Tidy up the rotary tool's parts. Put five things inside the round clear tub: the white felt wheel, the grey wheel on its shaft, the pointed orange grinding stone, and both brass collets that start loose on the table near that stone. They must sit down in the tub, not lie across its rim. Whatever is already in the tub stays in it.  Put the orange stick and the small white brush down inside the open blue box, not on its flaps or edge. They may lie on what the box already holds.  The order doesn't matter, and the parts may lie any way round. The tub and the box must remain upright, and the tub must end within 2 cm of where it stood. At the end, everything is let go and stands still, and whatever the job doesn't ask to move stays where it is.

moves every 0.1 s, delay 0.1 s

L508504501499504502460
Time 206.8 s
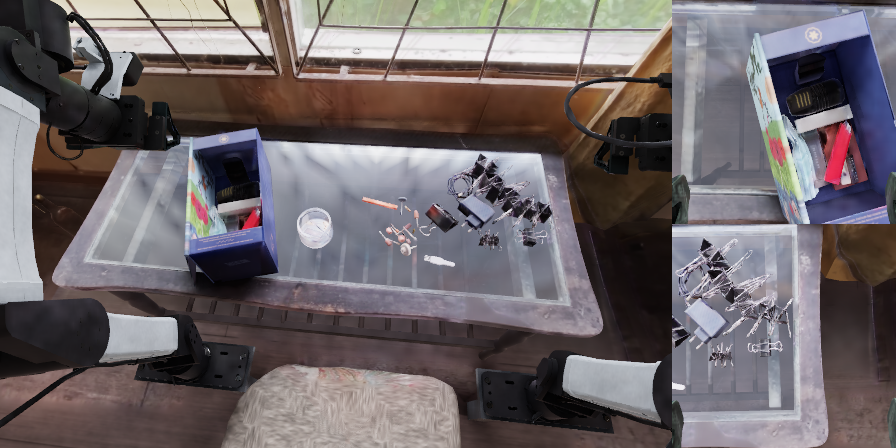C560 R598606329507589545599499487098 L422606349508587549599497490098

L516508503499508503460
L534518506497517507460
L546526508496523510471
L559534511495531513481
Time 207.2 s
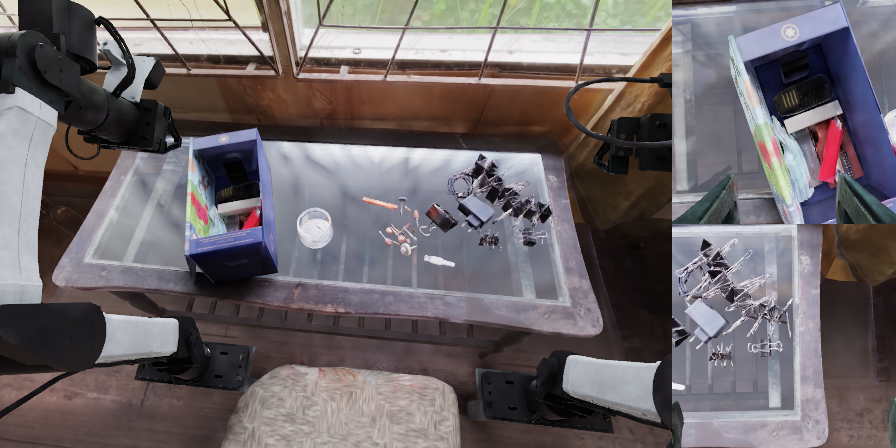C560 R598606329507589545599499487098 L433610349512588545597500474036

L564539515495534515495
L566542518496537516500
L567543519497538515500
L567542518499539513500
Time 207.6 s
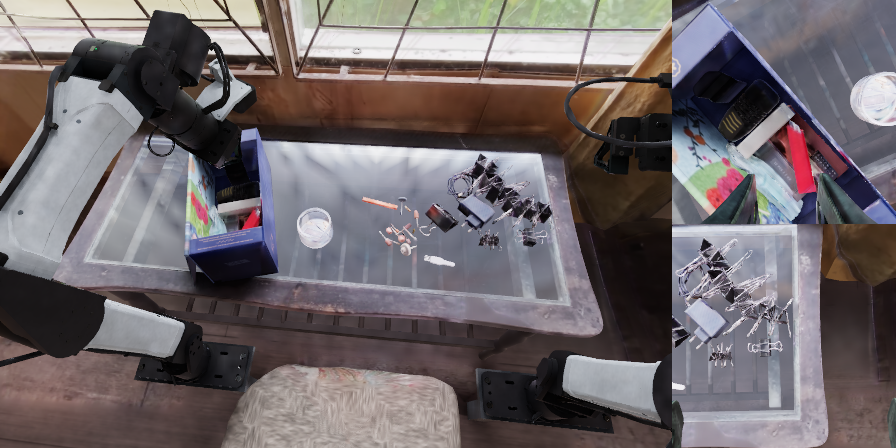C560 R598606329507589545599499487098 L457624352516593533577509437031

L568542518499540512500
L569543517499541511500
L571542518499542509500
L572539519500543507500
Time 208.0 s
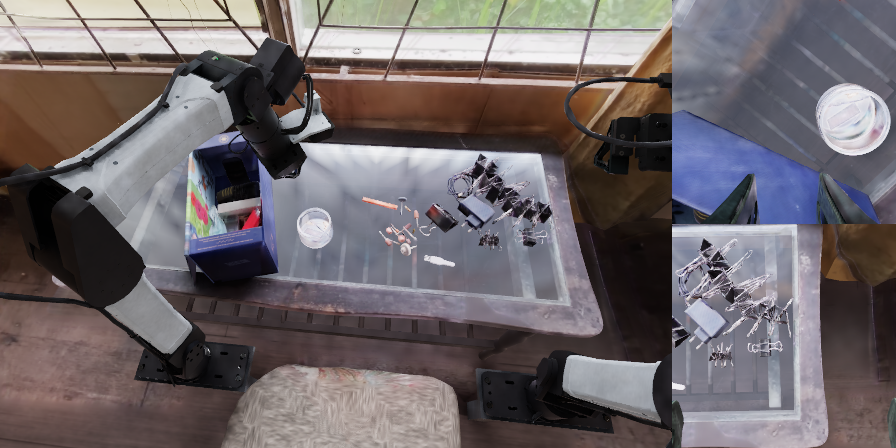C560 R598606329507589545599499487098 L480640355516597520543512410031

L572538518500544505500
L570540515499543504500
L567542511497542503500
L556541506496537502500
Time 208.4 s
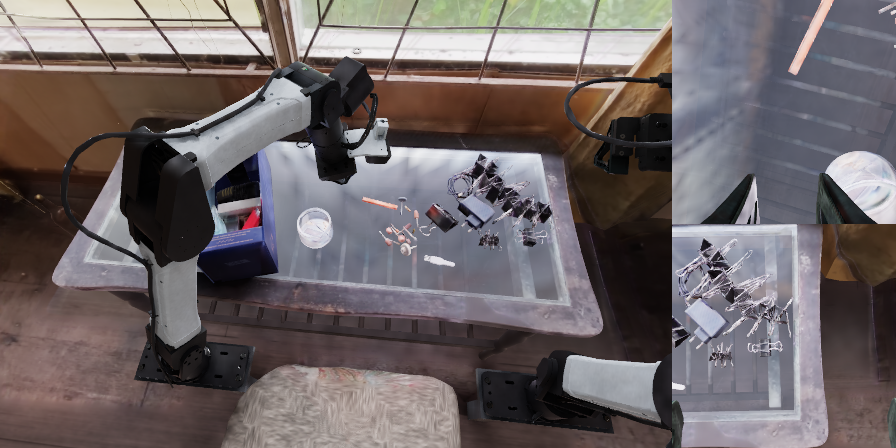C560 R598606329507589545599499487098 L503654361516598513502513401031

L547539503495533502500
L533534498494526502500
L524530496493520503500
L512523492493514503500
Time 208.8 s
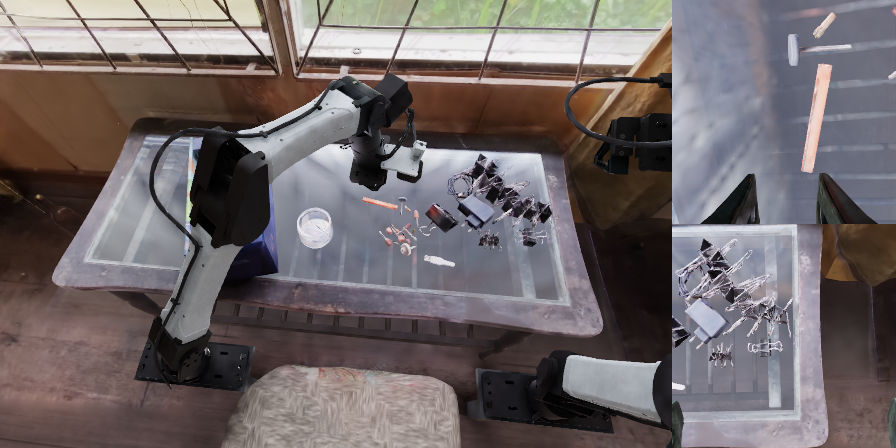C560 R598606329507589545599499487098 L517666364518598507475512404031

L504519490493509503500
L499512489493506503500
L499508491494504502500
L499506491495503501500
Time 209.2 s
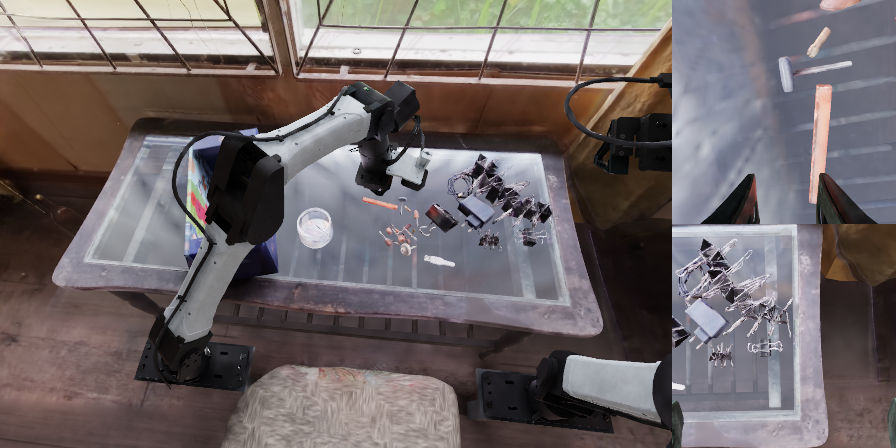C560 R598606329507589545599499487098 L518669364517598504468510406031

L498507491495502501500
L498507491495502502500
L497507490495501502500
L498506491495501502500
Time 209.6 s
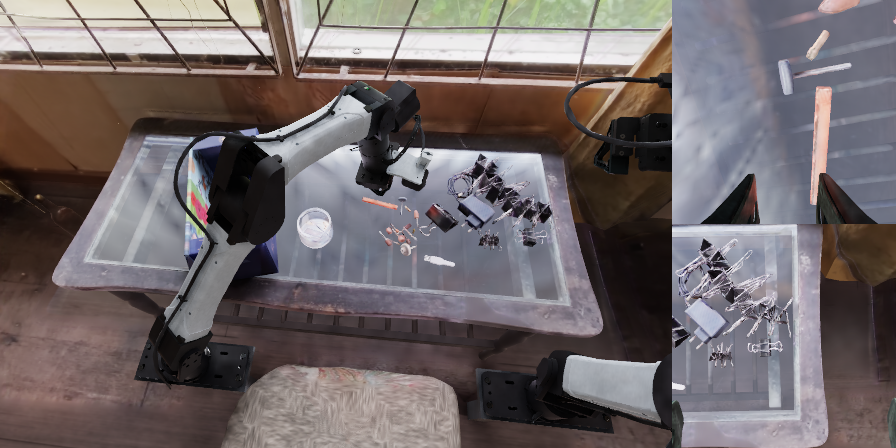C560 R598606329507589545599499487098 L518669364517599503468508406031

L499505494496501501500
L499504496
hold
L501497501
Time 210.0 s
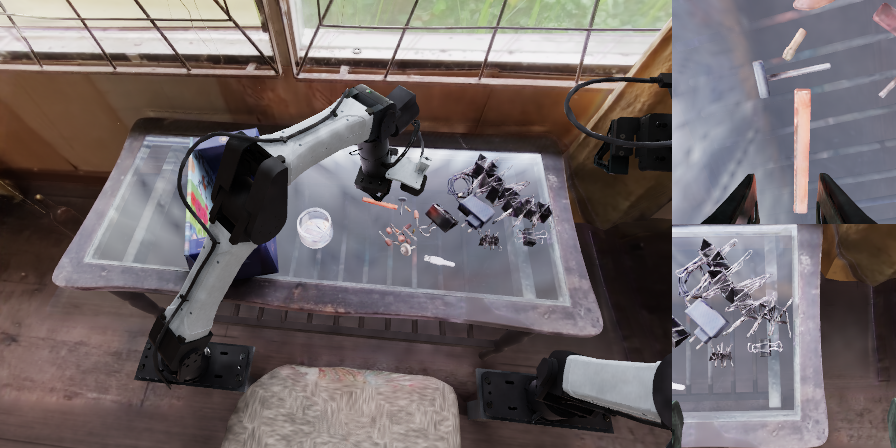C560 R598606329507589545599499487098 L517671362515599499467504406031

L501497502
L501497502
L501498502
L501498501
hold
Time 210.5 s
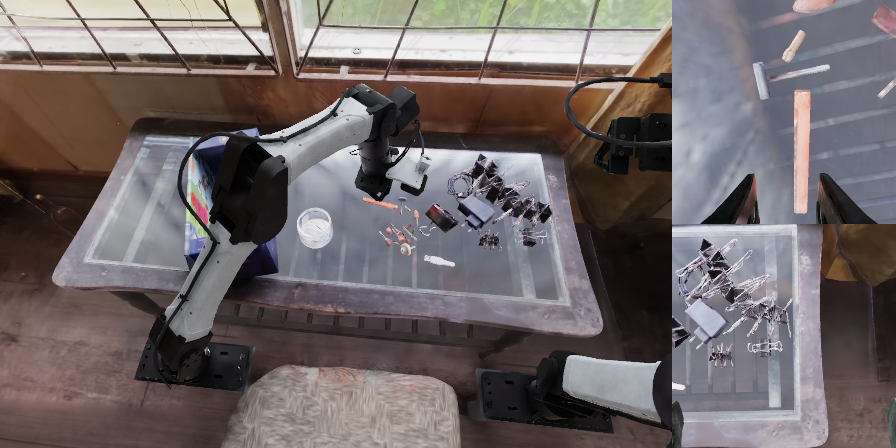C560 R598606329507589545599499487098 L518671362516599499467504406031

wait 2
L500504498500500501500
L500510495499500502500
L499513495498500503500
L498516495498500503500
L496518497497499504500
L496519497497499504500
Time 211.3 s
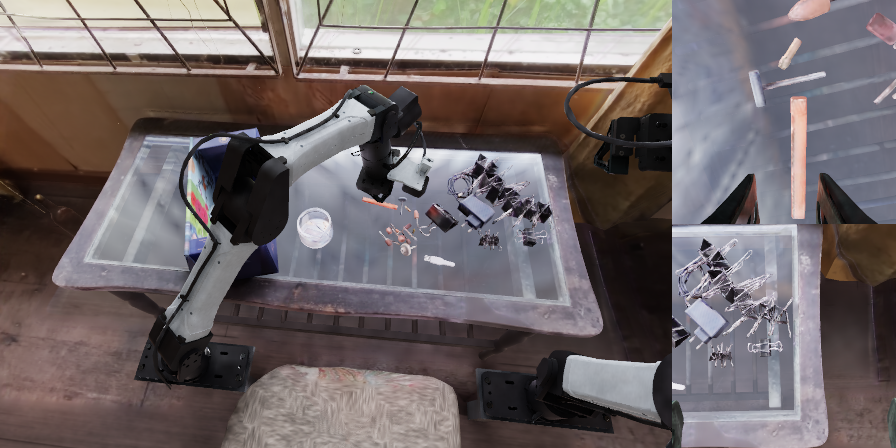C560 R598606329507589545599499487098 L518672361515599498466504406031

L496518497497499504500
L496515498498499503500
L496512498498499503500
L497511498498499503500
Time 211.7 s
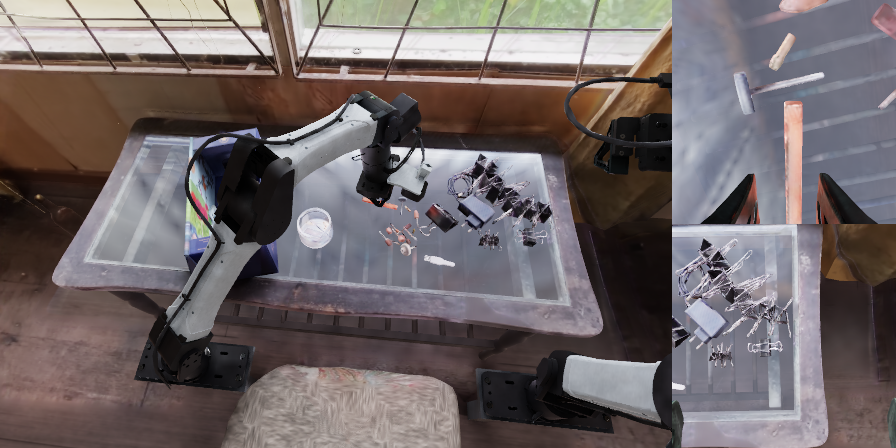C560 R598606329507589545599499487098 L518675360513599497466501406031

L497511498498499503500
L497510498
L497506499
L497504499
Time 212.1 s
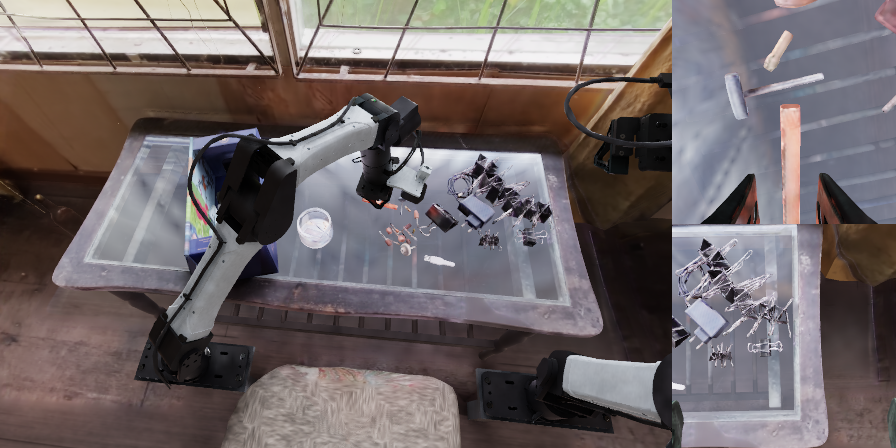C560 R598606329507589545599499487098 L518677360512599495466500406031

L498504499
L498504499
L497504499
L498504500
L498502500
hold
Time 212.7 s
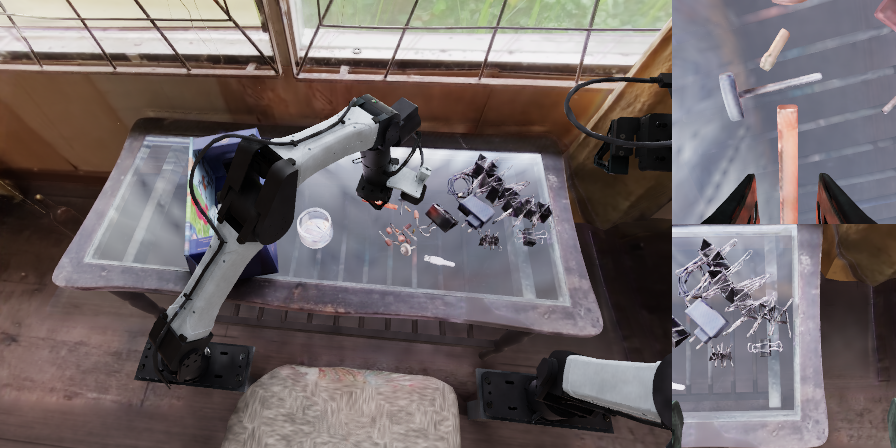C560 R598606329507589545599499487098 L517678360511599495466499406031

hold
hold
hold
L500500501501500500475
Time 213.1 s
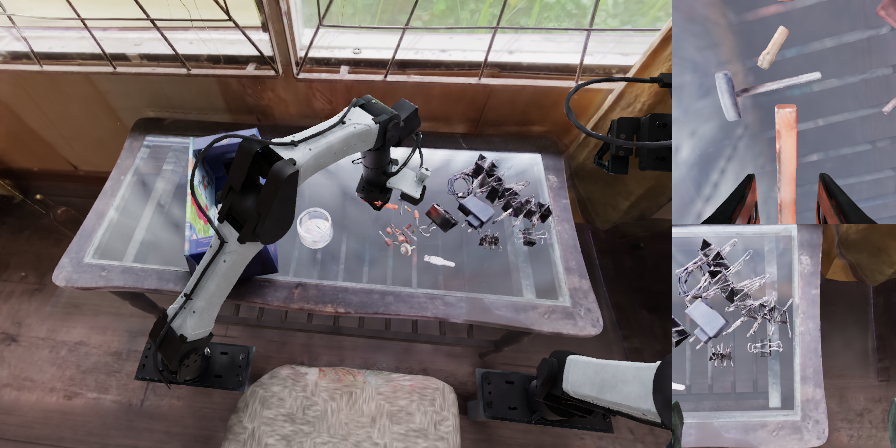C560 R598606329507589545599499487098 L517678360511599495466498406031

L500500500501500500475
L500500500501500499488
hold
hold
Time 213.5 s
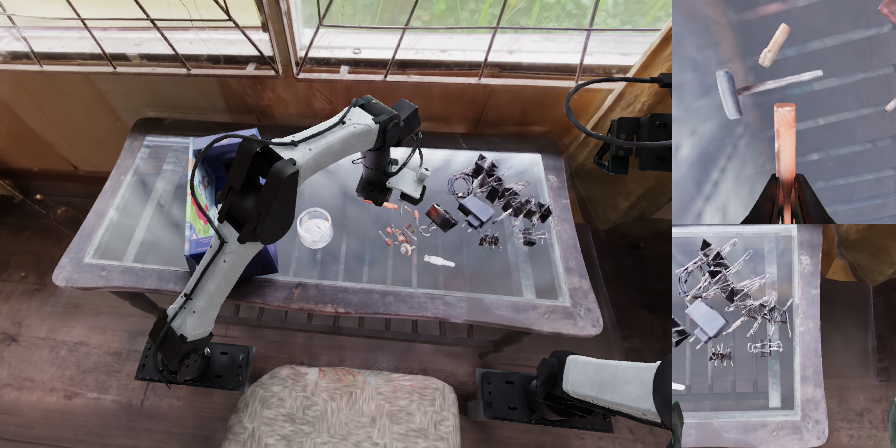C560 R598606329507589545599499487098 L517678360511599495467499406008

hold
hold
hold
L501490501501500499500
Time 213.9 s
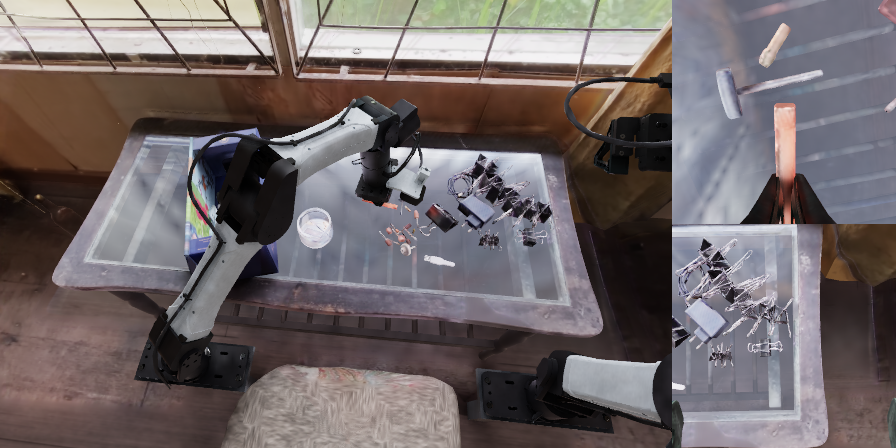C560 R598606329507589545599499487098 L517678360511599496467500406008

L503481502503500497500
L502471503504499496500
L501461503506498494500
L487447500506487494500
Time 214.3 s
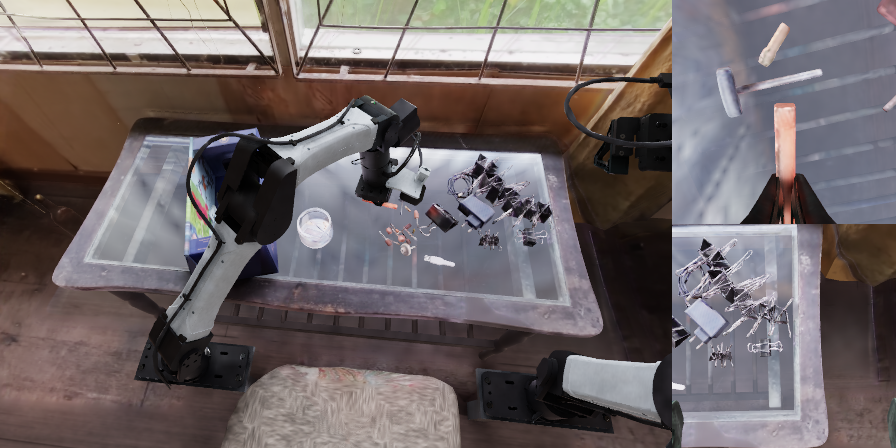C560 R598606329507589545599499487098 L517676360512599496467501406008

L473439496506477495500
L455433492506462496500
L442432492506451496500
L431436492505443497500
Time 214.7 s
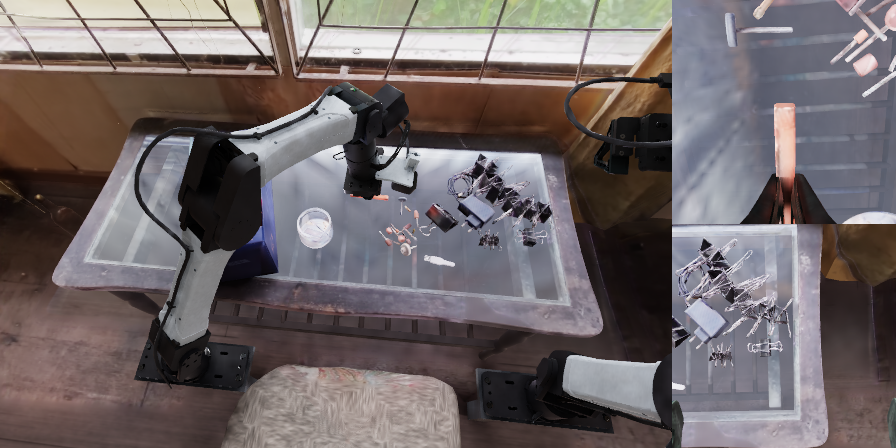C560 R598606329507589545599499487098 L506660355514599504494504400008

L427440492505438496500
L425446488504436496500
L421451484503434496500
L419455483504433495500
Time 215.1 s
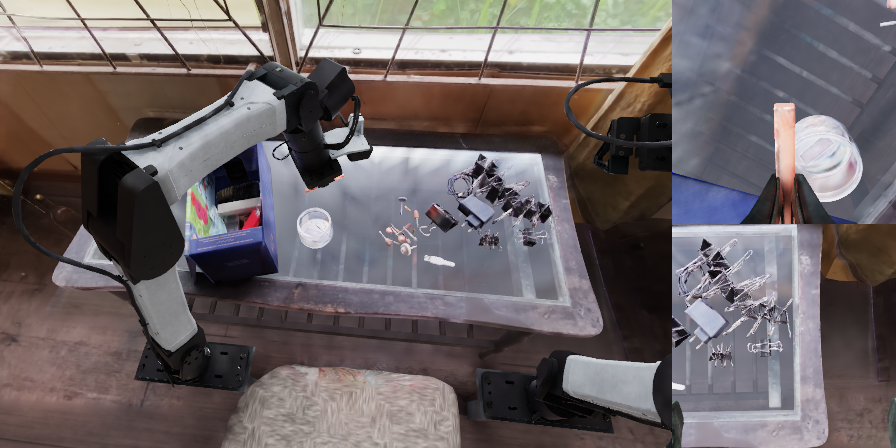C560 R598606329507589545599499487098 L483642351512598516553507415008

L416458483505432494500
L418466484505435493500
L423471485506438493500
L433483489505446493500
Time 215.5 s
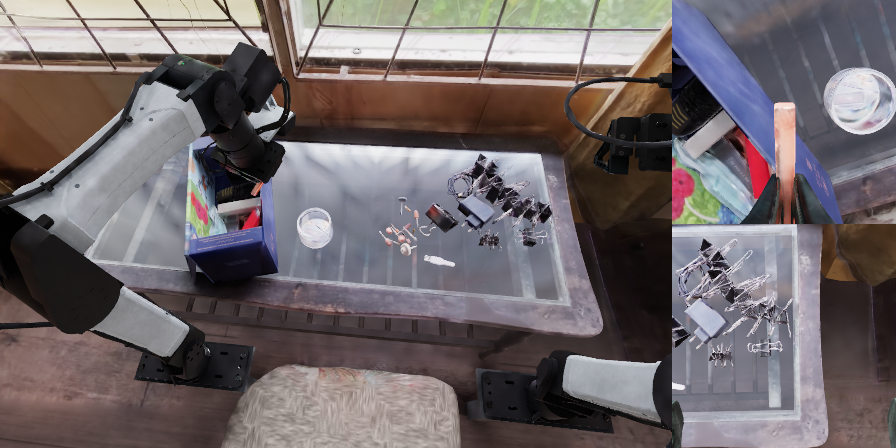C560 R598606329507589545599499487098 L457631347505596527594504466008

L442492492505453494500
L457506499504466495500
L469515505504476497500
L483530516505486498500
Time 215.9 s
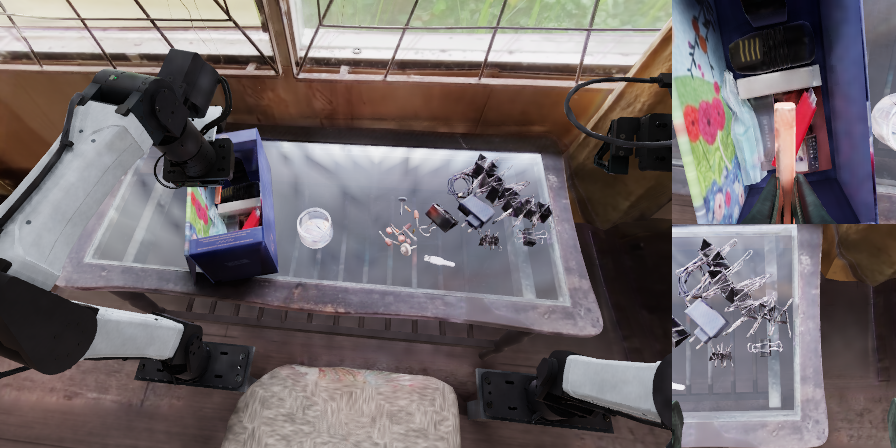C560 R598606329507589545599499487098 L441633345498596528600500507008

L491541524506493499500
L495545529507496499500
L497543533508498499500
L498535534508499499500
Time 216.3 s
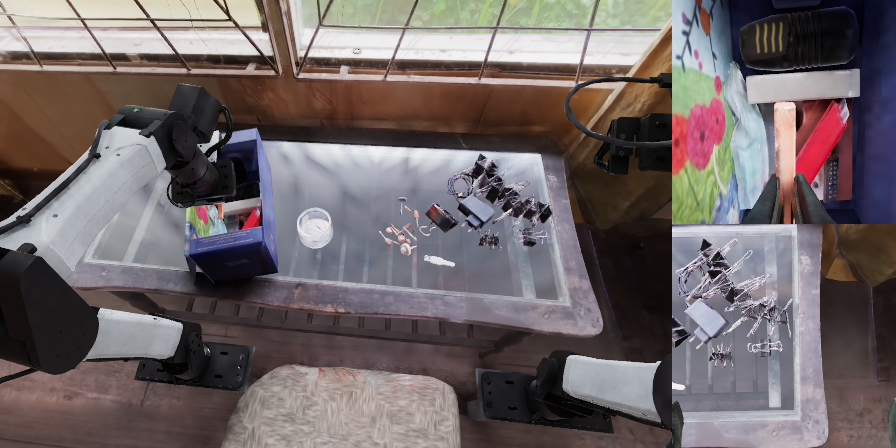C560 R598606329507589545599499487098 L438650347497596526599500513008

L499527533508500499500
L500521530508501499500
L500519526507501499500
L499515521506501500500
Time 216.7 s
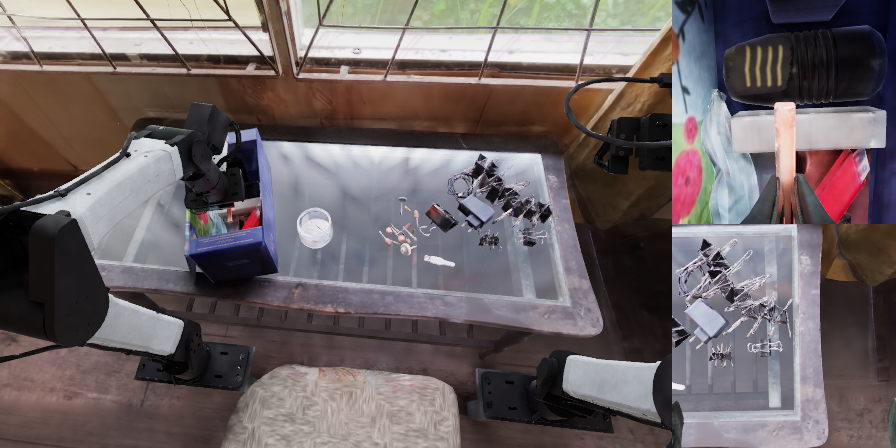C560 R598606329507589545599499487098 L438661353497596529599499515008

L499510518505502500500
L499503515505502500500
L499498512504502500500
L499497510503501500500
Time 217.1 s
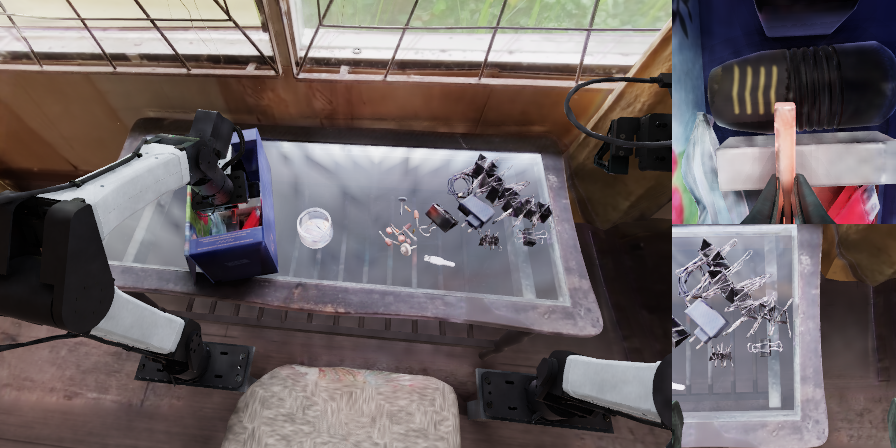C560 R598606329507589545599499487098 L438664356497595531599498515008

L499497508
L499497507
L498497506
L499497506
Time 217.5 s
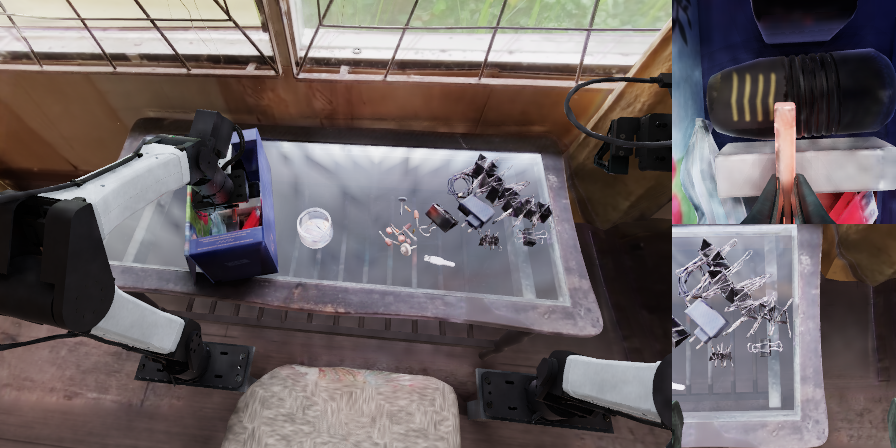C560 R598606329507589545599499487098 L438664356497595532599498515008

L500496505
L501496505
L501496504
L501496504
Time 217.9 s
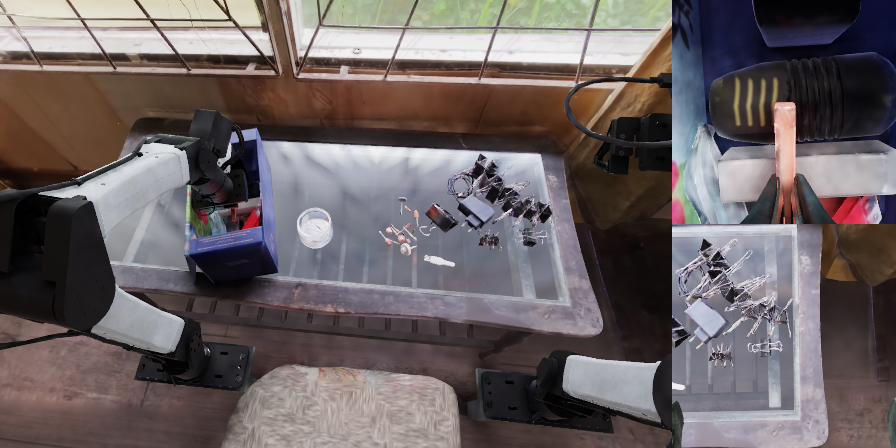C560 R598606329507589545599499487098 L438664357497595532599498514008

L500498502
hold
hold
hold
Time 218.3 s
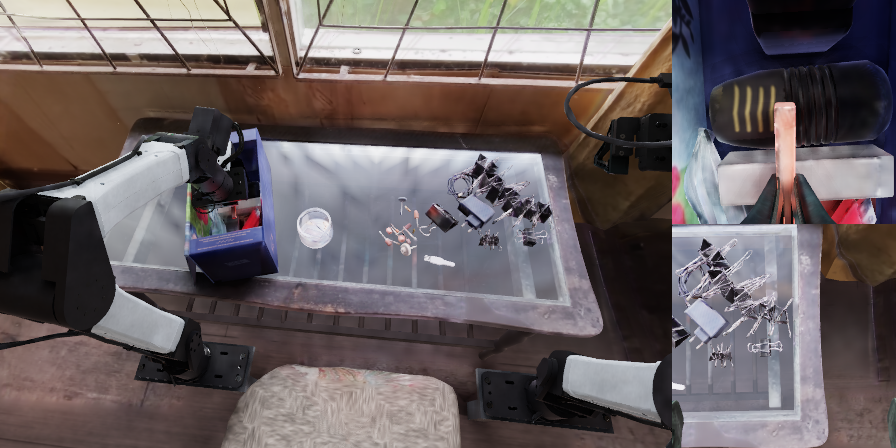C560 R598606329507589545599499487098 L438664357497594533599498514008

L500500500500500500520
L500500500500500500520
L500500500500500500513
hold
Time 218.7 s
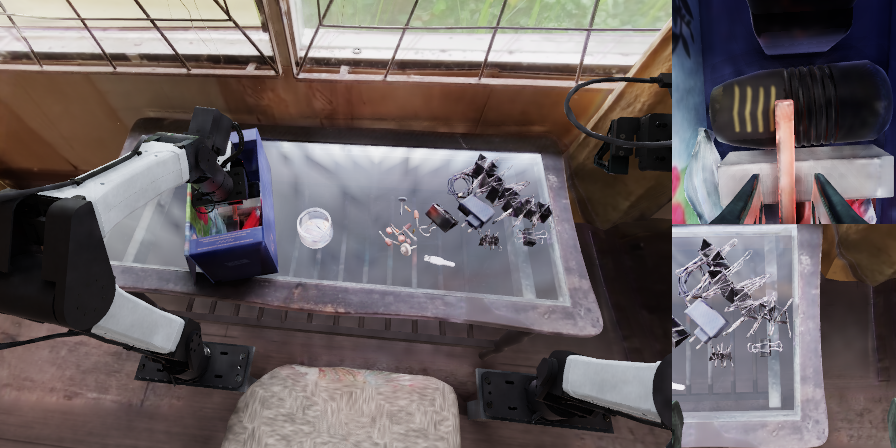C560 R598606329507589545599499487098 L438664357497594533599498514026

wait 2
L500490497
L501481493
L502461486
L503444478
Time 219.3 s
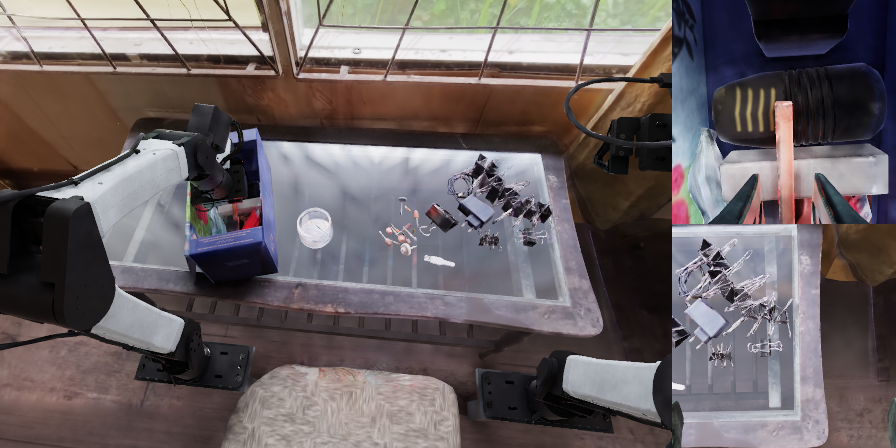C560 R598606329507589545599499487098 L438660357497594533599498514027

L503436473
L502440469
L505456466494501502500
L508469465492503503500
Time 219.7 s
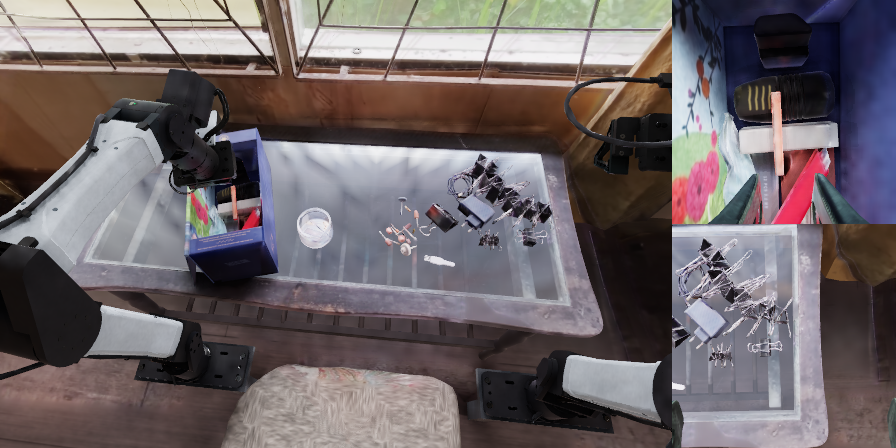C560 R598606329507589545599499487098 L440638354500592539599496511027

L527482464490513505500
L542488465490521507500
L561498466490532509500
L570509469490538511500
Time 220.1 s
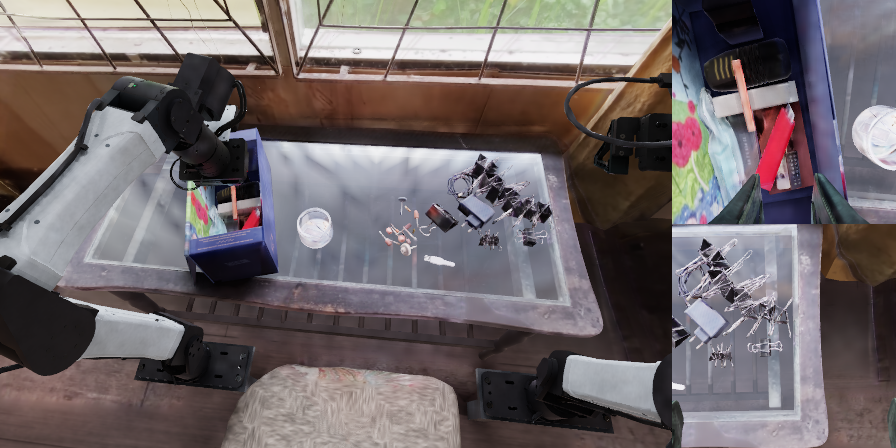C560 R598606329507589545599499487098 L455631346505594532599498489027

L573520473491543512500
L574524476493545511500
L574525480495546509500
L578524483497547506500
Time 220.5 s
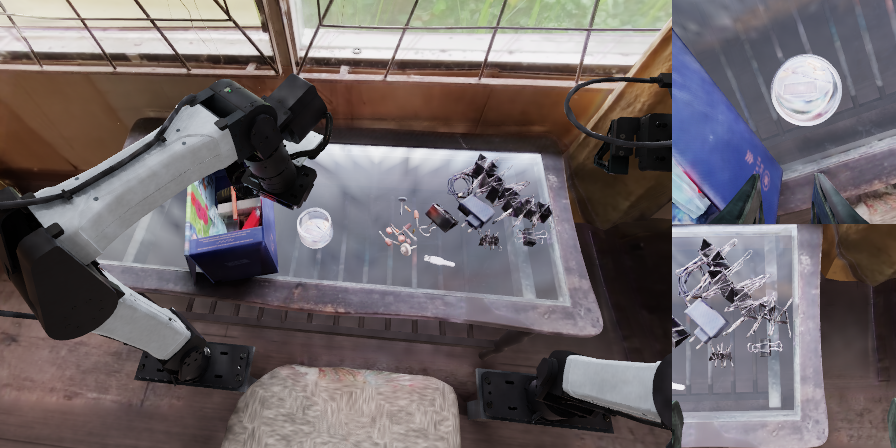C560 R598606329507589545599499487098 L482639337507598520582506444027

L582526485498548503500
L583528485498549502500
L583530486498549501500
L583532485499550500500
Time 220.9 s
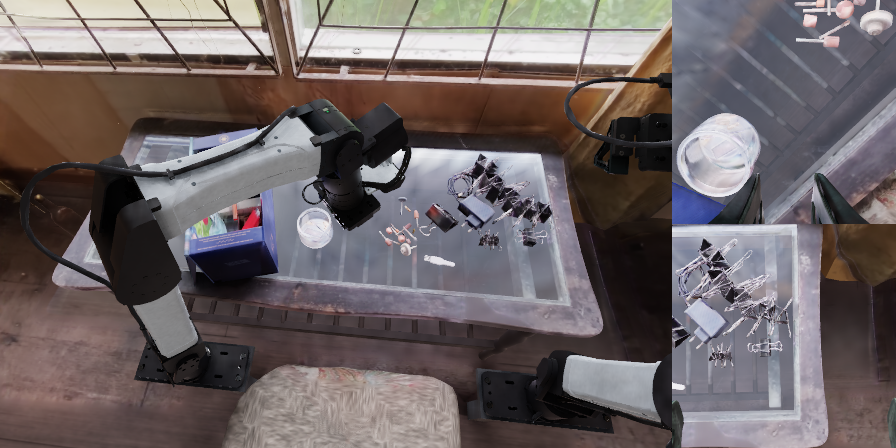C560 R598606329507589545599499487098 L509649332511599513545506411027

L580533485499549499500
L577534483499549499500
L566531485499543499500
L556529485499538500500
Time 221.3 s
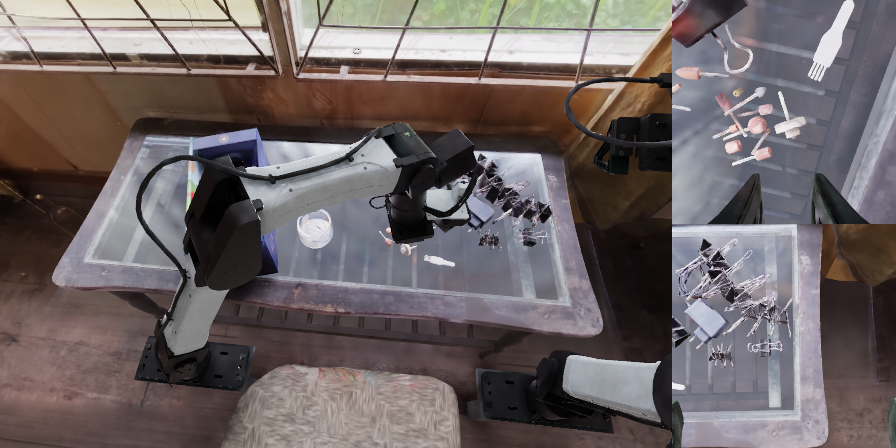C560 R598606329507589545599499487098 L535660329517598506500506400027

L538524486498530501500
L526521486498524502500
L510519487497516504500
L501517488496510505500
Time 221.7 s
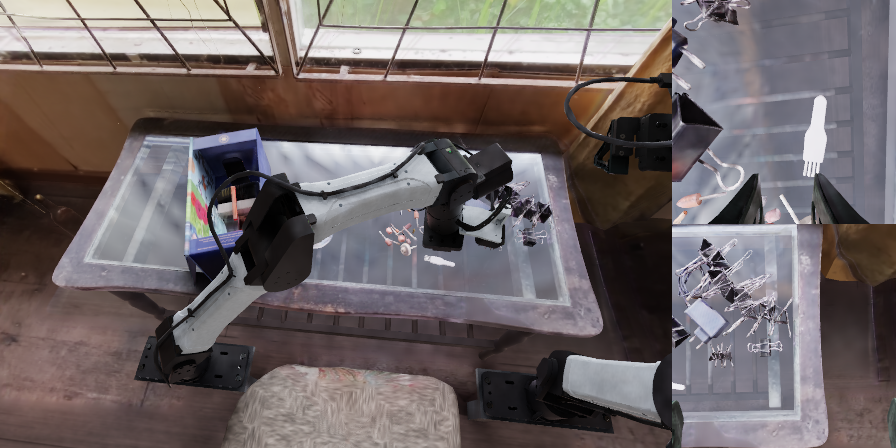C560 R598606329507589545599499487098 L547666328520598503475508404027

L496514488496506505500
L496510489497503504500
L496507490497502503500
L496507490497502503500
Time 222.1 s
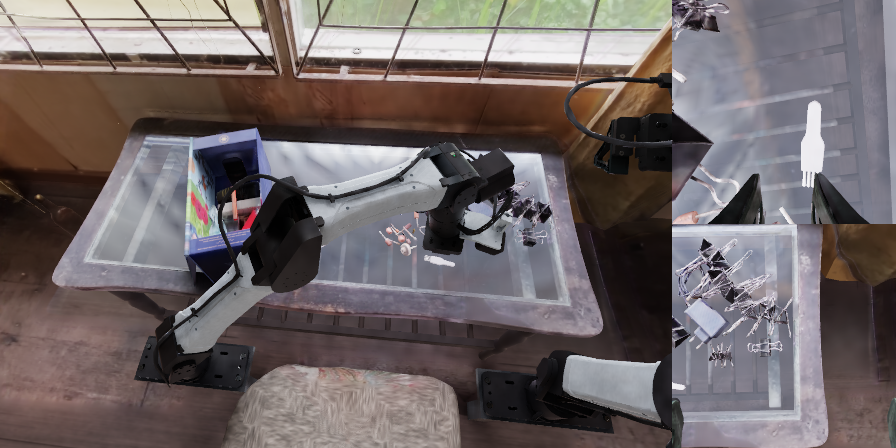C560 R598606329507589545599499487098 L547668327519598501471507404027

L496507490497502503500
L496507490497502503500
L496507491497501503500
L496506493497501503500
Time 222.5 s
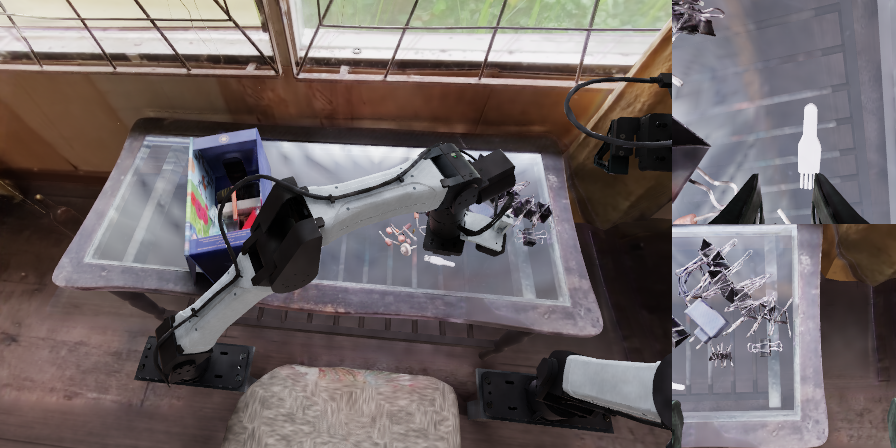C560 R598606329507589545599499487098 L547668326519598500470506405027

L496506496498500503500
L497505498
L499503500
hold
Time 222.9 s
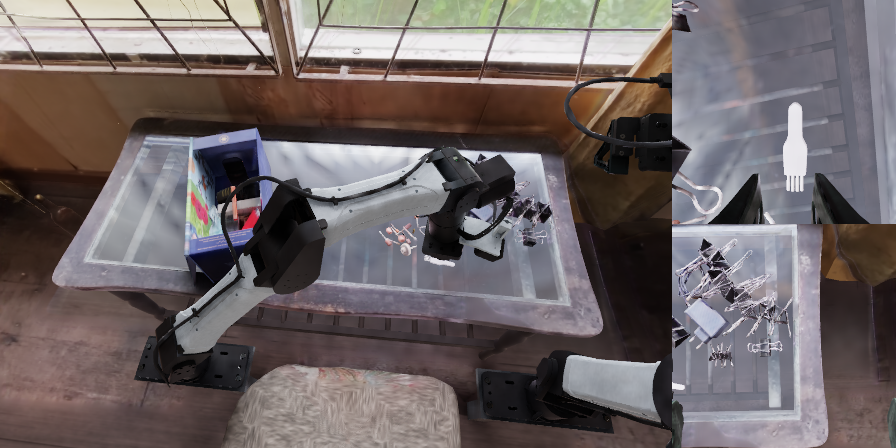C560 R598606329507589545599499487098 L546670324516599498469503405027

L501498501
L502497501
L502497501
L502497501
L502497501
L502497501
L501498501
hold
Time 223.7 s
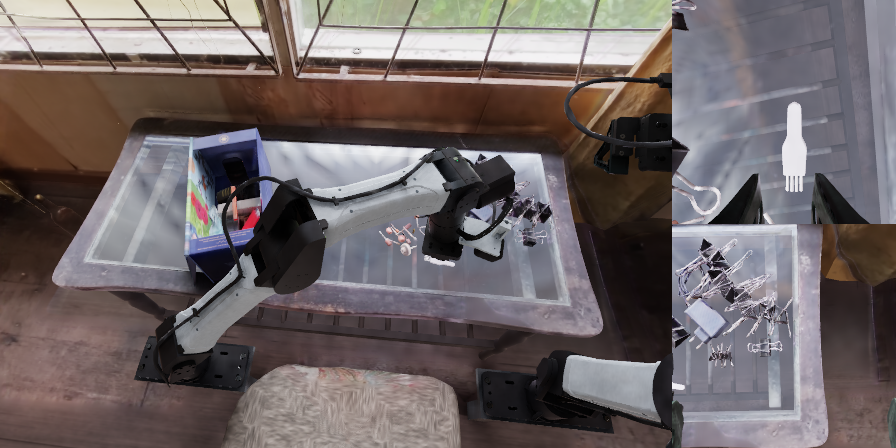C560 R598606329507589545599499487098 L546670325516599498469503405027

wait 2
L499507500500500501500
L498514499499500503500
L497519499499500504500
L496523498498500505500
L496521498498500505500
L496518499499500504500
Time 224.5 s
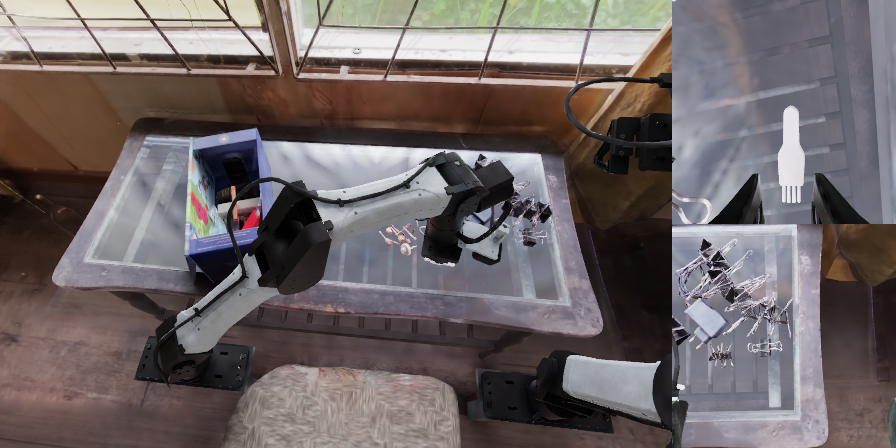C560 R598606329507589545599499487098 L545675324512599497469501405027

L497513499
L499510500500500502500
L498509500
L498509500
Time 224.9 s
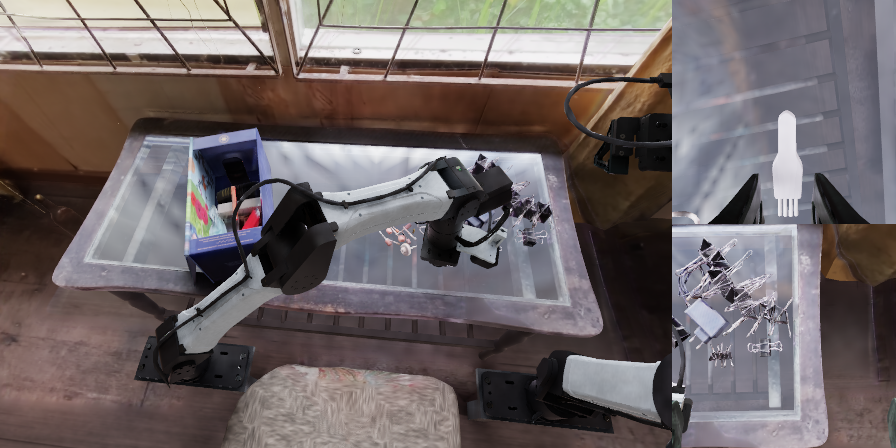C560 R598606329507589545599499487098 L545677324511599496469500405027

L499506501
L499504501
L500503501
L499503501
L500503501
L499503501
L499503501
L499502500
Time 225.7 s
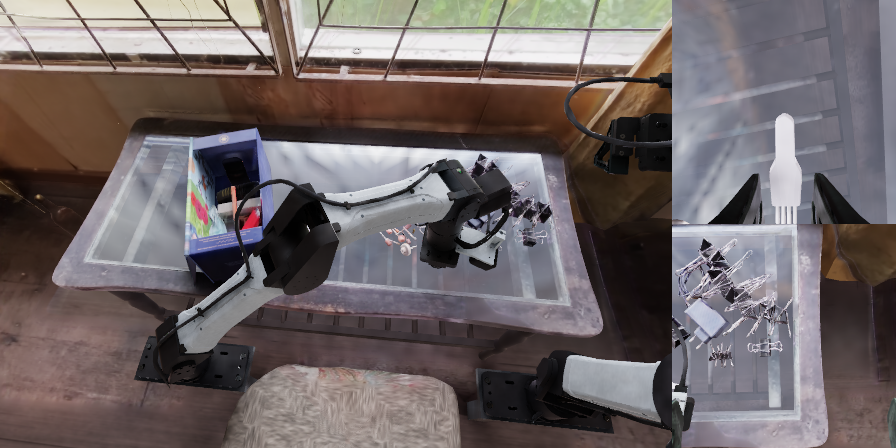C560 R598606329507589545599499487098 L545678324510599496469499405027

L499502500
L499502500
L499502499
hold
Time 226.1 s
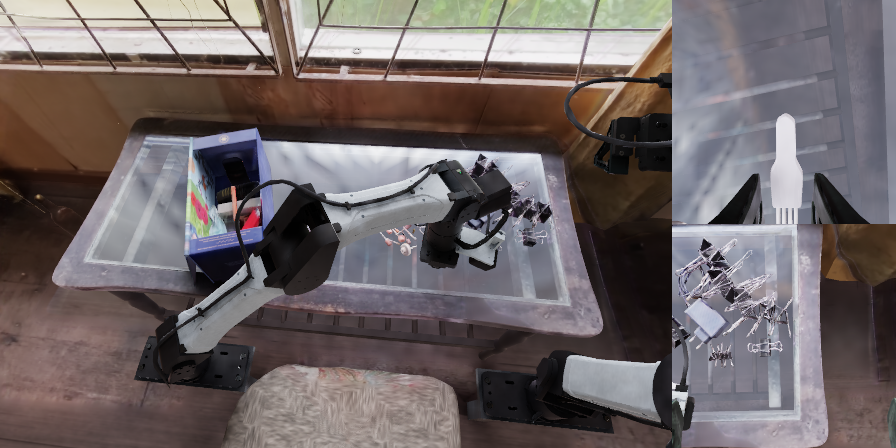C560 R598606329507589545599499487098 L545678324509599496469499405027

hold
hold
R500500500500500500460 L499500500499500500482
R500500500500500500460 L499500500499500500482
R500500500500500500460 L499500500499500500490
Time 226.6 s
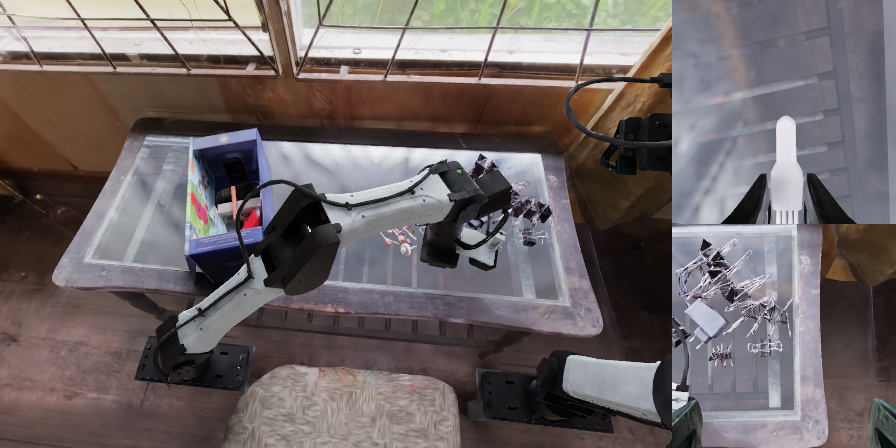C560 R598606329507589545599499487059 L545678324510599496469500405014

R500500500500500500460
R500500500500500500465
R500500500500500500484
L500500499500500500505
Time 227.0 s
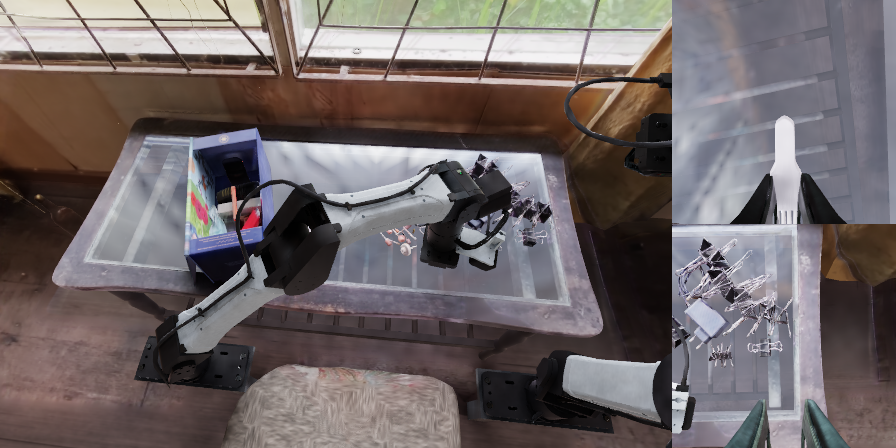C560 R598606329507589545599499487015 L545678324510599496469500405014

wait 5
L501490500500500498500
L502481501501500496500
L502472502502499494500
L502463502503498492500
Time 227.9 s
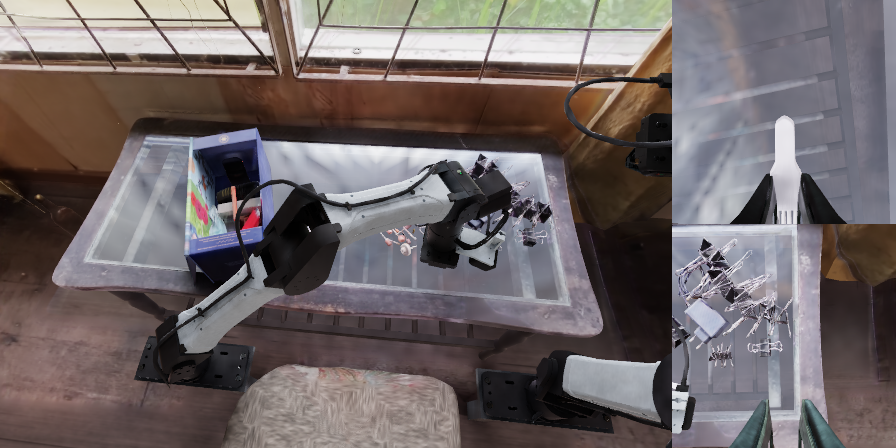C560 R598606329507589545599499487015 L544678324510599496469500405014

L491453505503491492500
L481445508503484492500
L460439514503471493500
L444437521503461493500
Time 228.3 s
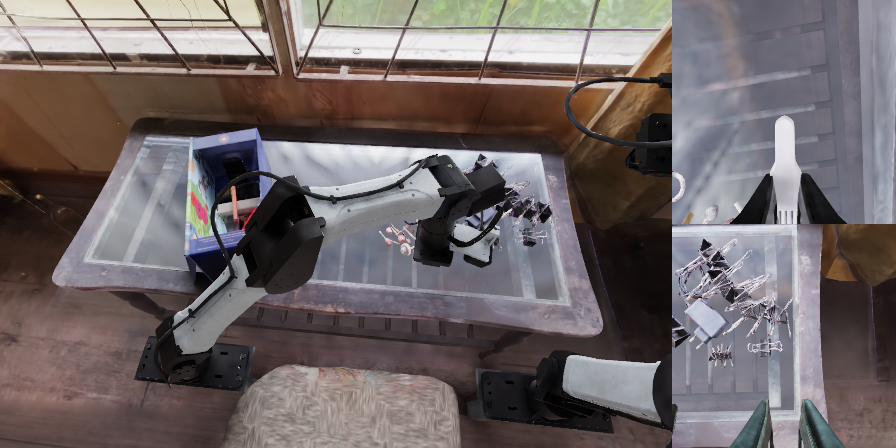C560 R598606329507589545599499487015 L537669323511599497480500402014

L431441525503453495500
L428444527504450495500
L426450525504448496500
L424455523504448498500
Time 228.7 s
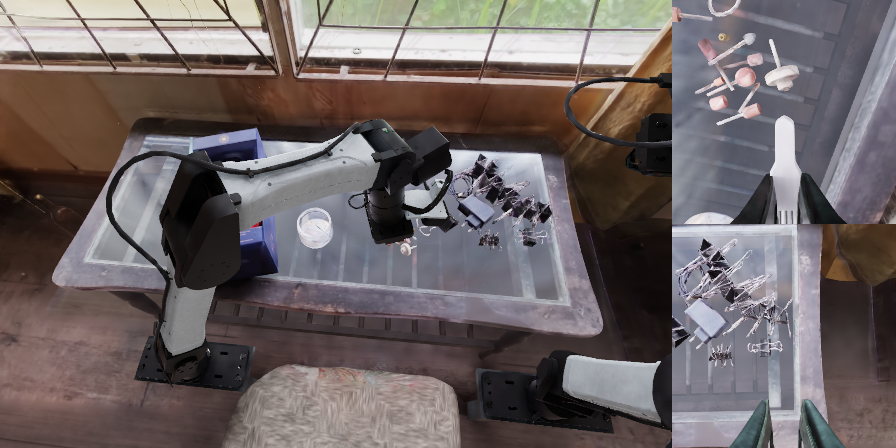C560 R598606329507589545599499487015 L514654330513599503526499404014

L421459522504447498500
L417462521504447499500
R492506502499497500500 L413465520504447499500
R484511504498494500500 L412466520504447499500
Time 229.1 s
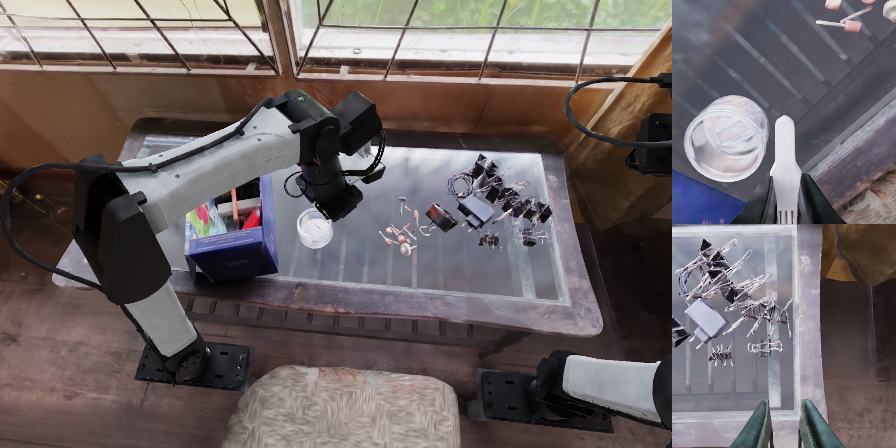C560 R598607329506589545599499487015 L488644337511599511572499431014

R466524508495488500500 L413470519505448499500
R453531512494484500500 L413474517505449500500
R441540516494480500500 L420481515505453500500
R436544518494479501500 L427486514505458500500
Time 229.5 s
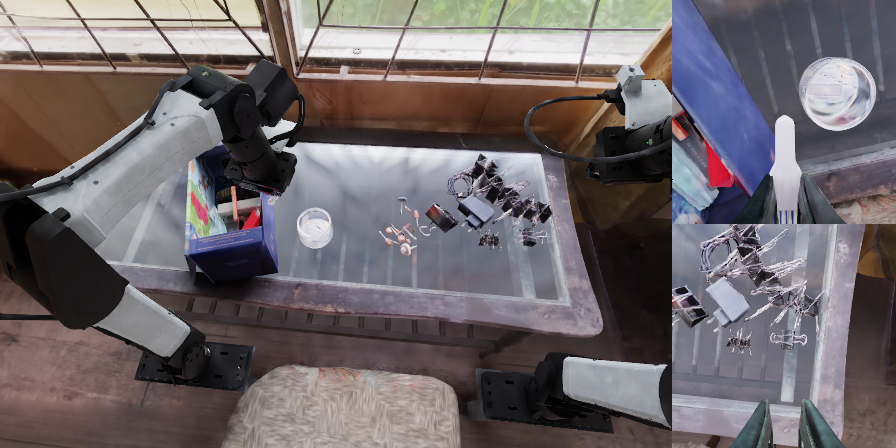C560 R583617331498593538600500506015 L461637345506598518598498478014

R434549521494478502500 L442495512505466500500
R434552524494478502500 L452501512505473500500
R433554524495477503500 L470513511505483500500
R432554524496477505500 L482520514506490501500
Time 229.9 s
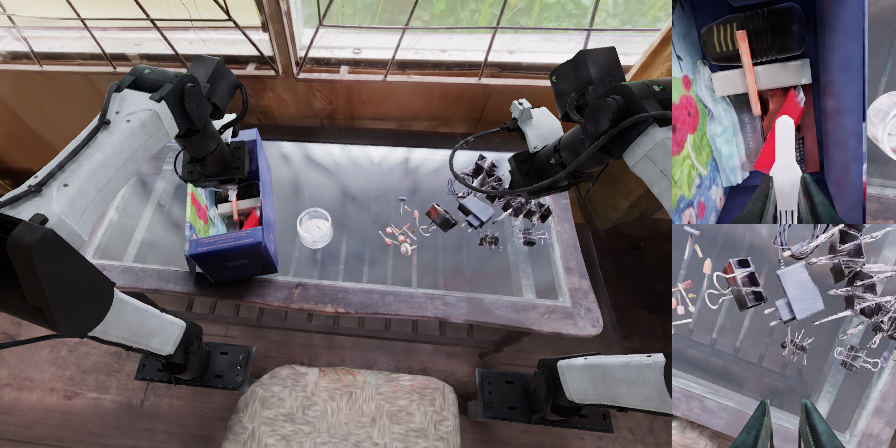C560 R562634336489596525595502532015 L444640348500598517600498509014

R433553522496477506500 L492531517507495501500
R434553521496477507500 L495536522508497501500
R441550517496479507500 L495535524508497501500
R449547513495481507500 L495530525508498501500
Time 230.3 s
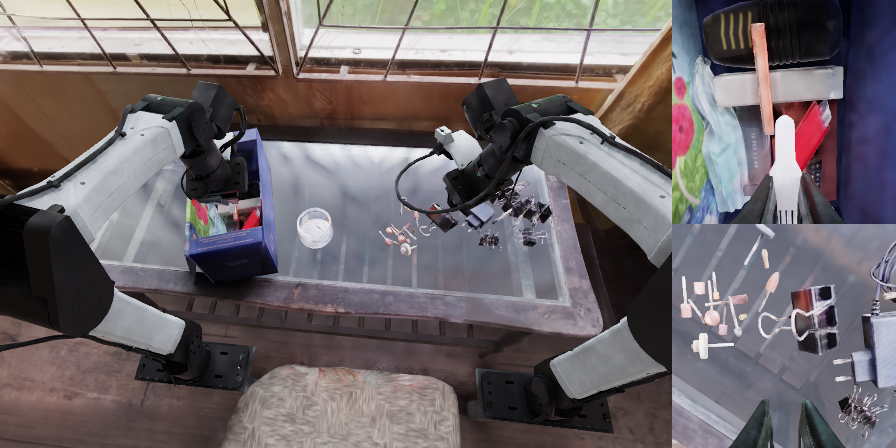C560 R542653342480597514585509552015 L443654349500599516599498512014

R462539508495485506500 L496524525508499501500
R470534505495488504500 L496520524508499501500
R479522503497492503500 L497514521507499501500
R484514502498494503500 L497510517506500501500
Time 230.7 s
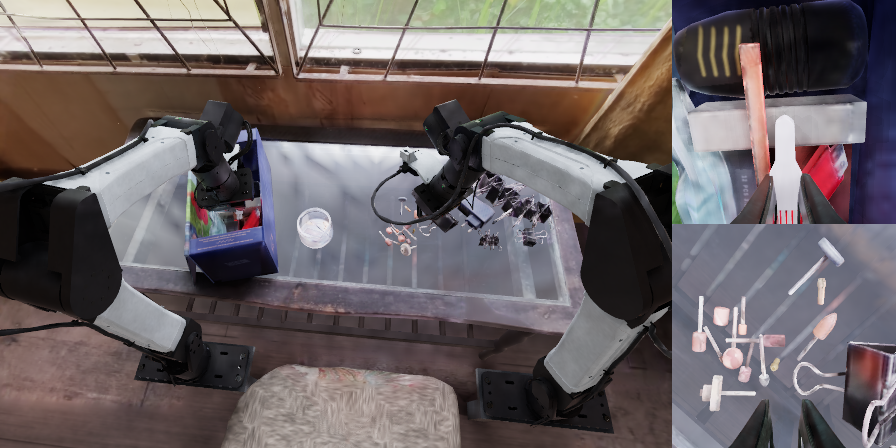C560 R534666343477597505578515561015 L443664352500598518599498514014

R489505501499496503500 L496502514506500501500
R491501501499497503500 L496498512505500501500
R492500500499497502500 L496495510504500502500
R493500499499497502500 L496495508504500502500
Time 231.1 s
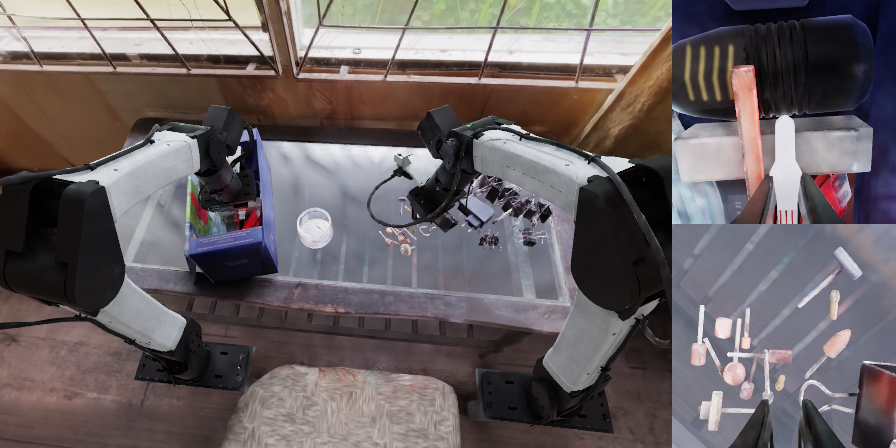C560 R533667344476597505577516562015 L443666354500598520599497514014

R493500499499497502500 L496495507503500502500
R493500499499497502500 L496495507503500502500
R494500499 L496495506503500502500
R496500498 L497495505503500502500
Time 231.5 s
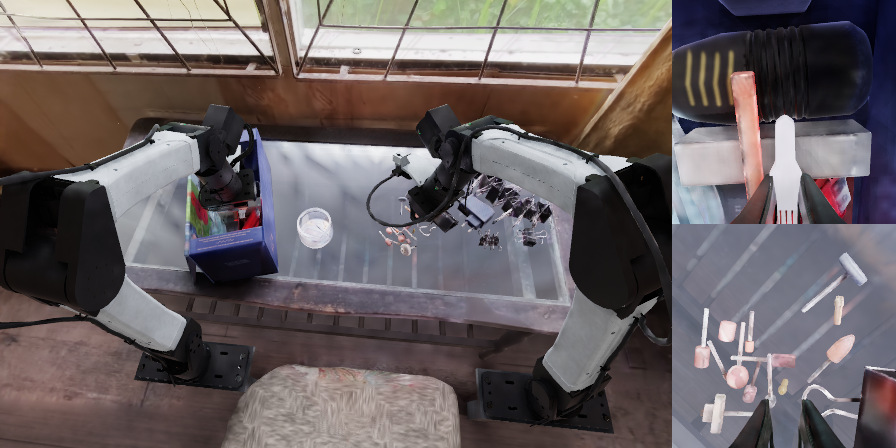C560 R532667344475597504576517563015 L442665355500598521599497514014

R498500498 L498496505
L499496504
L500496503
L500497502
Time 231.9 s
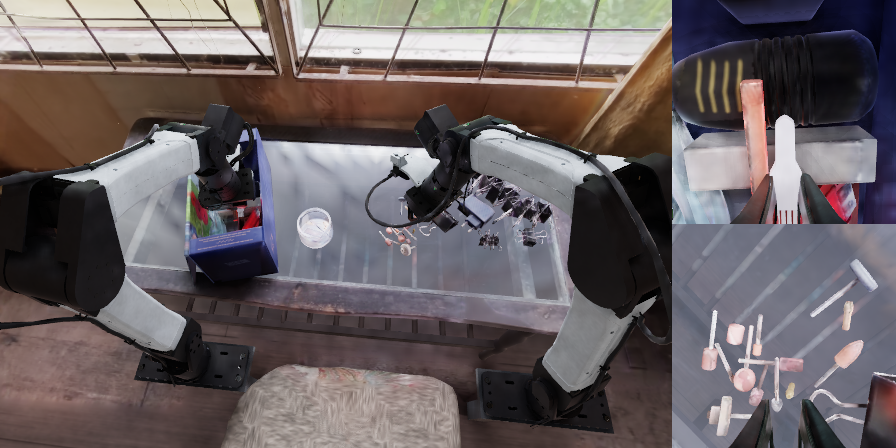C560 R531667344474596504575518564015 L442665355498597522599499514014

L501497502
L501497502
L501497502
L501498501
hold
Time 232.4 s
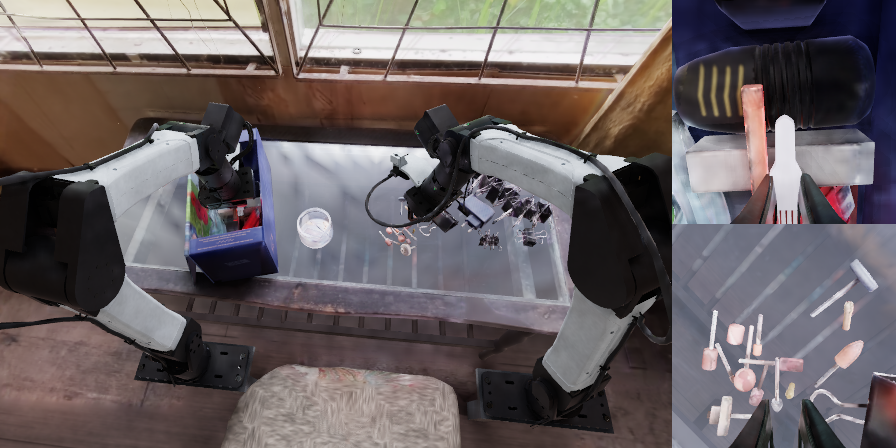C560 R531667344474596504575518564015 L442665356498597523599498514014

hold
hold
R501503499496500497500 L500499499500500499514
R501506498493500494500 L500499499500500499508
R502511497491499492500 L501490497
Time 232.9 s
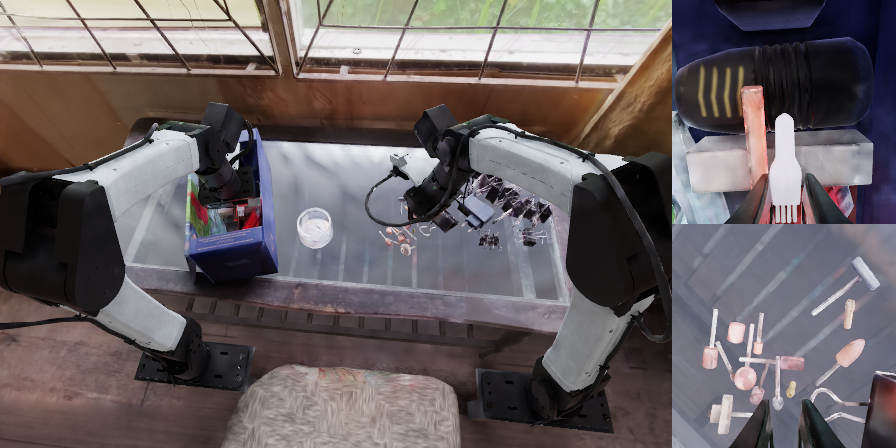C560 R531667344475597501575519563015 L442664356498597524599498514024

R505515493489499491500 L501483495
R508516491490500492500 L501464490
R509515491492500493500 L502450485
R508513492494500495500 L502445480497500500500
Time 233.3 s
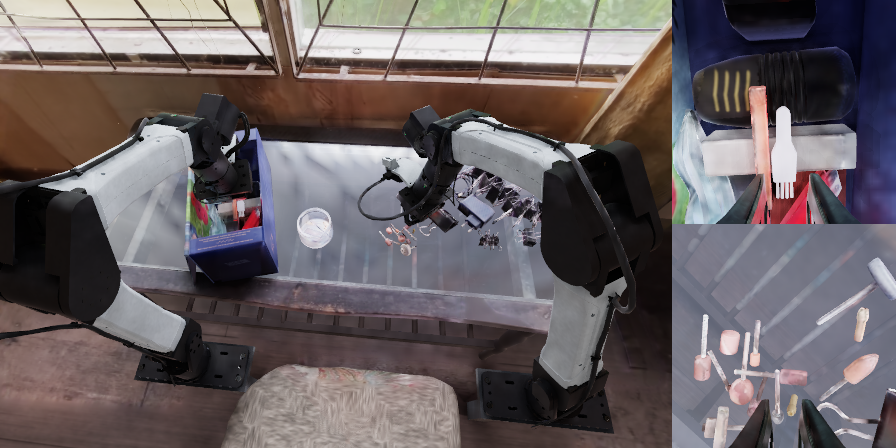C560 R531672343481598492576520562015 L442654357499596527599497514022

R506511495496500496500 L502448476495500501500
R505510497497500496500 L500462473492500501500
R505508497498500496500 L500472474491499502500
R505505498498500497500 L498484477491499502500
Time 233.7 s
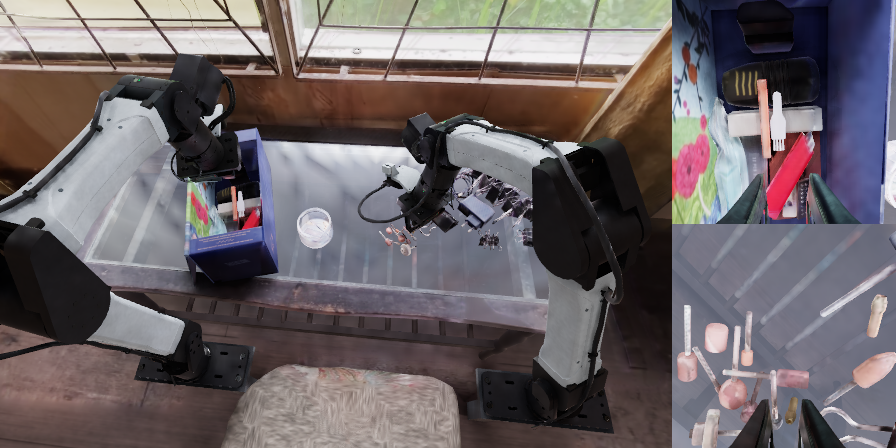C560 R531675342483598488576521562015 L442636354500596530599496513022

R504503498 L499490481492499502500
R504502499 L499498486493498501500
R504501498 L499502489495498501500
R504501498 L500504492496498501500
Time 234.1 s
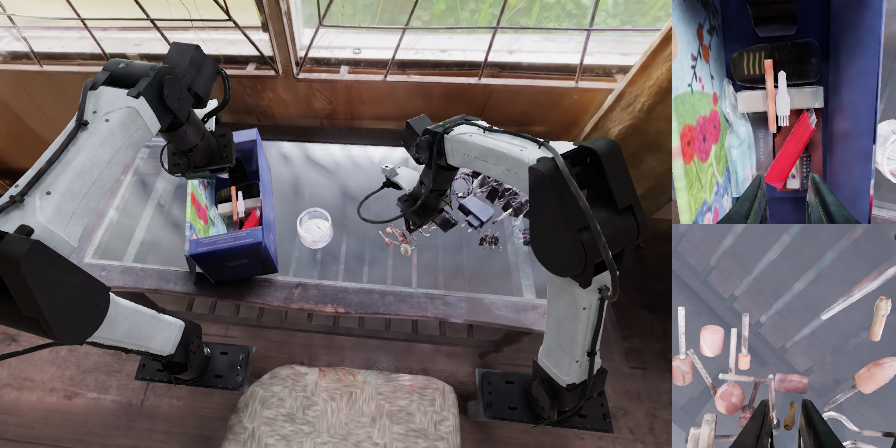C560 R531676342483598487576521562015 L442633351500597526599497513022

R504501498 L500504494497499501500
R504501499 L500503495497499501500
R503501499 L500503495497499501500
R503501499 L500503496
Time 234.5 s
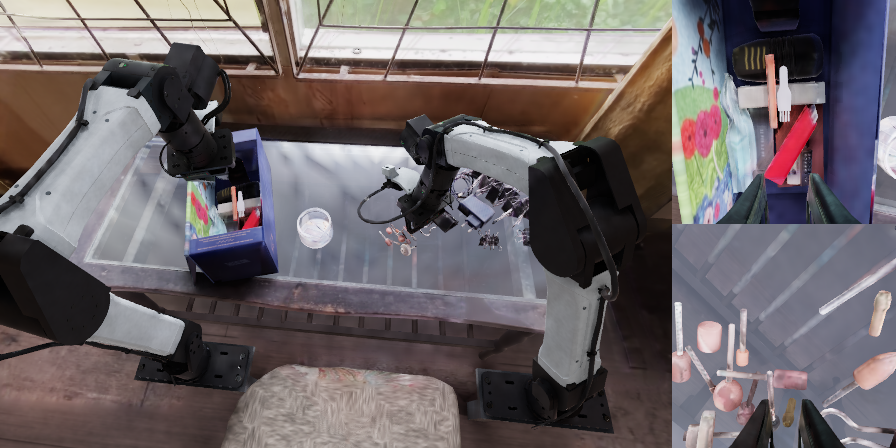C560 R532676342485598487576520561015 L442633350499597525599497513022

R502501500 L500503498
L500502499
L500502500
L500502500
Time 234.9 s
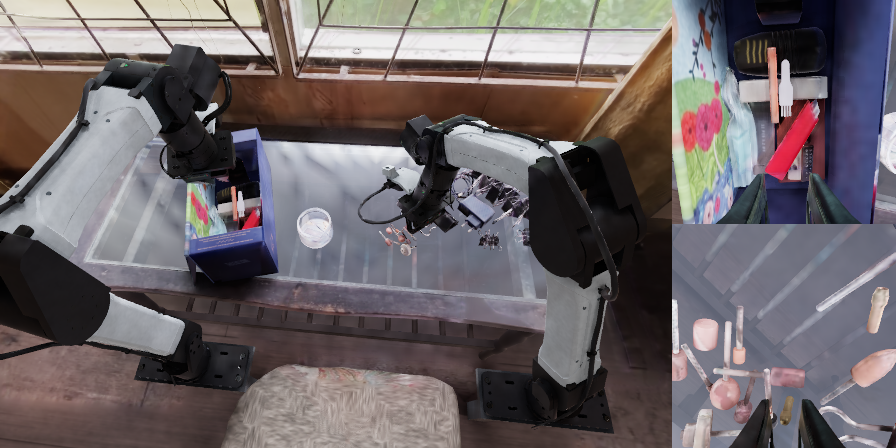C560 R532676342485598487576520562015 L442633349499597524599498514022

L500502501
hold
L500502501
hold
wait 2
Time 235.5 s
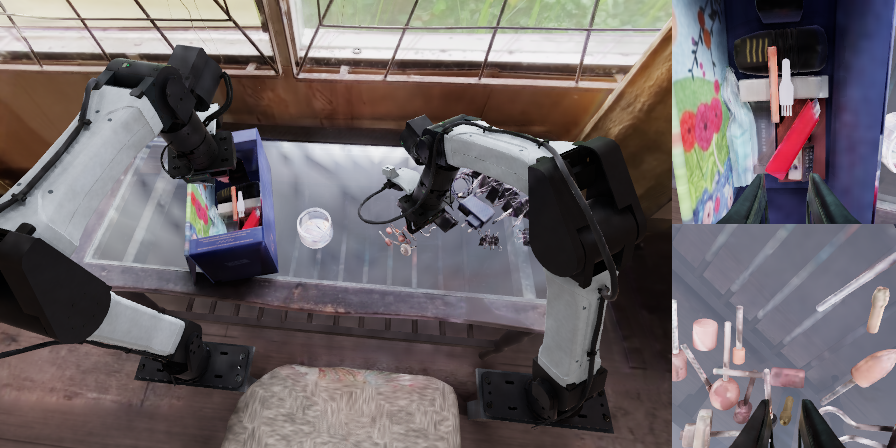C560 R532676342485598487576520562015 L442634349498597523599498514022

hold
R500500499500500500485
R500500499500500500485
hold
hold
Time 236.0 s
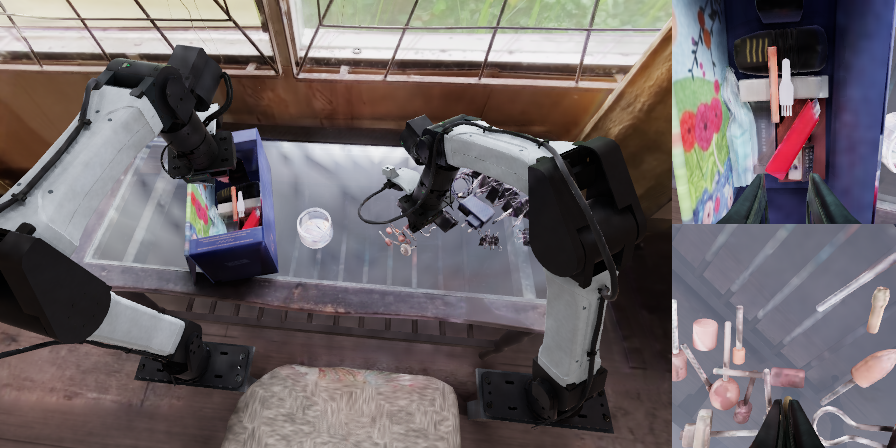C560 R532676342485598487576520562003 L442634349498597523599498514022

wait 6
R499490502503500501497
R498480504506500503497
R496468506510500504497
R493457509513500506497
R475451511515501505497
R459453509514502503497
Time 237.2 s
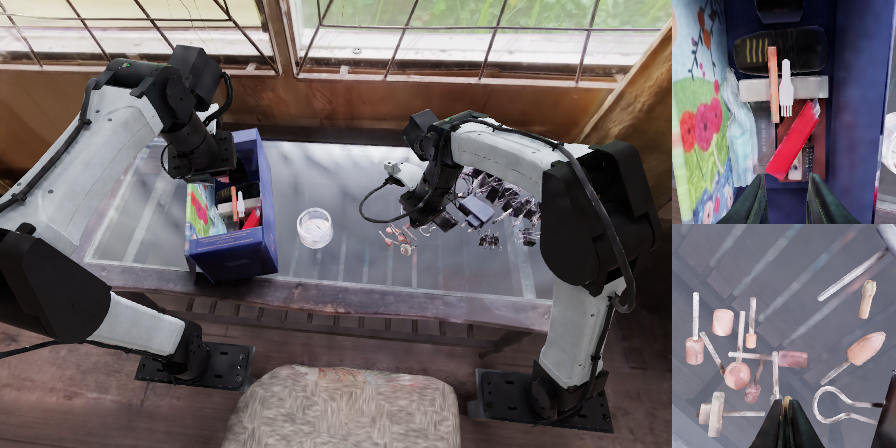C560 R531668342482598494576518563003 L442634349498597523599498514022

R432460506512503501497
R417465504510505499497
R415477503506508497497
R422492501503510495497
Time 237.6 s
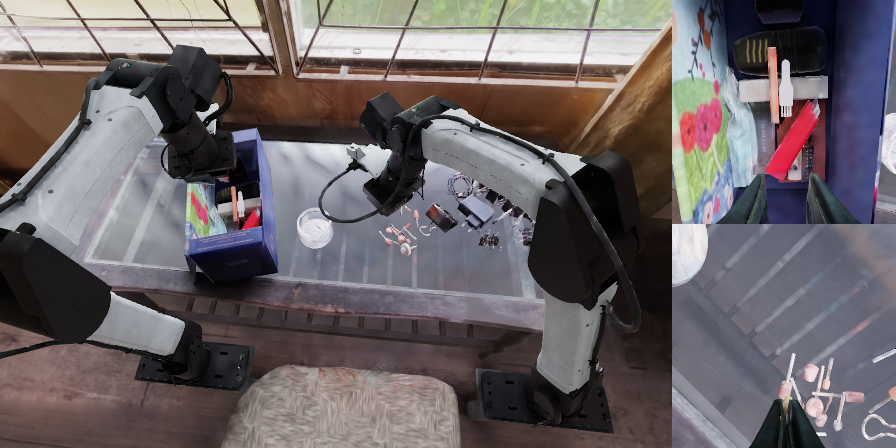C560 R505657343481598506574511567003 L442634349498597523599498514022

R440501499501512494497
R452501499501511494497
R460501499502510496497
R461502500504509498497
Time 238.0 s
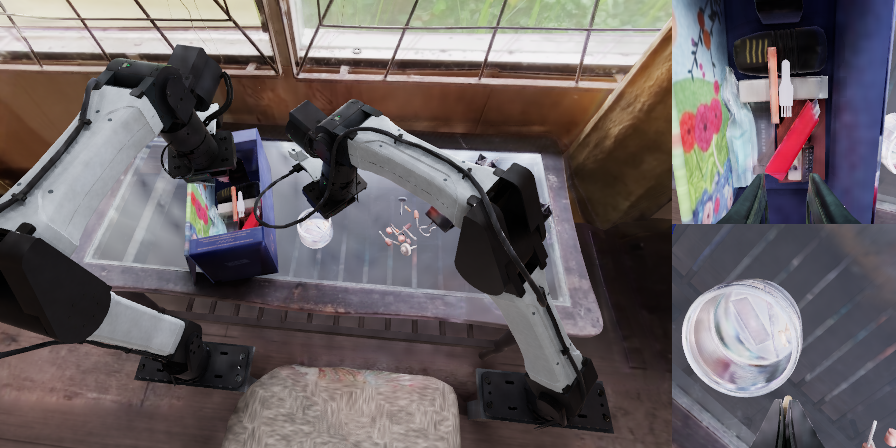C560 R485658343485599508578507563003 L442634349498597523599498514022

R473509498503507499497
R482514499502506499497
R492518501501505498497
R495521504501504498497
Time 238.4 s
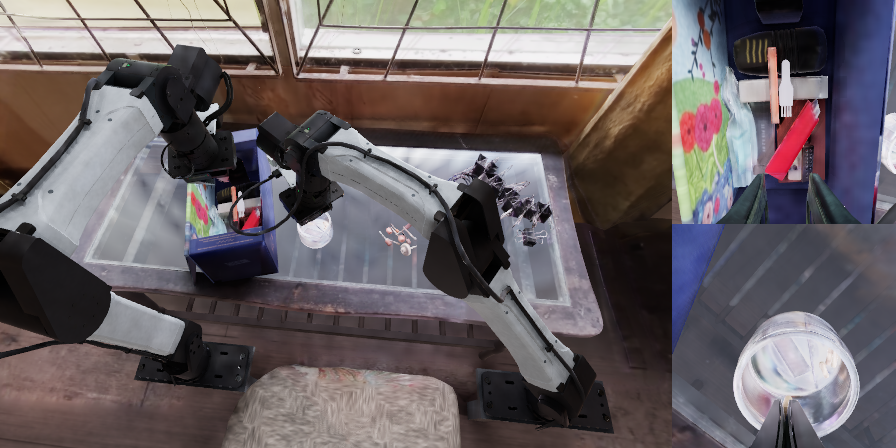C560 R479662342488599508580505559003 L442634349498597523599498514022

R495525505500503499497
R494527504500502499497
R495524504
R495519505501501500497
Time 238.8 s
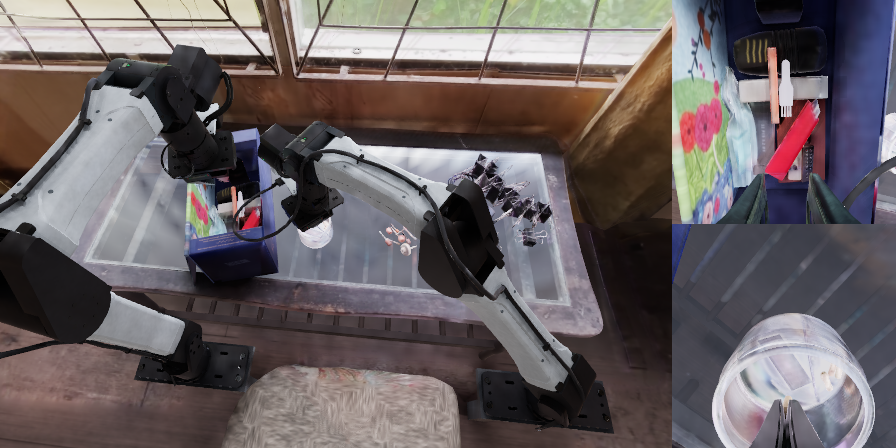C560 R479670342491599506581504558003 L442634349498597523599498514022

R495511505
R493503507503501502497
R493501506503501502497
R494501506503501502497
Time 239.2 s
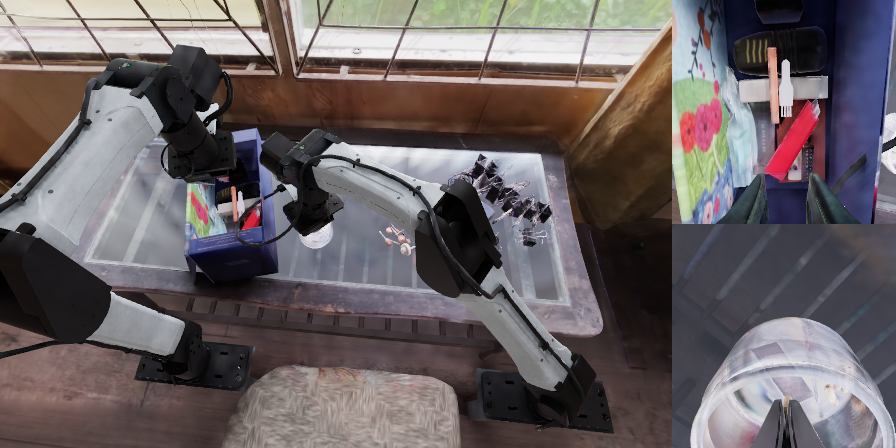C560 R479672341492600506581503558003 L442634349498597523599498514022

R495501505503501502497
R495501505502501501497
R496500504
R496498504
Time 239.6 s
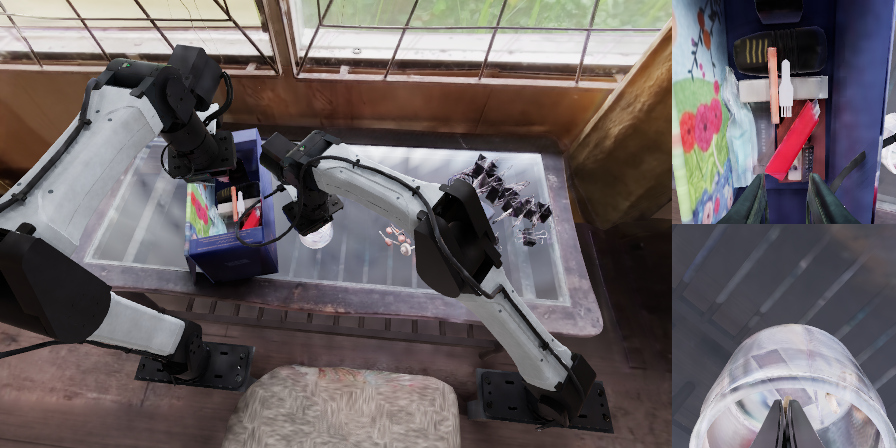C560 R478673342491599507581503558003 L442634349498597523599498514022

R498498502
R499498500
hold
hold
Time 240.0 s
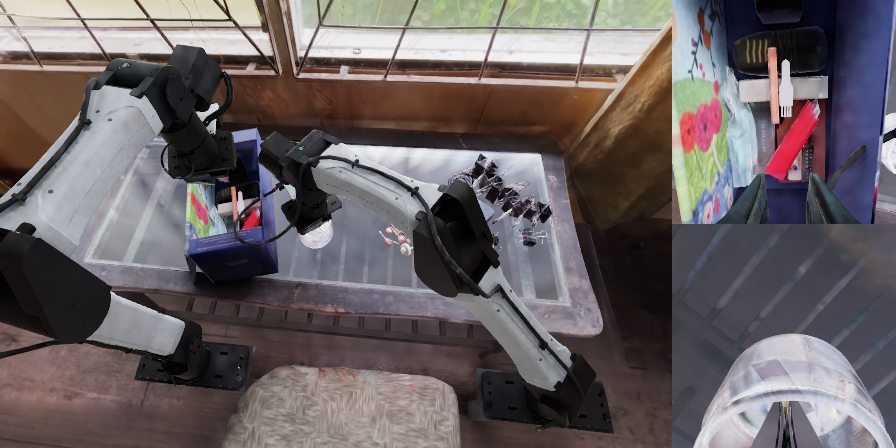C560 R478673343491599508582503558003 L442634349498597523599498514022

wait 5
R500499499500500500514
R499499499500500500509
R499500499500500500507
hold
hold
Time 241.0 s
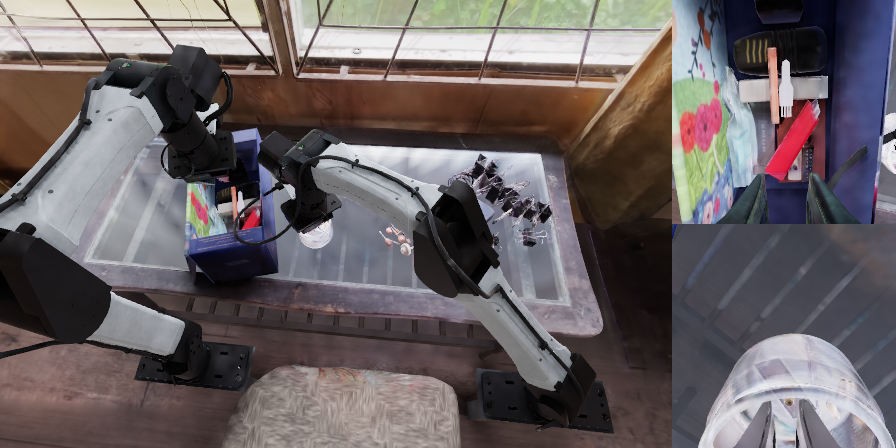C560 R478672343491599508582503558013 L442634349498597523599498514022

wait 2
R501491501501500501500
R501482501502500502500
R501469501503500504500
R500455501505500506500
R508449504504503505500
R516445506504506505500
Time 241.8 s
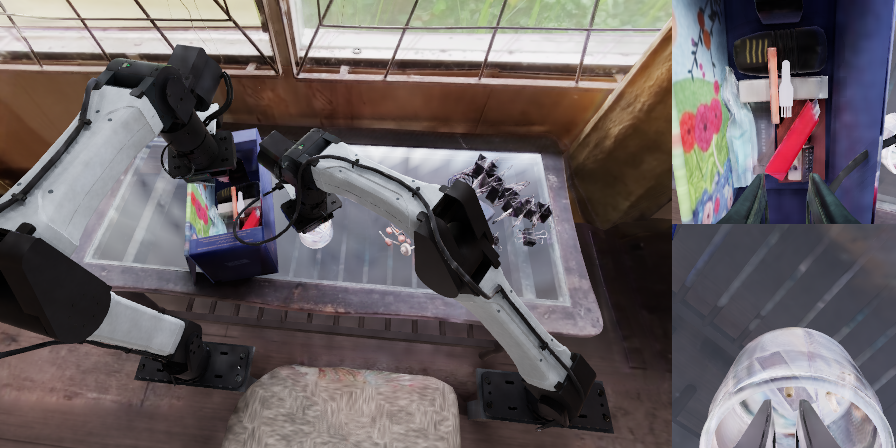C560 R479669342491599508582503557013 L442634349498597523599498514022

R538455511501512501500
R559468513498518498500
R579484517497523496500
R587495519498526497500
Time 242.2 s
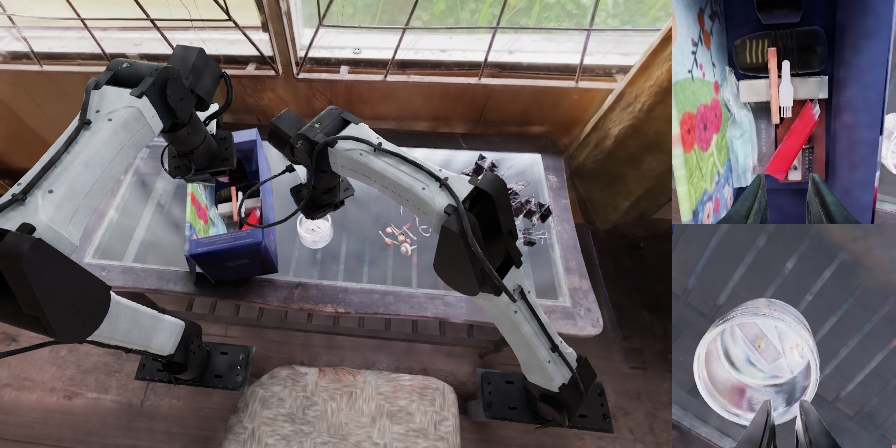C560 R492661344494600507589503546013 L442634349498597523599498514022

R583502519501526499500
R573503521504525501500
R561504522506522502500
R553505521507519502500
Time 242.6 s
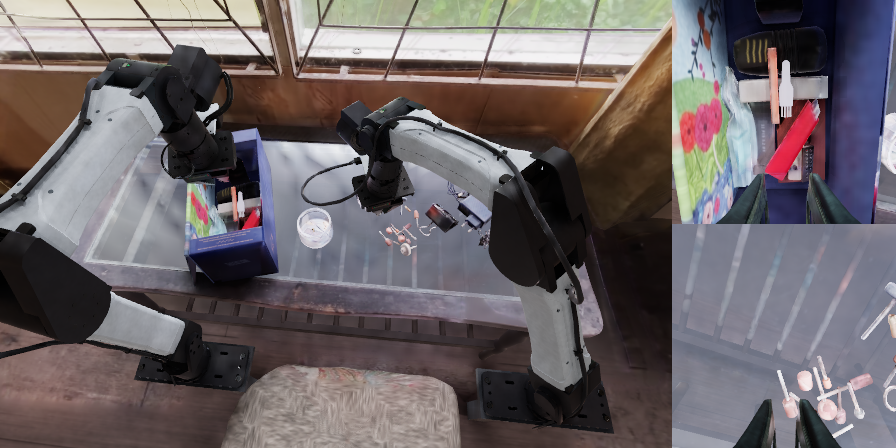C560 R519666348501600503598498520013 L442634349498597523599498514022

R542505518506515502500
R534504514505512502500
R522501512505508502500
R514499508504505501500
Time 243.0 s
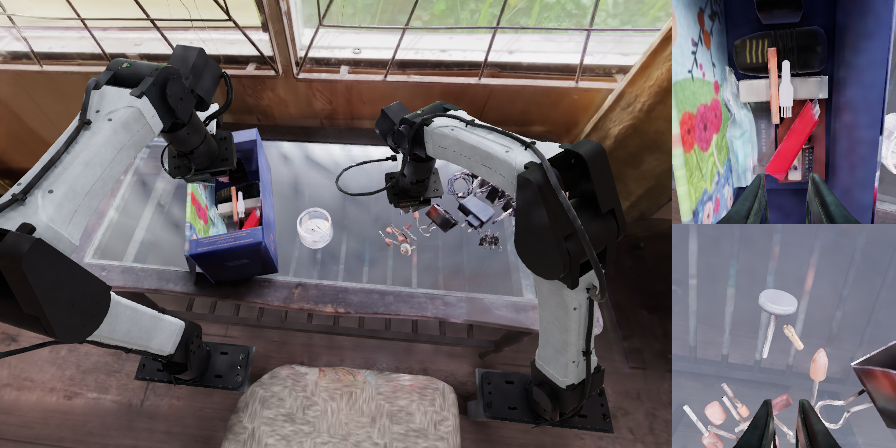C560 R531671351503600503600497506013 L442634349498597523599498514022

R507494506504503501500
R505492505504502502500
R504492503503502501500
R504492502503501501500
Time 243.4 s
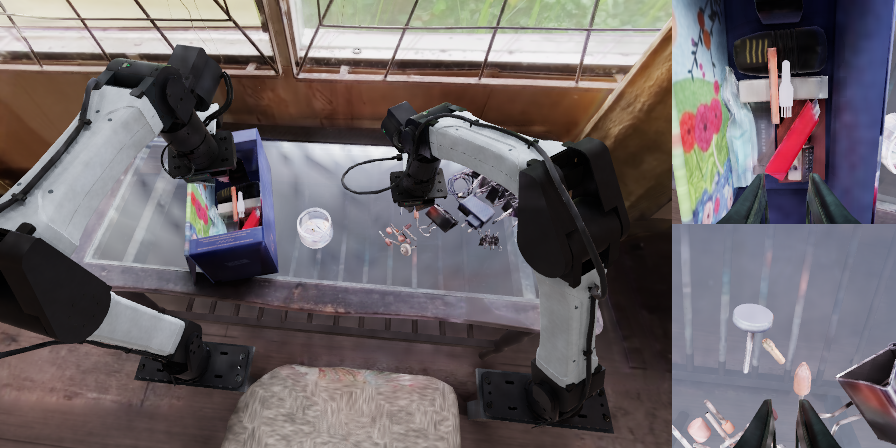C560 R532672353503600504600497505013 L442634349498597523599498514022

R504492501503501501500
R505492502503501501500
R504492502503501501500
R503493503
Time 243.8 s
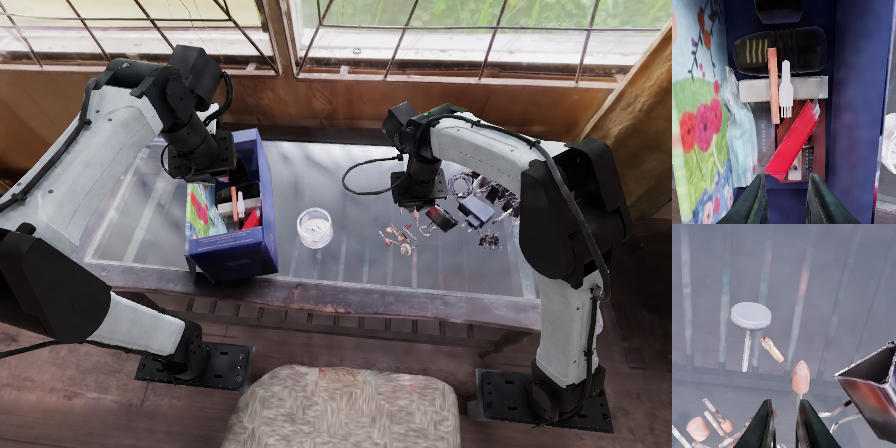C560 R532671353502600505600498504013 L442634349498597523599498514022

R502496502
hold
R500502499
hold
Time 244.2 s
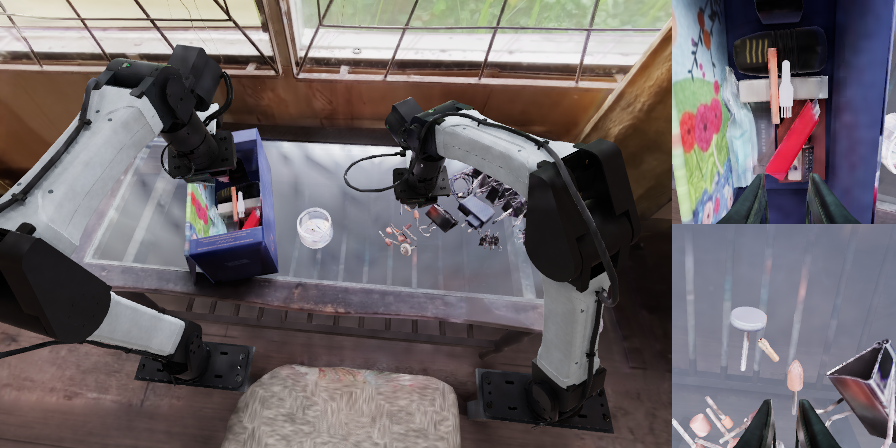C560 R533669353502600507600498504013 L442634349498597523599498514022

hold
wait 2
R502508499497500499507
R505515498495500498507
R505519497494500497500
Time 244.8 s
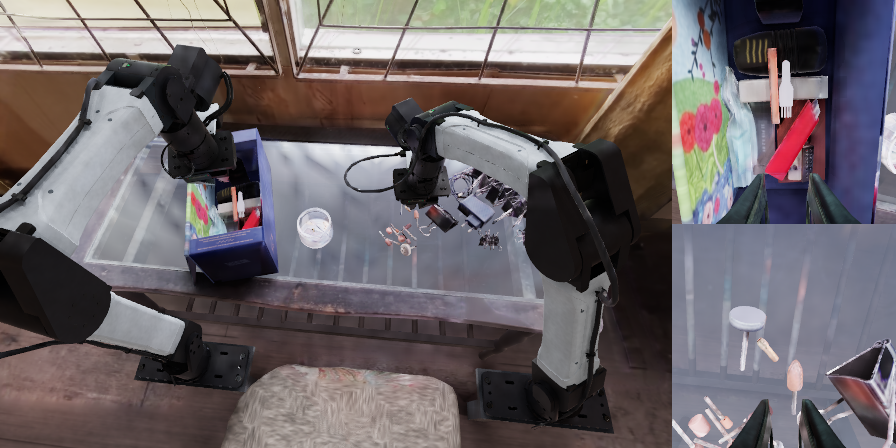C560 R533670353502600507600498503019 L442634349498597523599498514022

R505524496493500497500
R503526494493500497500
R502525495493500497500
R502522495494500497500
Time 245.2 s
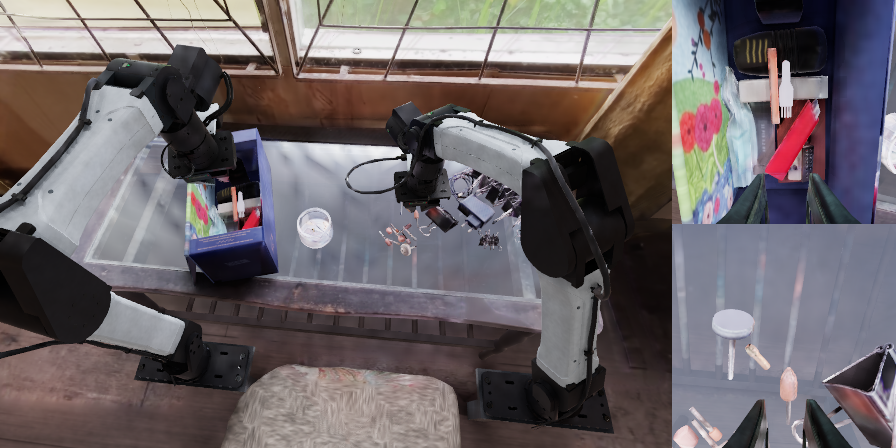C560 R534673353503600504600496503019 L442634349498597523599498514022

R502521495494499497500
R502517496495500498500
R501514497496500498500
R501512497496500499500
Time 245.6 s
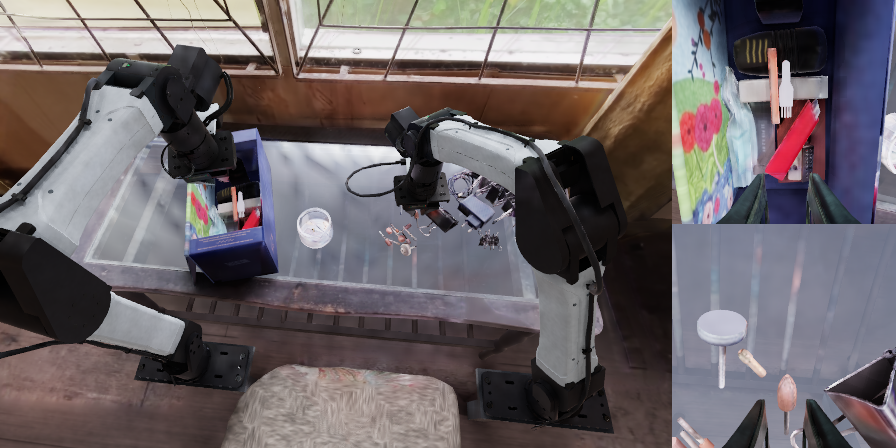C560 R534675352504600502600496503019 L442634349498597523599498514022

R501512498496500499500
R501512497496499499500
R501512498496499499500
R500510498497499499500
R499505499
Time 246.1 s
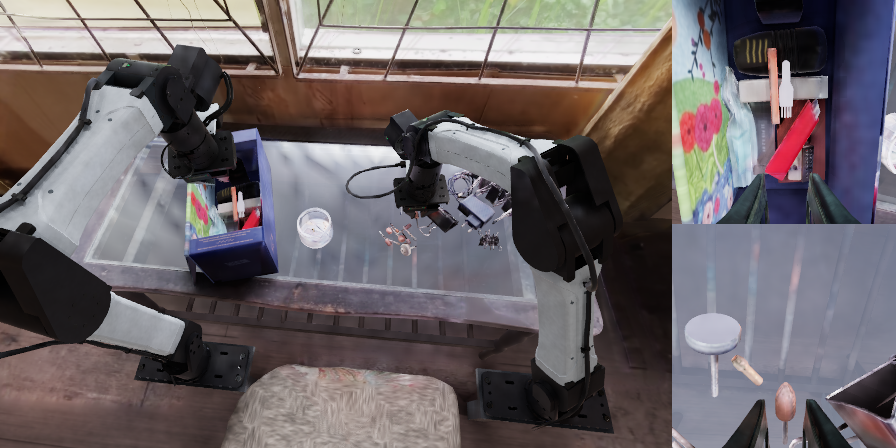C560 R535678352506600499600494503019 L442634349498597523599498514022

hold
R498499500
R499499501
R499499500
hold
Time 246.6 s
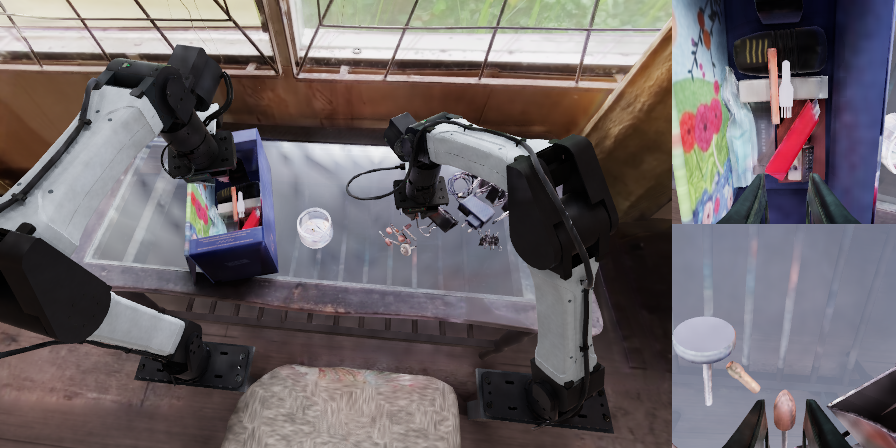C560 R535679352506600499600494503019 L442634349498597523599498514022

hold
hold
R500499500500500500488
R500499500500500500488
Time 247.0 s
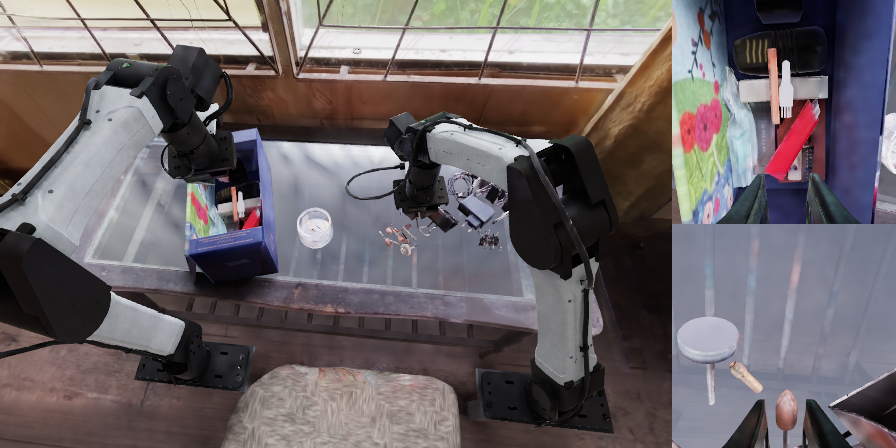C560 R535679352505600499600495503013 L442634349498597523599498514022

R500499500500500500494
hold
hold
hold
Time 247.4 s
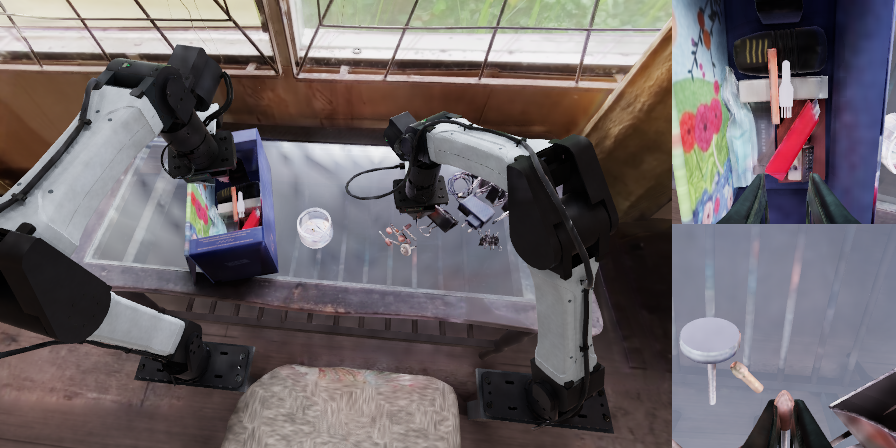C560 R535678352506600499600495504008 L442634349498597523599498514022

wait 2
R499491502502500501500
R498482504505500502500
R495472505507500504500
R493462506510499505500
R478454504511495506500
R463451501510491506500
R441455494508483506500
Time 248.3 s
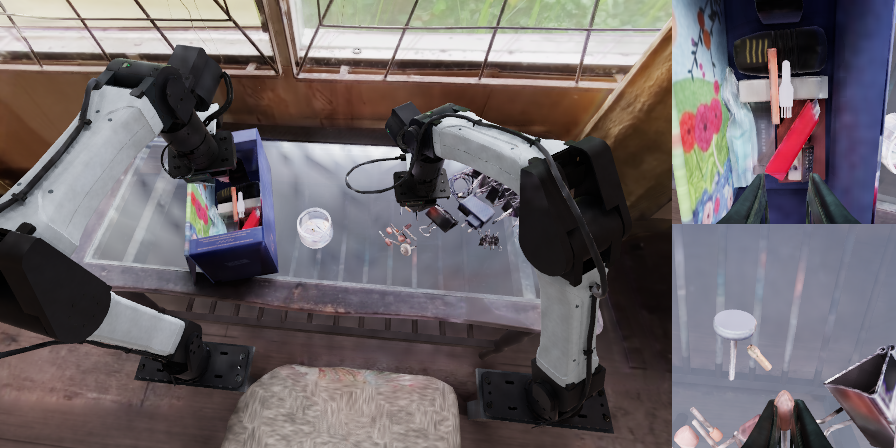C560 R531669354502600506600498505008 L442634349498597523599498514022

R425461486505478505500
R420470481503475503500
R421483479500475501500
R432497478498477499500
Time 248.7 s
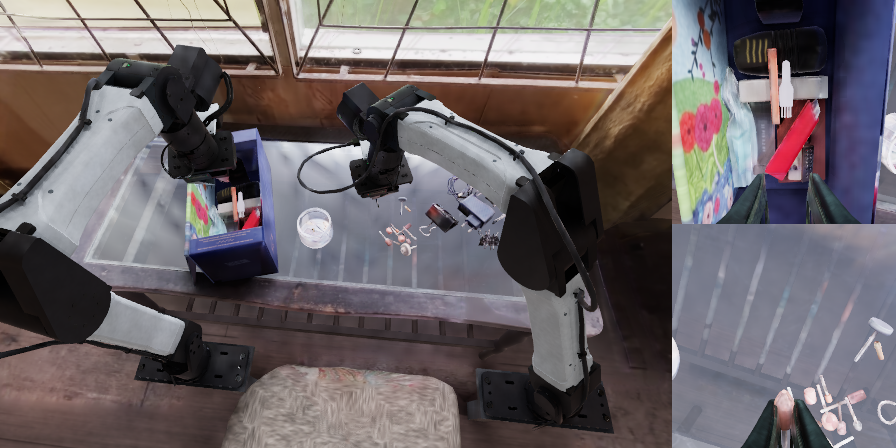C560 R504655351492599514595504531008 L442634349498597523599498514022

R441502479497479498500
R451505481499482500500
R456505484501483502500
R466510485501487501500
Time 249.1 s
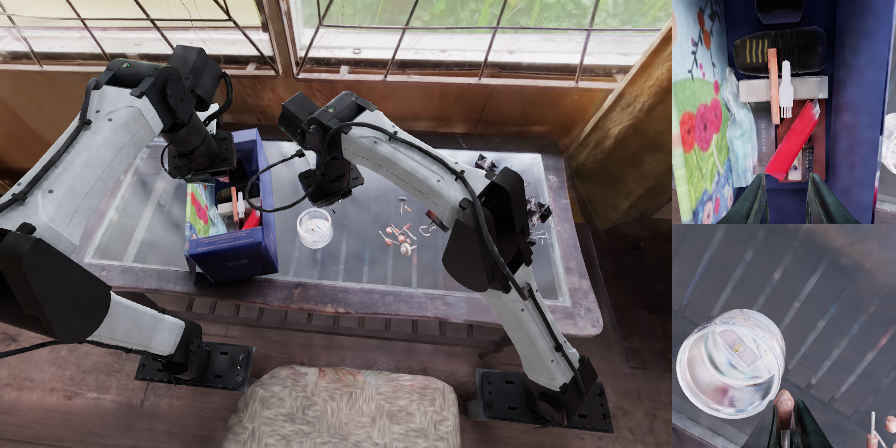C560 R485656346489599512587504550008 L442634349498597523599498514022

R469513490501490501500
R479520494500494500500
R489525497499496499500
R495526498499498499500
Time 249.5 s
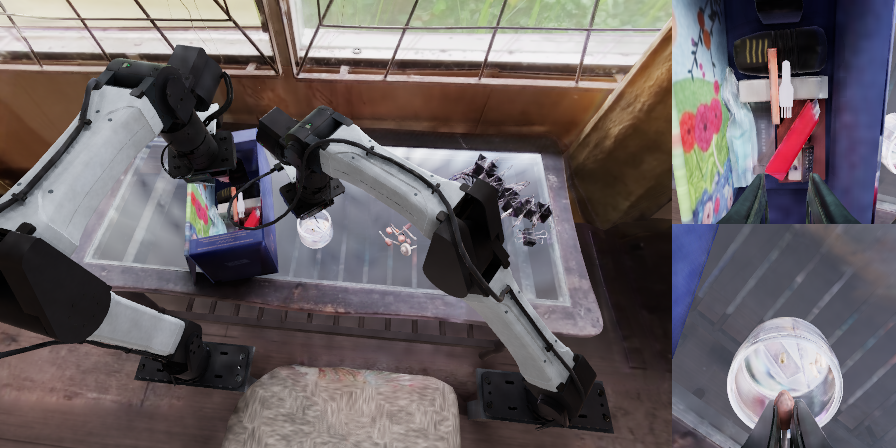C560 R479660343488599511582504556008 L442634349498597523599498514022

R495528500499499499500
R494528501499499499500
R493528502
R495526501499499499500
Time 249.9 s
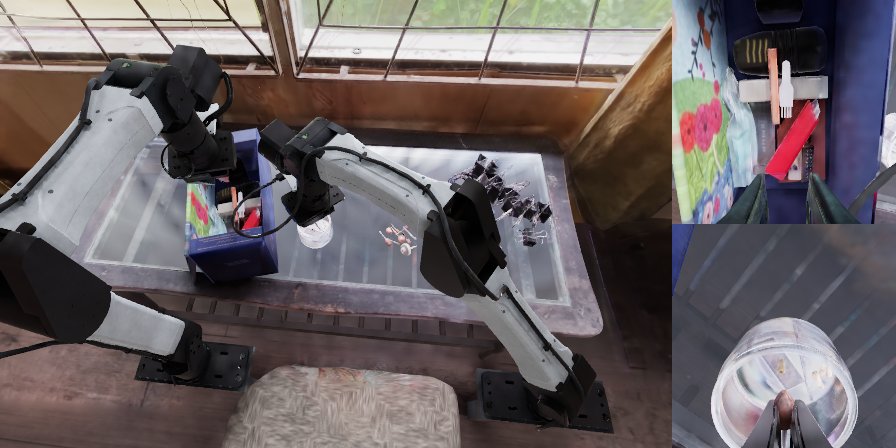C560 R479667343490599509582503557008 L442634349498597523599498514022

R497523500
R496515501
R496509501
R496506501
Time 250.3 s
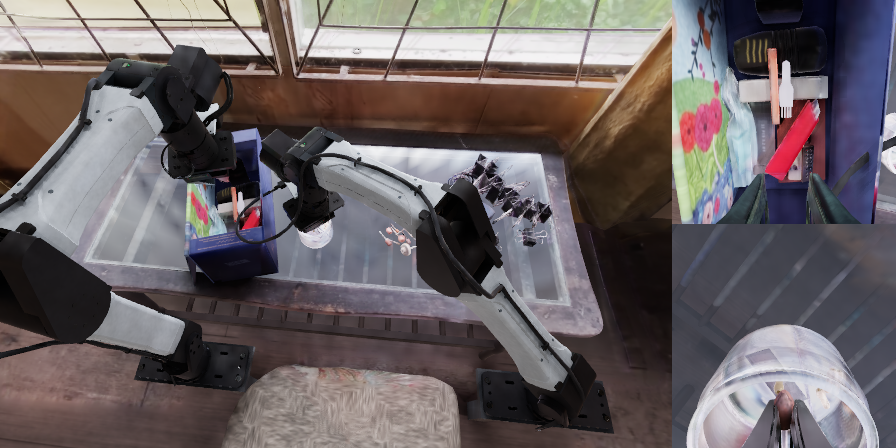C560 R479672343492599508582502557008 L442634349498597523599498514022

R496505501
R496505500
R497505500
R497505500
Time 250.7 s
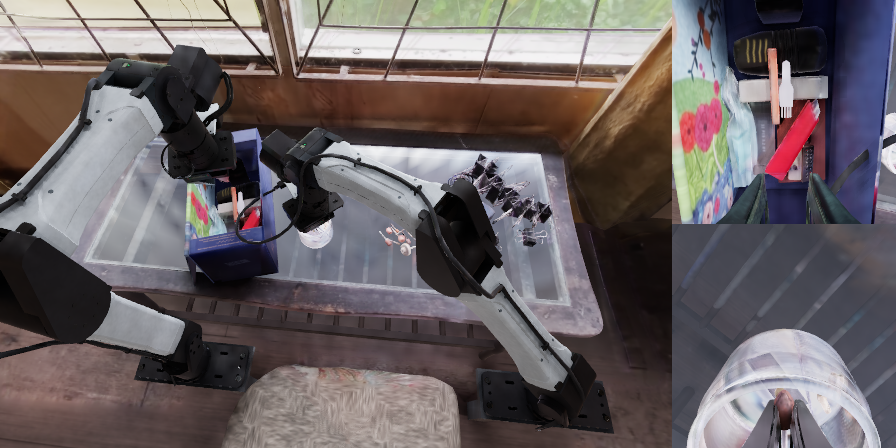C560 R479672343491599508582502557008 L442634349498597523599498514022

R498503500
R498501500
hold
hold
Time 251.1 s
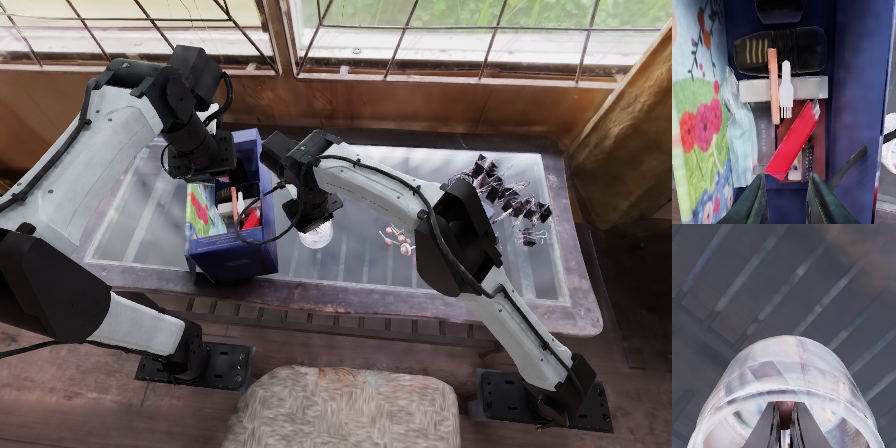C560 R478673344491599509582503557008 L442634349498597523599498514022

hold
hold
hold
R500500499500500500507
R500500499500500500507
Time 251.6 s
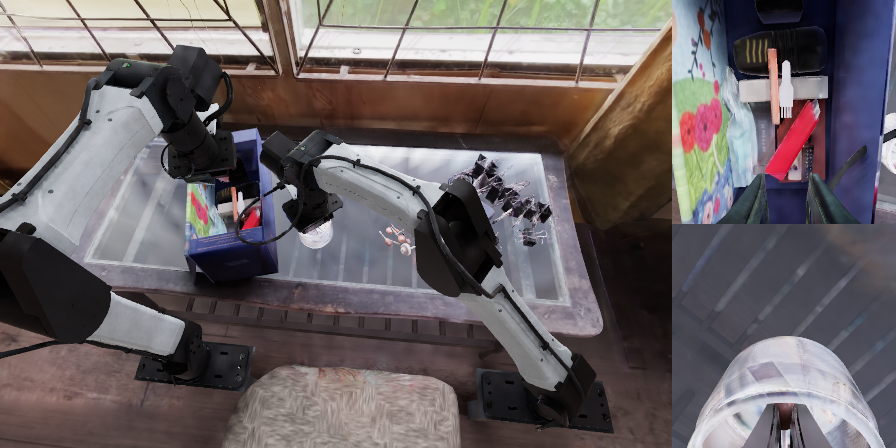C560 R479673343491599508582503557009 L442634349498597523599498514022

R500500499500500500505
R499498500
R499498500
R499498500
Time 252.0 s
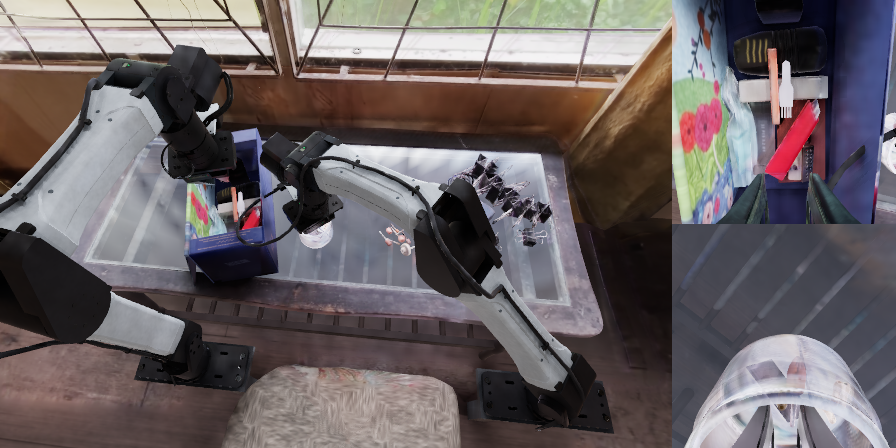C560 R479674343491599508582503557014 L442634349498597523599498514022

R499488500
R499479500502500502500
R499465501503500504500
R500454501504500505500
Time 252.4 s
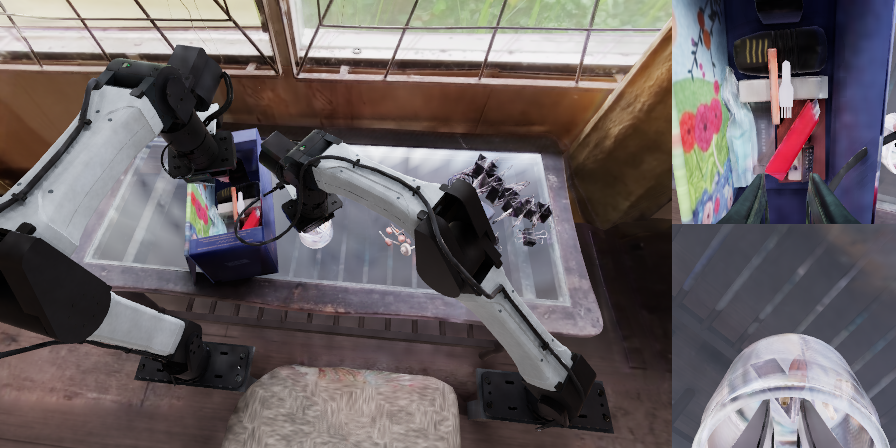C560 R478673343491599508582503557014 L442634349498597523599498514022

R506447503504500505500
R512442506504500506500
R534451511501500503500
R552463516498499500500
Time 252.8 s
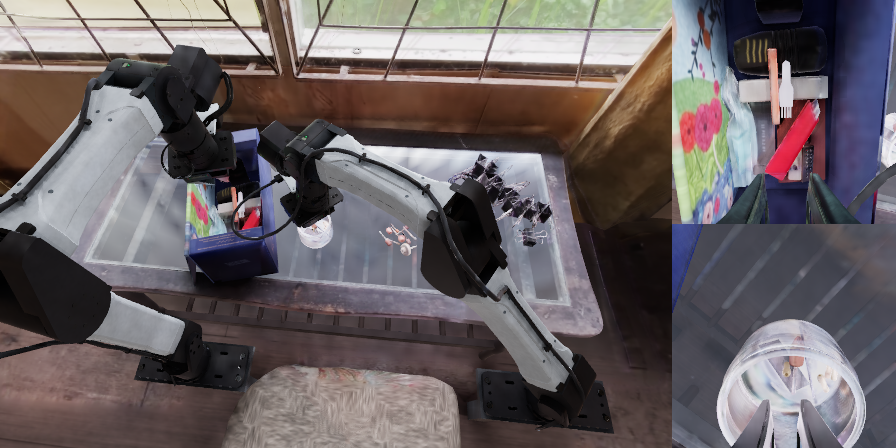C560 R479662343487599510581504559014 L442634349498597523599498514022

R574481524496500499500
R586495527495499499500
R584504524496497501500
R572504526500495504500
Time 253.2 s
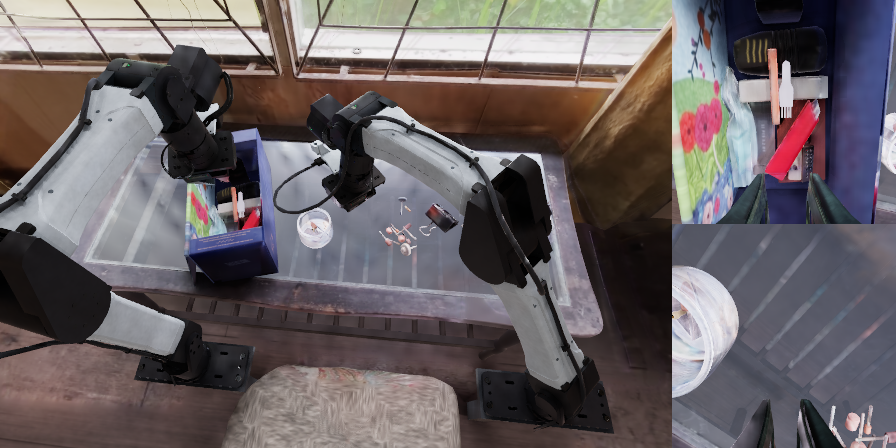C560 R506663349493600501583506556014 L442634349498597523599498514022

R557504524502494506500
R548503522503494506500
R536503518503494506500
R529502514502495505500
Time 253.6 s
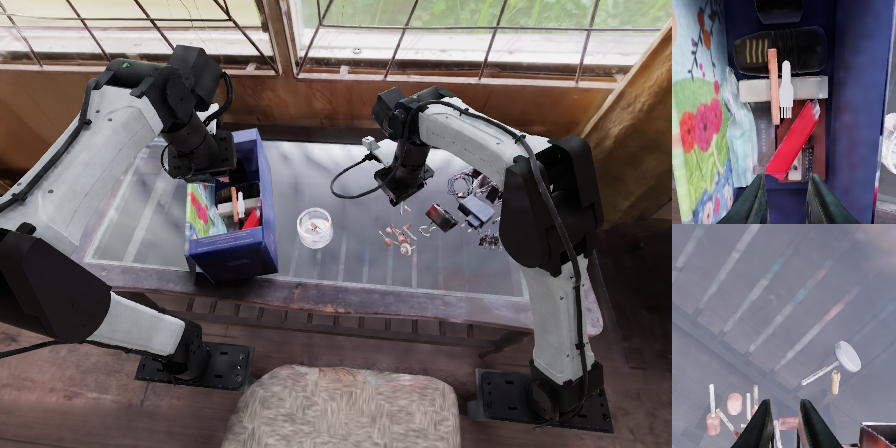C560 R526670355491600497582509557014 L442634349498597523599498514022

R518498511502496504500
R511496507502497503500
R505495504502498502500
R503495501
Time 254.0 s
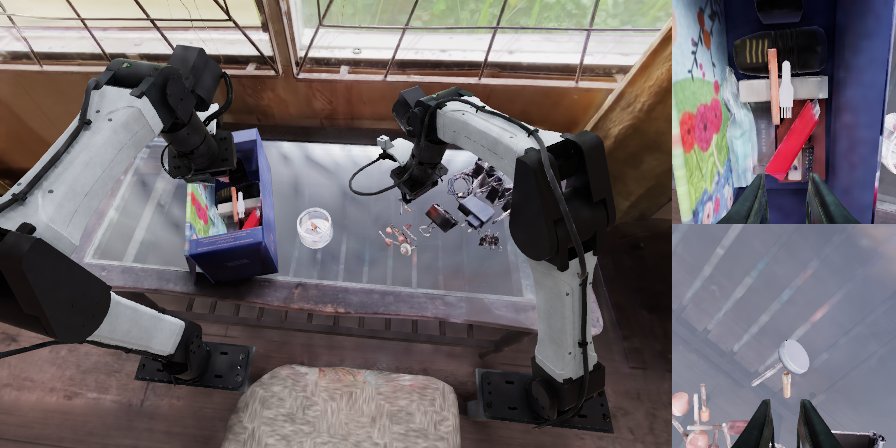C560 R530671358489599498580510560014 L442634349498597523599498514022

R503493501
R503493501
R503493501
R503492501
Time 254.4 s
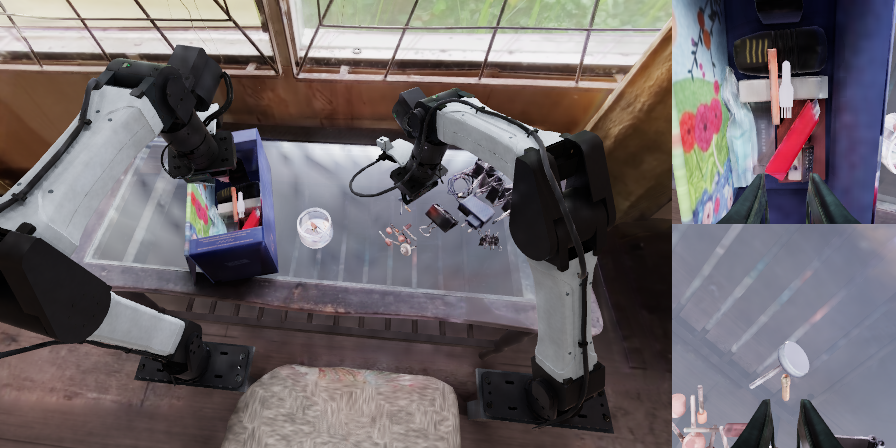C560 R530672358489599498579510560014 L442634349498597523599498514022

R502493500
R501493500
R501493501
R501495501
R501497501
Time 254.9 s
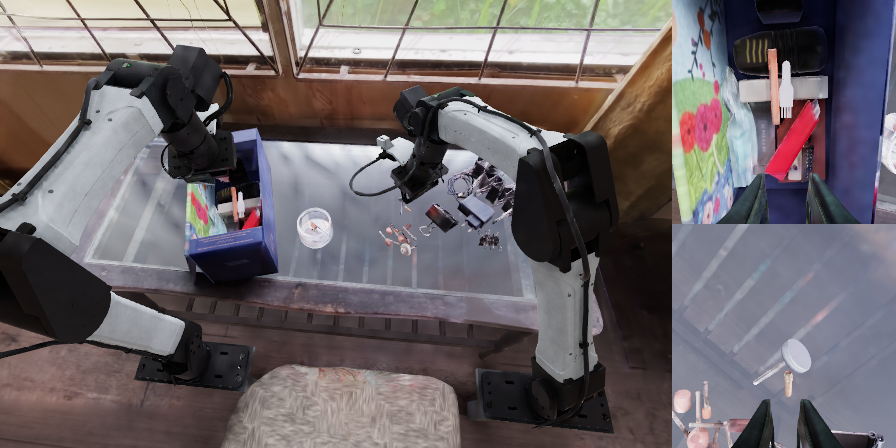C560 R530670358487599499579511561014 L442634349498597523599498514022

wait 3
R502507498498500500500
R503513495496500499500
R503518494495500498500
R503523494494499498500
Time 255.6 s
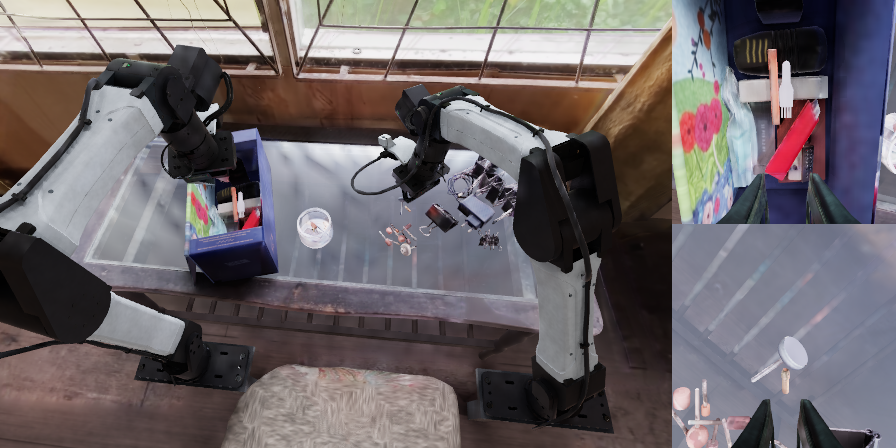C560 R531670358487599498579511560014 L442634349498597523599498514022

R502525494494499497500
R503528493493499497500
R503529493493500497500
R503528493493500497500
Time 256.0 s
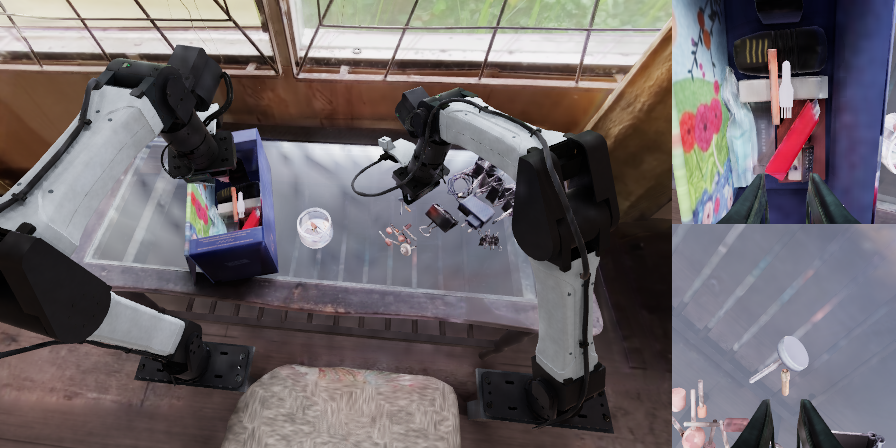C560 R531672357488599496579512560014 L442634349498597523599498514022

R502524495494500497500
R502521496495500498500
R501519496495500498500
R501517497496500498500
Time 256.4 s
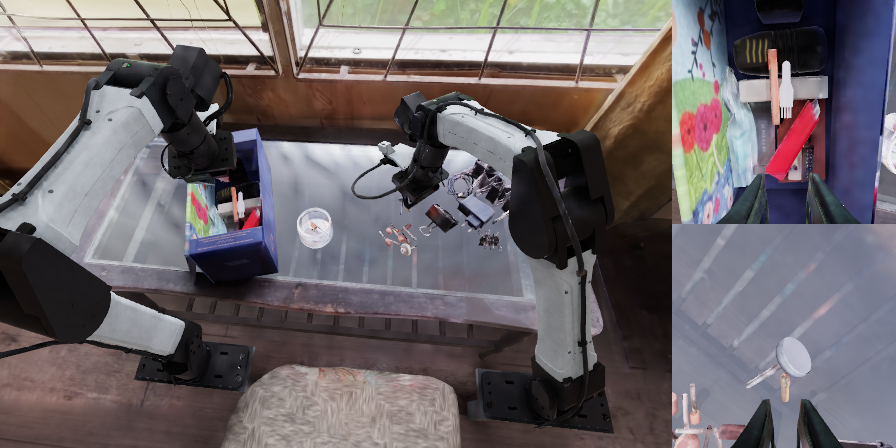C560 R531674356489599495579512560014 L442634349498597523599498514022

R501517497496500498500
R501517497496500498500
R501515497496500498500
R501508498
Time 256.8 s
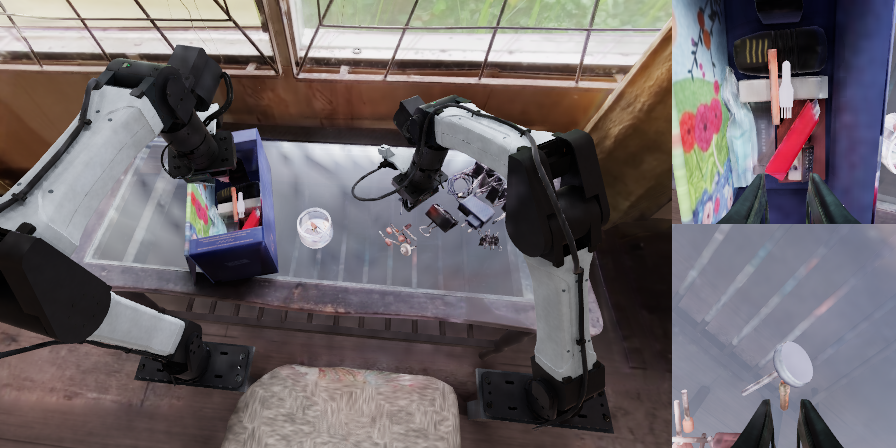C560 R531678356490599491579513560014 L442634349498597523599498514022

R500502500
hold
hold
R500499501500500500486
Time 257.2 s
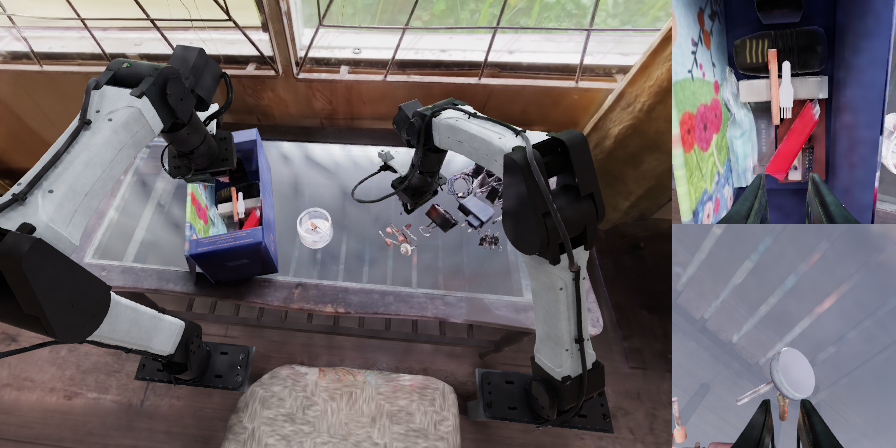C560 R532678355490599491579513560014 L442634349498597523599498514022

R500499501500500500486
R500499500
hold
hold
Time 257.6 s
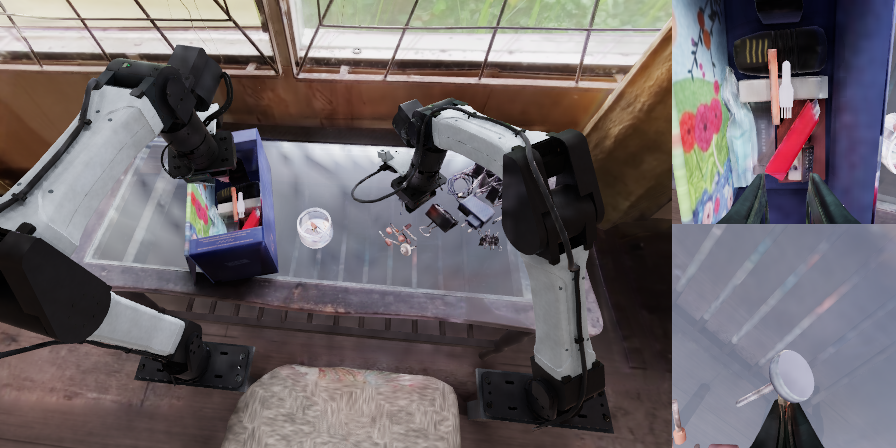C560 R531679356490599491579513560003 L442634349498597523599498514022

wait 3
R499490502503500501498
R498481504505500502498
R496470505508500503498
R493460506510501504498
R477452502511503504498
R462451497511506504498
R439455488509510502498
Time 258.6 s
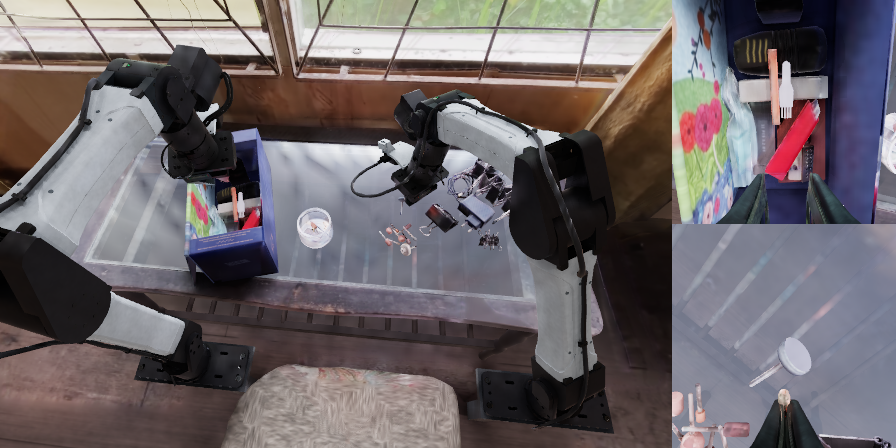C560 R528670357487599498580511559003 L442634349498597523599498514022

R423460480507513501498
R418467476505516500498
R422479476503519499498
R435497478500520498498
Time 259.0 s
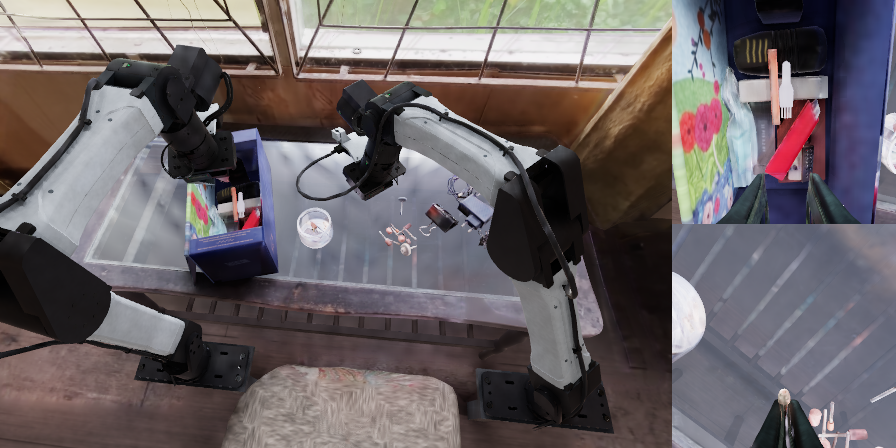C560 R499656350483598508583510555003 L442634349498597523599498514022

R446507480499521497498
R457510483499519498498
R461509488501516499498
R475513492501512499498
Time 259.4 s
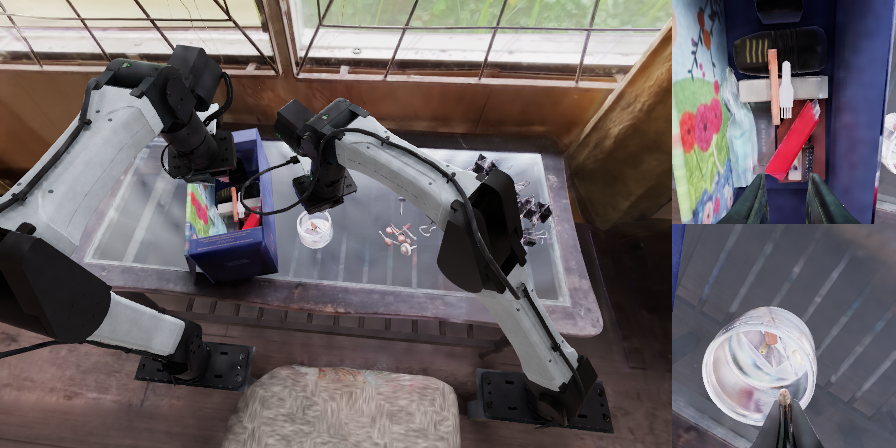C560 R481659344485599508590511542003 L442634349498597523599498514022

R486518496501509498498
R496523499501507497498
R499526503501505497498
R498529503501503497498
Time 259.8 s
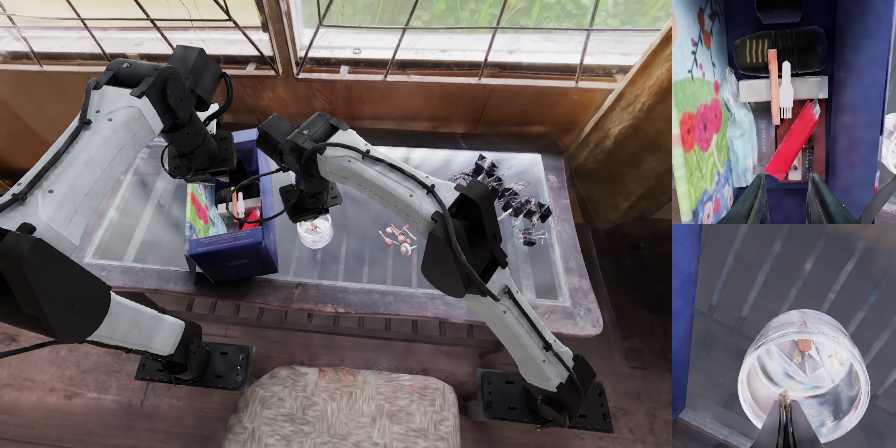C560 R478664342487599507593509536003 L442634349498597523599498514022

R496529504501502497498
R497526504502502498498
R498522504
R498514503
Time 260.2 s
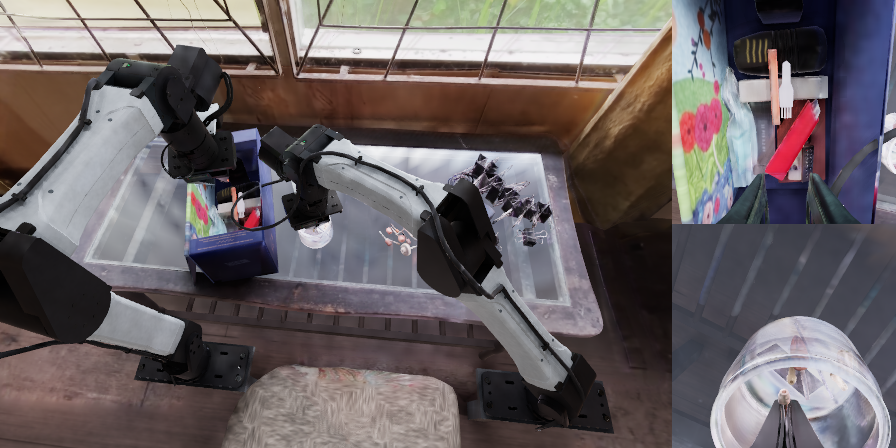C560 R479672342491599505593507535003 L442634349498597523599498514022

R496506505503501500498
R495501505504501501498
R496501505503501500498
R496501505503501500498
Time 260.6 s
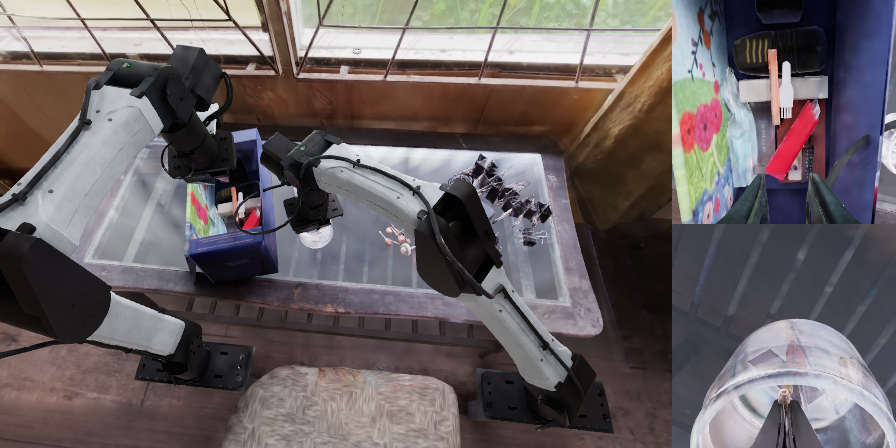C560 R479673342490599505593507535003 L442634349498597523599498514022

R497501504503501500498
R498502503
R498501502
R498502500
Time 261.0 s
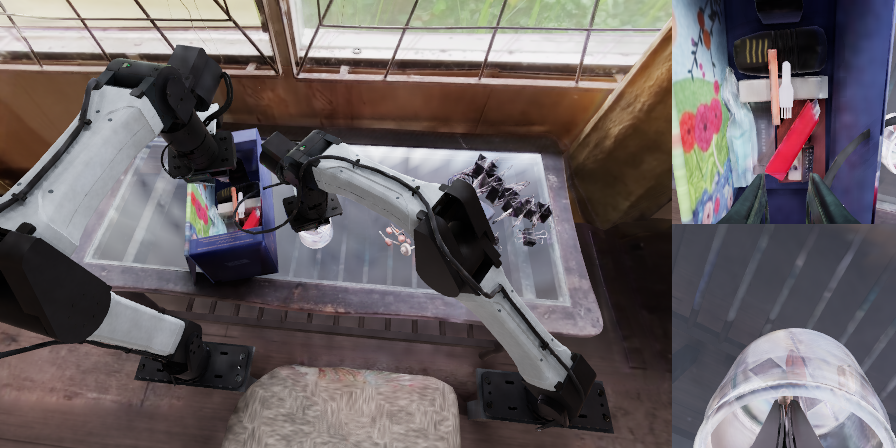C560 R478673343490599507594507535003 L442634349498597523599498514022

R499502499
R499502499
R500502499
R501502499
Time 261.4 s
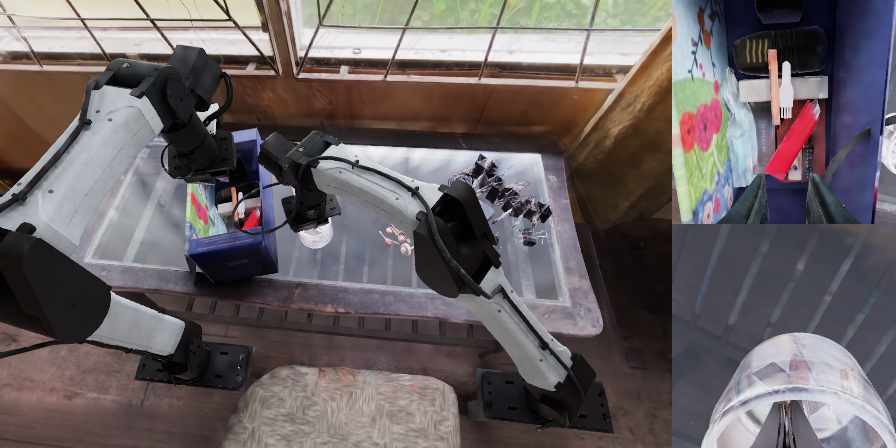C560 R478673343490599508594507535003 L442634349498597523599498514022

R501502499
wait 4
R501501499500500500514
R501501499500500500514
R500499500500500500511
R498495501
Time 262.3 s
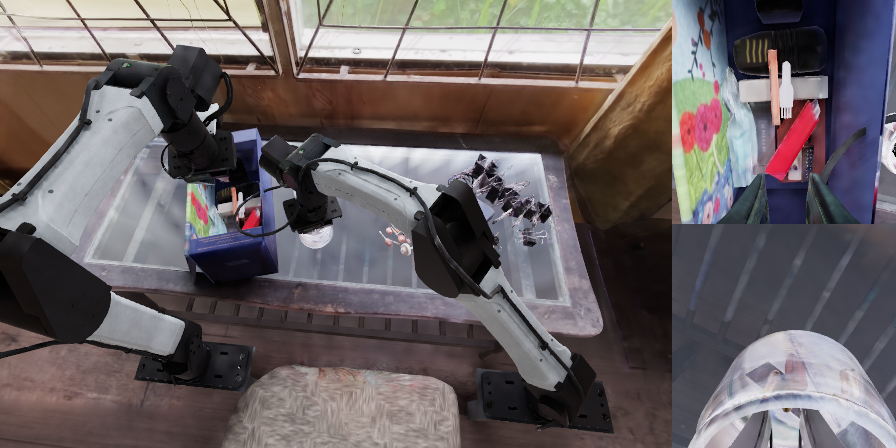C560 R478675342492599507594506535016 L442634349498597523599498514022

R498495502
R498494502
R498486501501500502500
R499478501502500502500
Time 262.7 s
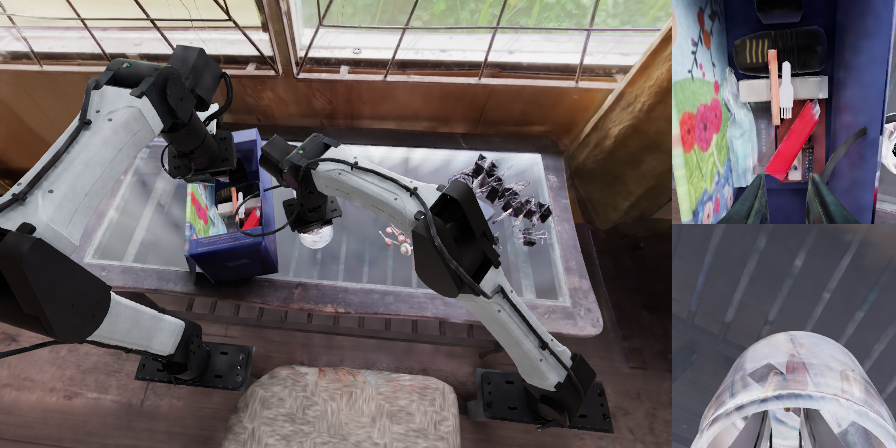C560 R478674343491599508594506535016 L442634349498597523599498514022

R500467500502500503500
R501456499503500504500
R507453500503501504500
R513452502503503504500
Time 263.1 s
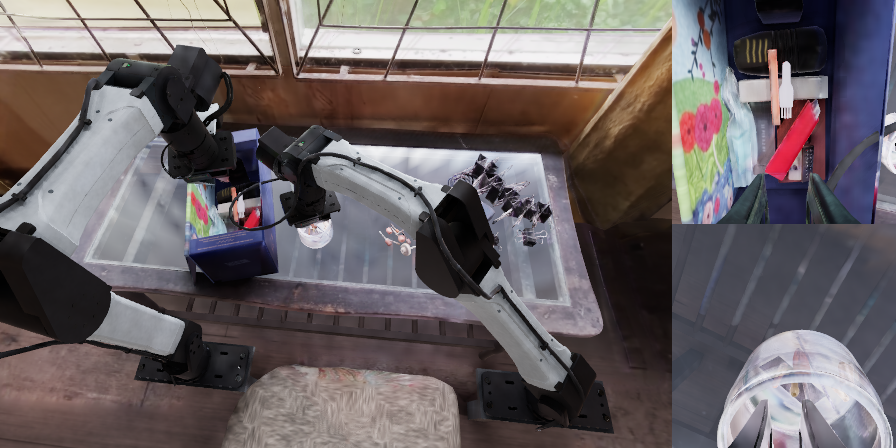C560 R477668343489599509593507535016 L442634349498597523599498514022

R532457508500509502500
R548464514498514499500
R568480521496520498500
R582494525495524497500
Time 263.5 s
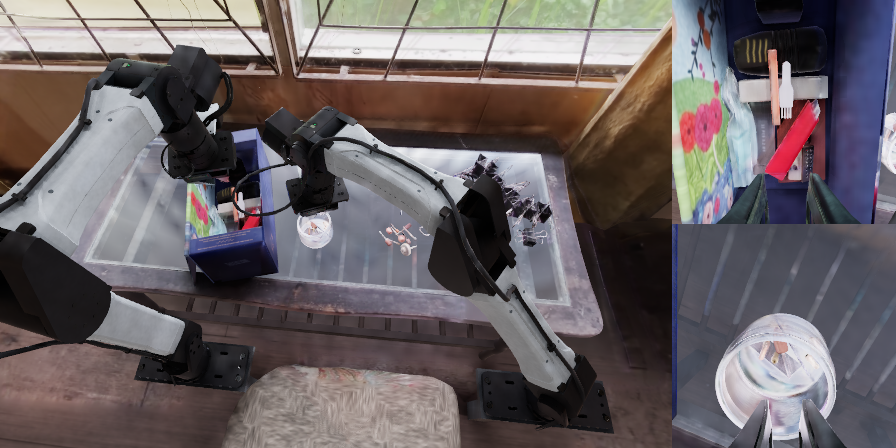C560 R487660346490599509596508526016 L442634349498597523599498514022

R582505524496524498500
R572506527500523501500
R557506524502520503500
R548505523504517503500
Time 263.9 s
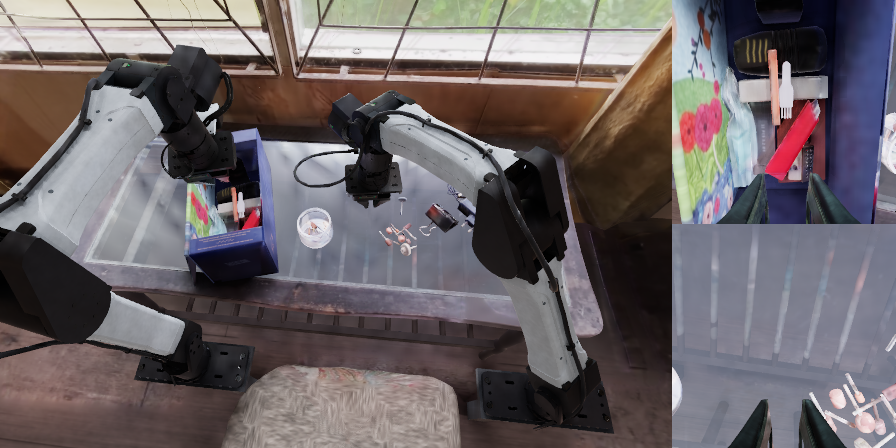C560 R514666353498600503600502499016 L442634349498597523599498514022

R536504519504513503500
R530503515504511503500
R520500511503507502500
R513497507503505502500
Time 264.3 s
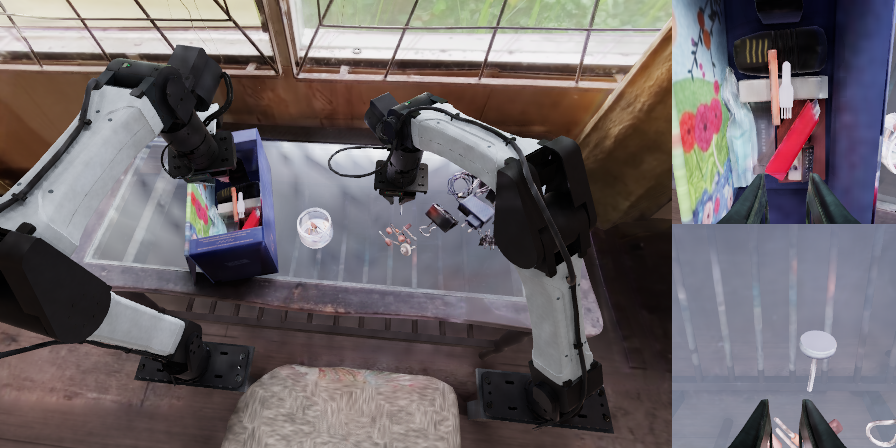C560 R525672357498600503599502487016 L442634349498597523599498514022

R506492505503503502500
R505492502502502502500
R505491501
R505491501
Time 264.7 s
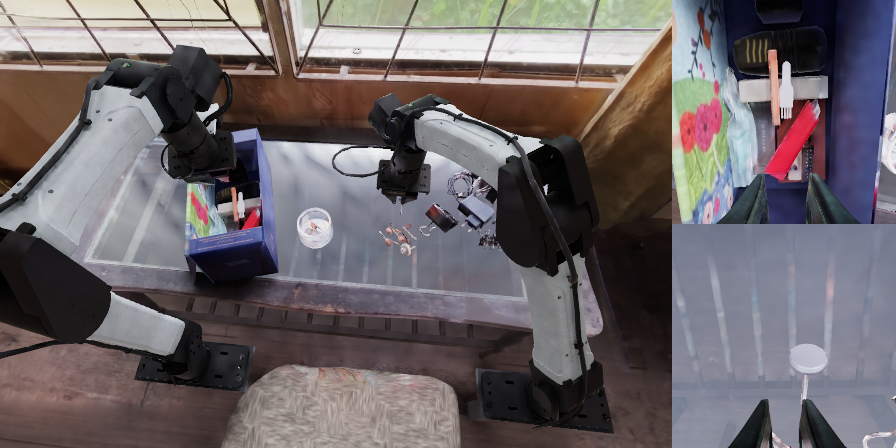C560 R525672358498600504599503486016 L442634349498597523599498514022

R505491500
R505491500
R505492500
R502492501
R500495501
hold
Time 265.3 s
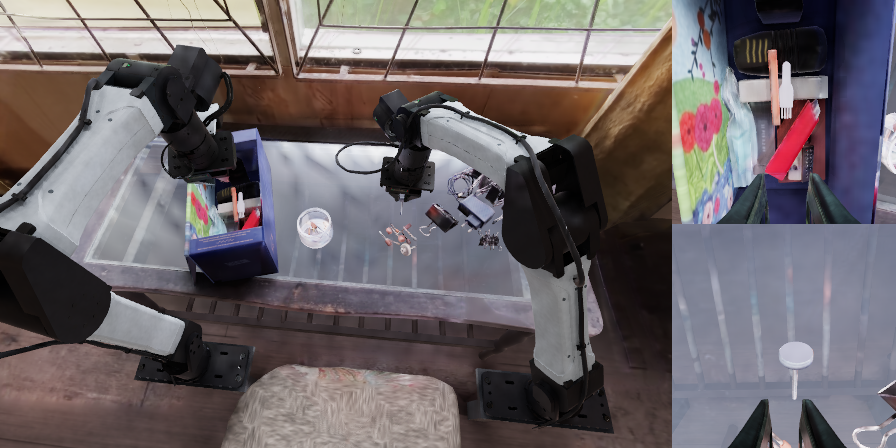C560 R526670359497600505599504485016 L442634349498597523599498514022

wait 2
R501508498498500499500
R502515497497500498500
R502520497495500497500
R503524496494500496500
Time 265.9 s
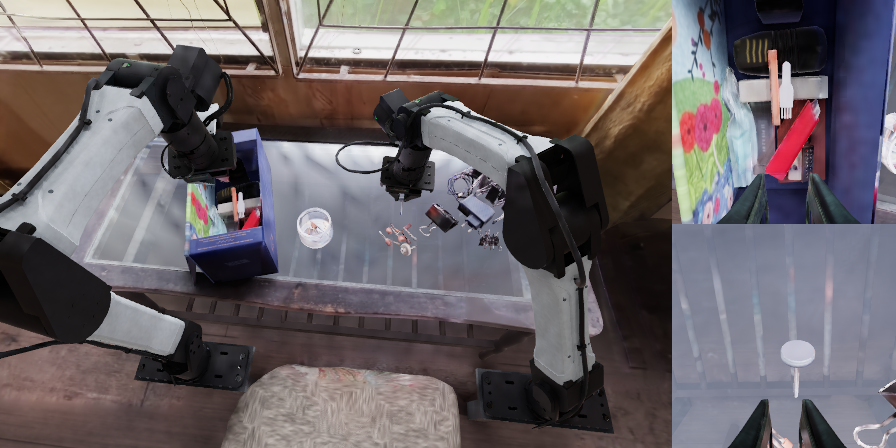C560 R526670358496600505599505485016 L442634349498597523599498514022

R503527496494500496500
R503528496494500496500
R503524496495500497500
R503523496495500497500
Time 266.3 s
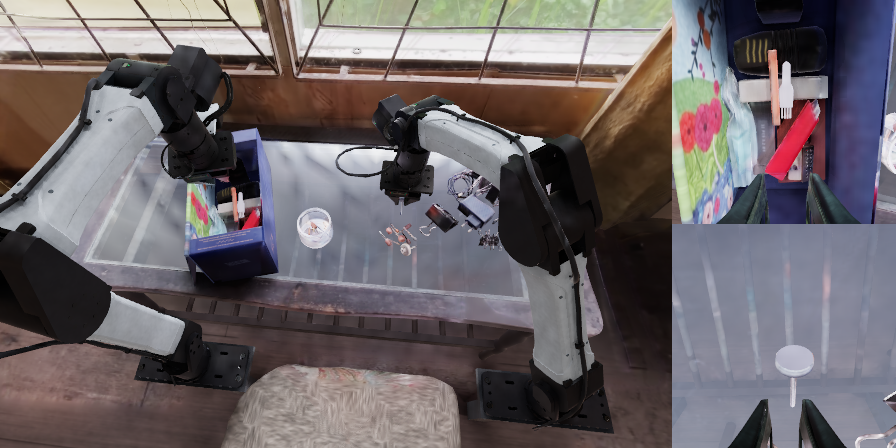C560 R526673358498600502599503485016 L442634349498597523599498514022

R503521496495500497500
R503520497495500497500
R502519497495500497500
R502517497496500497500
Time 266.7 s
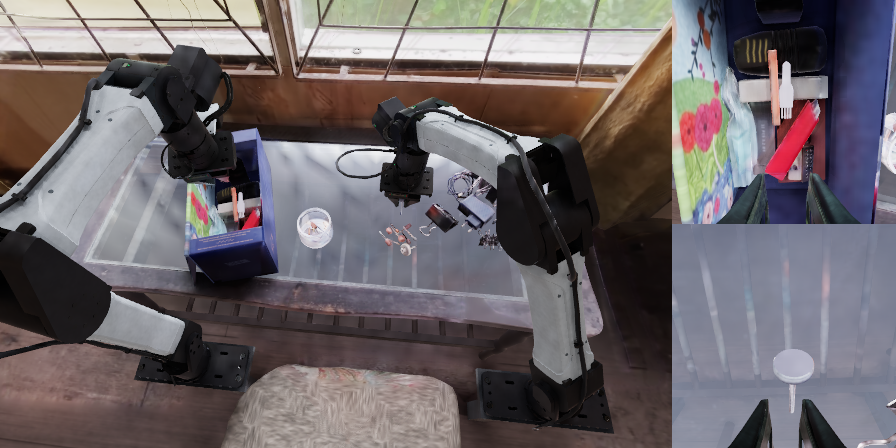C560 R526675358498600501599502485016 L442634349498597523599498514022

R502515498497500498500
R502514499497500498500
R501512499497500498500
R501508499
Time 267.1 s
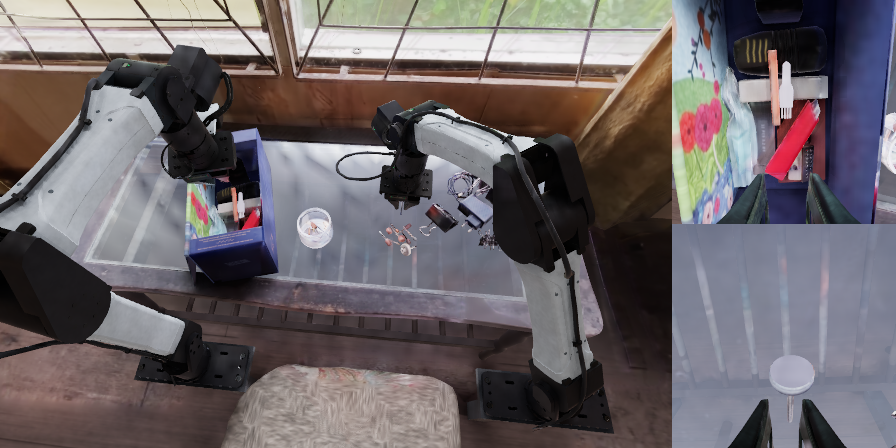C560 R527678357500600499599500485016 L442634349498597523599498514022

hold
hold
hold
R500499501501500500484
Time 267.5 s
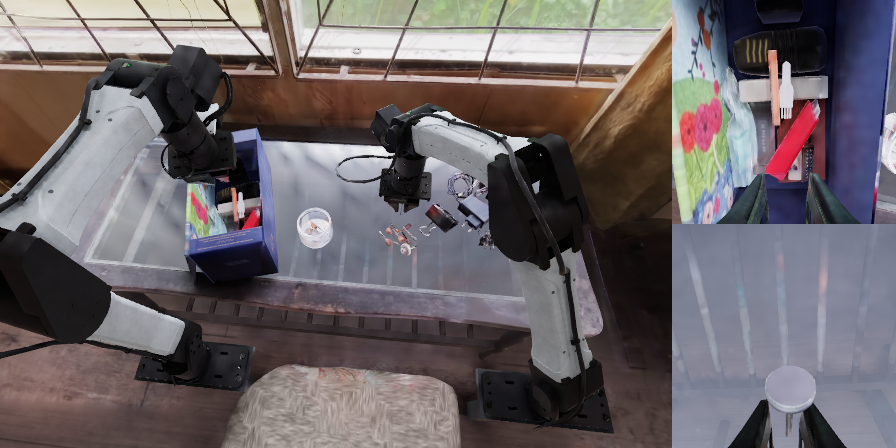C560 R527679357500600498599500485016 L442634349498597523599498514022

R501499500500500500484
hold
hold
hold
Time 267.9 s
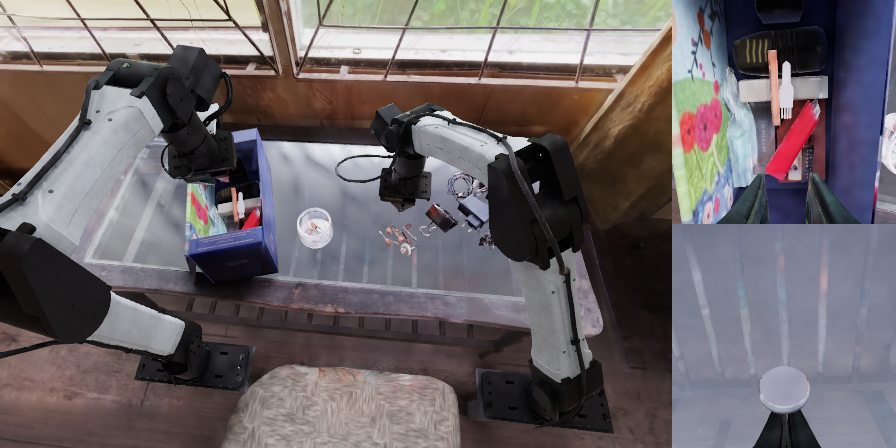C560 R527679357500600498599500485001 L442634349498597523599498514022

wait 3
R499490502503500501499
R498480503505500502499
R496468505508500504499
R493456506510500505499
R478448501510503507499
R463448494508505508499
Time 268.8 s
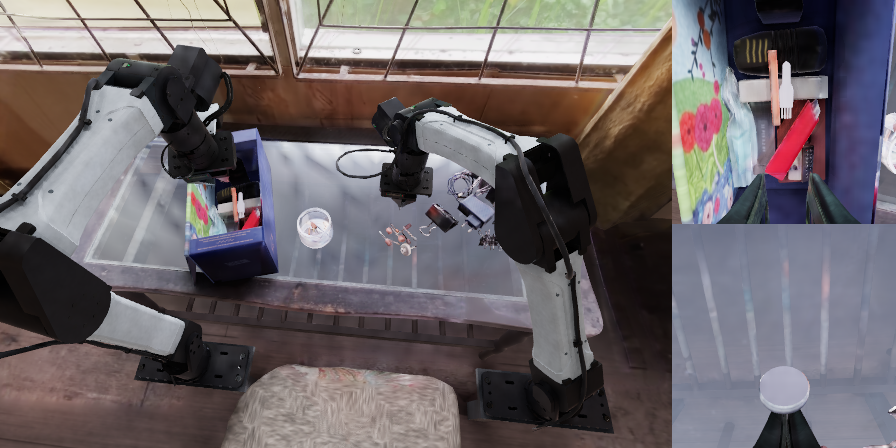C560 R526672359497600504599504483001 L442634349498597523599498514022

R440453484504509509499
R421459472500511510499
R414469466496513510499
R418486463491515509499
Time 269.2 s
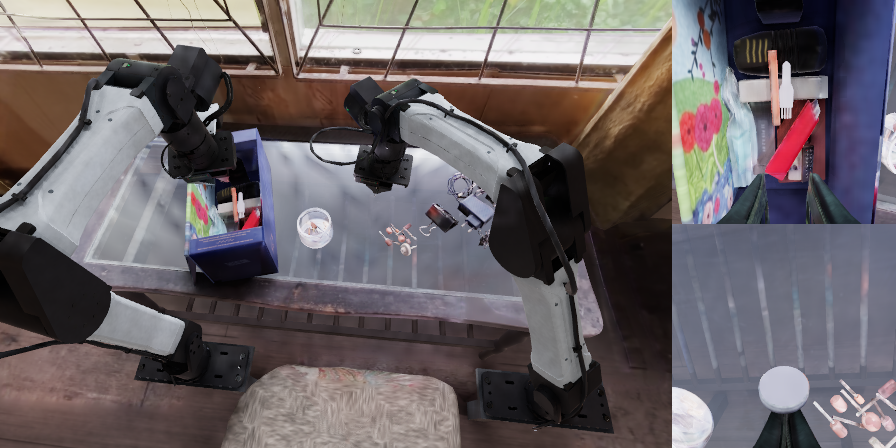C560 R504655355487598512596516478001 L442634349498597523599498514022

R433504465488515507499
R444511467489515506499
R455513473491513505499
R460513478493511504499
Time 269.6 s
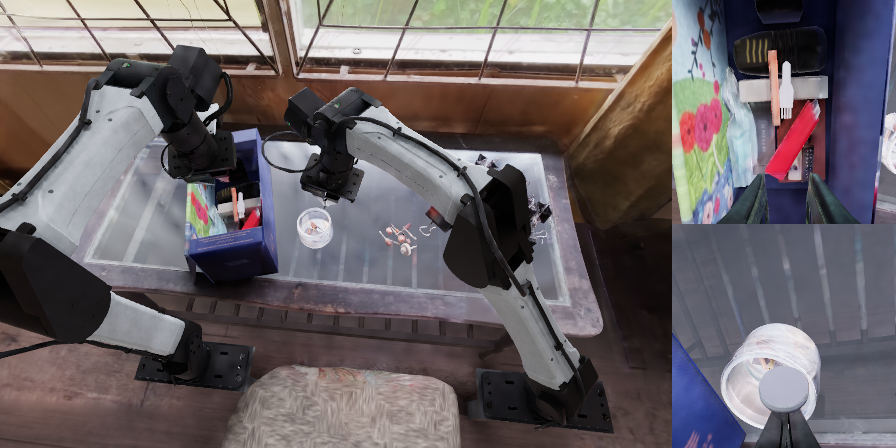C560 R484657346482598505592519465001 L442634349498597523599498514022

R472518486495507503499
R484524490495504501499
R493527494496502500499
R493529497497501499499
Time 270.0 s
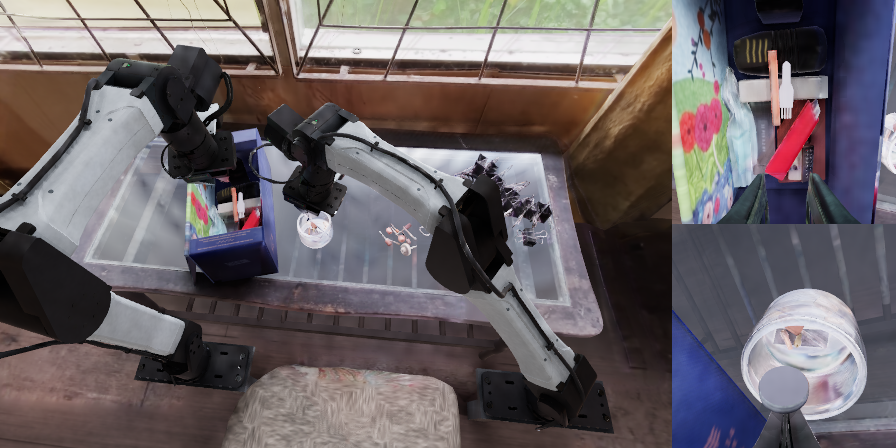C560 R479661343481598502589518459001 L442634349498597523599498514022

R493532498
R493532499
R494528498499500500499
R494521500
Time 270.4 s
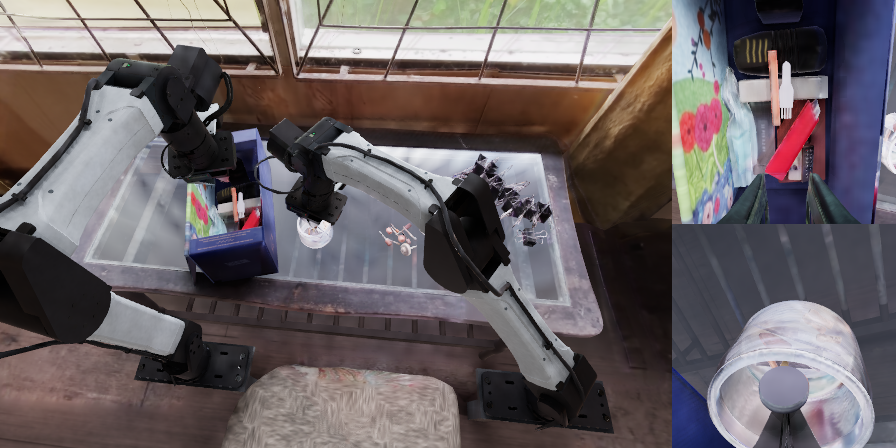C560 R479670343484599499589514457001 L442634349498597523599498514022

R493513501
R494510499
R495507499
R495506499
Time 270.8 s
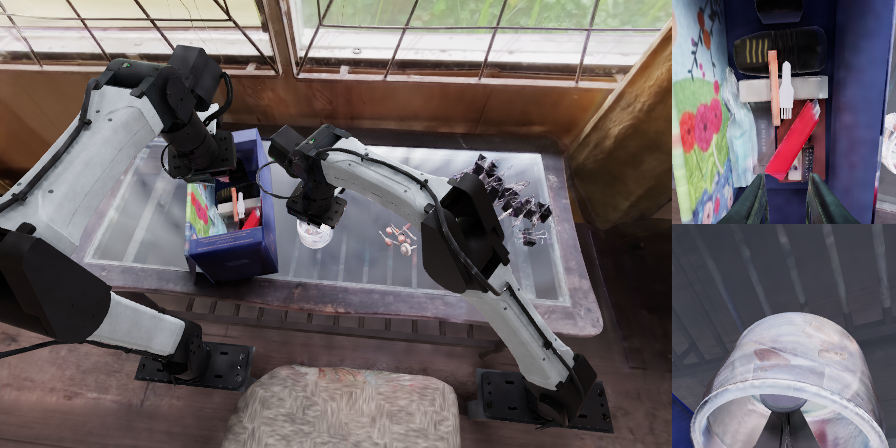C560 R479672343483599500589515457001 L442634349498597523599498514022

R496506498
R496506497
R497505497
R496503498
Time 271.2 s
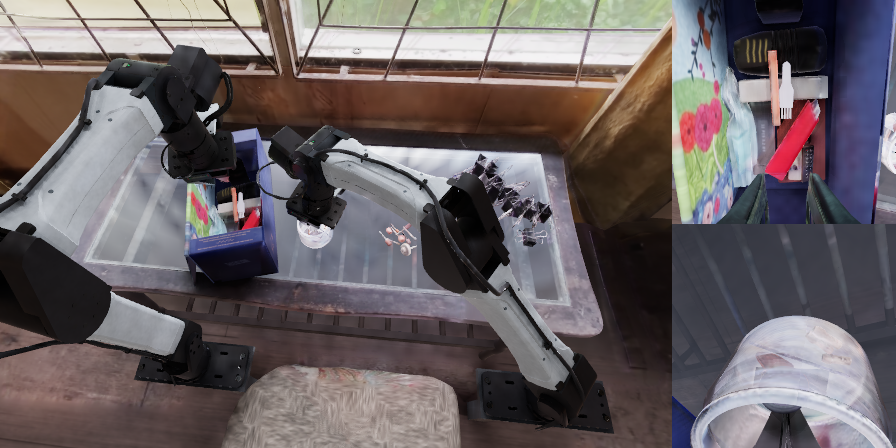C560 R479673343483599500589516457001 L442634349498597523599498514022

R497501498
R497501497
R498501498
R499501498
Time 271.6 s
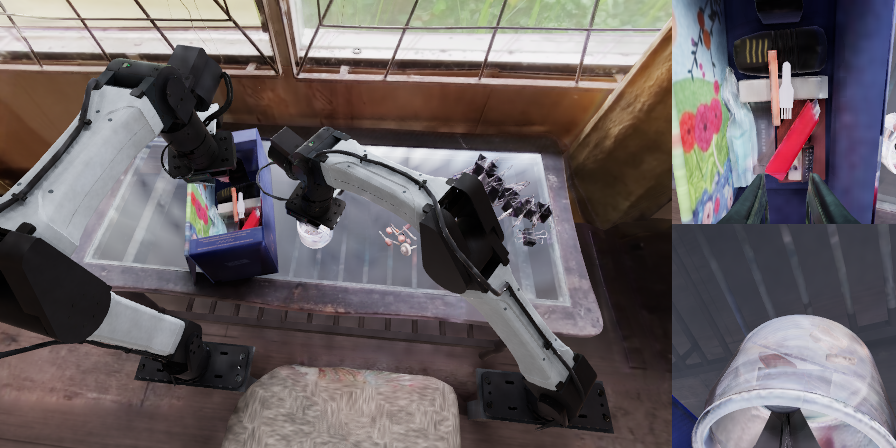C560 R478673343482598500589516458001 L442634349498597523599498514022

hold
hold
hold
R501501500499500500514
R500501500499500500510
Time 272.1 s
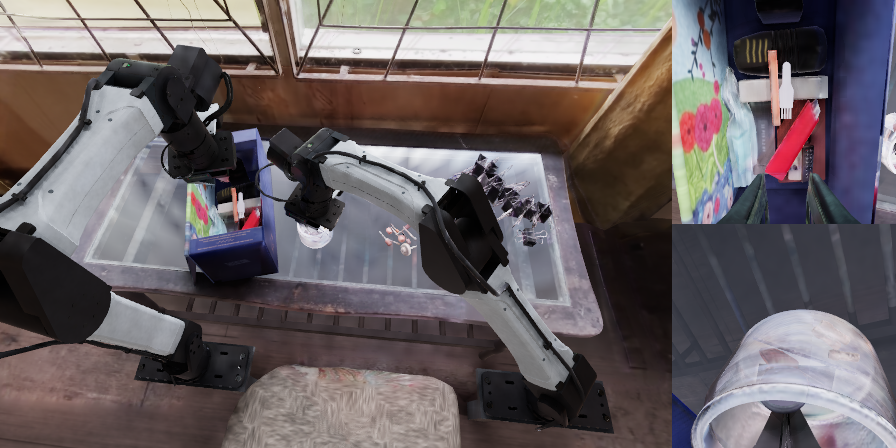C560 R478673343482598500589516458004 L442634349498597523599498514022

R501500500499500500506
R501499501
R500497501
R500496502
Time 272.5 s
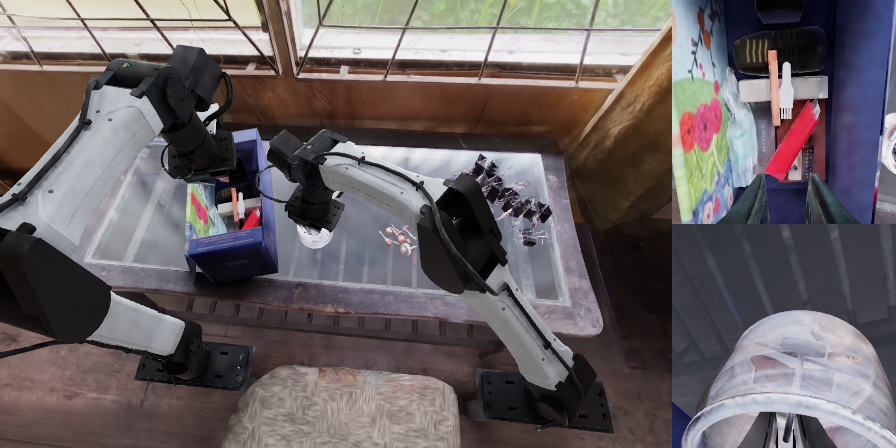C560 R478674342482598499589516458010 L442634349498597523599498514022

R500496502
R500487502
R501479501501500500500
R502469500502500501500
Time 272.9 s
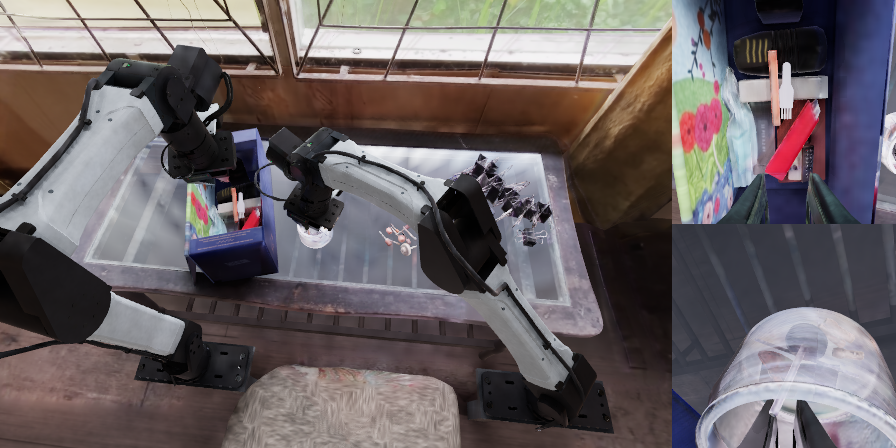C560 R476671343481598500589517458010 L442634349498597523599498514022

R505465499502499501500
R516467496501494500500
R525464495502489500500
R536467492504481501500
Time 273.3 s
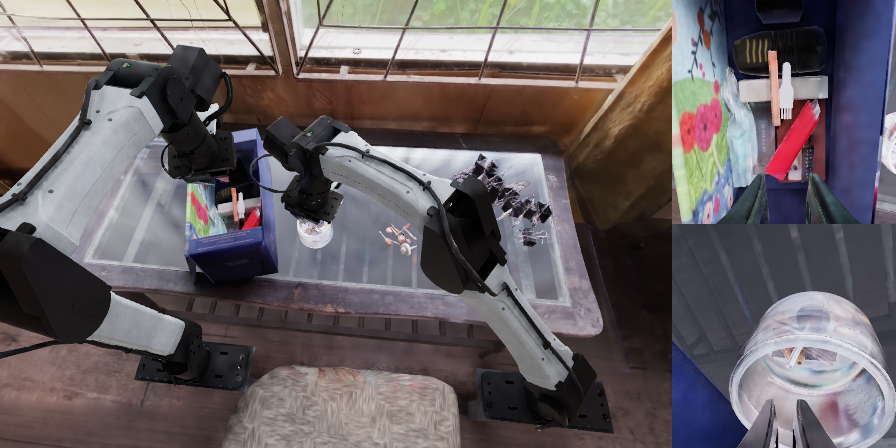C560 R478666342482598499591517461010 L442634349498597523599498514022

R546469493505477503500
R552474495508471506500
R551479498511467509500
R554486497513462510500
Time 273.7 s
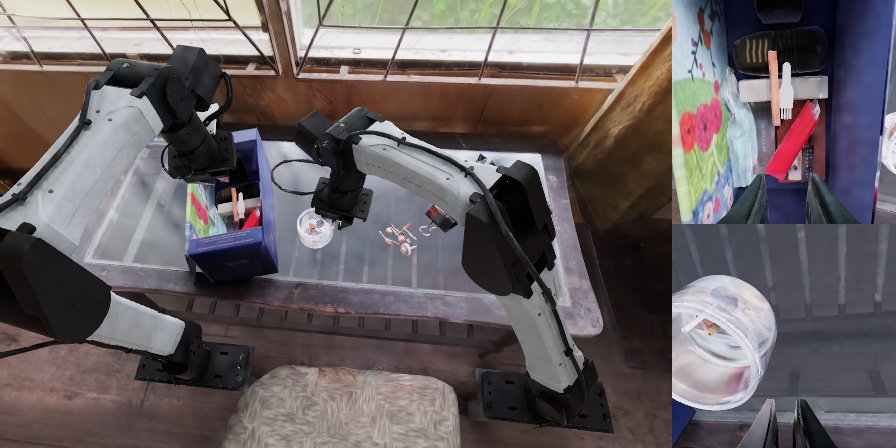C560 R497662337484599494597515482010 L442634349498597523599498514022

R555491496514458512500
R553495496515458512500
R550498497515459512500
R538499499514463510500
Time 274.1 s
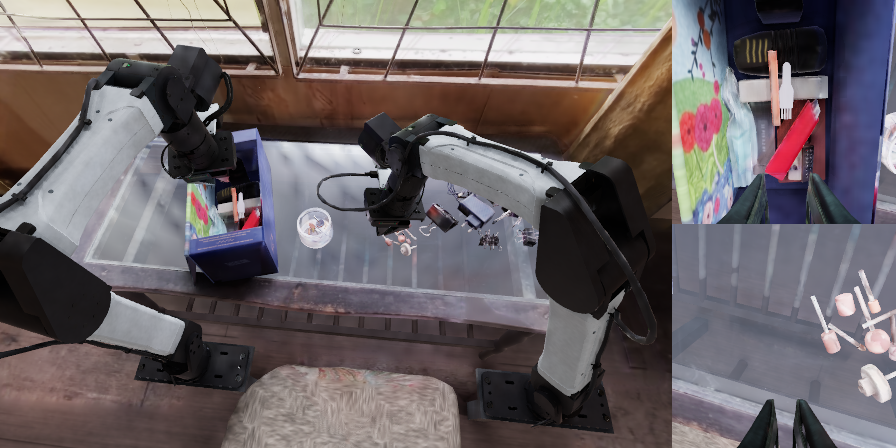C560 R518663333479597494596522517010 L442634349498597523599498514022

R529501499512468509500
R516501499509476507500
R508501498507482506500
R501497500505488505500
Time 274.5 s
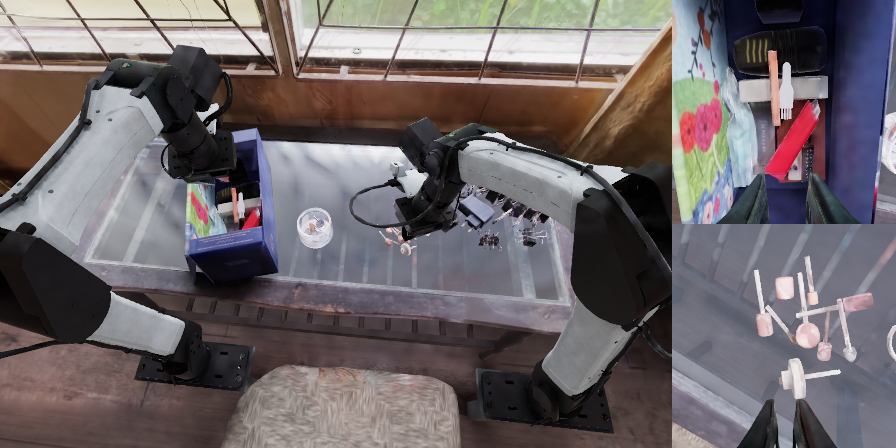C560 R527666332476597493588525540010 L442634349498597523599498514022

R499493500505493505500
R499492501504496504500
R499492500503497504500
R499492500503498504500
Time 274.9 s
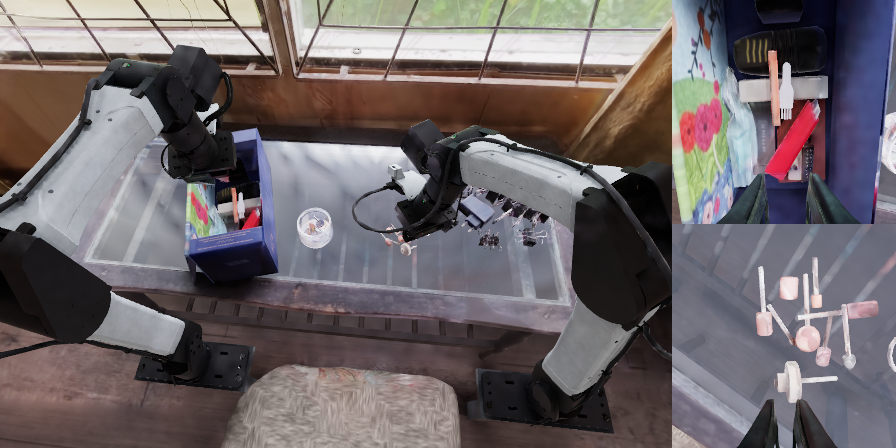C560 R527667332475597493586525545010 L442634349498597523599498514022

R499492500503499503500
R500493500503499503500
R499495500
hold
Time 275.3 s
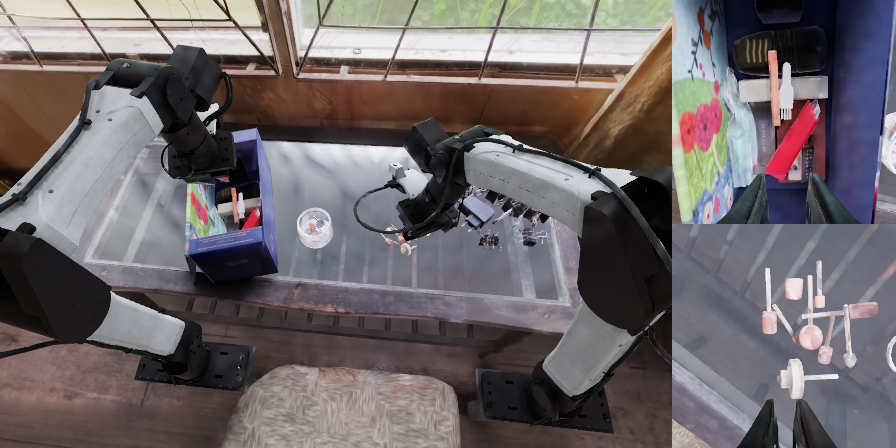C560 R527664332472596495584527546010 L442634349498597523599498514022

hold
hold
hold
hold
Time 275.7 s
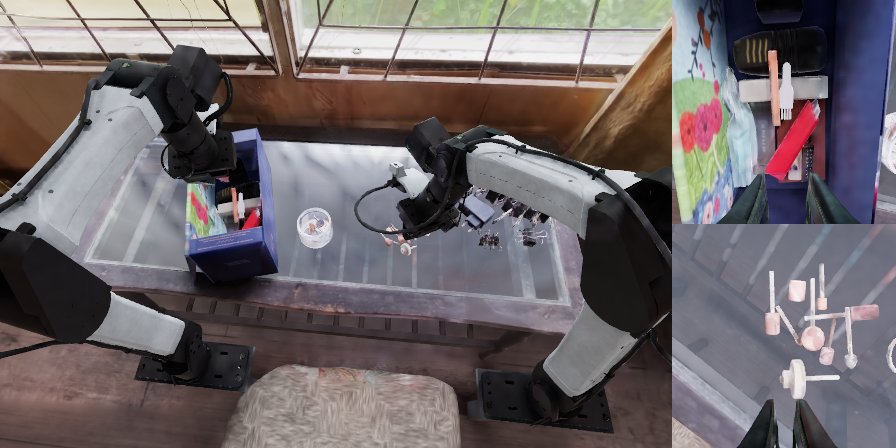C560 R527664332472596496584527547010 L442634349498597523599498514022

R501508498497500498508
R502515497495500497508
R502520496493500497500
R503524495492500496500
R503523495492500496500
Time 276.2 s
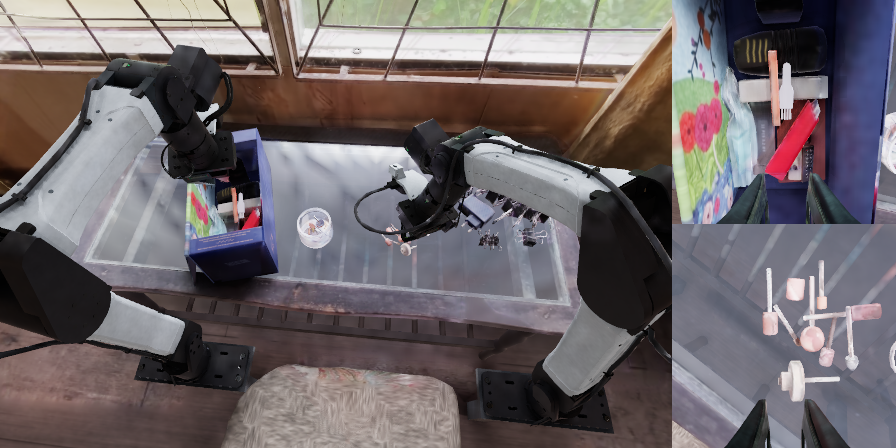C560 R527667332473596493585527546018 L442634349498597523599498514022

R503520496494500496500
R502516496495500497500
R502515496495500497500
R502513497496500497500
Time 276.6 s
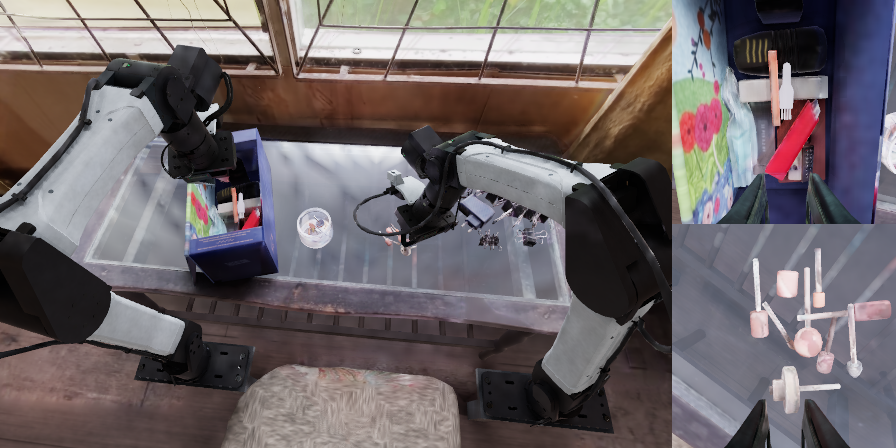C560 R527670331475596490585527545018 L442634349498597523599498514022

R502512497496500498500
R502510497496500498500
R502509497497500498500
R502509497497500498500
R502509497497500498500
R501508498497500498500
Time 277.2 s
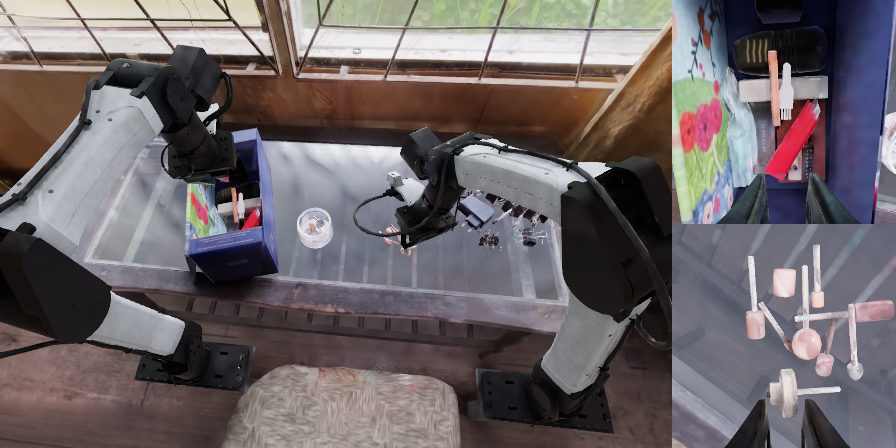C560 R527672331476596488585527545018 L442634349498597523599498514022

R501505498
hold
hold
hold
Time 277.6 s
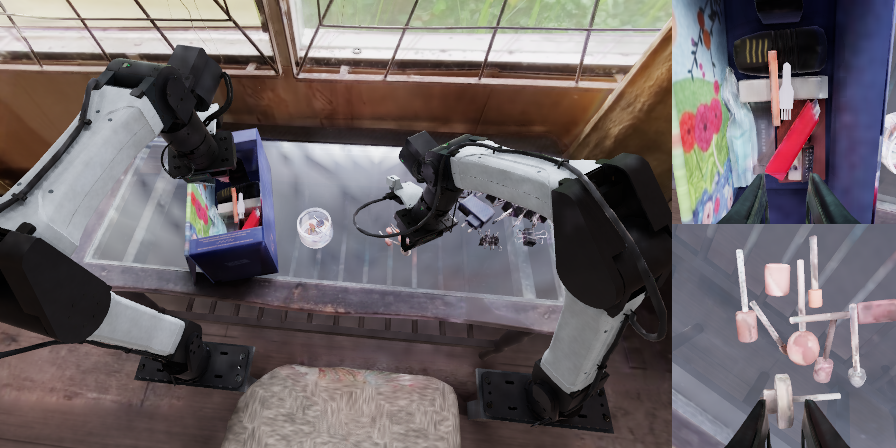C560 R528674331476596486586527544018 L442634349498597523599498514022

R500499501500500500482
R500499501500500500482
R500499501500500500495
hold
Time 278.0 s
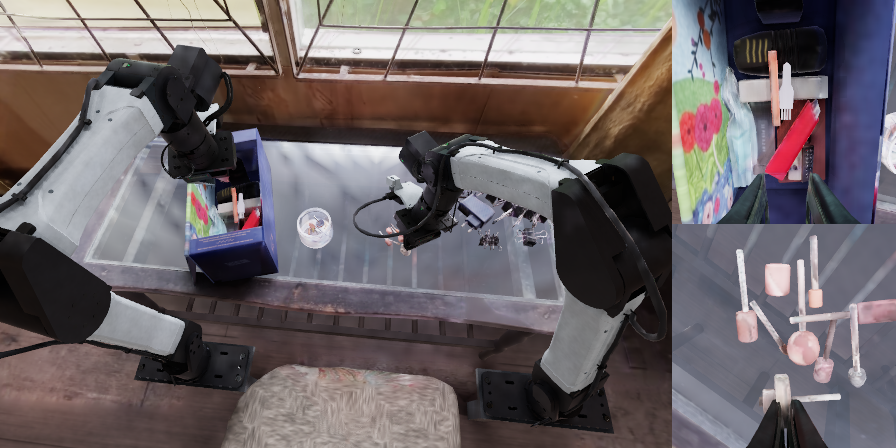C560 R528673331476596486585527544005 L442634349498597523599498514022

R500499501500500500496
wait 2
R499489503503500501496
R498480504506500503496
R496468506510501505496
R494457508513501506496
R477453510514502504496
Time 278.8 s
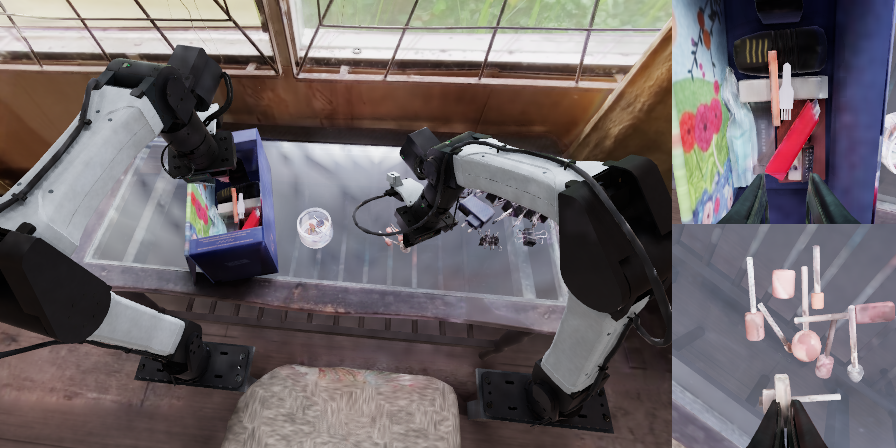C560 R527668332474596492585527546005 L442634349498597523599498514022

R462456512512504502496
R441465513509506497496
R428474512506508494496
R431490511503510491496
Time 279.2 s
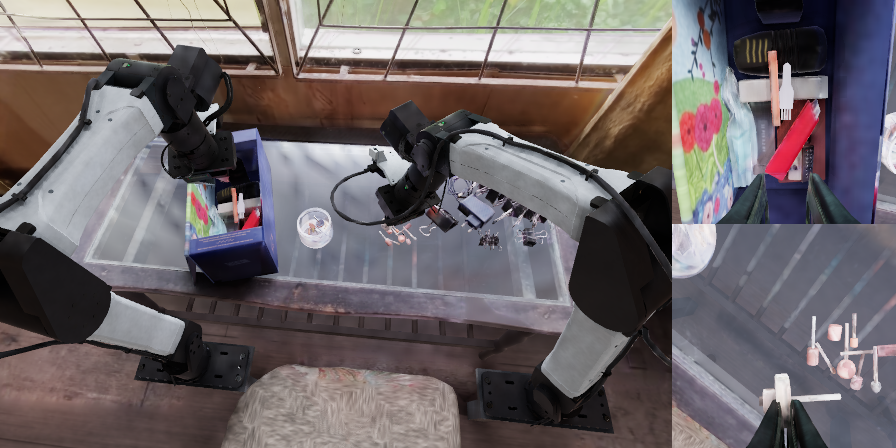C560 R509654338472596505584523549005 L442634349498597523599498514022

R441500509500512489496
R456504507499513489496
R463503507500512490496
R470504503501511492496
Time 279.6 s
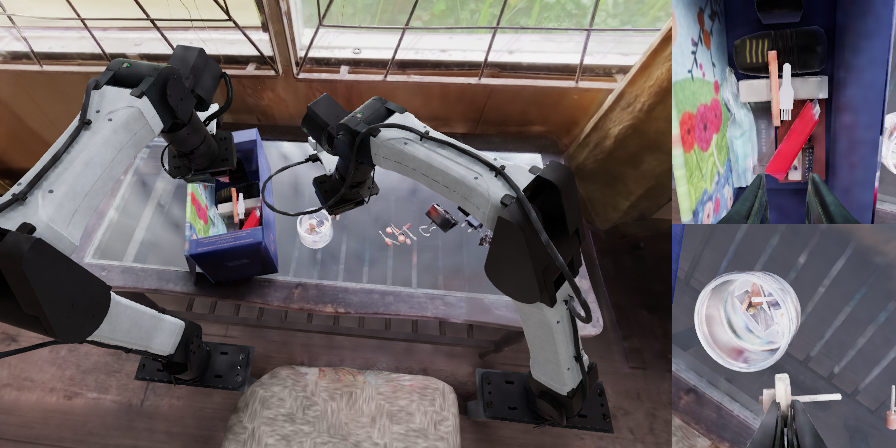C560 R488654342479597507589516543005 L442634349498597523599498514022

R473506501502509493496
R476510500502508495496
R476513502502507496496
R485517501502506497496
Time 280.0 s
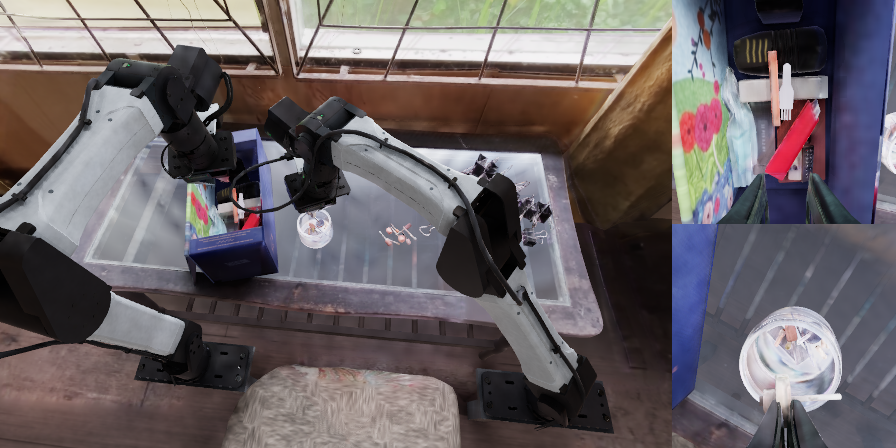C560 R478655343482598510591513538005 L442634349498597523599498514022

R493519500501504497496
R500522498500503496496
R497523501501502497496
R496526502501502497496
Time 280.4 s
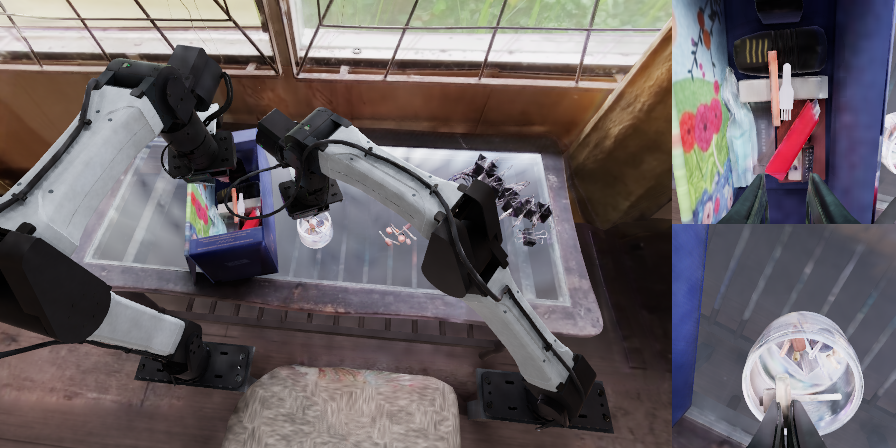C560 R478661343486599509593510536005 L442634349498597523599498514022

R495530502500502496496
R497529501499502496496
R498526500500501497496
R497514501
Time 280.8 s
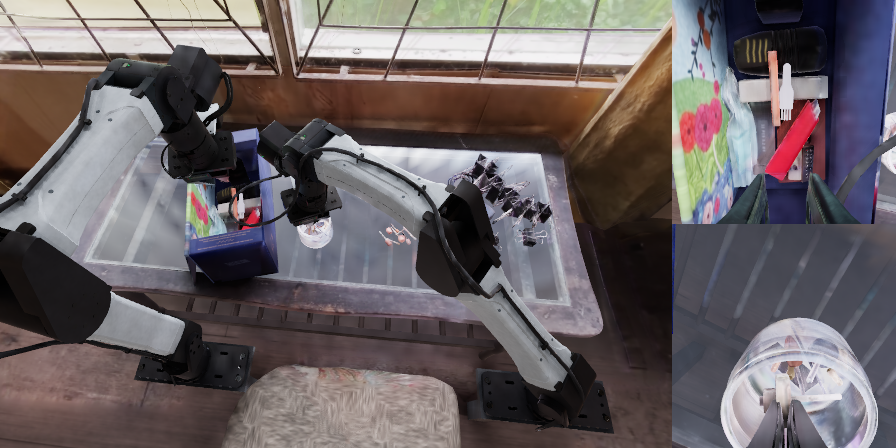C560 R478669343490599506593507535005 L442634349498597523599498514022

R496506501
R497505501
R497503500
R497502501
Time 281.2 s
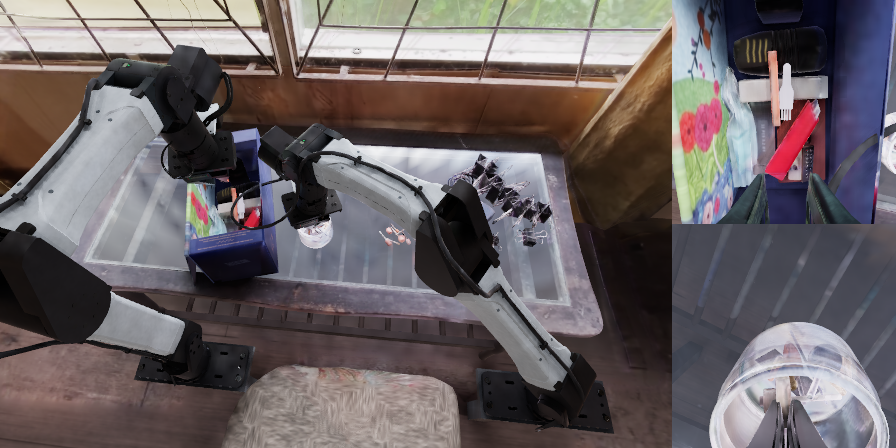C560 R478670343490599506593507535005 L442634349498597523599498514022

R497501500
R497498500
R497497500
R499497500
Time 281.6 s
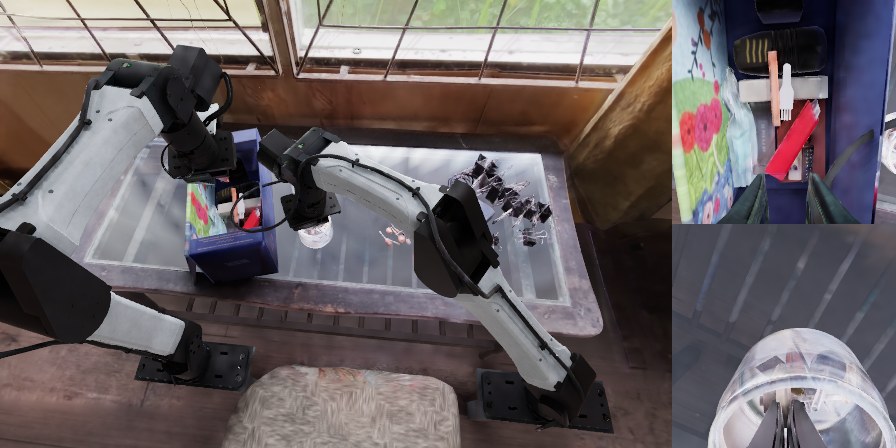C560 R477671343490599507593507535005 L442634349498597523599498514022

R500497500
R501497500
R501496500
R500496500
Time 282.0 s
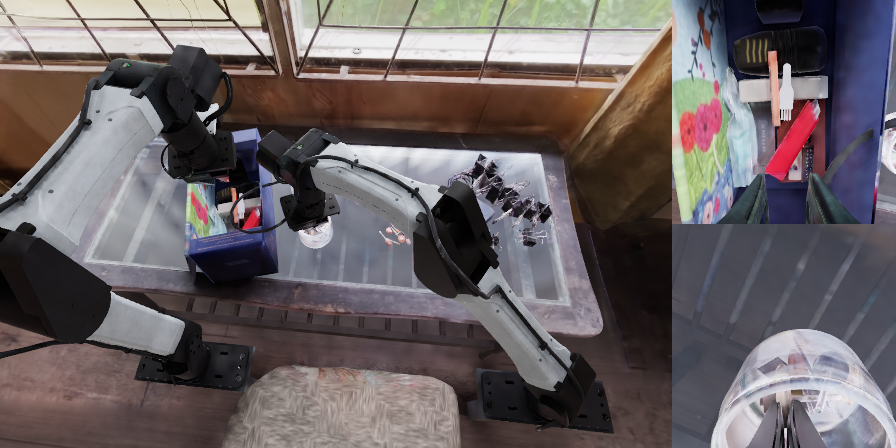C560 R477672343490599508594506535005 L442634349498597523599498514022

R500496500
R500496500
R500496500500500500514
R500496500500500500509
R500496500500500500506
R500496501
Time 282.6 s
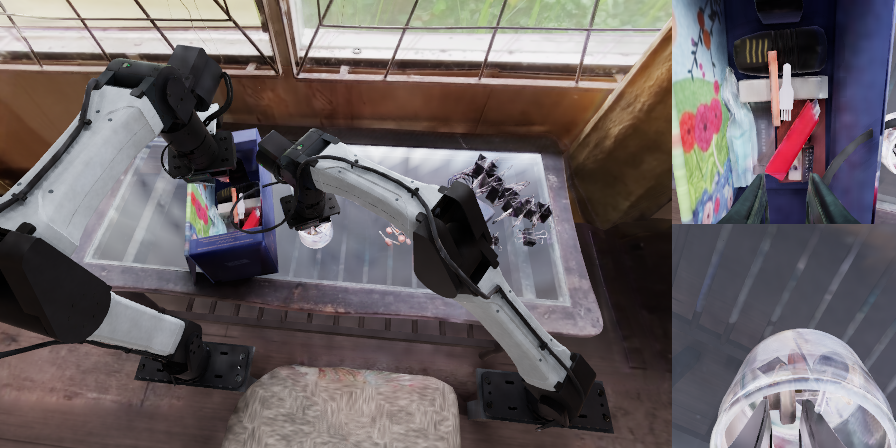C560 R477671343490599508594506535014 L442634349498597523599498514022

R500497501
R500498500
hold
R500490500501500502500
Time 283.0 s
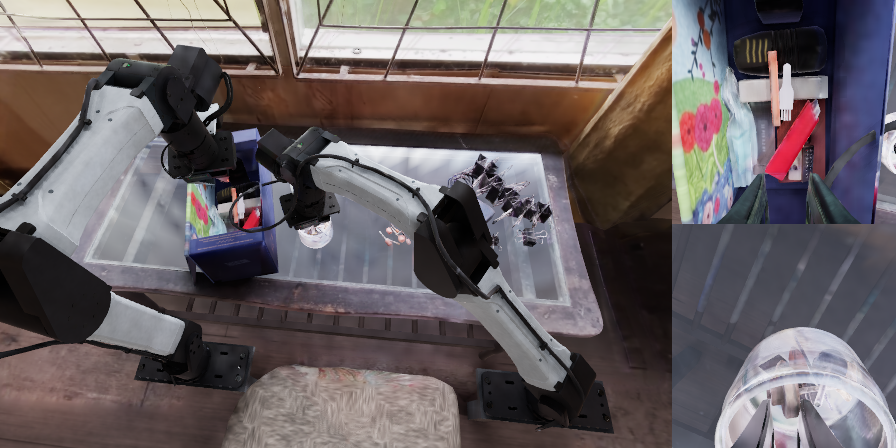C560 R477671343490599508594506535014 L442634349498597523599498514022

R499480501502500503500
R499469501504500505500
R499462501505500506500
R500467501504500506500
R501477500503500504500
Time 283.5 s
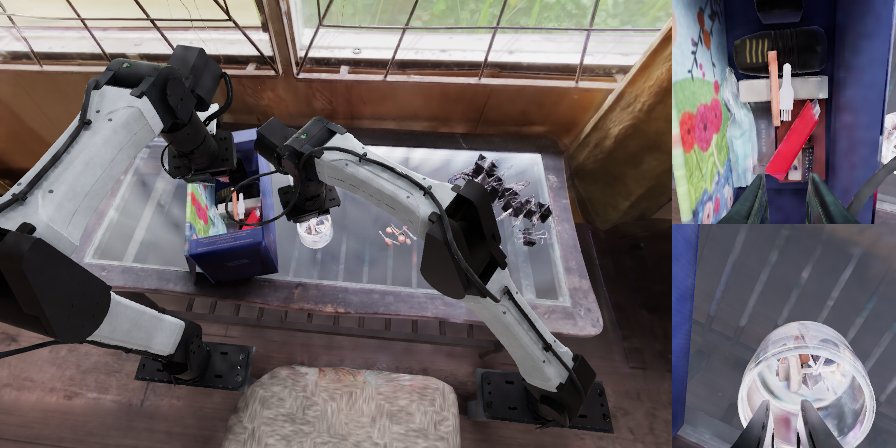C560 R477659343484598513593510535014 L442634349498597523599498514022

R502493499
R502504499
R502508499
R502508499
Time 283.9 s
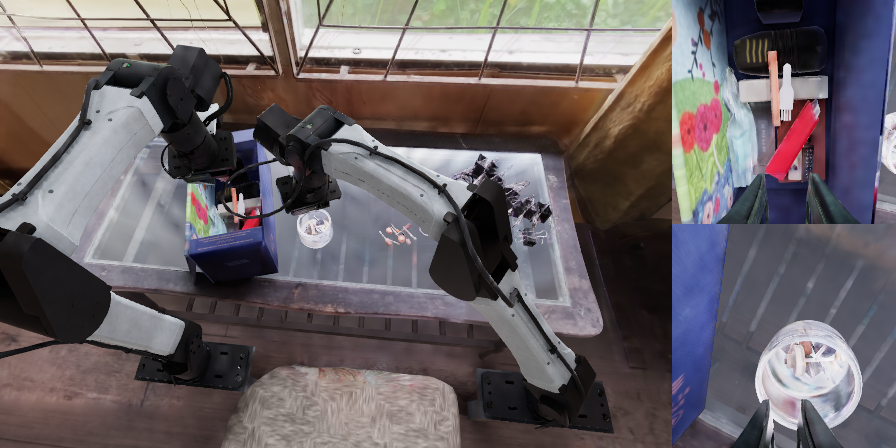C560 R476656343482597515593512535014 L442634349498597523599498514022

R502508499
R502508499
R501507499
R500505500
R499503501
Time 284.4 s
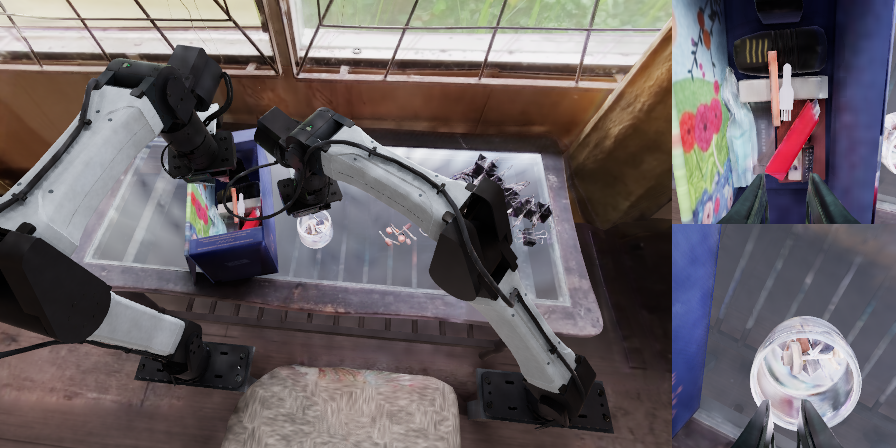C560 R477657343484598513593511535014 L442634349498597523599498514022

R499501501
R498501501
hold
hold
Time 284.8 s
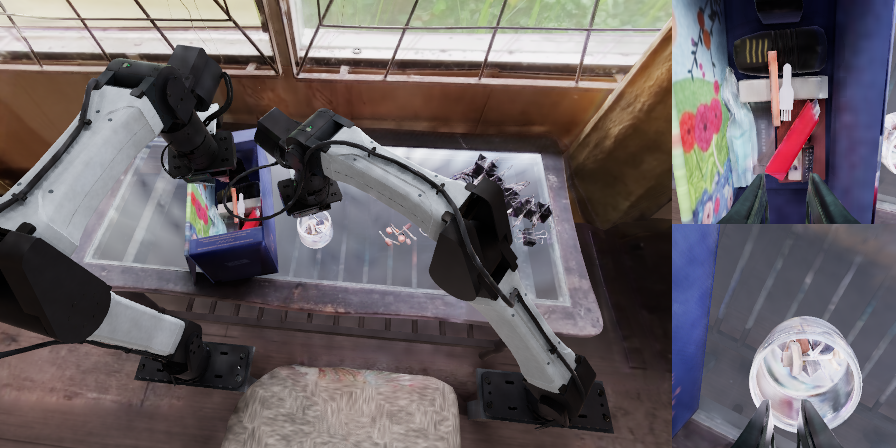C560 R477657343483598514593511535014 L442634349498597523599498514022

hold
hold
hold
hold
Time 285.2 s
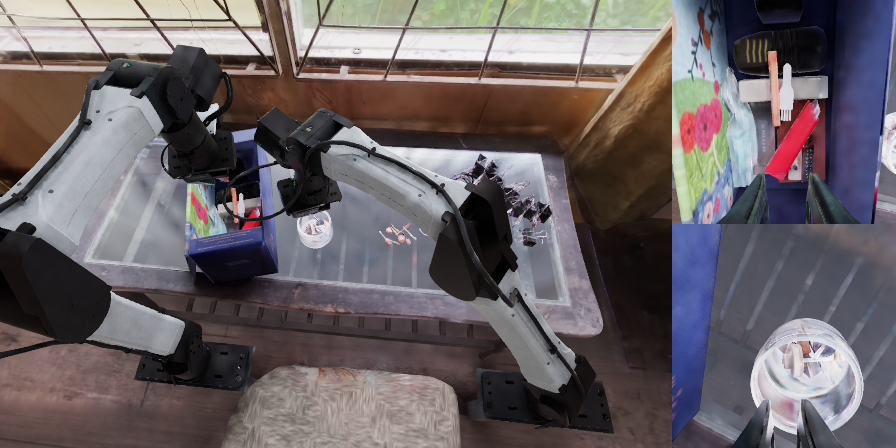C560 R477657343483598514593511535014 L442634349498597523599498514022

hold
hold
hold
hold
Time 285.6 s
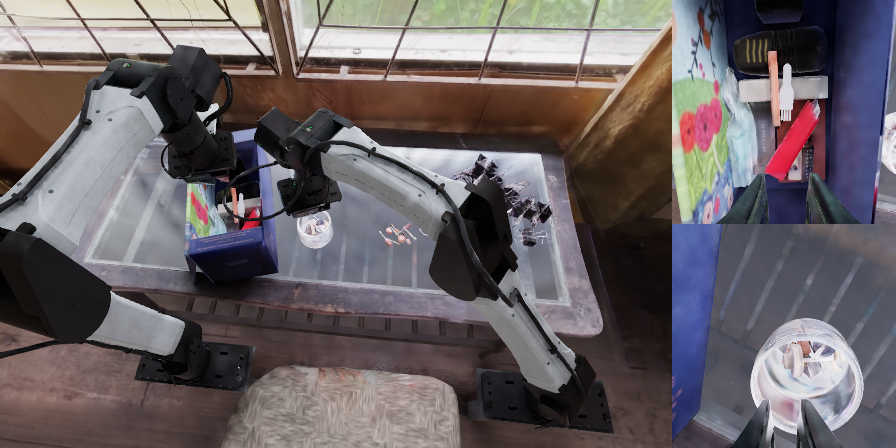C560 R477657343483598514593511535014 L442634349498597523599498514022

hold
hold
hold
hold
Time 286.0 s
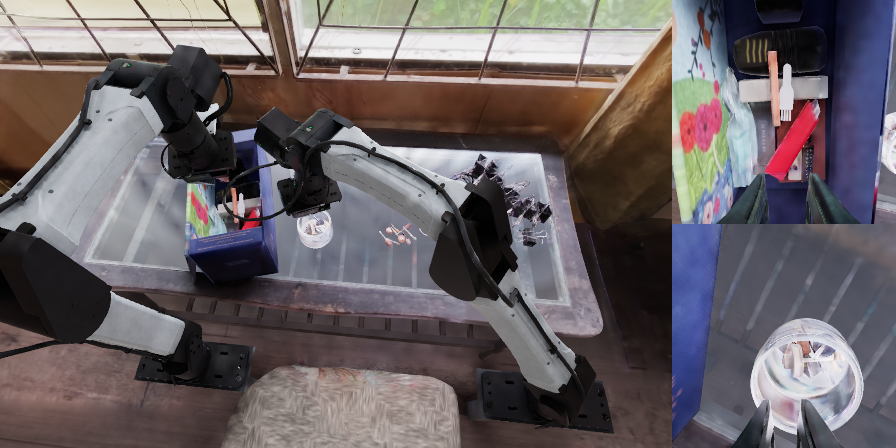C560 R477657343483598514593511535014 L442634349498597523599498514022

hold
hold
hold
hold
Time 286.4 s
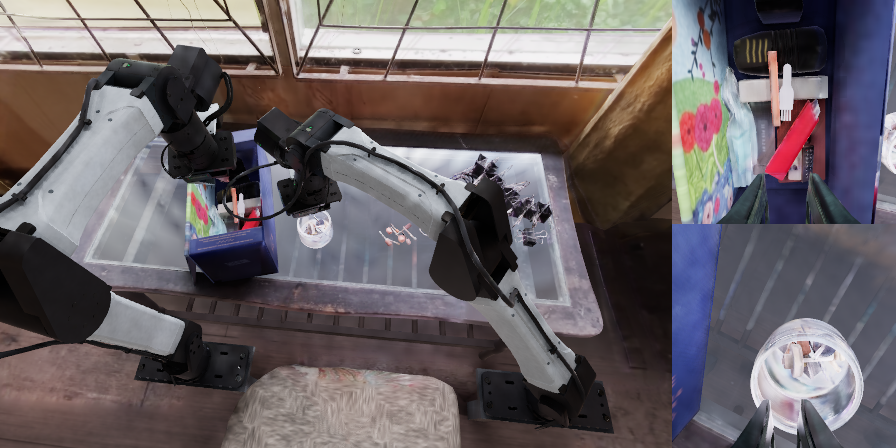C560 R477657343483598514593511535014 L442634349498597523599498514022

done
